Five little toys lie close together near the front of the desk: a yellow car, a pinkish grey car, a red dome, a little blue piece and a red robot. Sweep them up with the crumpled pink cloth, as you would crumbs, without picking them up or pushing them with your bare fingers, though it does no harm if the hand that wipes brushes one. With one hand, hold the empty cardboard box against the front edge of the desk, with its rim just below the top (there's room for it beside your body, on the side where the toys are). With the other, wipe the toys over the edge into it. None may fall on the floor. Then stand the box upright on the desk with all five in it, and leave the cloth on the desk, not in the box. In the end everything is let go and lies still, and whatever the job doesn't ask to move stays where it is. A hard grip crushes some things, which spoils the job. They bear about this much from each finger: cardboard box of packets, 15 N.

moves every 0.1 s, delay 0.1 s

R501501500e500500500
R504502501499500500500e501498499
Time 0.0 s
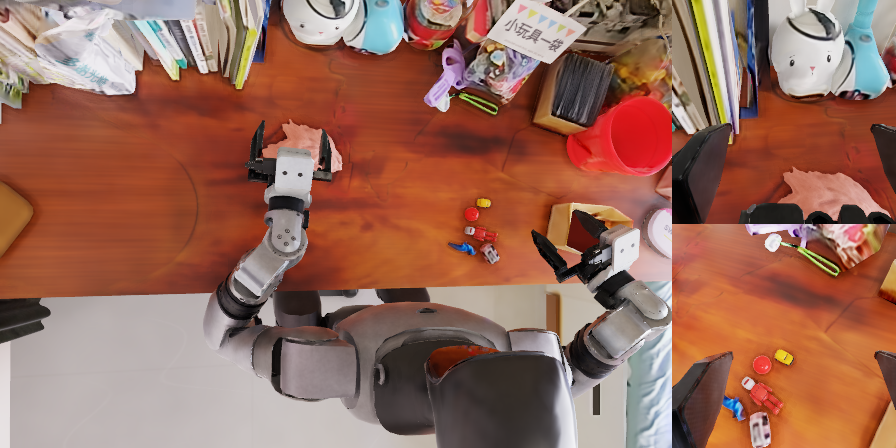C578 R624669258468561573592501539082e626665198 L519672294509531595600500490082e496679217

R508504502498501501500e502497499
R513506502497501502500e504494499
R518509502496501502500e505493498
R522511503496502502500e506491497
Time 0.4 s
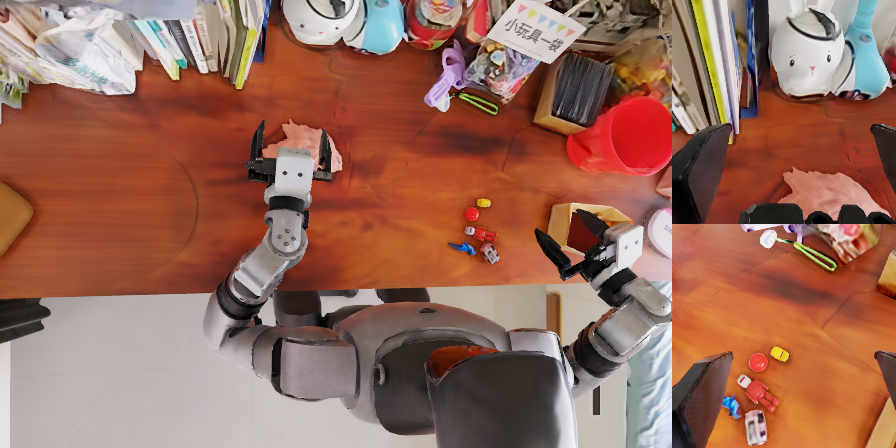C578 R627671259468562572592504538082e627664198 L519672294509531595600500490082e496679217

R526512503496503502500e506489497
R529513503497505502500e507488497
R533514502497506502500e507487497
R536515501498508502500e507487498
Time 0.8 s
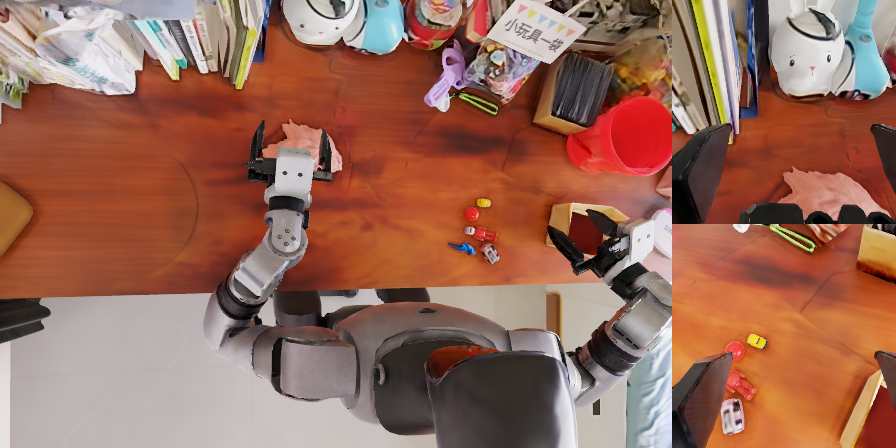C578 R636676260470565569594508533082e629661197 L519672294509531595600500490082e496679217

R540515499499510501500e507486499
R542514497499512500500e507486499
R545513494500513499500e507485499
R547511492501515498500e507485500
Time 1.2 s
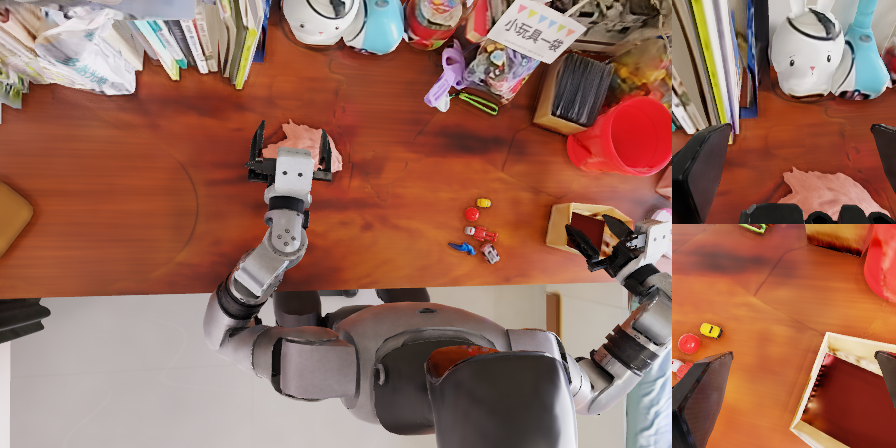C578 R650682259478568570597510520082e631656196 L519672294509531595600500490082e496679217

R548509489501516497500e506486500
R547505487501516495500e505487501
R546502484501515494500e505488501
R543500483501515493500e504489501
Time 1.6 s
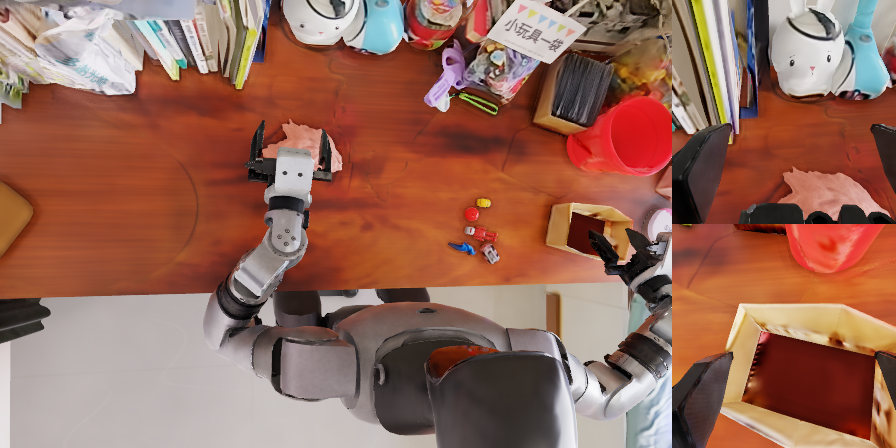C578 R666687254494569572600507501082e633652196 L519672294509531595600500490082e496679217

R539498483501514493500e503490501
R532496485501511493500e503491500
R525495489501509494500e502493501
R517495494501505496500e502495501
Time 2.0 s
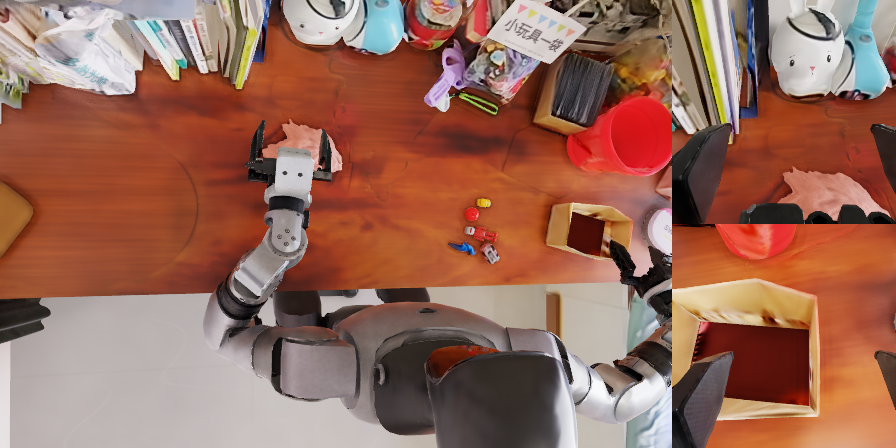C578 R678688248510569571599500486082e634649196 L519672294509531595600500490082e496679217

R509495498502503497500e501497501
R505495500
R502494502
R501495502
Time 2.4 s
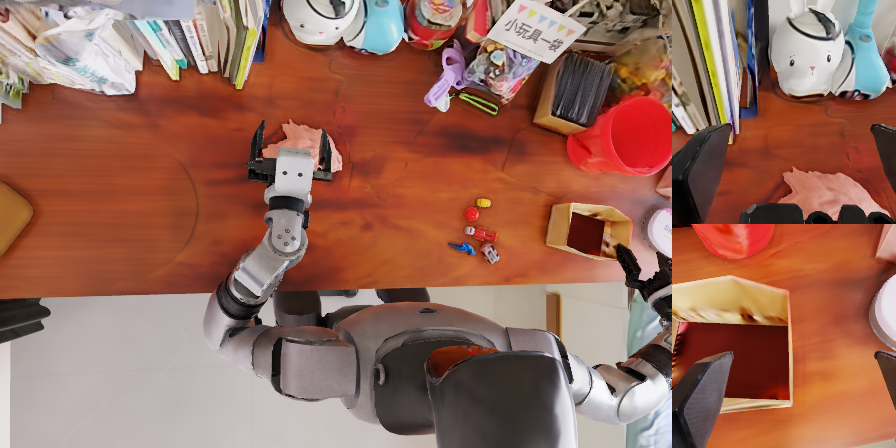C578 R681688247515569571598497482082e634648196 L519672294509531595600500490082e496679217

R501496502
R501496502
R501496501
R501497501
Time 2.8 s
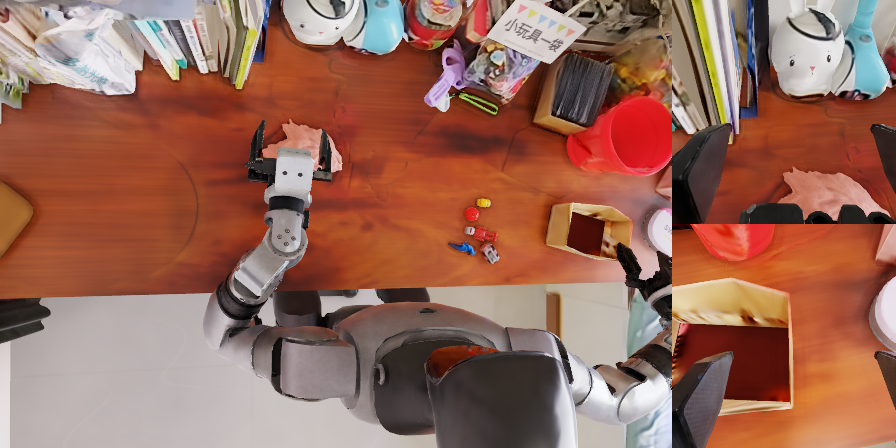C578 R681687247515568571598497482082e634648196 L519672294509531595600500490082e496679217

R501497501
hold
hold
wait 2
R500505503500499500485
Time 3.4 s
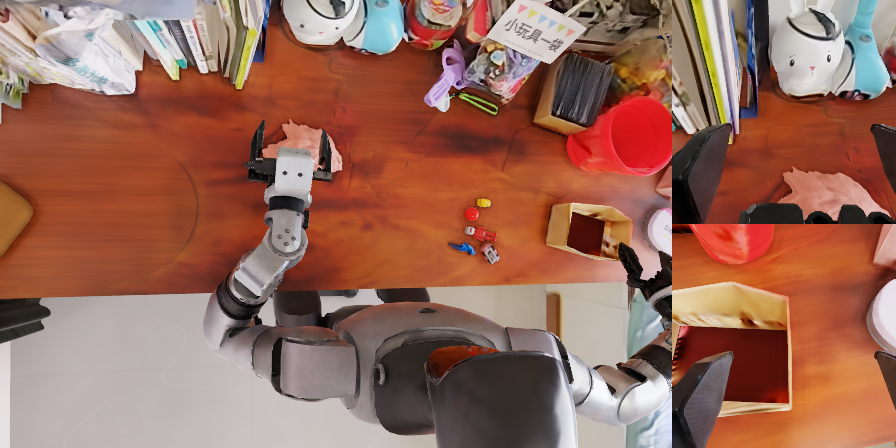C578 R681687247515568572598497482082e634648196 L519672294509531595600500490082e496679217

R499510506500499500485
R499511505499499500491
R498514504498499500484
R498517504497500500484
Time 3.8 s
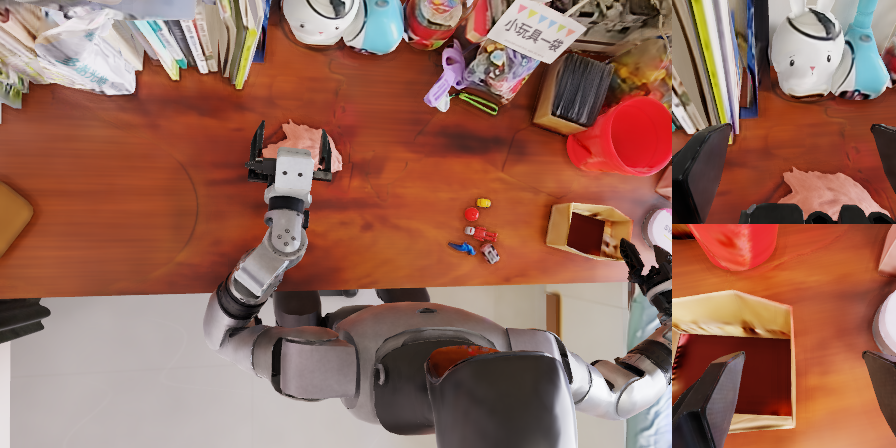C578 R681688250514566573598498483064e635649198 L519672294509531595600500490082e496679217

R498515504498500500491
R498516503498500500484
R498517504498500500485
R498515503498499500491
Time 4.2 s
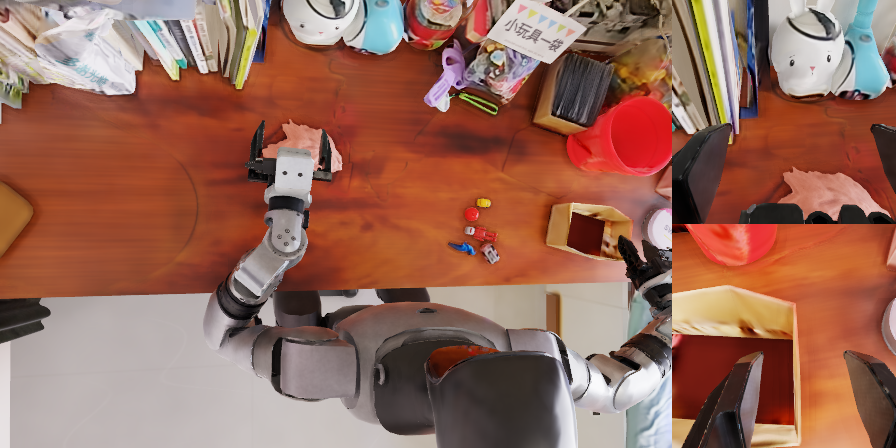C578 R680692252515567573598498483042e635651200 L519672294509531595600500490082e496679217

R498514501498499500492
R499514500498499500493
R499516500498500500490
R499516500498499500493
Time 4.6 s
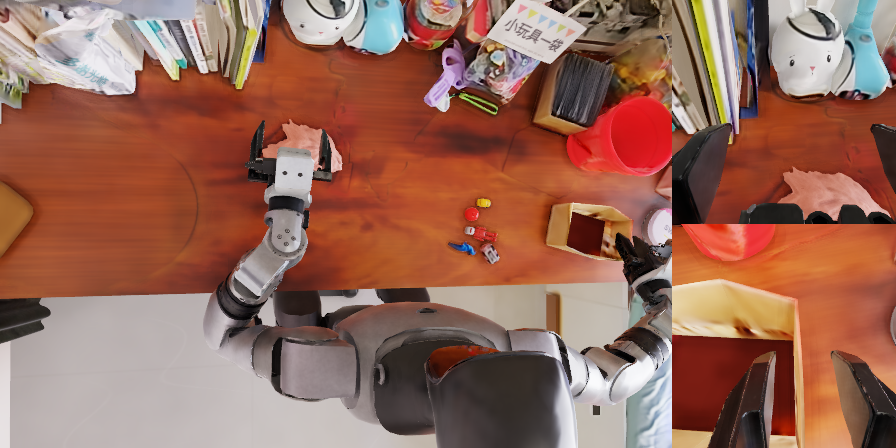C578 R680695253515567573598497482030e634653202 L519672294509531595600500490082e496679217

R498513499498499500477
R498508499498499500481
R497506499498499500491
R497505500
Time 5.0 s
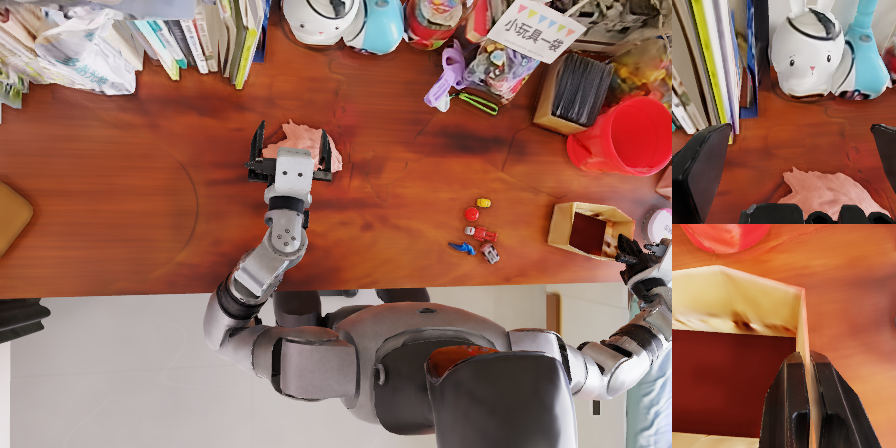C578 R681698253515567573598497482003e634654203 L519672294509531595600500490082e496679217

R497504500
R497504500
R497498499
R498492498
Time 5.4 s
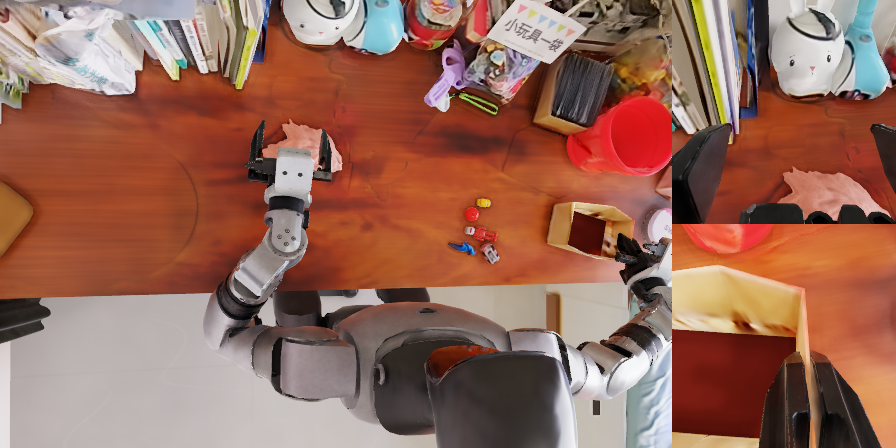C578 R680698254515567573598496483003e634654203 L519672294509531595600500490082e496679217

R498489498
R501484499
R501479502
R502476502
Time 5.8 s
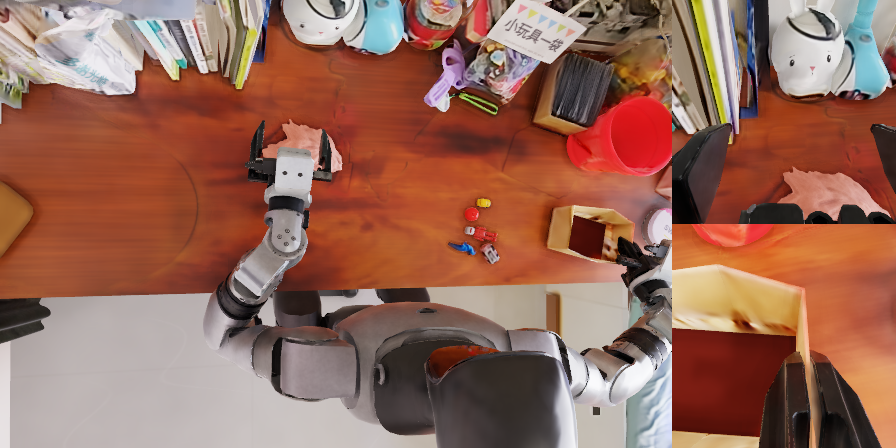C578 R680696252514569570599497483003e634652201 L519672294509531595600500490082e496679217

R501477502
R501476503
R501482503
R501488503
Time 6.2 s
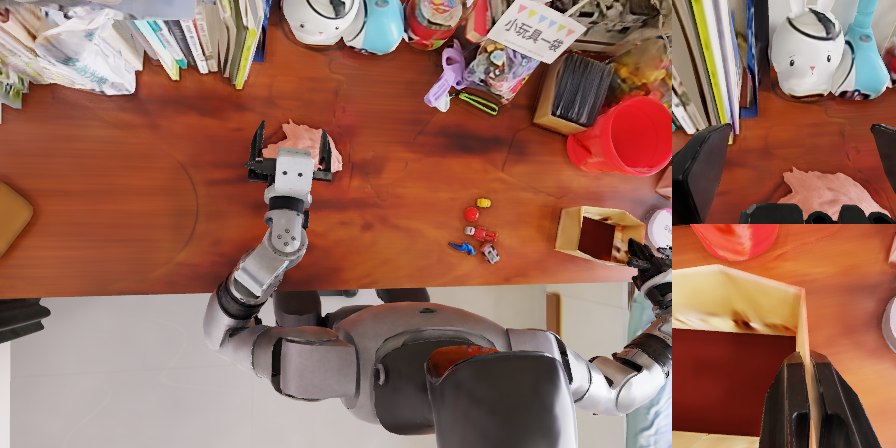C578 R680690251514569570599496483003e635649199 L519672294509531595600500490082e496679217

R502493503
R502494502
R502494502
R501495502
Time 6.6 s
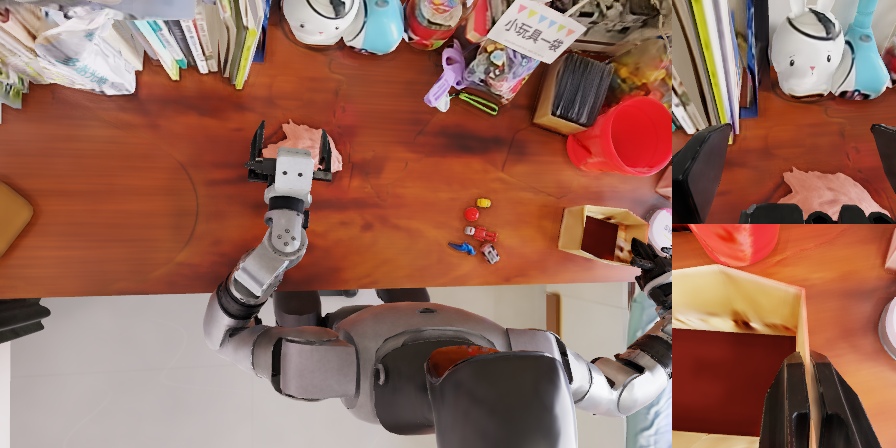C578 R680689252515569571599496483003e635649199 L519672294509531595600500490082e496679217

R501496501
R501497500
R500499500
hold
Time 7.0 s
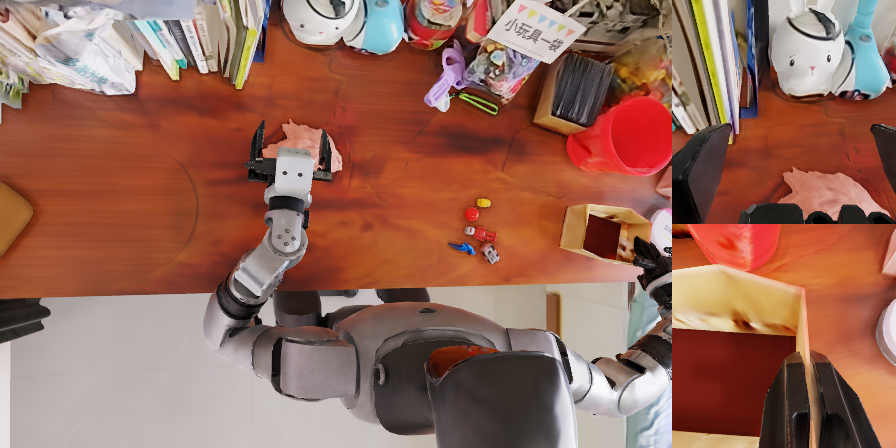C578 R680688252515568572598496483003e635648199 L519672294509531595600500490082e496679217

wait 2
R497500495
R493501490
R490500488
R490500488501499501500
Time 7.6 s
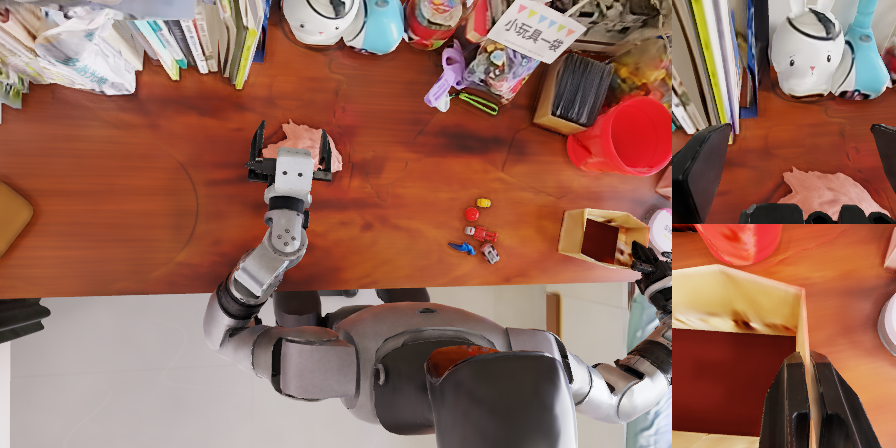C578 R679688249514569571599497483003e634648196 L519672294509531595600500490082e496679217

R492499492
R493499491
R491499490
R490500487501499500500
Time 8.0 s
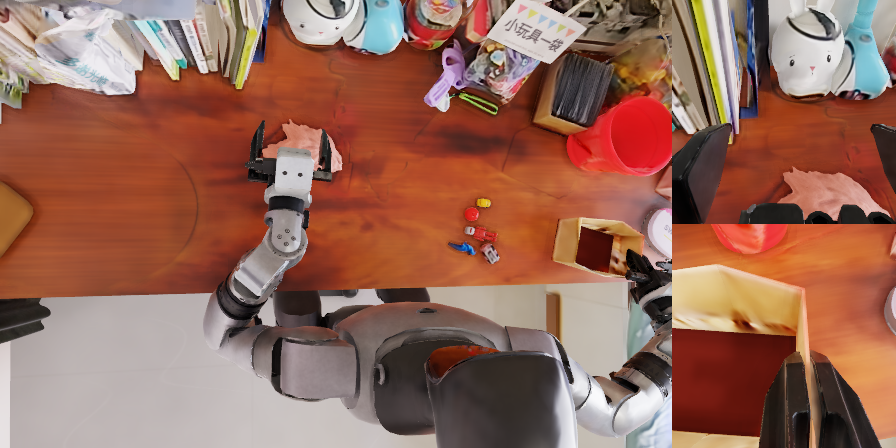C578 R676688246514569571599497484003e632648191 L519672294509531595600500490082e496679217

R490499487
R491499487
R491499487501499499500
R493499490
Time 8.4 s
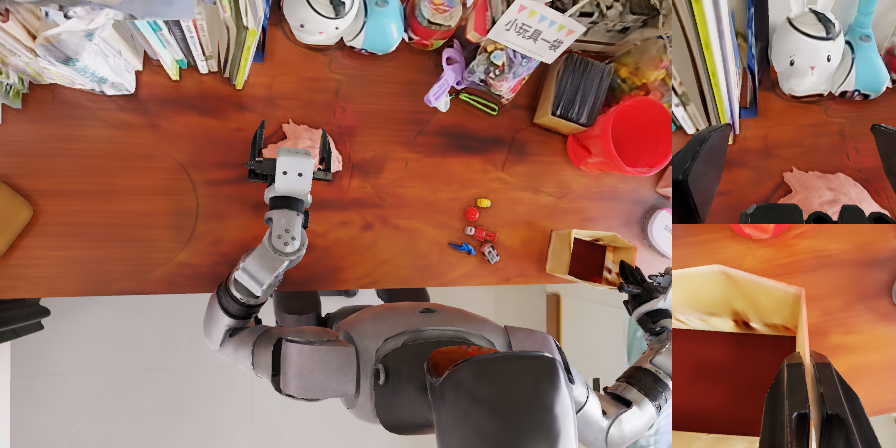C578 R673688241513569572599497485003e629648186 L519672294509531595600500490082e496679217

R492499490
R491500488501499500500
R490500486
R490500486
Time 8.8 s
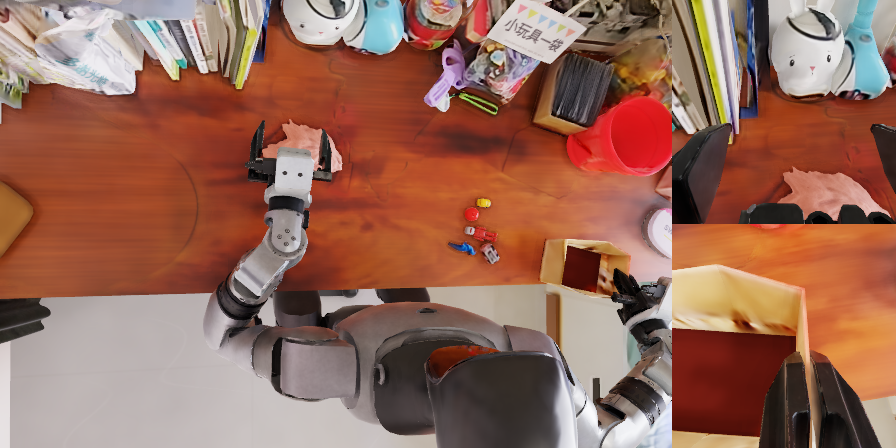C578 R670688237512568572599497486002e627648182 L519672294509531595600500490082e496679217

R490500486500499500500
R490500486
R493499488
R492500488501499499500
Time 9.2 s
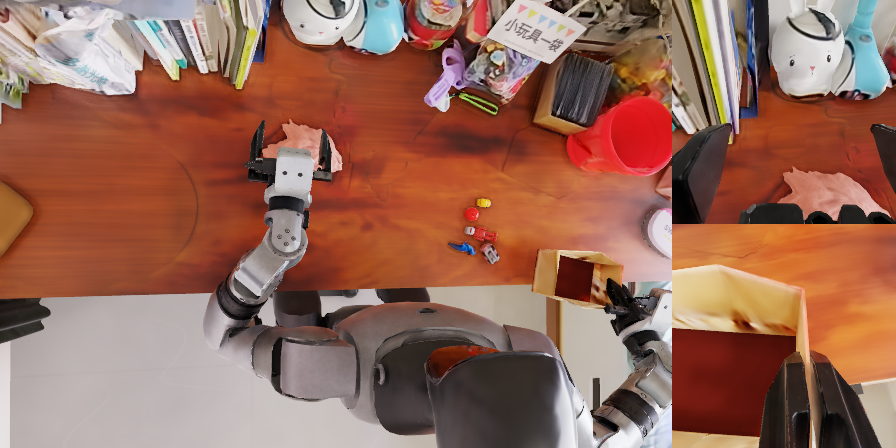C578 R666689232511568572599498487002e623647179 L519672294509531595600500490082e496679217

R490500488
R488501485
R488501485
R489501486499499499500
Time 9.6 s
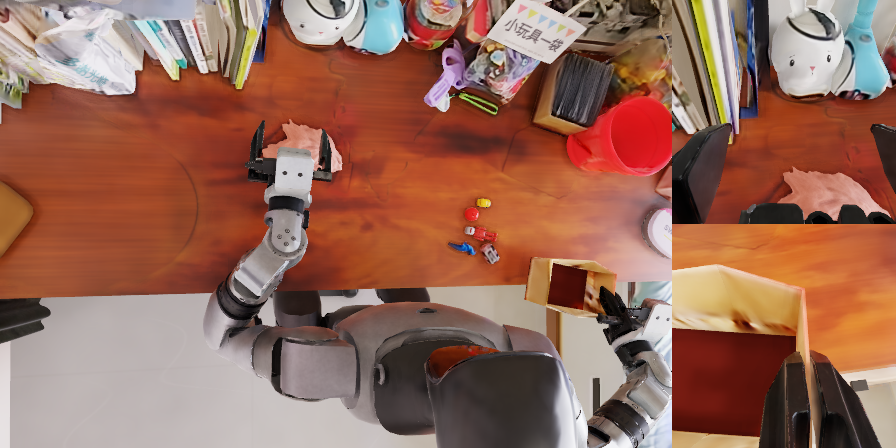C578 R662689229510567573599498488002e620647175 L519672294509531595600500490082e496679217

R489501486
R491501488
R490502487
R488502488499499500500
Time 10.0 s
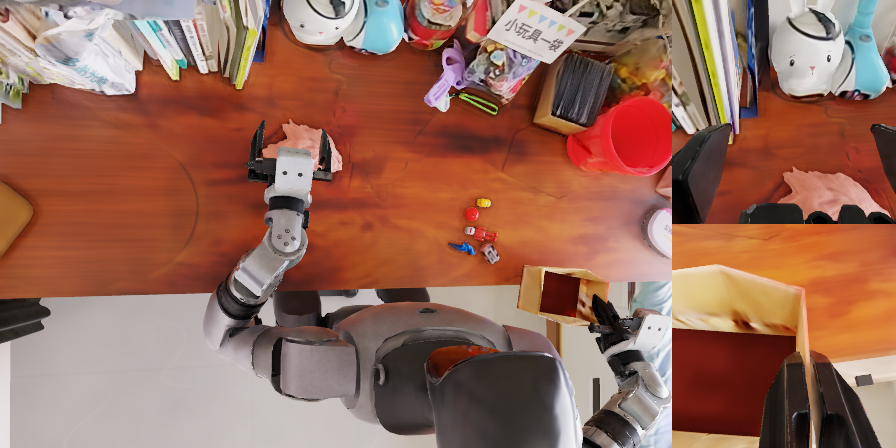C578 R659689225510567574599498489002e616646172 L519672294509531595600500490082e496679217

R486503486
R485503487
R485504487499499500500
R486504488
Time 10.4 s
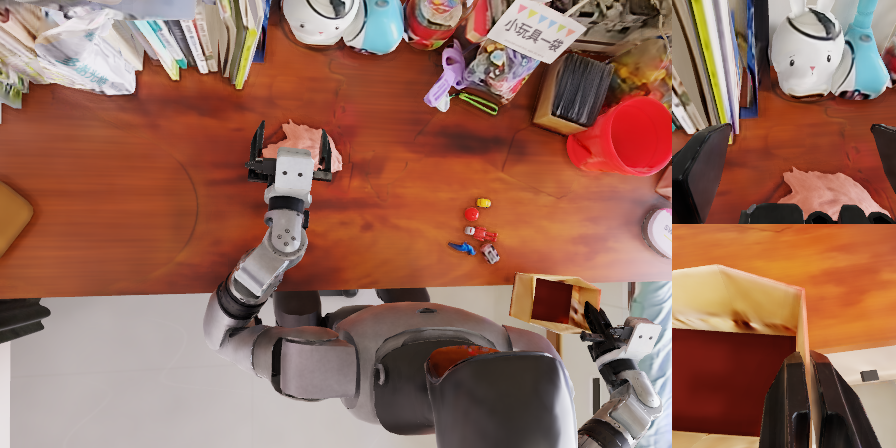C578 R655689222509567574599498490002e612646170 L519672294509531595600500490082e496679217

R485504489
R484504489498499500500
R483504489
R483504490
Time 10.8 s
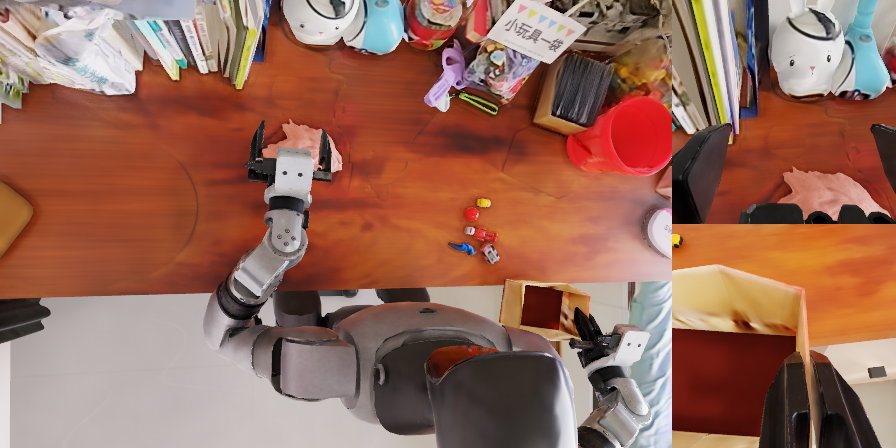C578 R650689219508566574600498491002e607645168 L519672294509531595600500490082e496679217

R482504490498499500500
R483504491
R484505490
R483505490
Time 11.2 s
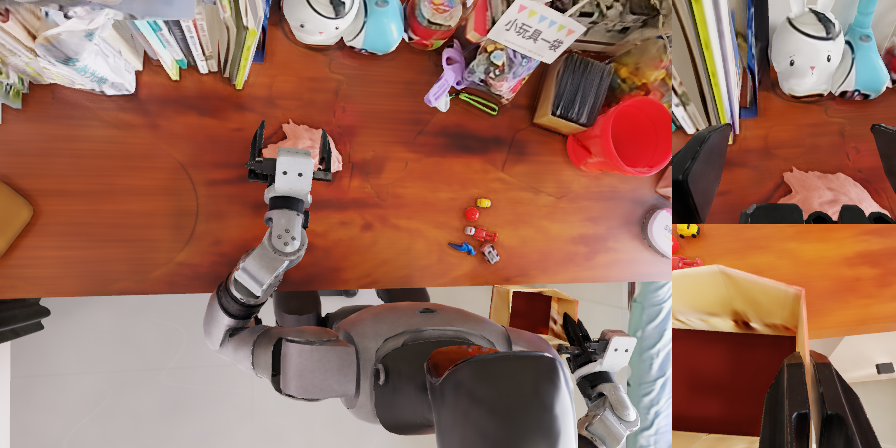C578 R644690217507567574600498492002e602645166 L519672294509531595600500490082e496679217

R482505491499499500500
R482505491
R482505491
R483505491
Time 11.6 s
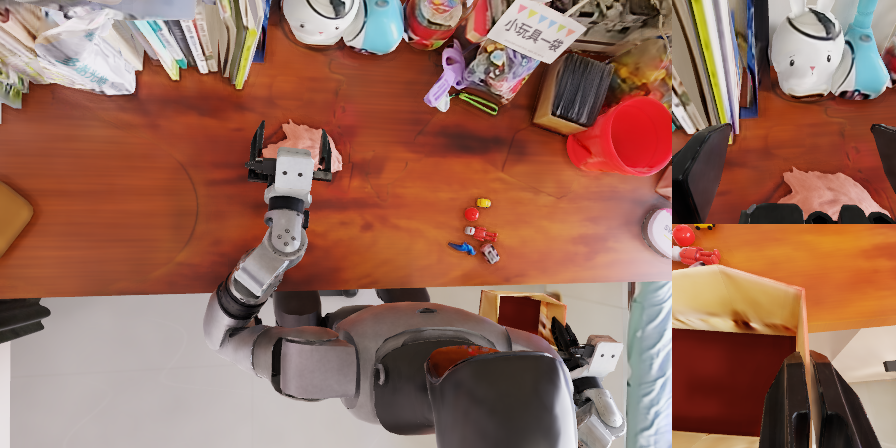C578 R639691215507566575600497493002e598644165 L519672294509531595600500490082e496679217

R485510493
R488514495498499500500
R490517495
R491518495
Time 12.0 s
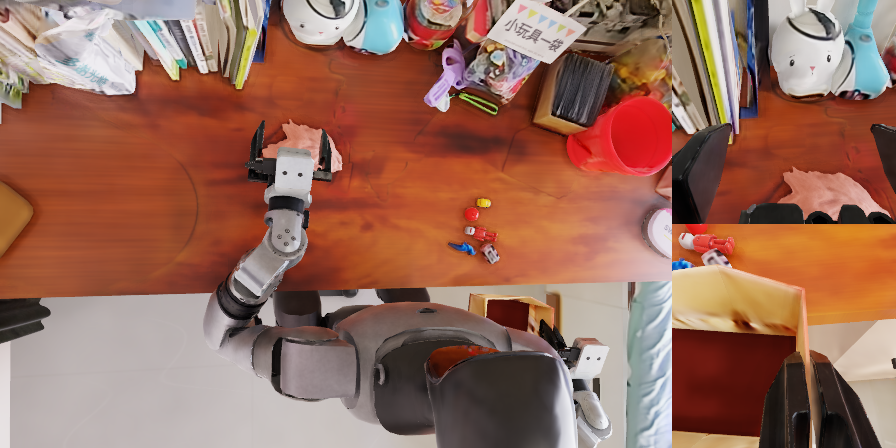C578 R635693214506567574600497495002e594645165 L519672294509531595600500490082e496679217

R491517495
R493518496
R494519497
R495520497
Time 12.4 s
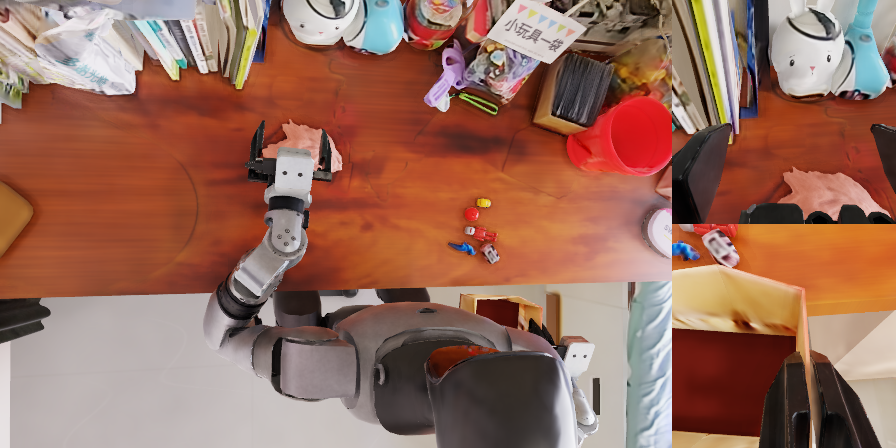C578 R633698214506567574600497495002e593648166 L519672294509531595600500490082e496679217

R495520497
R496520497
R496514497
R496513497
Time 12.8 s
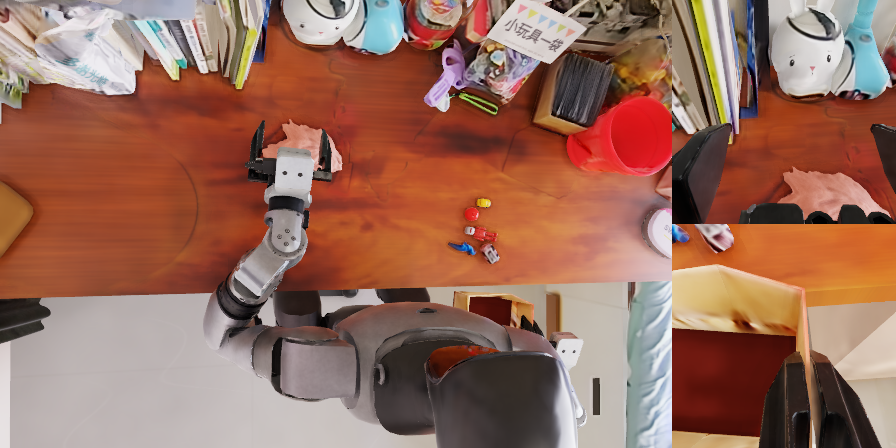C578 R633704214506567574600497495002e593652167 L519672294509531595600500490082e496679217

R495513498
R495515498
R495514498
R495513497
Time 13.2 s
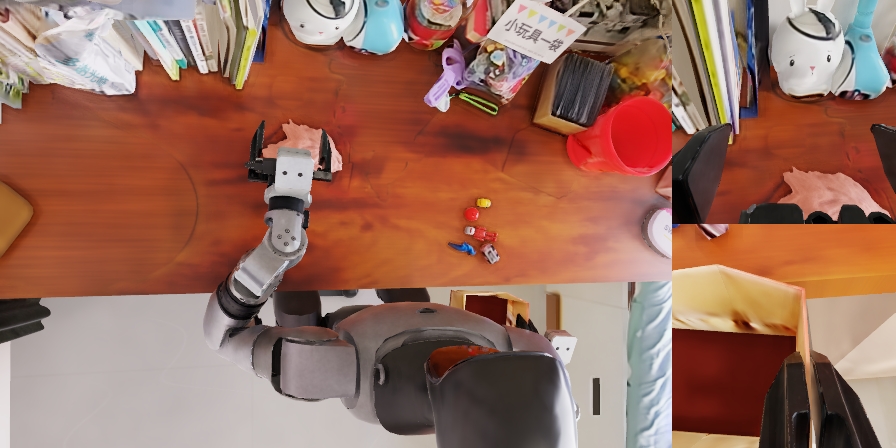C578 R633708214506567574600496495002e593654168 L519672294509531595600500490082e496679217

R495512498
R495510498
R495510498
R494509498
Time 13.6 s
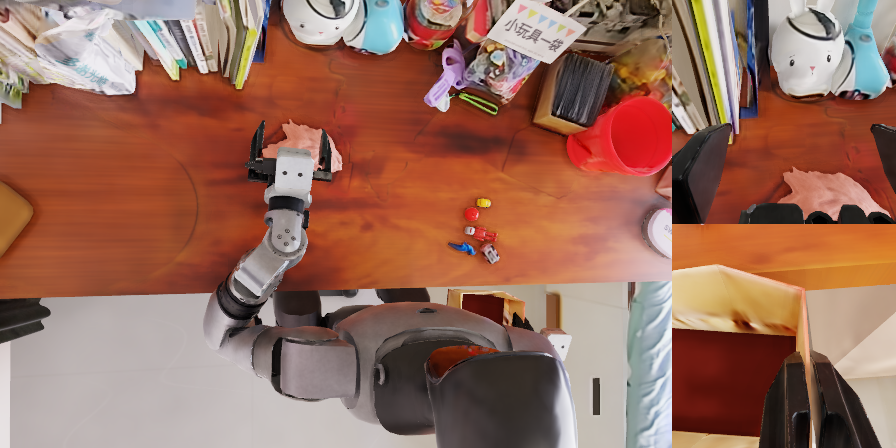C578 R633710214506567574600496495002e594656169 L519672294509531595600500490082e496679217

R494510498
R495509498
R495508499
R495508499
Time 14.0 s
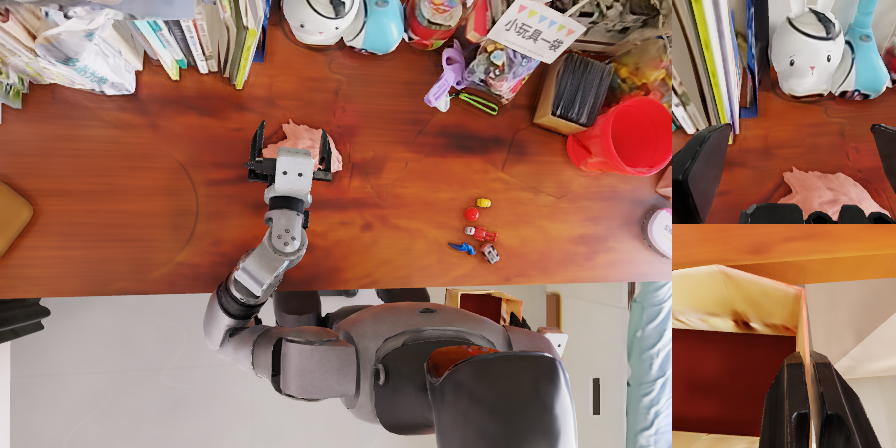C578 R633713214506567574600496495002e594657170 L519672294509531595600500490082e496679217

R495506499
R495507498
R495507499
R495508499
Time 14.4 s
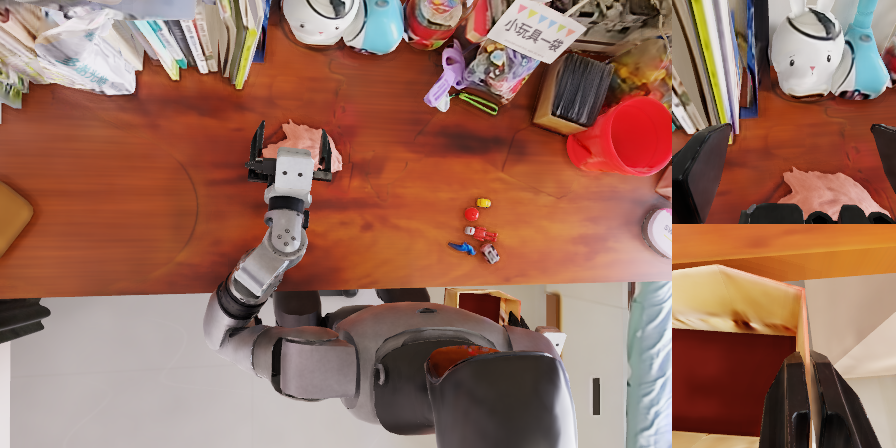C578 R633714214507567574600496494002e594658170 L519672294509531595600500490082e496679217

R494507499
R494507499
R495507499
R495508499
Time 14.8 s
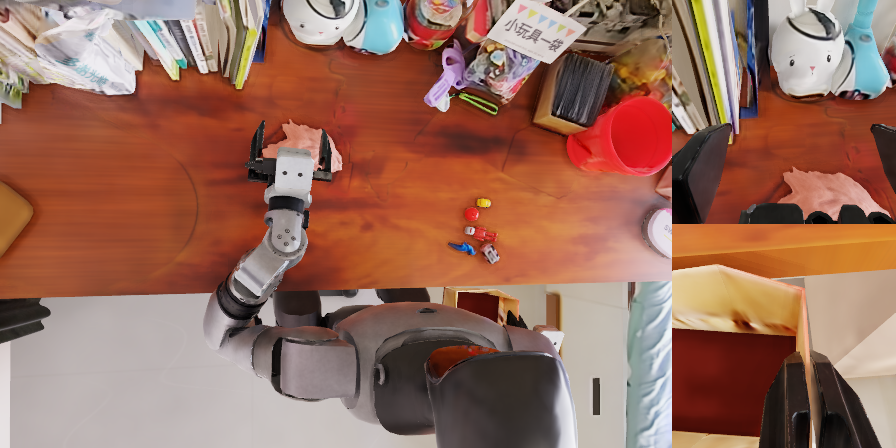C578 R633715214507567574600496494002e594659171 L519672294509531595600500490082e496679217

R495508499
R494506499
R494504499
R494503499
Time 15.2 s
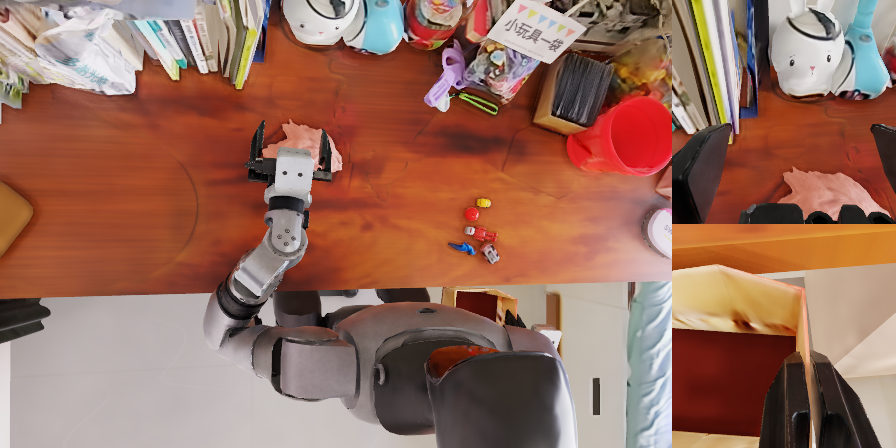C578 R633717215507567574600496494002e595660171 L519672294509531595600500490082e496679217

R494503499
R495503499
R496502499
R497501499
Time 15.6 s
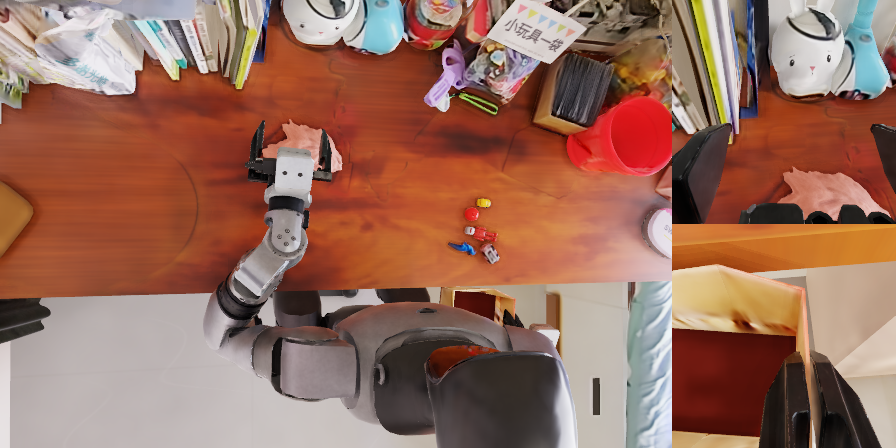C578 R632717215506567574600497495002e594660171 L519672294509531595600500490082e496679217

R498501499
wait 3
L501500501e500500501
L504500503500502499500e499499502
L509501505500505498500e498498505
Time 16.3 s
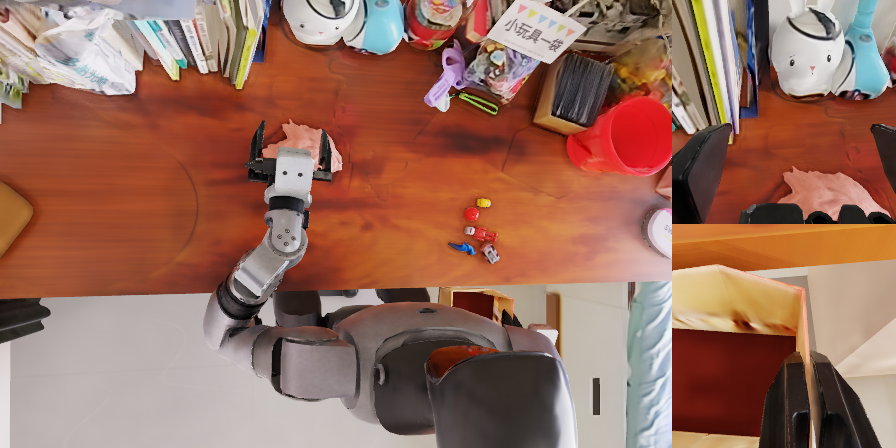C578 R631717214506568574600497495002e594660171 L519672294509531595600500490082e496679217

L514501509500509498500e497497507
L518500511501511498500e497496510
L521501513501513498500e496495512
L523501514501515497500e495494514
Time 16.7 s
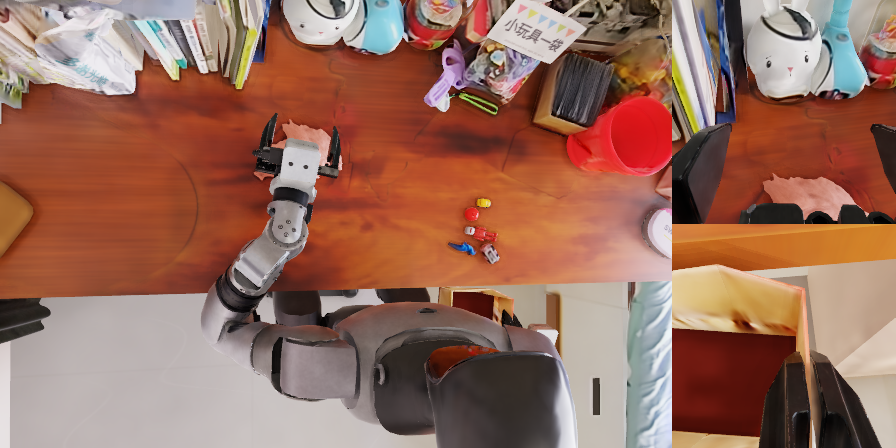C578 R631717214506568574600497495002e594660171 L525673296521531593598497480082e496678220

L525502515501517498500e495492516
L525502515501518498500e495491517
L525504514501519500500e494490518
L524504512501520501500e494488518
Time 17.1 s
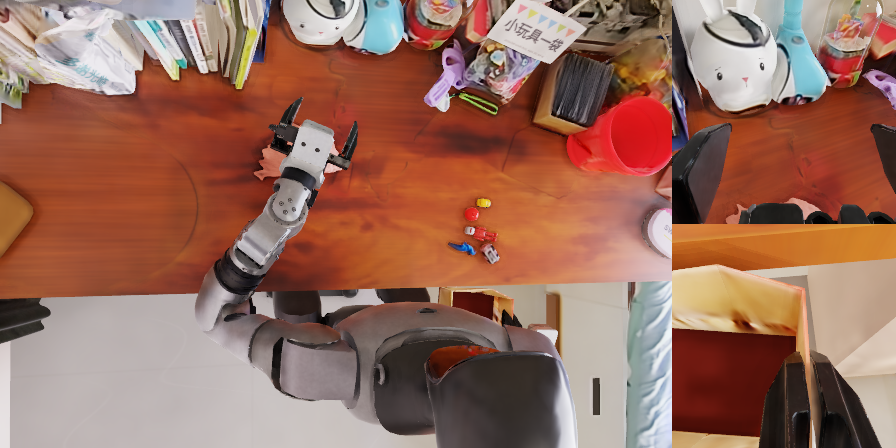C578 R631717214506568573600497495002e594660171 L534674301541530586591493459082e494675225

L522506511502521502500e494487518
L519507509502521503500e494486517
L515508507502521505500e494484517
L510509505502522507500e495483517
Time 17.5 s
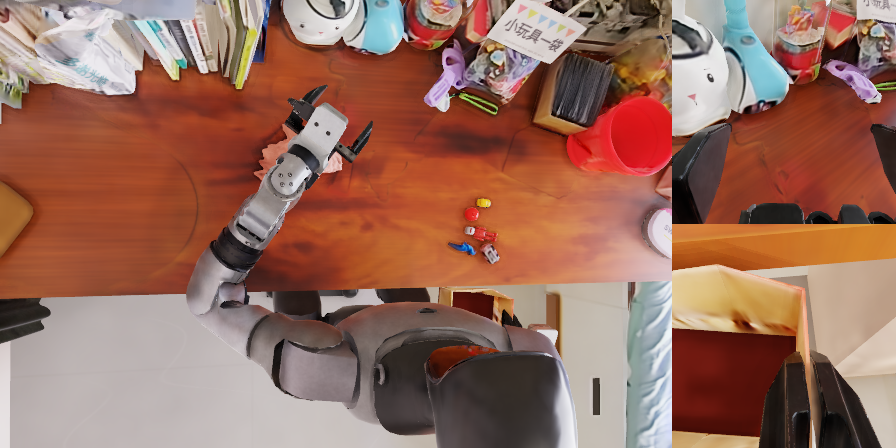C578 R631717214506568573600497495002e594660171 L543677304561530573578495437082e492671231

L504510504502522509500e495482516
L498512502502521510500e495482515
L492512500501521512500e495481514
L486513498500520513500e495481512
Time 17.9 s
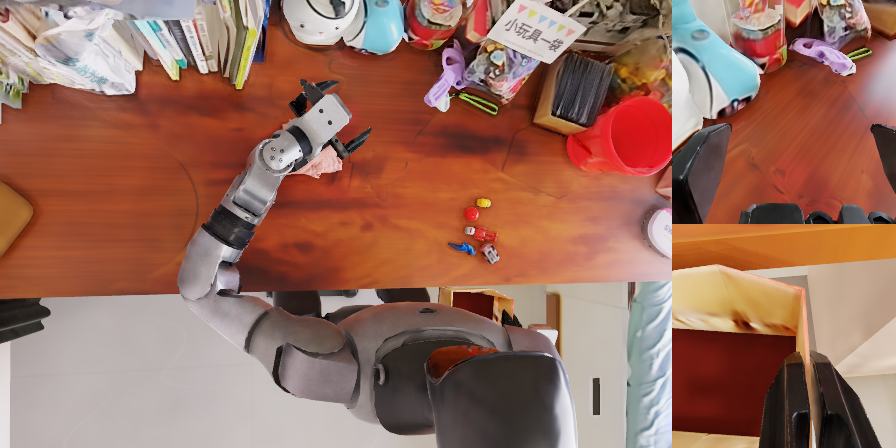C578 R631717214506568573600497495002e594660171 L545682303575537554558502419082e490665237

L479513496499519514500e496480511
L473513494499518515500e495481509
L469511493498517515500e496481508
L466508493497515515500e497482507
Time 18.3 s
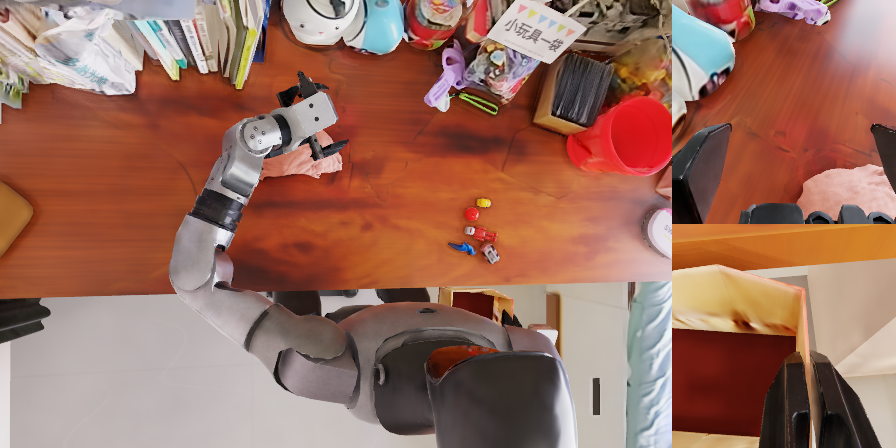C578 R631717214506568573600497495002e594660171 L539687300579551534536507407082e488658240

L463506492496513515500e497482506
L462504491496511515500e497484504
L463502491496510514500e497485503
L465500492496508512500e498486503
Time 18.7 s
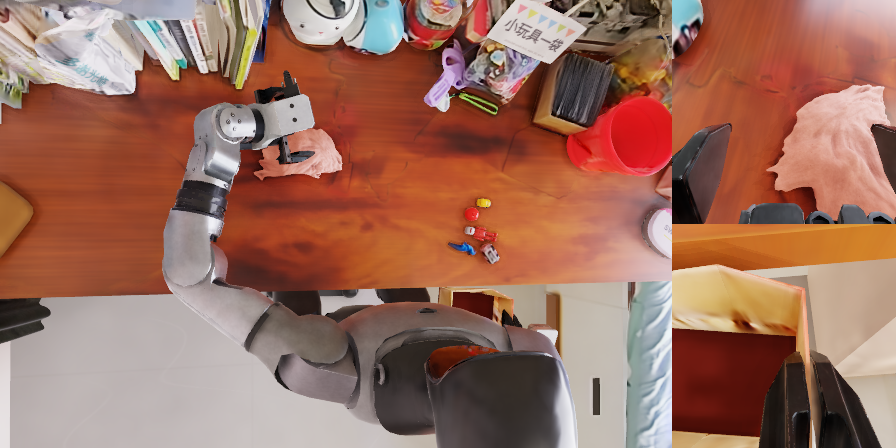C578 R631717214506568573600497495002e594660171 L528691295573566517518504402082e487653242

L468498493496506510500e498488502
L473497494497504509500e498490501
L479495497498503507500e498492501
L485494500500501504500e499494501
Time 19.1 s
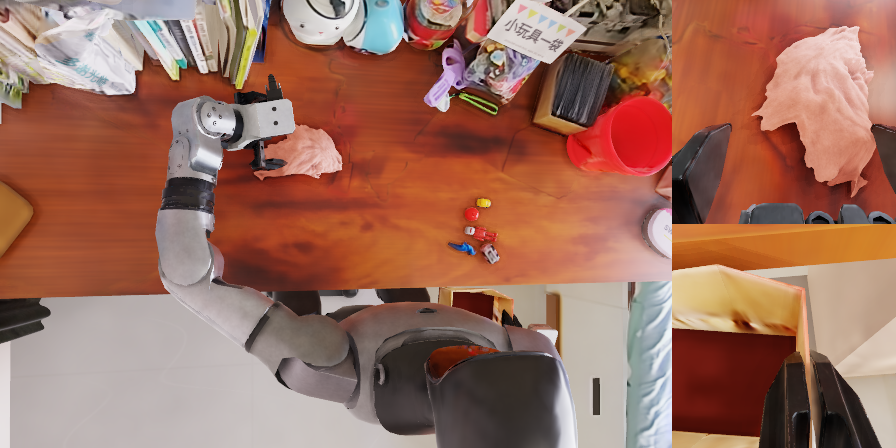C578 R631717214506568573600497495002e594660171 L518693291566575505509499400082e487650243

L491494503e499496501
L495494504
L497494505
L497493505
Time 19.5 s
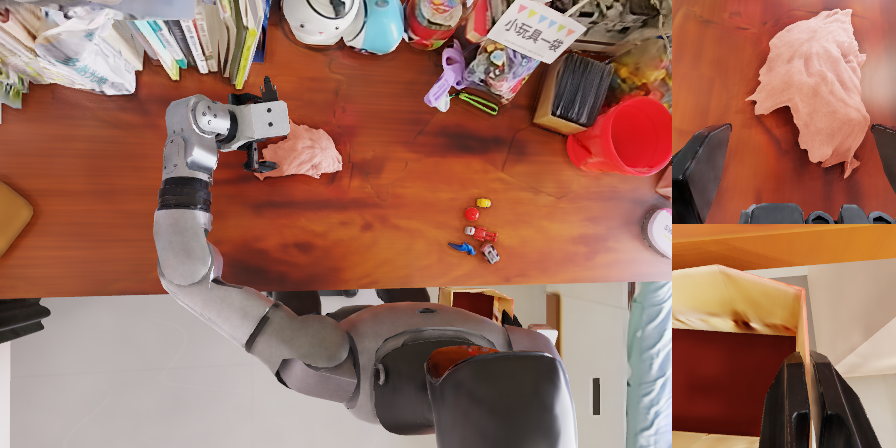C578 R631717214506568573600497495002e594660171 L516693290564577503508498400082e486649243

L497493505
L497493506
L499494505
L499495504
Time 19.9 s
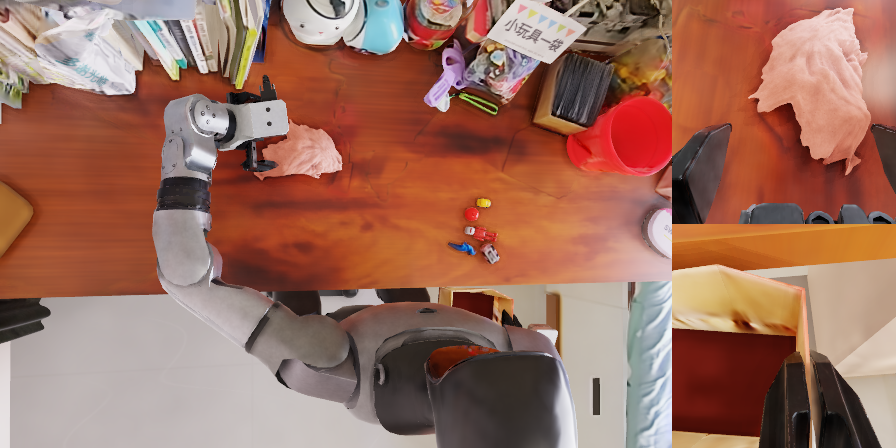C578 R631717214506568573600497495002e594660171 L515692290564577504508499400082e486649243

L500498502
hold
hold
hold
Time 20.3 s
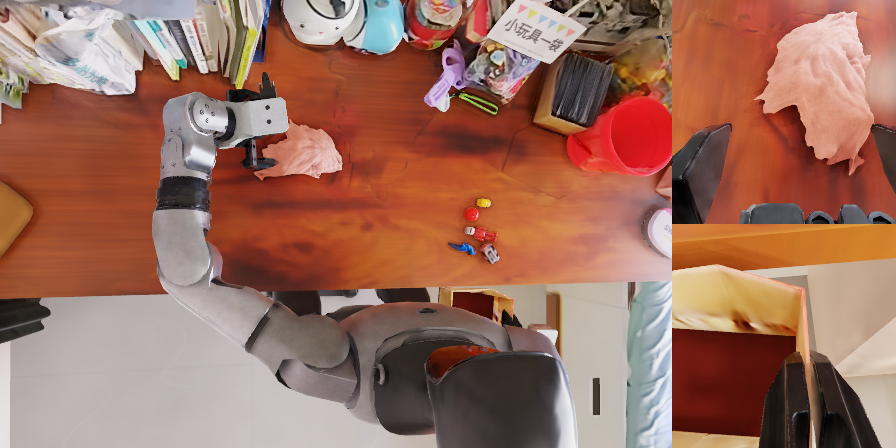C578 R631717214506568573600497495002e594660171 L515692291564577505509500400082e486648243

hold
hold
R499499500 L503504499500501499500
R498500501 L506509499500501498500
R498500502 L508513499500501497500
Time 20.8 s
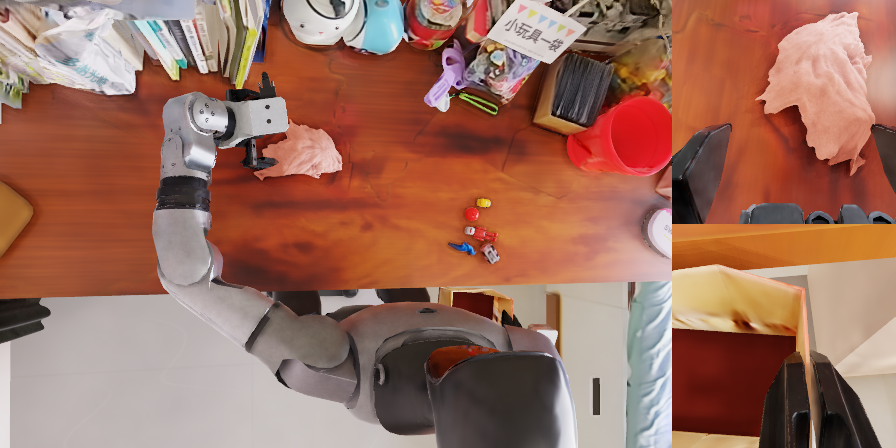C578 R631717214506568573600497495002e594660171 L516692291564576505508500400082e487649243

R497500502 L508515499500500497500
R497500502 L507515499500500496500
R497500502 L506515498500501496500
R498500501 L504511498
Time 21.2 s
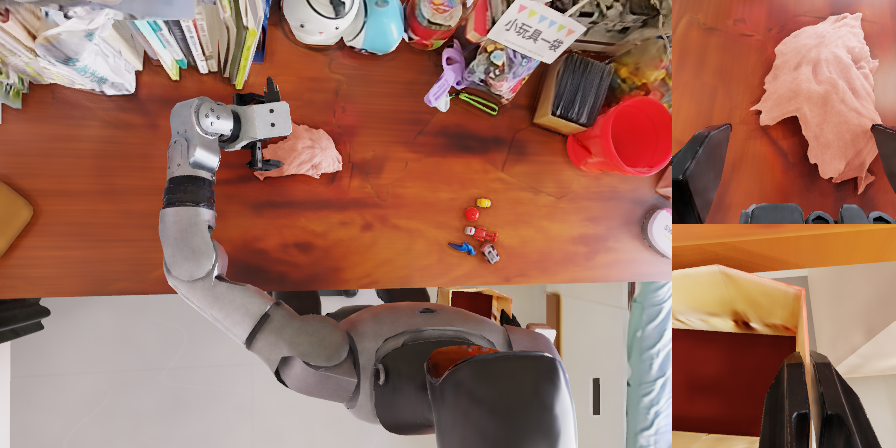C578 R630717215506567574600497495002e593660171 L519696291567574505507500400082e488652244

R498500501 L504510499
R497500501 L504511498499500498500
R498500501 L505512498
R498500501 L503511498
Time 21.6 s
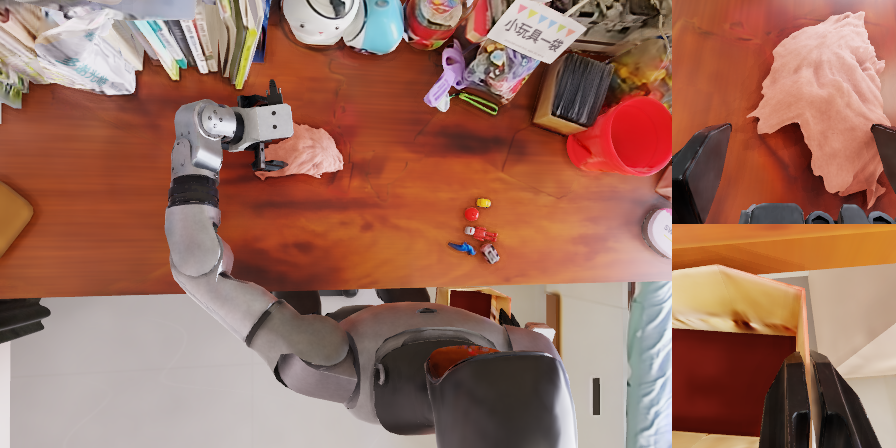C578 R630717215506567574600497495002e593659171 L520699291570572505507500400082e489654244

L503511498
L502509497
L502511497
L502513496
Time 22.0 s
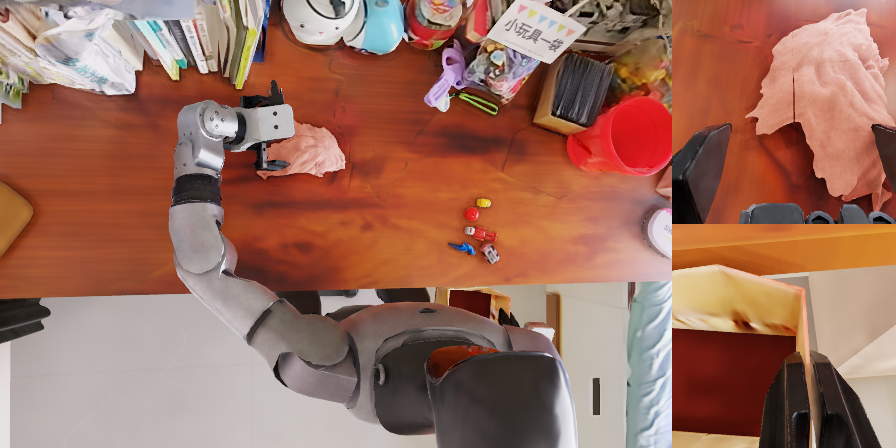C578 R629717215506567574600497495002e593659171 L521700292571570505507501400082e490655245

L502513496
L502514495
L502515495
L502516494
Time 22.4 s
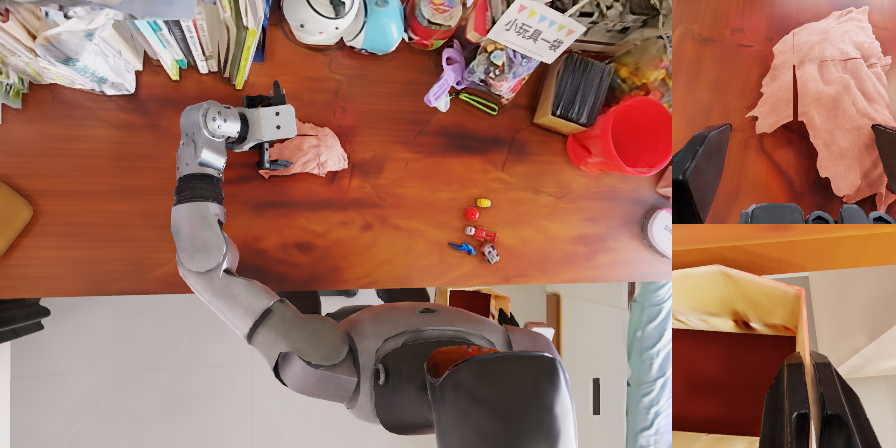C578 R629717215506568573600497495002e593659171 L523700292571570506506502400082e491656245

L500515494497500502500
L500515494497500502500e502500501
L500516493497500502500
L501516493497499501500
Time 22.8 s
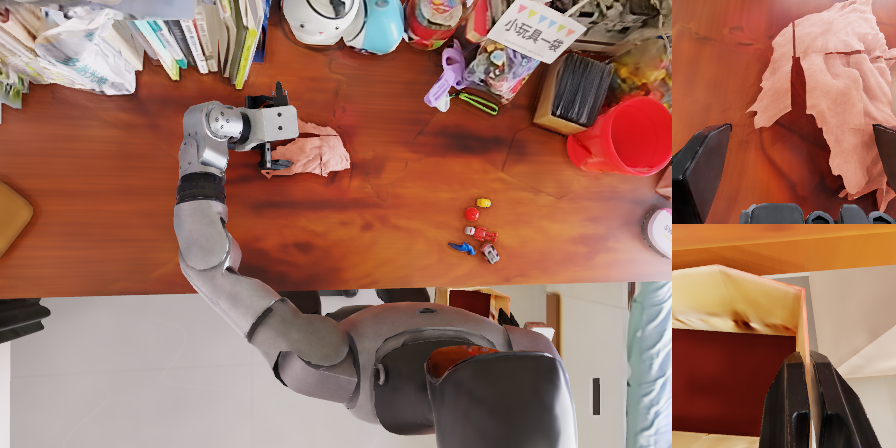C578 R629717215506568573600497495002e593659171 L523702292571570506505503400082e492656246

L501515493497499501500
L501514494496499501500
L501516493496499501500
L501517493496499501500
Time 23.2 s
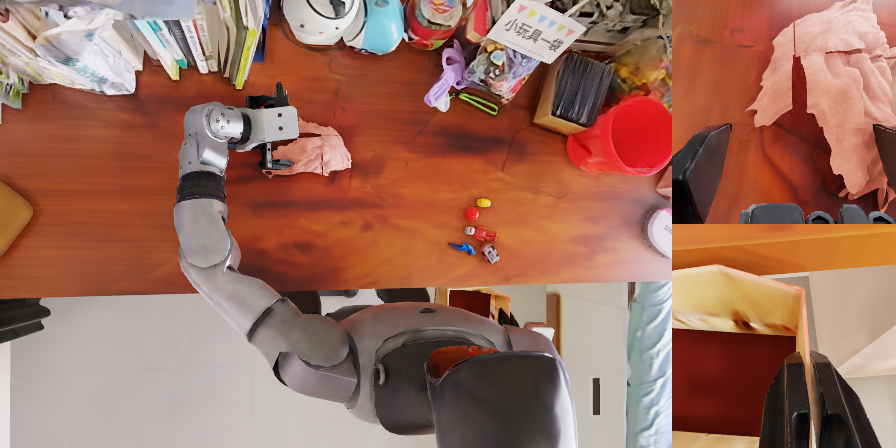C578 R629717215506568573600497495002e593659171 L524702293572569506506504400082e492655246

L501518493496499502500
L501519492496499502500
L501519492495499502500
L501519492495499502486
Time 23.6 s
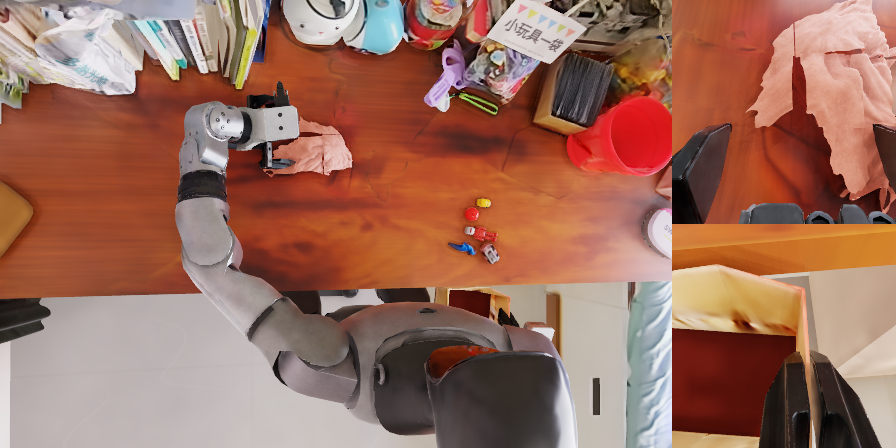C578 R629717215506568573600497495002e593659171 L524702293572569507505505400082e492656247

L500518492495498503486
L499517492495498503475
L497515492495497503482
L496515491495498503489
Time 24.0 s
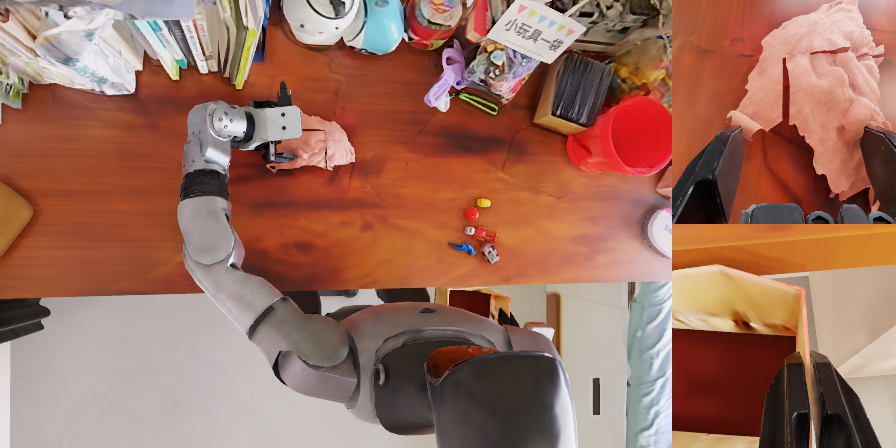C578 R629717215506568573600497495002e593659171 L525702293573568506504505400059e493656247

L497515490495499503500
L496516490495499503500
L496516490495499503500
L496516490495499503500
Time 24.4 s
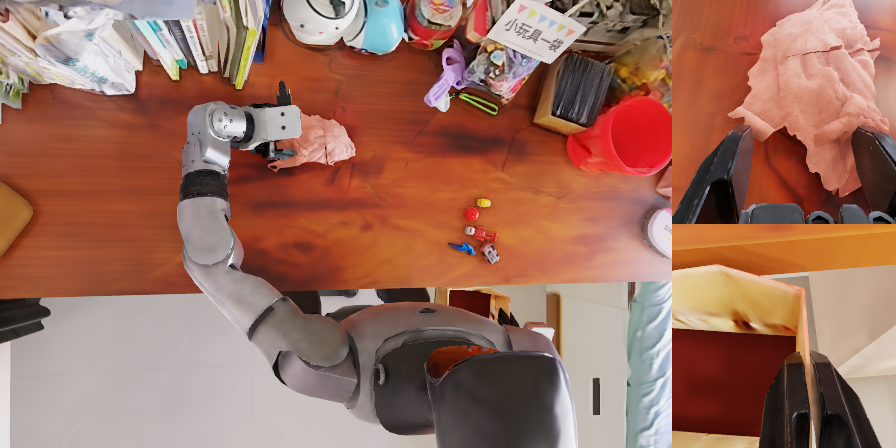C578 R629717215506568573600497495002e593659171 L525702294573568507505505400054e493656247

L496516490495498503500
L496516490495499503500
L496516491494499503500
L496516491494499503500
L497515490494499503500
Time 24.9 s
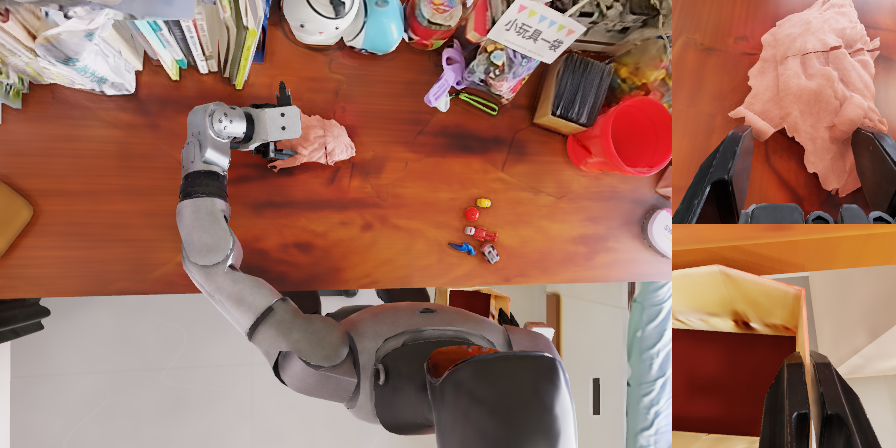C578 R629717215506568573600497495002e593659171 L525702294573568508505505400053e492656247

L497515490495499503500
L497515490495499503500
L496516490495499503500
L496516490494499503500
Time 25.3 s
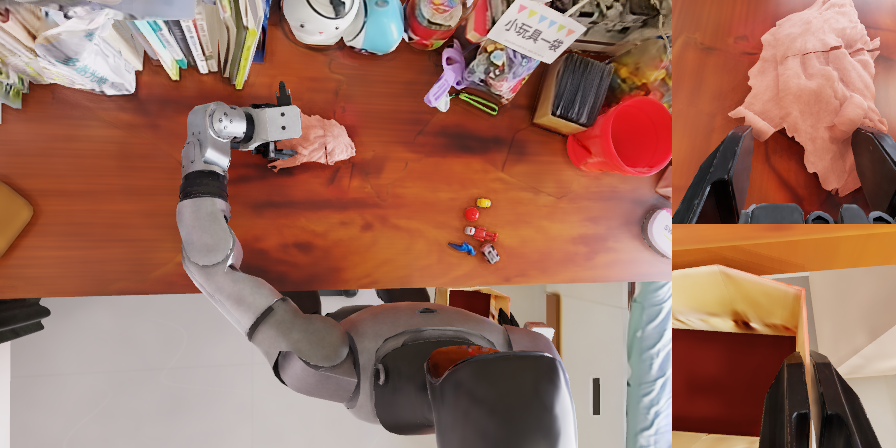C578 R629717215506568573600497495002e593659171 L525702294573568508506505400053e492656247

L496516491494499503500
L502514490494499503500
L509512489495499503500
L517511489495499503500
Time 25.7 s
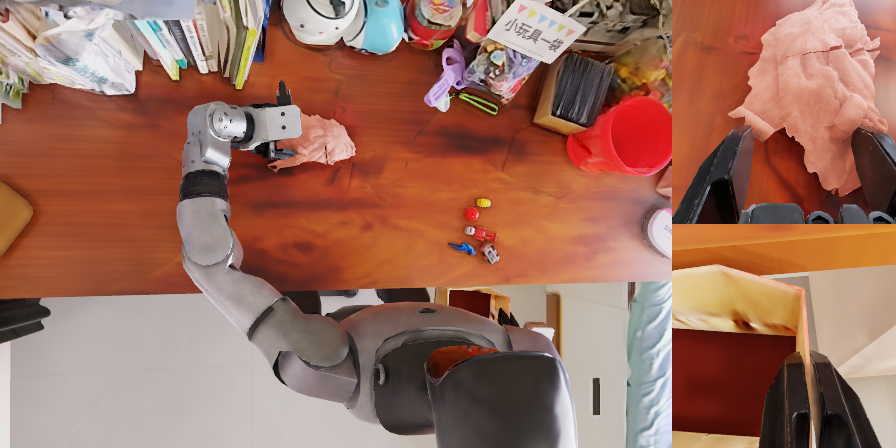C578 R629717215506568573600497495002e593659171 L525702294572569508506505400053e492656247

L523510488495500502500
L529511487494500502500
L531511488495500502500
L534511489496500502500
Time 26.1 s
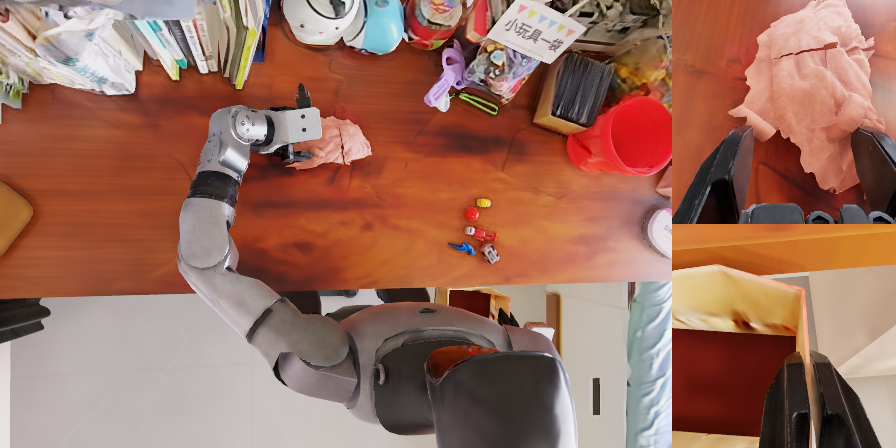C578 R629717215506568573600497495002e593659171 L533702293572569508508503400053e492655246

L535511489496500502500
L536511489496500502500
L535511490496500502500
L535511490496499502500
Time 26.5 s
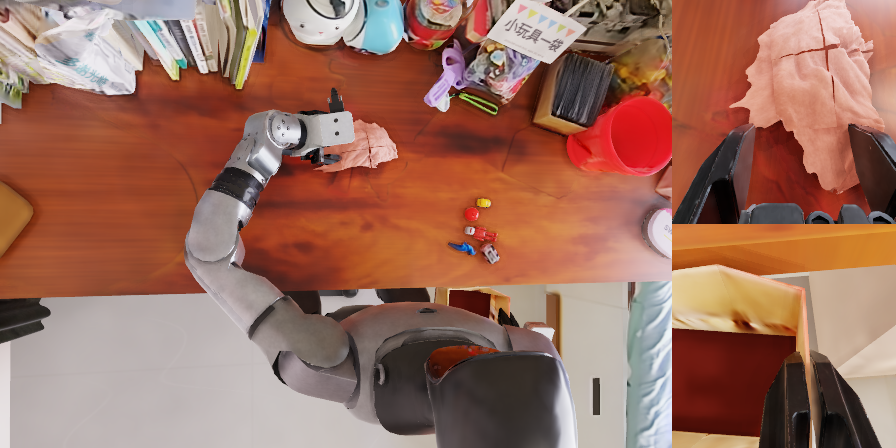C578 R629717215506568573600497495002e593659171 L546702292572569508508504400053e494656248

L534511490496499502500
L534511489496499502500
L533511489495499503500
L533511489495499503500
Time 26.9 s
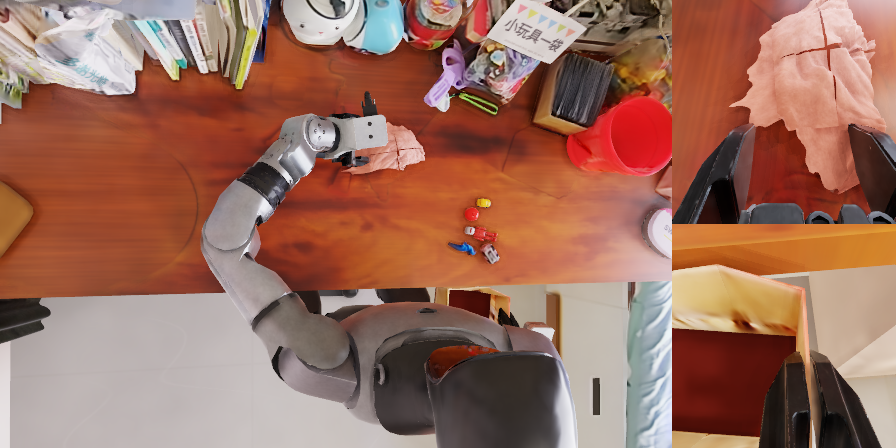C578 R629717215506568573600497495002e593659171 L558702292572569509508504400053e499657251

L532511489496499503500
L532511489496499502500
L531511490496499503500
L530511490496499503500
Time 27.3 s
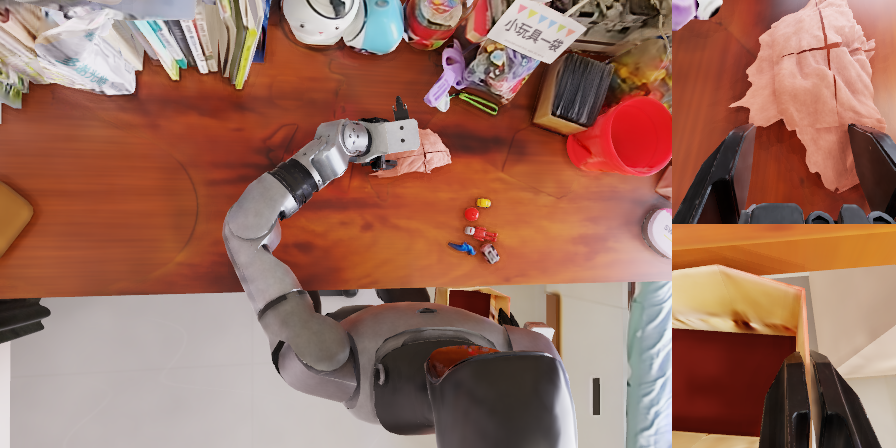C578 R629717215506568573600497495002e593659171 L571702291572569509509503400053e506659255

L528511490497499503500
L526511490497499503500
L525511490497499503500
L525511490497499503500
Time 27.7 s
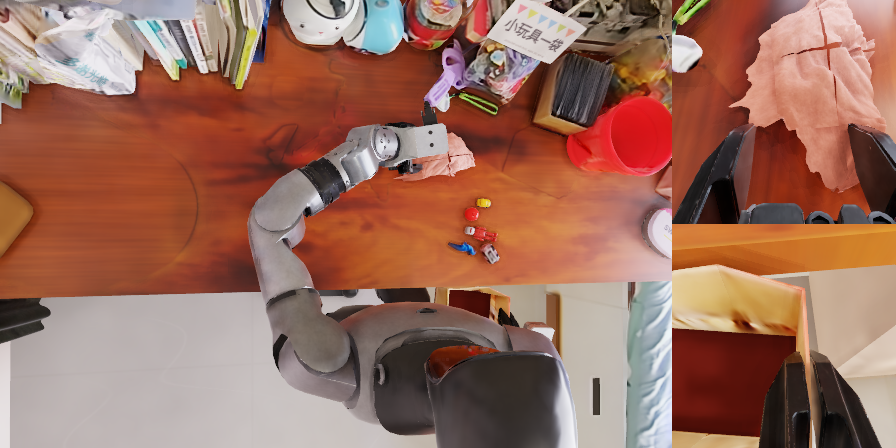C578 R629717215506568573600497495002e593659171 L582702290572569509510503401053e515660257

L525511490497500503500
L525511490497500504500
L524511490497500504500
L514511491497499504500
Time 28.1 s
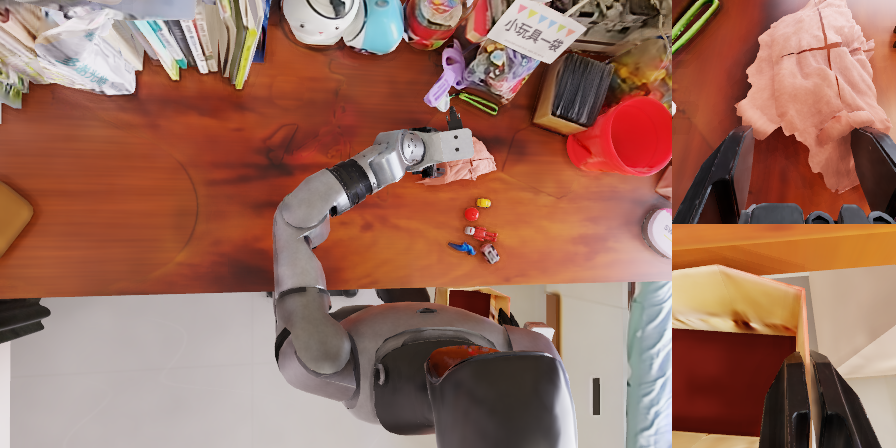C578 R629717215506568573600497495002e593659171 L593702288572569509510502400053e523660257

L512510492498499503500
L512510491498500503500
L514510492498500503500
L508510493498500504500
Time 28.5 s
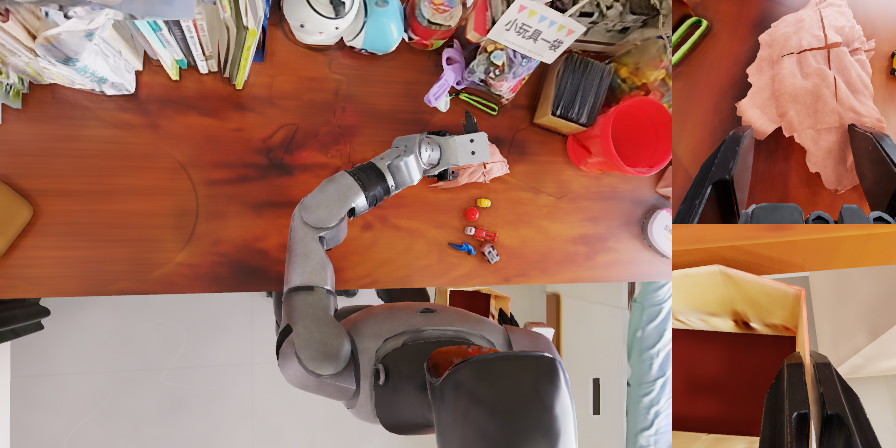C578 R629717215506568573600497495002e593659171 L599702287572569509510502401053e529660257

L506510493498500504500
L506510492498500503500
L506509492498500503500
L506509492498501503500
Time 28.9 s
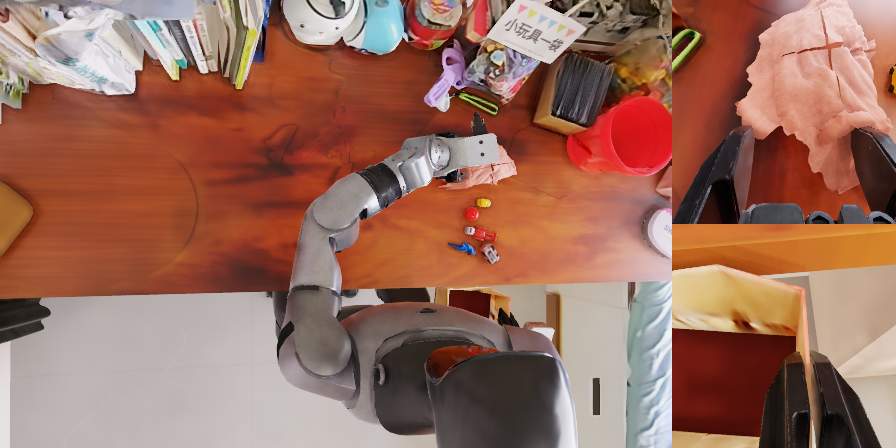C578 R629717215506568573600497495002e593659171 L602703287572569509511501401053e533659257

L506509492498501503500
L506510493498501503500
L504510493499501503500
L501509494499501504500
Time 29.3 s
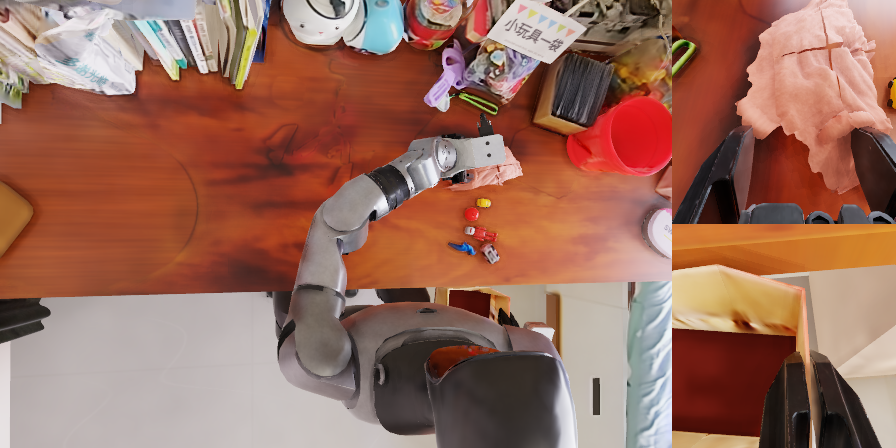C578 R629717215506568573600497495002e593659171 L605703287572569509511501401053e536659256

L499509494499501504500
L498509494499501504500
L498509494499501503500
L498509493499501503500
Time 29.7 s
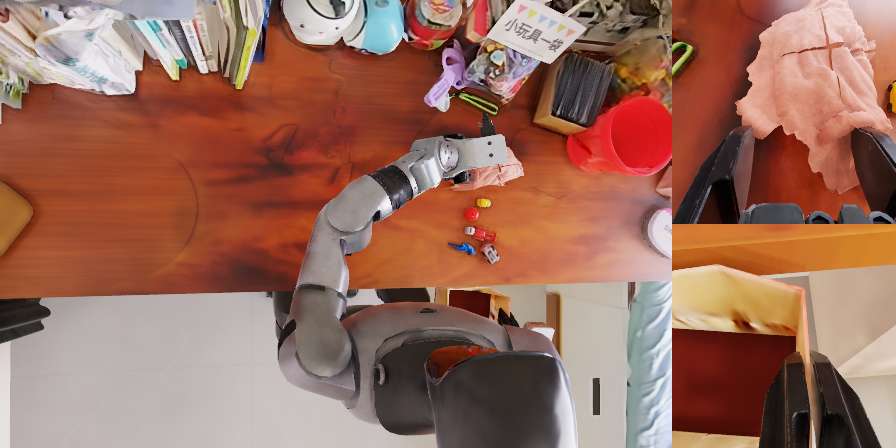C578 R629717215506568573600497495002e593659171 L606703287572569508511500401053e537658256

L498509494499501503500
L498508494499501503500
L498508494499501503500
L498508494499501503500
L498508494499501503500
L498508494499501503500
L498508494499501503500
L498508494499501503500
L498508488499503503500
L498508482499504502500
L499508476499506501500
L499508473498507502500
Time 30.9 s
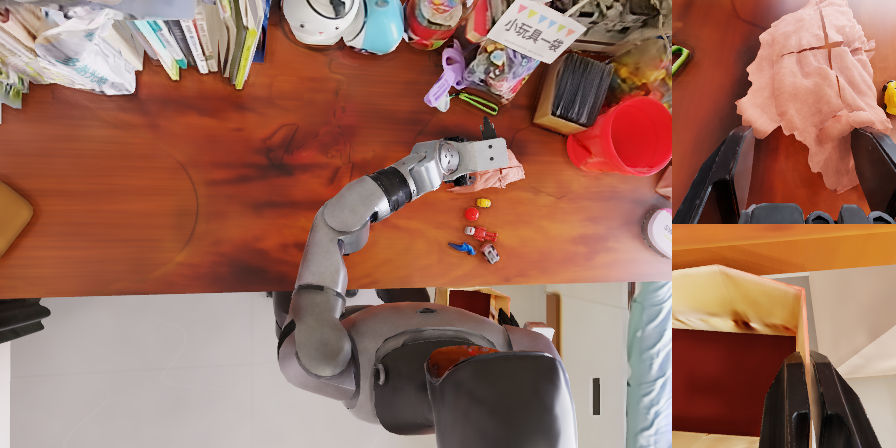C578 R629717215506568573600497495002e593659171 L606702285573568508510502400053e536659256

L498509473498507502500
L498509472498506502500
L499508472498504502500
L498509473498502503500
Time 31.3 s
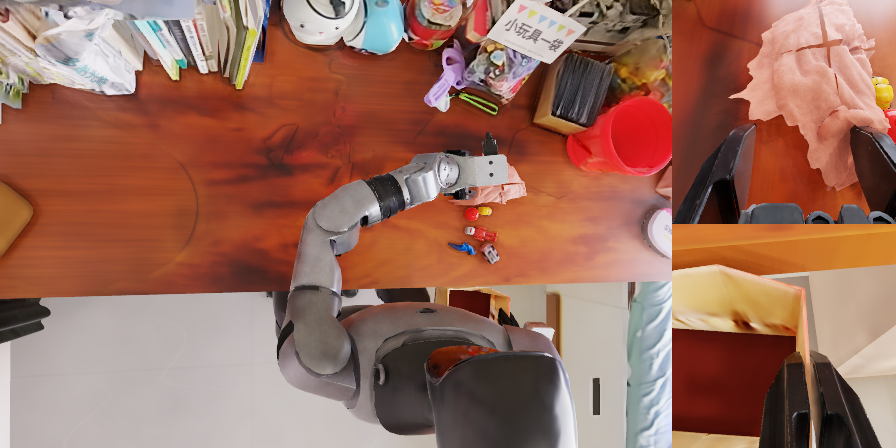C578 R629717215506568573600497495002e593659171 L607702278574567505504503400052e533661255

L497509473497502503500
L497509471496502503500
L497509471496502503500
L497509471497502503500
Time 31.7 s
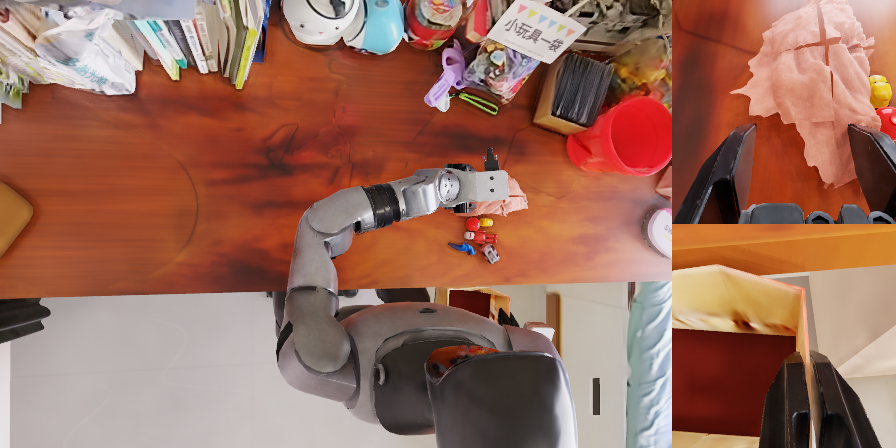C578 R629717215506568573600497495002e593659171 L607702272574567505503504400052e531664254

L497509473497502503500
L496509475497502503500
L496509478496502503500
L496509483496502503500
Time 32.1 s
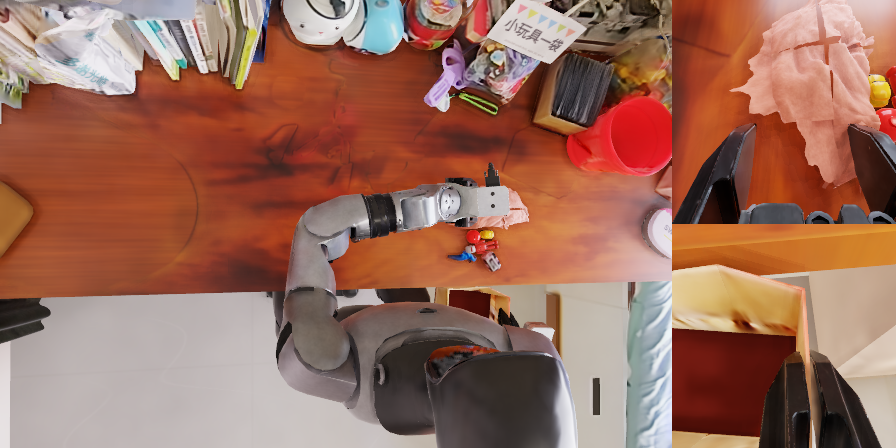C578 R629717215506568573600497495002e593659171 L608702267574567505502504400052e530666253

L496509484497502503500
L496509483497502503500
L496509481497502503500
L496509482496501503500
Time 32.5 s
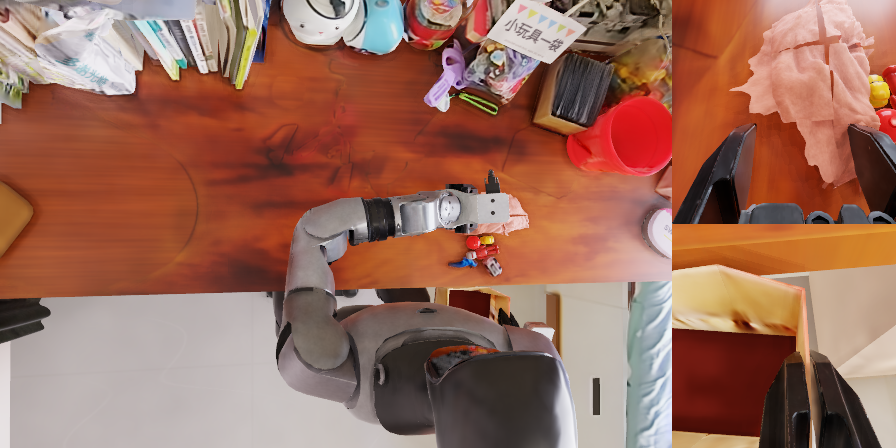C578 R629717215506568573600497495002e593659171 L608702264575566504502504400052e530667252

L496509483496501503500
L496509486496502503500
L496509488497502504500
L496509489497502504500
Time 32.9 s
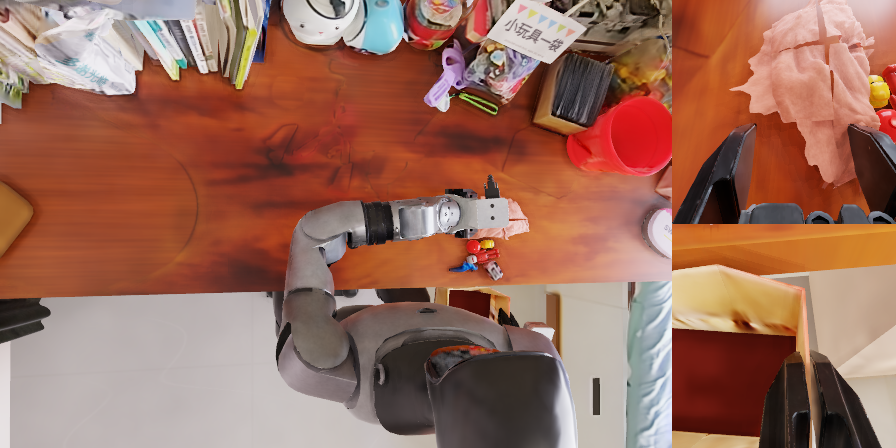C578 R629717215506568573600497495002e593659171 L608702262575566504502504400052e530668252

L496509489497502504500
L496509489497502503500
L496509489497502503500
L496509489497502503500
L495509490497502503500
L495509490496502503500
L495509491496502504500
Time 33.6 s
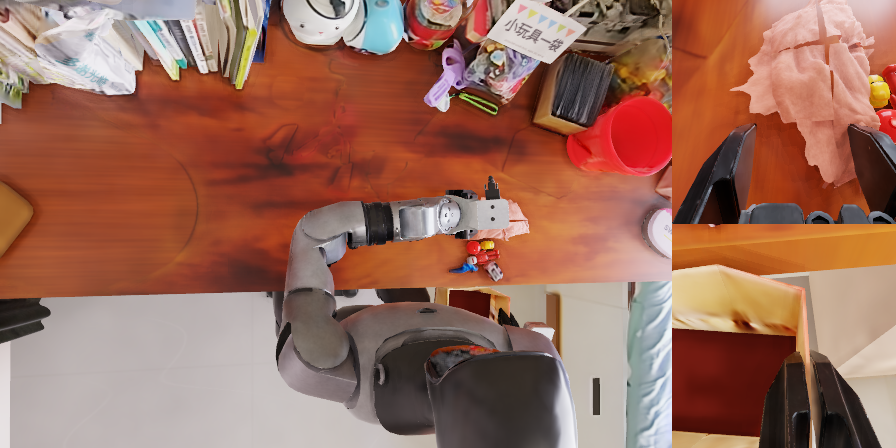C578 R629717215506568573600497495002e593659171 L608702262575566504502504400052e530668252

L495509491497501504500
L495509491497501504500
L495509491497501504500
L495509491497501504500
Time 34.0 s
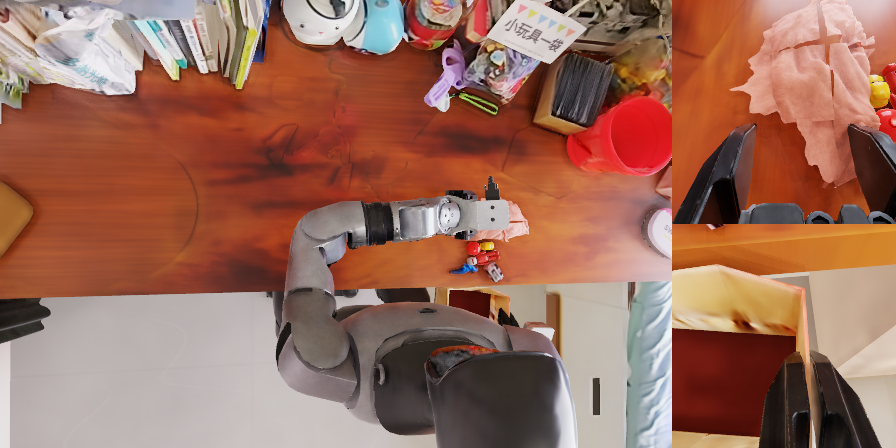C578 R629717215506568573600497495002e593659171 L608702262575566504502504400052e530668252

L495509491497501503500
L495509486497502503500
L496509482497502503500
L495509478497502503500
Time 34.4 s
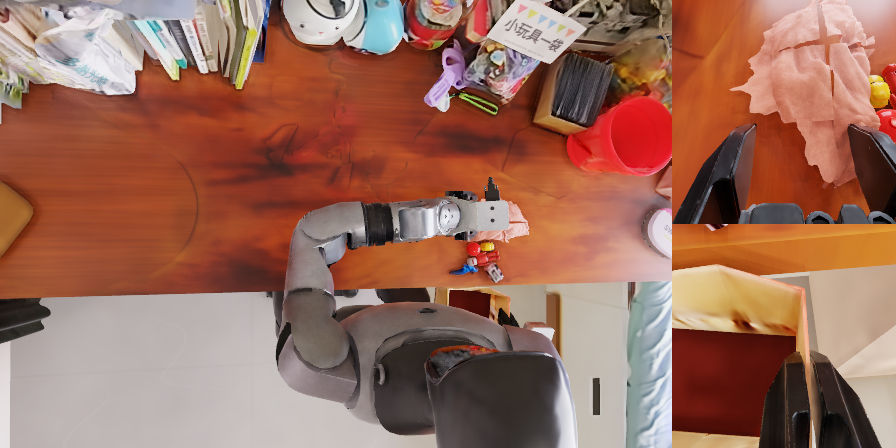C578 R629717215506568573600497495002e593659171 L608702261575566504502504400052e530668251

L495509475497502504500
L495509472496503504500
L495509473497502504500
L495509473497502503500
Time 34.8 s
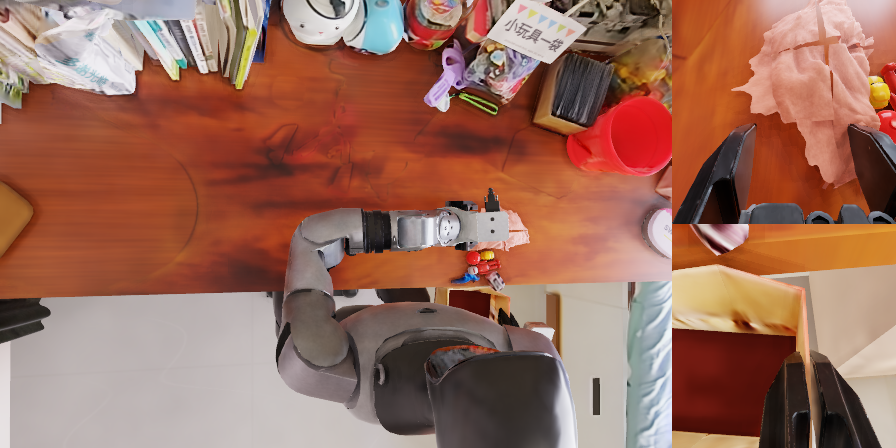C578 R629717215506568573600497495002e593659171 L608702257575566504502504400052e530670250

L495509472497503503500
L495509473497503504500
L495509472497504504500
L495509472496504504500
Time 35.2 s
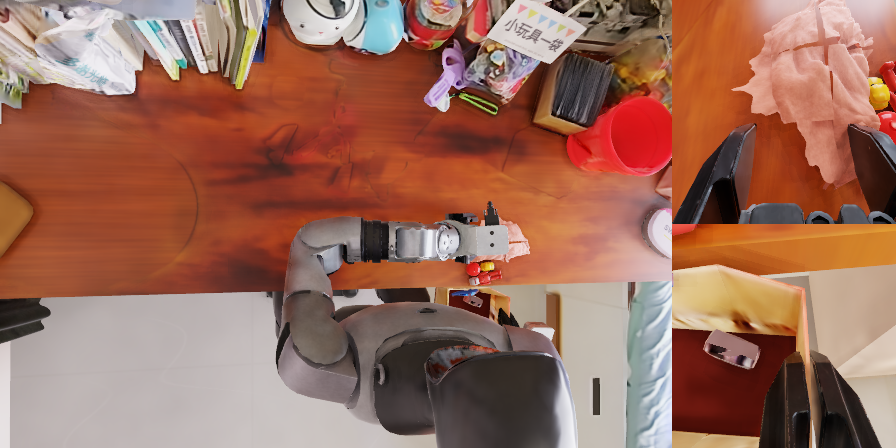C578 R629717215506568573600497495003e593659171 L609702251576565504502504400052e530672247

L494509473497504504500
L494509472497504504500
L494509472497504504500
L494509474497504504500
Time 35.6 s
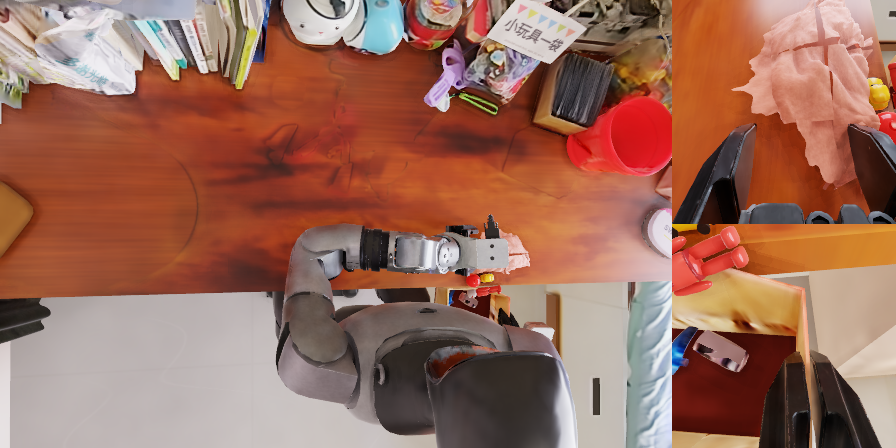C578 R629717215506568573600497495003e593659171 L609702246576565503501504400052e530674245

L494509475497504504500
L494509478497504504500
L494509479497504504500
L494509481497503504500
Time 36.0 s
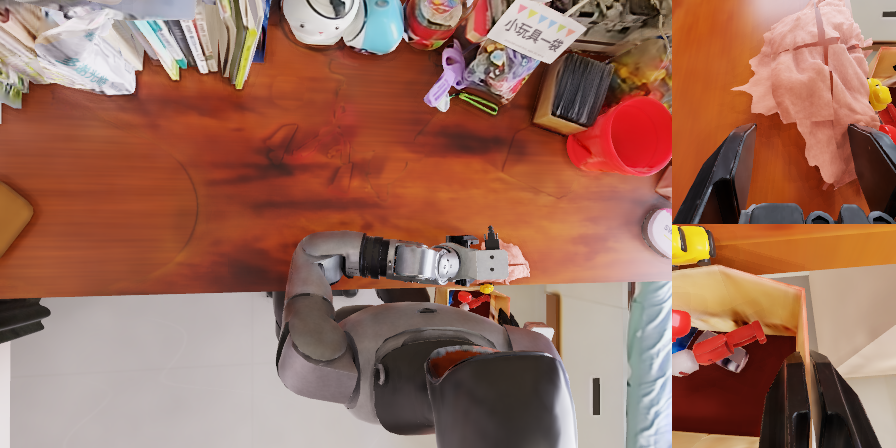C578 R629717215506568573600497495003e593659171 L609702242576565502500503400052e531676243

L494509481497503504500
L494509489498503504500
L493509496498503504500
L493509504498502504500
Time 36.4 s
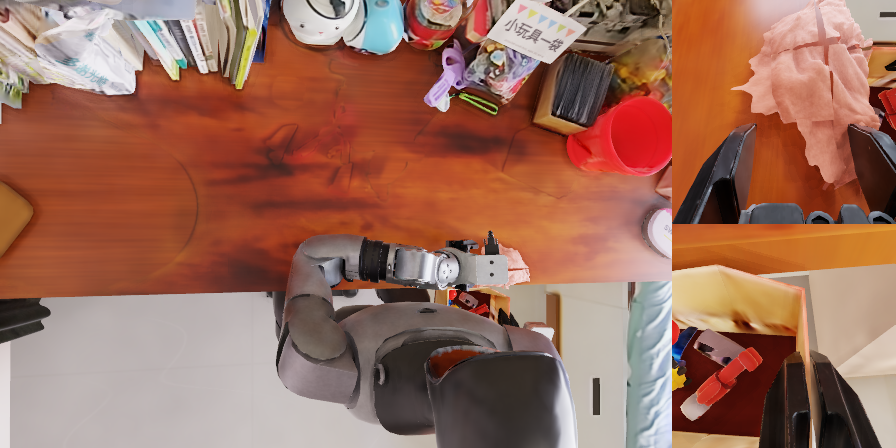C578 R629717215506568573600497495003e593659171 L609702240576565502500503400052e531676243

L493509510498501504500
L493508515499500504500
L493507518499498504500
L491507522500497504500
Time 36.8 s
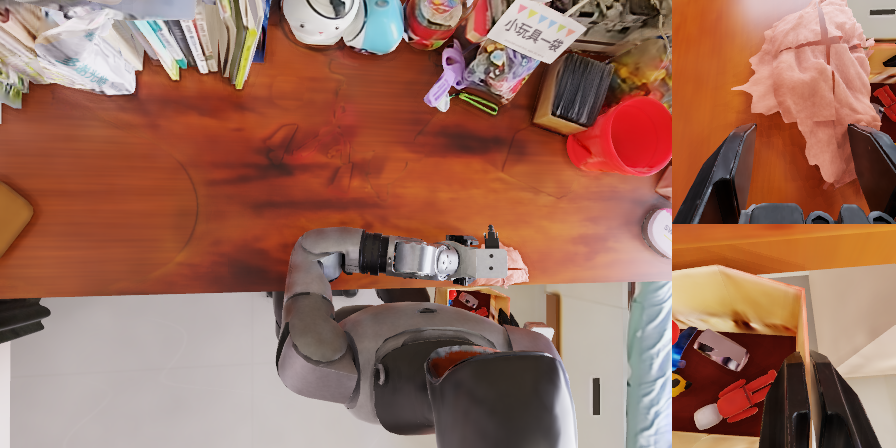C578 R629717215506568573600497495003e593659171 L609702242576565497496501400052e530674245

L490507525500497504500
L487507530500497504500
L485507532499497504500
L484507533499497504500
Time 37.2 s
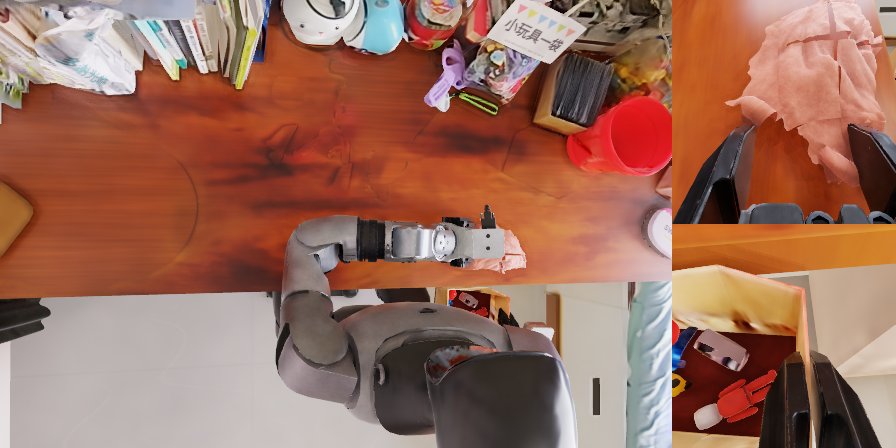C578 R629717215506568573600497495003e593659171 L606703250575566498498500400052e528672249

L484506533500497503500
L484506534500497503500
L484506535501496503500
L485506534501496503500
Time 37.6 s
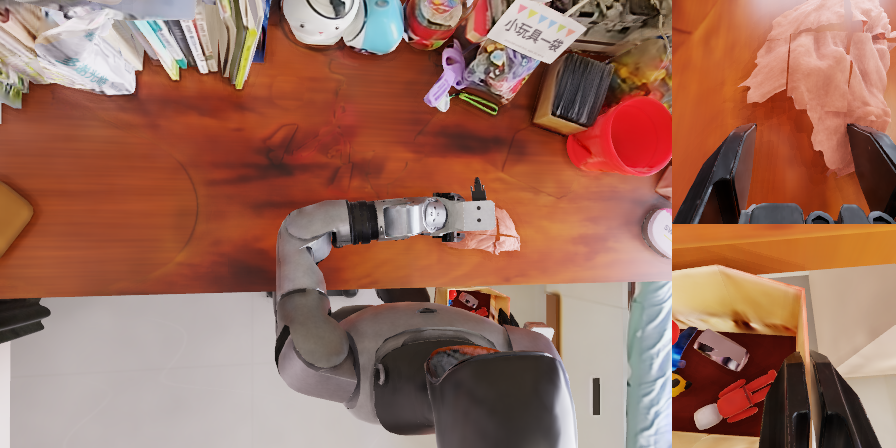C578 R629717215506568573600497495003e593659171 L602703261574567499499499400052e524668252

L486506530501497503500
L487506526501497503500
L490506517501497503500
L490506514501497503500
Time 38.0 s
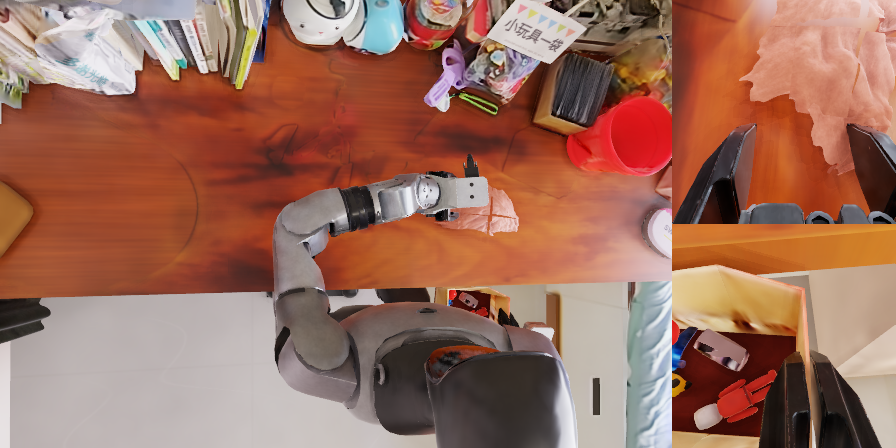C578 R629717215506568573600497495003e593659171 L599703269574567500501499400052e523665254

L491506514501498503500
L490505515501498503500
L491506515501497503500
L491506513501497504500
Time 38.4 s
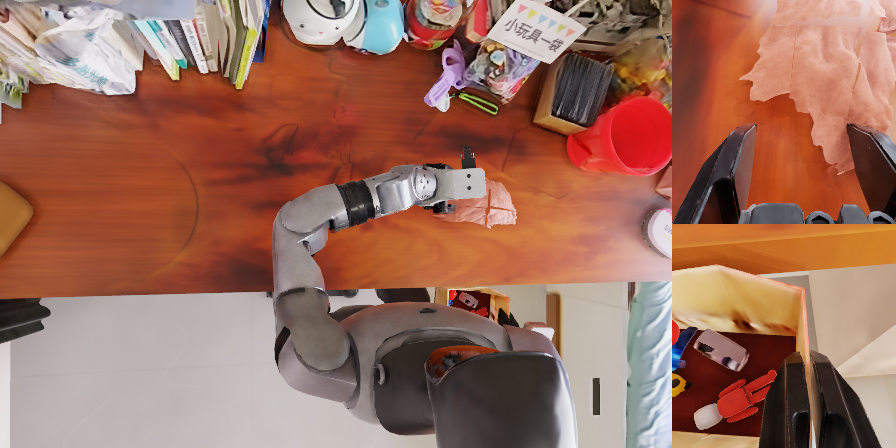C578 R629717215506568573600497495003e593659171 L598703272574567500501499400052e522664255

L491506513501497504500
L491506513501497503500
L492506510501498503500
L493505508501498503500
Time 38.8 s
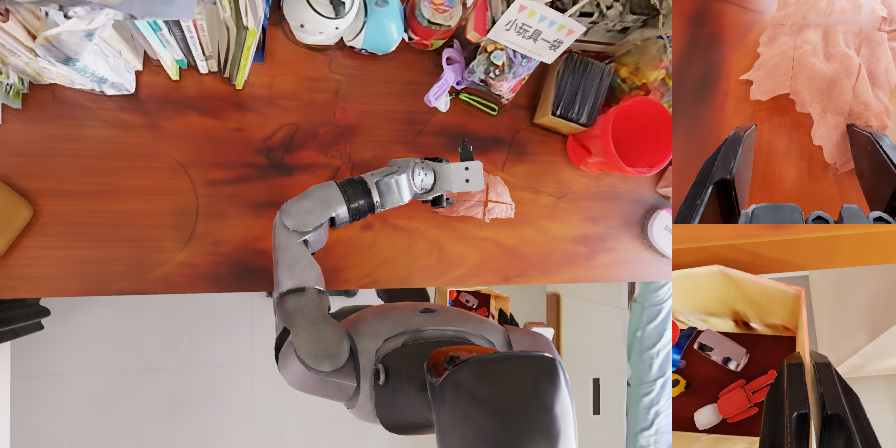C578 R629717215506568573600497495002e593659171 L597703275574567500502498400052e522663256

L493505506502498503500
L494506504501498503500
L494505504501498503500
L494506504501498503500
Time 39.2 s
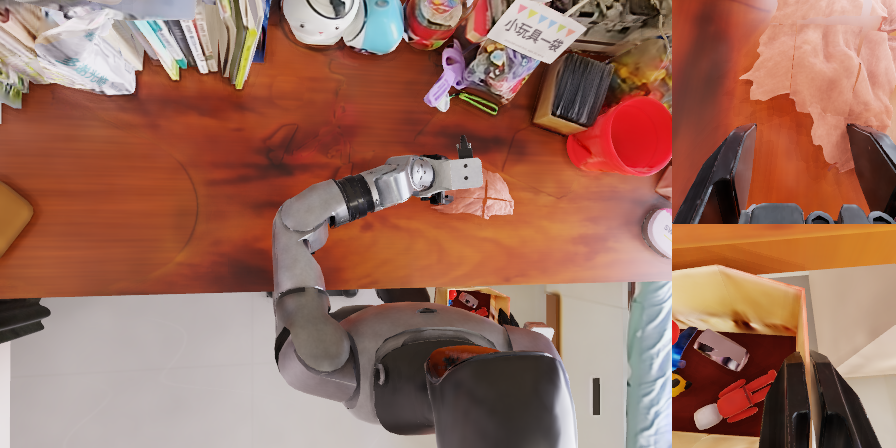C578 R629717215506568573600497495002e593659171 L597703276574568501503499400052e522663256

L495505503501498503500
L495505503501498503500
L495505503500498503500
L495505502
L496505502
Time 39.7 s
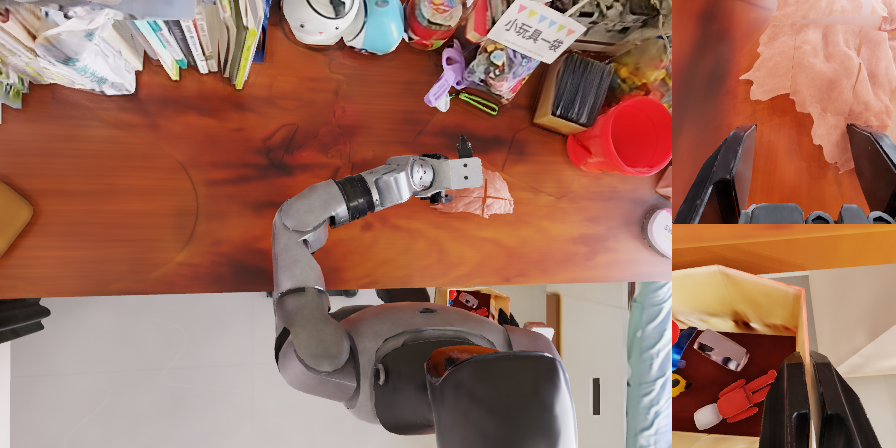C578 R629717215506568573600497495002e593659171 L596703277573568502503499400052e522663256

L496505501
L496505501
L496505501
L496505501
L496505501
L496505501
L496505501
L496505501
L496505501
R501495499 L496500501
R501489497 L496496501
R501489497 L496496501
R502486499 L498493499
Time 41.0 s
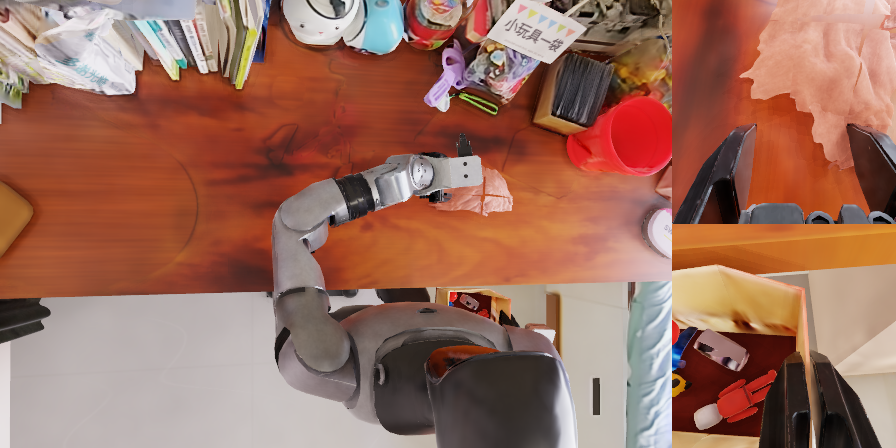C578 R629716214506568573600497495002e592658170 L595703278571570503505500400052e522663256

R503485499 L500490498
R503486498 L502489498
R503485499 L503487496499502497505
R503484500 L504484496500502496505
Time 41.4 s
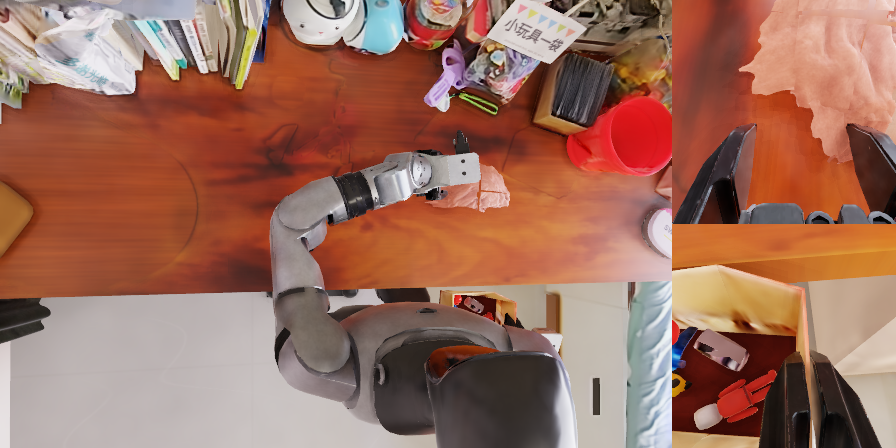C578 R630711213506568573600497495002e592655169 L593703279568573505507501400053e521662257

R502484500 L505482495500502496500
R502483501 L506480495499502496505
R502482501 L505479495499503495500
R503483501 L504480495499503495500
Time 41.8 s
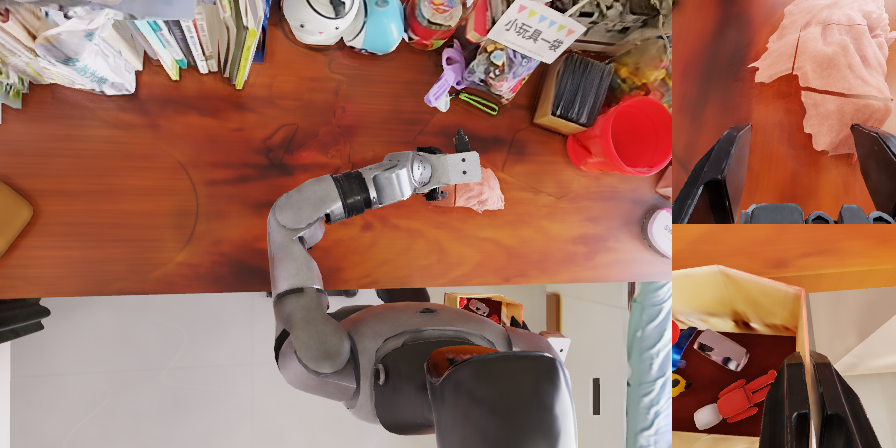C578 R630706213506568573600497495002e591652167 L591700279568573506507501400059e520660257

R503483501 L504480494499503495505
R503482500 L505479494499503496500
R503483500 L505480495499503496500
R503483501 L504480495499503495505
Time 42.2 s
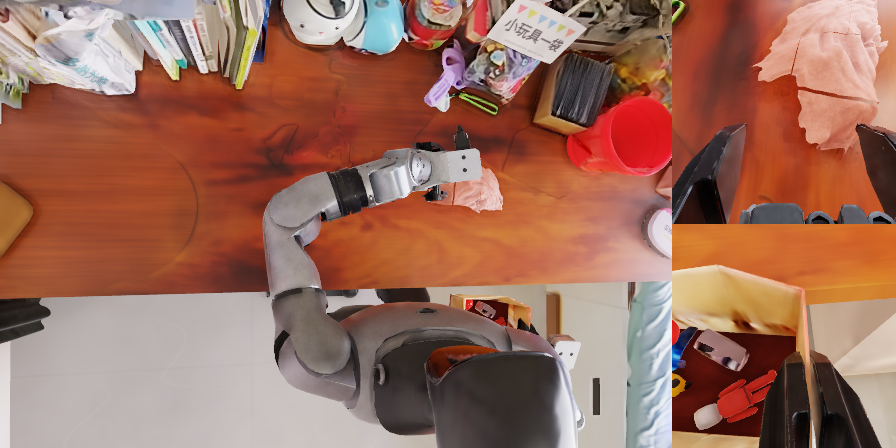C578 R630701213506568573600497495002e591648166 L590697279568573506507501400064e518659258

R502483501 L503480495499502495500
R502484501 L504481494500503495500
R502484504 L505480494500503496505
R503484507 L504479495500503496500
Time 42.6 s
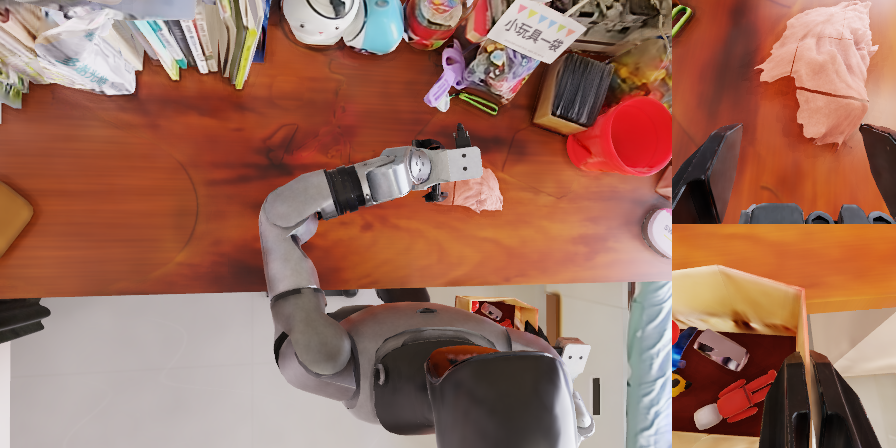C578 R631696213506568573600497495002e590645165 L588693279568573505507501400069e517657258

R503486507 L504480495499503496500
R504490510 L503480495499503495505
R504493513 L503479495499503495500
R503495512 L503480495500503495500
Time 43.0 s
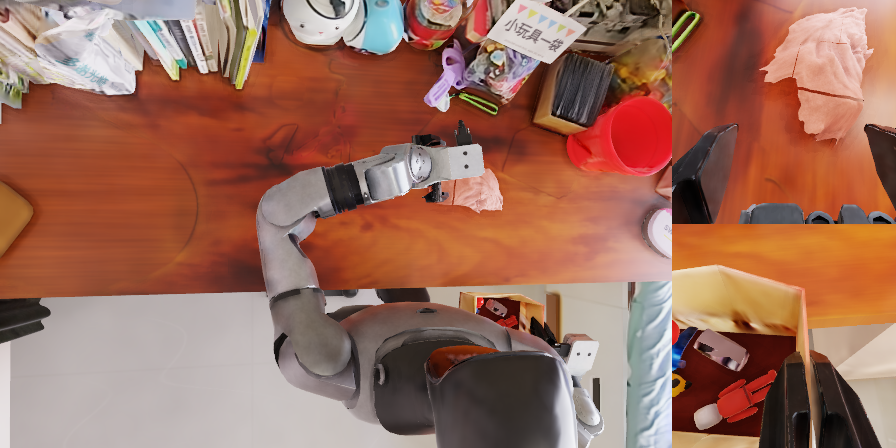C578 R631692216505568573600497495002e591643165 L587690280568573506508501400075e516655259

R502497513 L504480494500503496505
R503499515 L503480494499503496500
R502499514 L504481495499503496500
R502500514 L505485495499502496500
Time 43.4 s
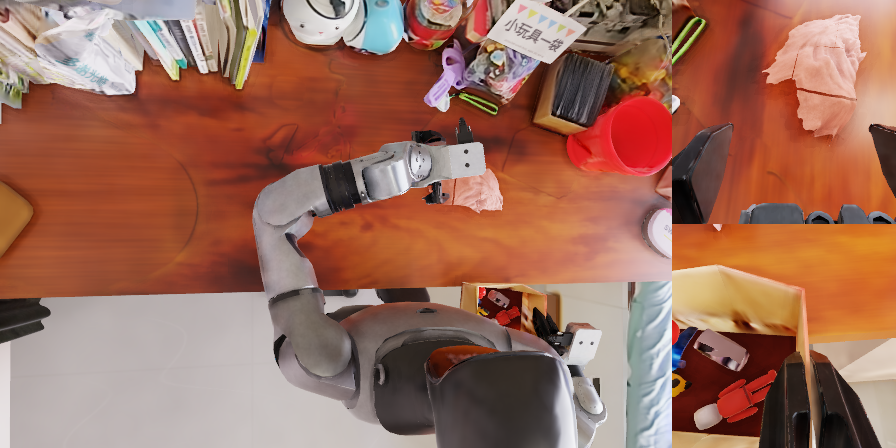C578 R631692220506568573600497495002e594643165 L586686280568573506507501400080e515654260

R502500515 L507488494500503496500
R502500514 L507490494500503496500
R501500514 L507490495500503495500
R502500515 L507491495500503496500
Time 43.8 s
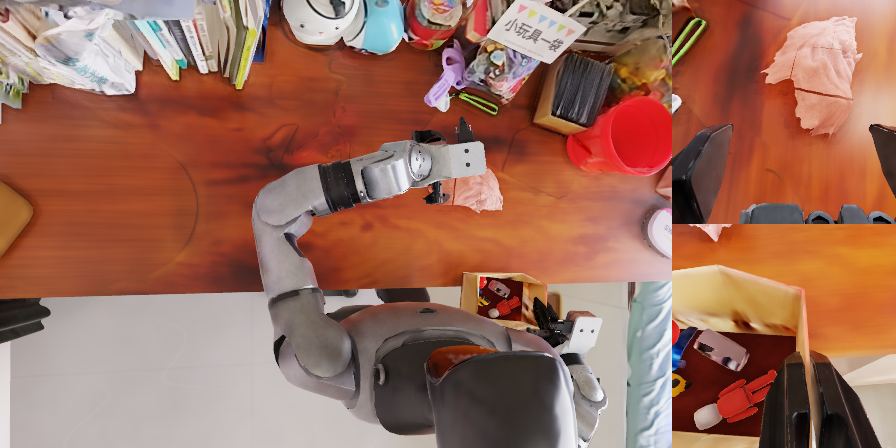C578 R632692225506568573600497495002e597644165 L585685279568573505507500400080e515653260

R501499514 L507490495500503496500
R501499514 L506492496500502496500
R502499516 L505495497500501497500
R502499514 L503497498
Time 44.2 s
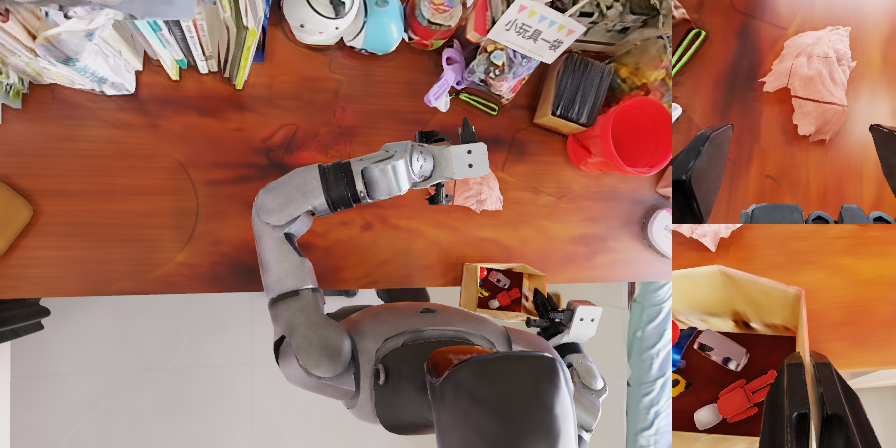C578 R632692229506568573600497495002e600645166 L587683278570571504506501400080e515653260

R502500514
R502500515
R501499514
R501499514
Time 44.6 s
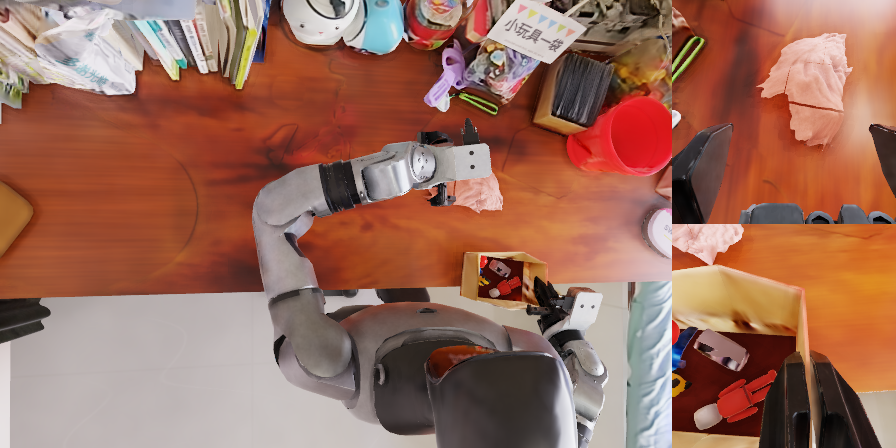C578 R632692234506568573600497495002e604648168 L587682278571570504505500400080e515653260

R502499515
R502499515
R502500512
R501500512
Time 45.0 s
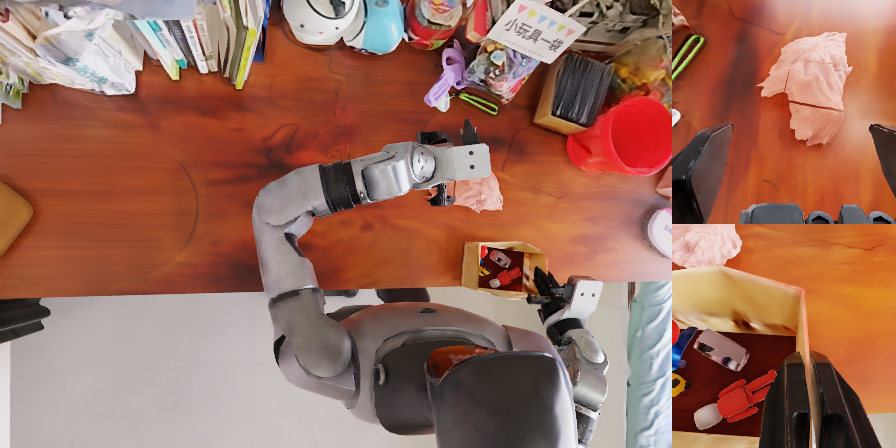C578 R632693238506569573600497495002e608649169 L587683278571570504505500400080e515653260

R501499513e513501506
R500499511e511499504
R499501510
R500502509
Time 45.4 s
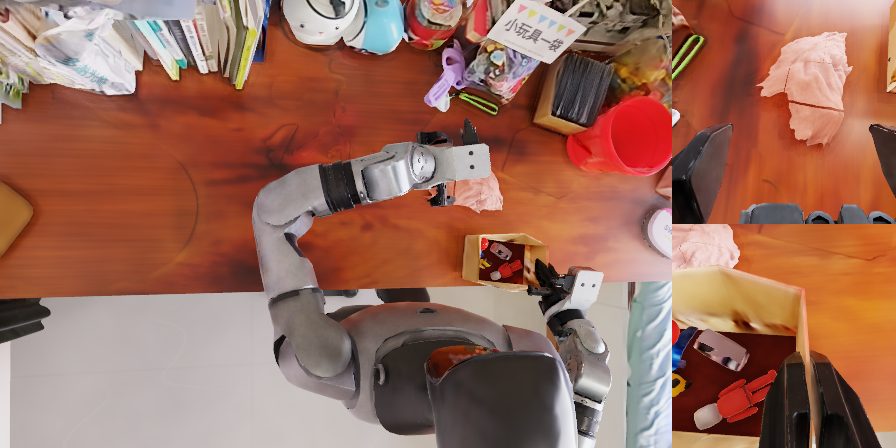C578 R633693242506569572600496495002e611650171 L587683278571570504505500400080e515653260

R500503510
R500503509
R500502506
R500503504
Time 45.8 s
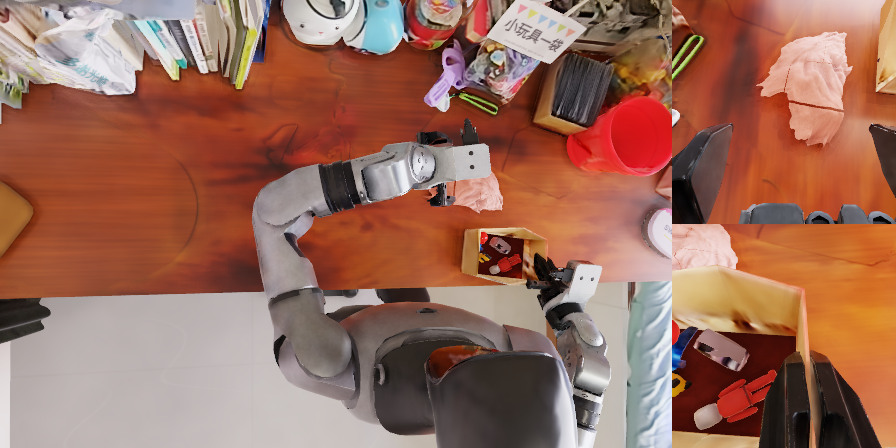C578 R633694244506569573600496495002e613651172 L587683278571570504505500400080e515653260

R500503505
R500503506
R501503505
R501504504
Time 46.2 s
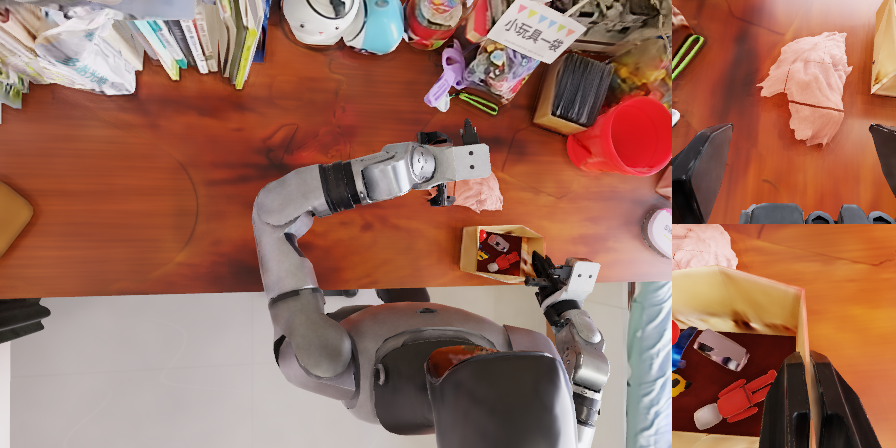C578 R632695245505568573600498494002e613652173 L587683278571570504505500400080e515653260

R501503504
R501503504
R501502504
R501503504
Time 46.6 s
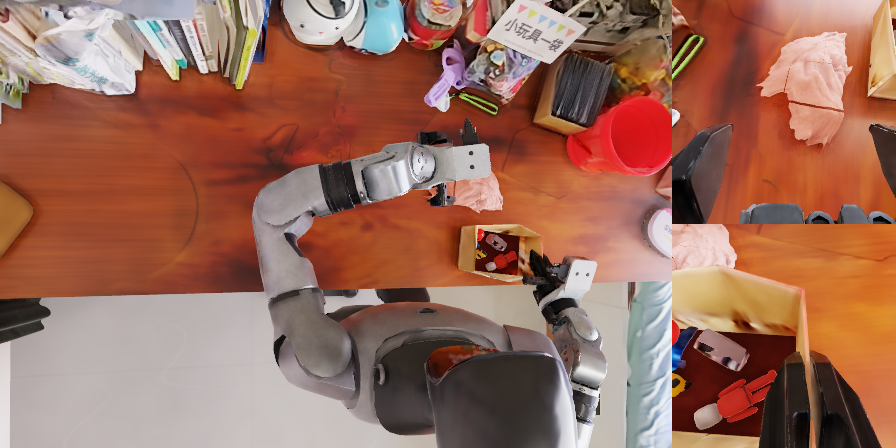C578 R632696245505569572600498494002e614653174 L587683278571570504505500400080e515653260

R501503504
R501502504e504499502
R501502504e503499502
R501502504
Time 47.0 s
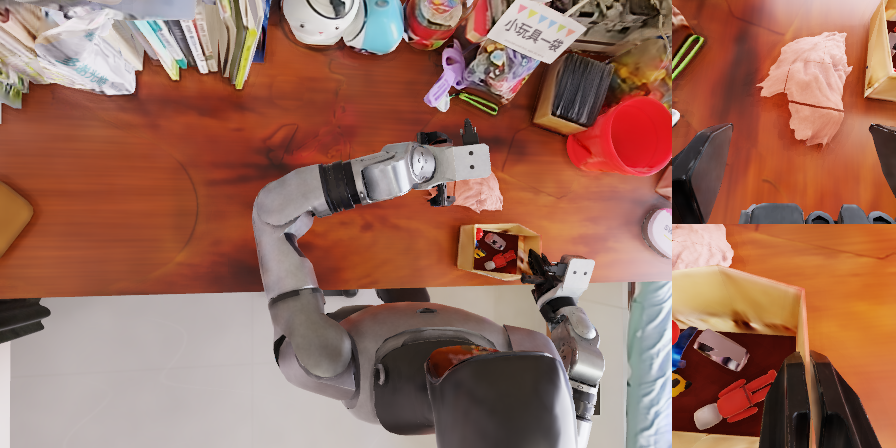C578 R633697246506569572600497495002e614654174 L587683278571570504505500400080e515653260

R500503503
R500503502
R500503502
R500502501
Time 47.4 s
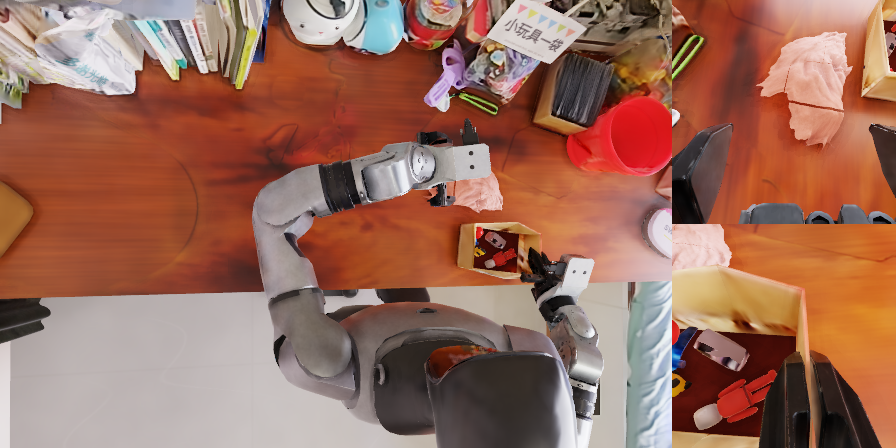C578 R633698246506568573600497495003e614654174 L587683278571570504505500400080e515653260

R500502501
R500502500
R500502500
R500502500
R500502500
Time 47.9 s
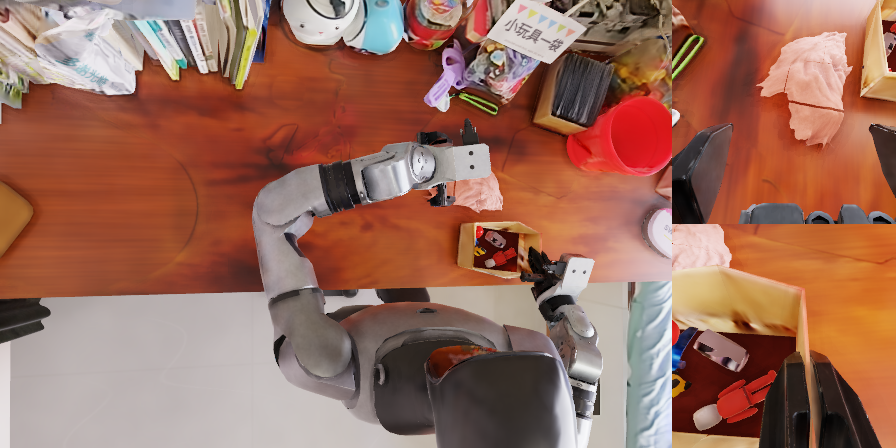C578 R633698247506568573600497495003e614654174 L587683278571570504505500400080e515653260

R500502499
hold
hold
hold
R500501499500500500522
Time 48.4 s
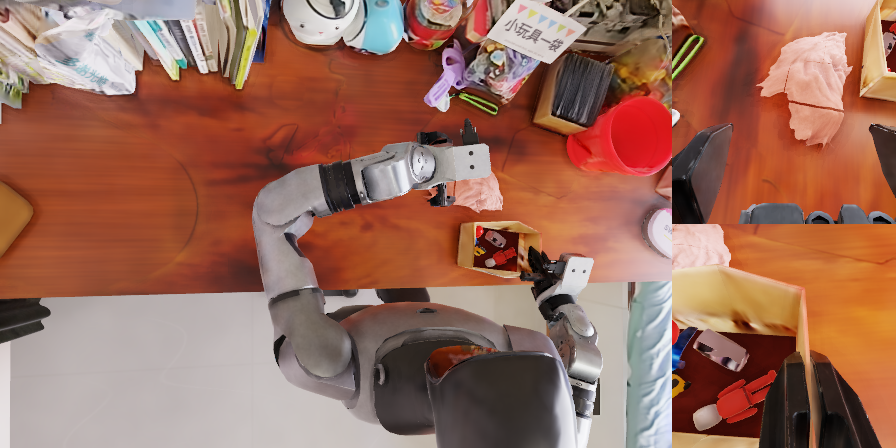C578 R633698247506568573600497495003e614654175 L587683278571570504505500400080e515653260

R500501499500500500522
R501496503502499499514
R501495503
R501496502
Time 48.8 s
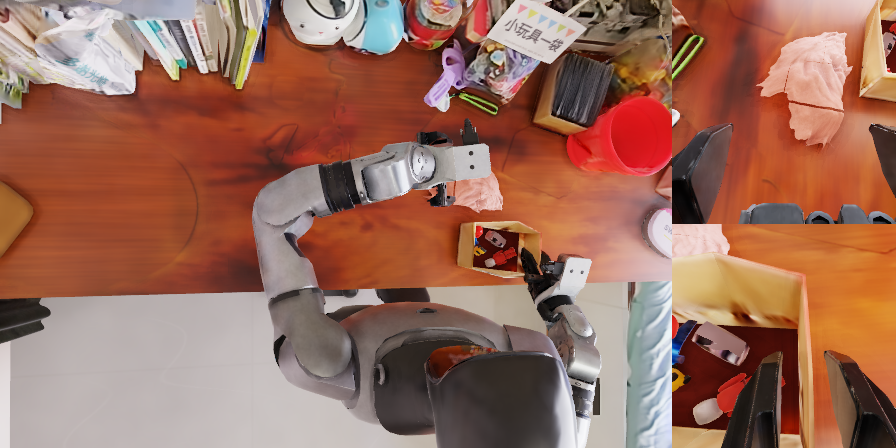C578 R633699246506569572600498494024e614654175 L587683278571570504505500400080e515653260

R501497502
hold
R500493500500500500506
R500487499500500500506
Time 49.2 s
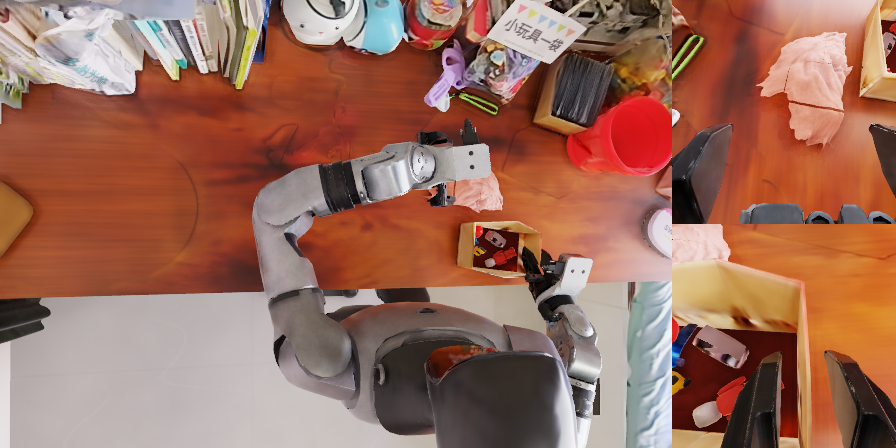C578 R633698246506568573600497495025e614654174 L587683278571570504505500400080e515653260

R499484498
R499488499
R500488500500500501510
R501486499500501501510
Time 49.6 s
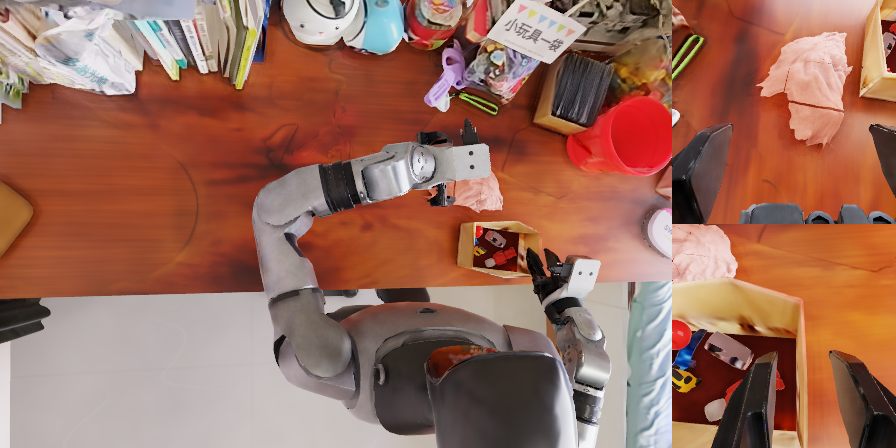C578 R633694246506568573600496496031e615651174 L587683278571570504505500400080e515653260

R501484498500501501506
R500483498
R500483499
R500487499
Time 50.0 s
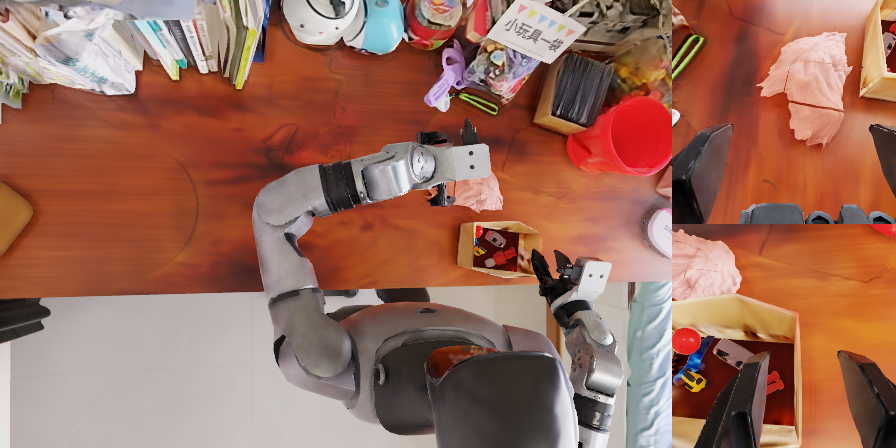C578 R633688246506568573600497495039e615648173 L587683278571570504505500400080e515653260

R502488498500500501511e504486498
R503487498500500500511e504483498
R504483499500501500507
R505482500
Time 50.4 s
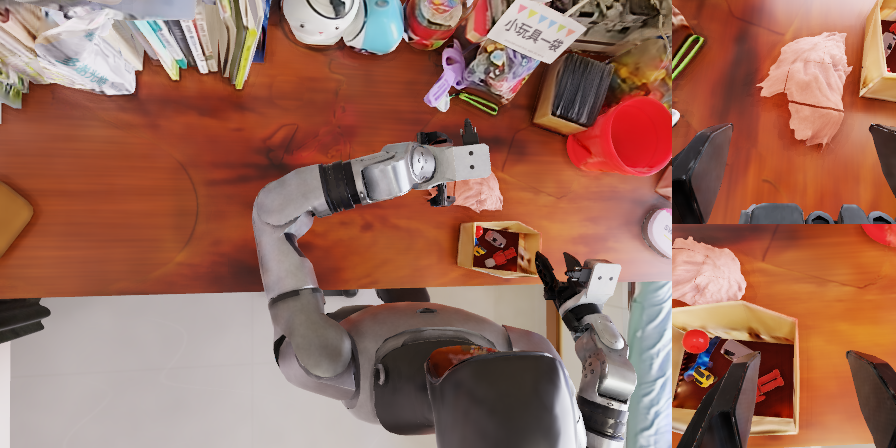C578 R633684245505569573600496496049e617643172 L587683278571570504505500400080e515653260

R504482499
R504483498
R503489498
R502495499
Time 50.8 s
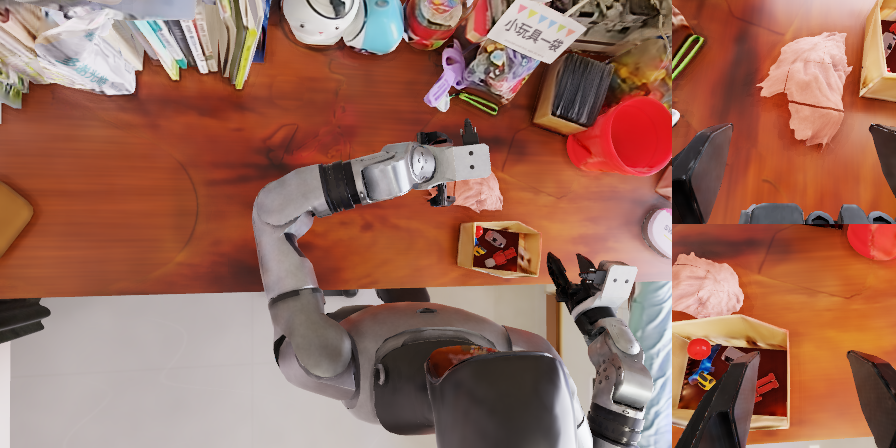C578 R635678245506568573600496495050e617639172 L587683278571570504505500400080e515653260

R502499499
R502500499
R502500499
R502501498
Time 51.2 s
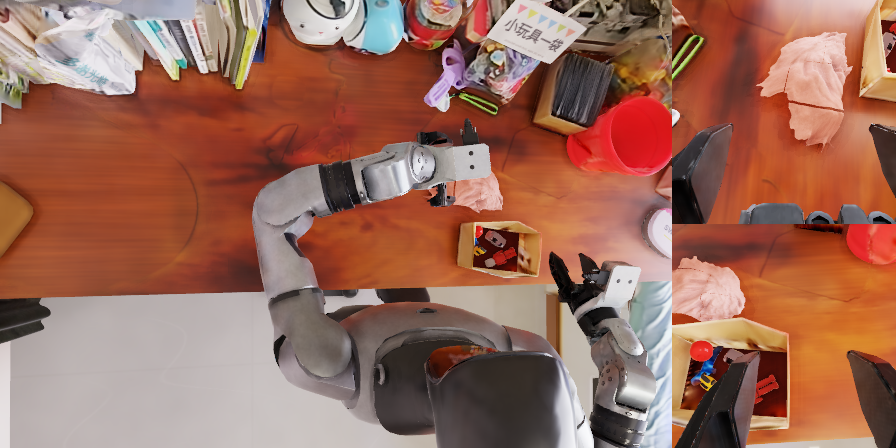C578 R635677245506568573600496495050e617639172 L587683278571570504505500400080e515653260

R502501499
hold
hold
hold
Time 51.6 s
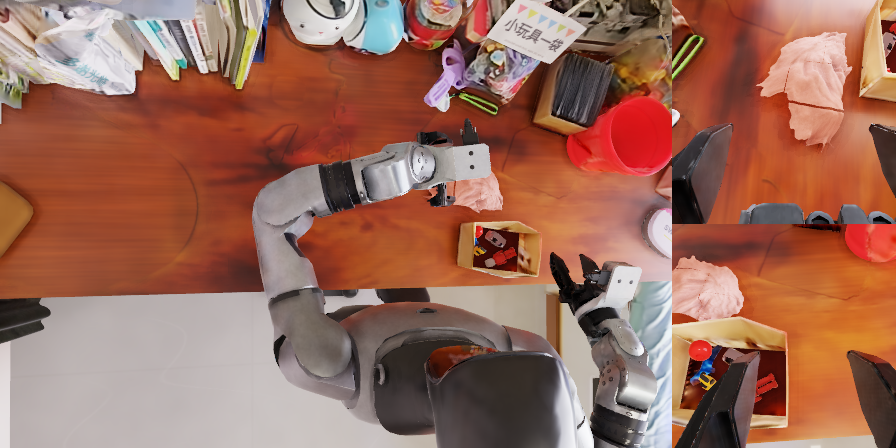C578 R635677244506568573600496495050e617639172 L587683278571570504505500400080e515653260

hold
hold
hold
hold
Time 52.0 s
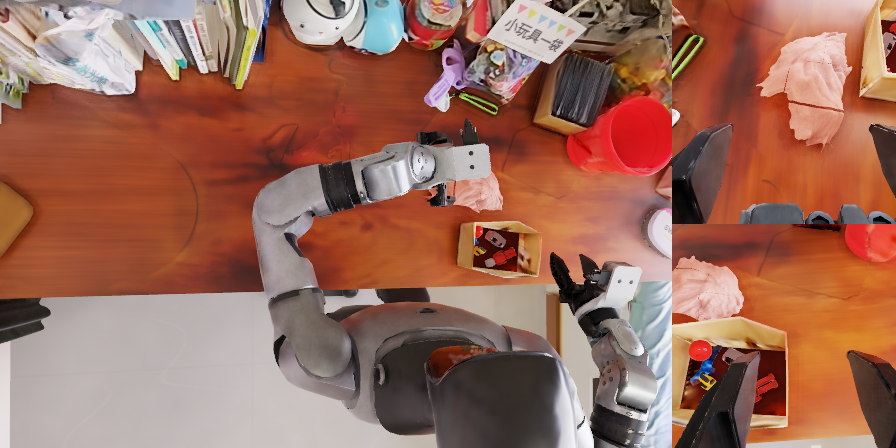C578 R635677244506568573600496495050e617639172 L587683278571570504505500400080e515653260

hold
hold
hold
hold
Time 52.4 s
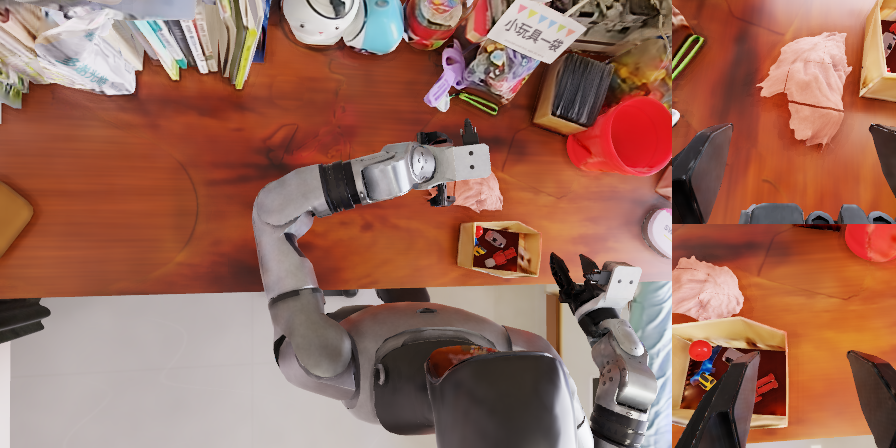C578 R635677244506568573600496495050e617639172 L587683278571570504505500400080e515653260

hold
hold
hold
hold
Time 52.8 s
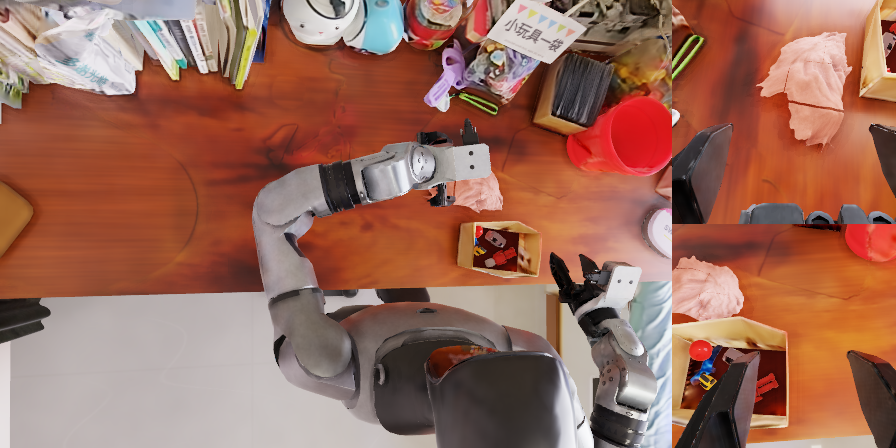C578 R635677244506568573600497495050e617639172 L587683278571570504505500400080e515653260

done
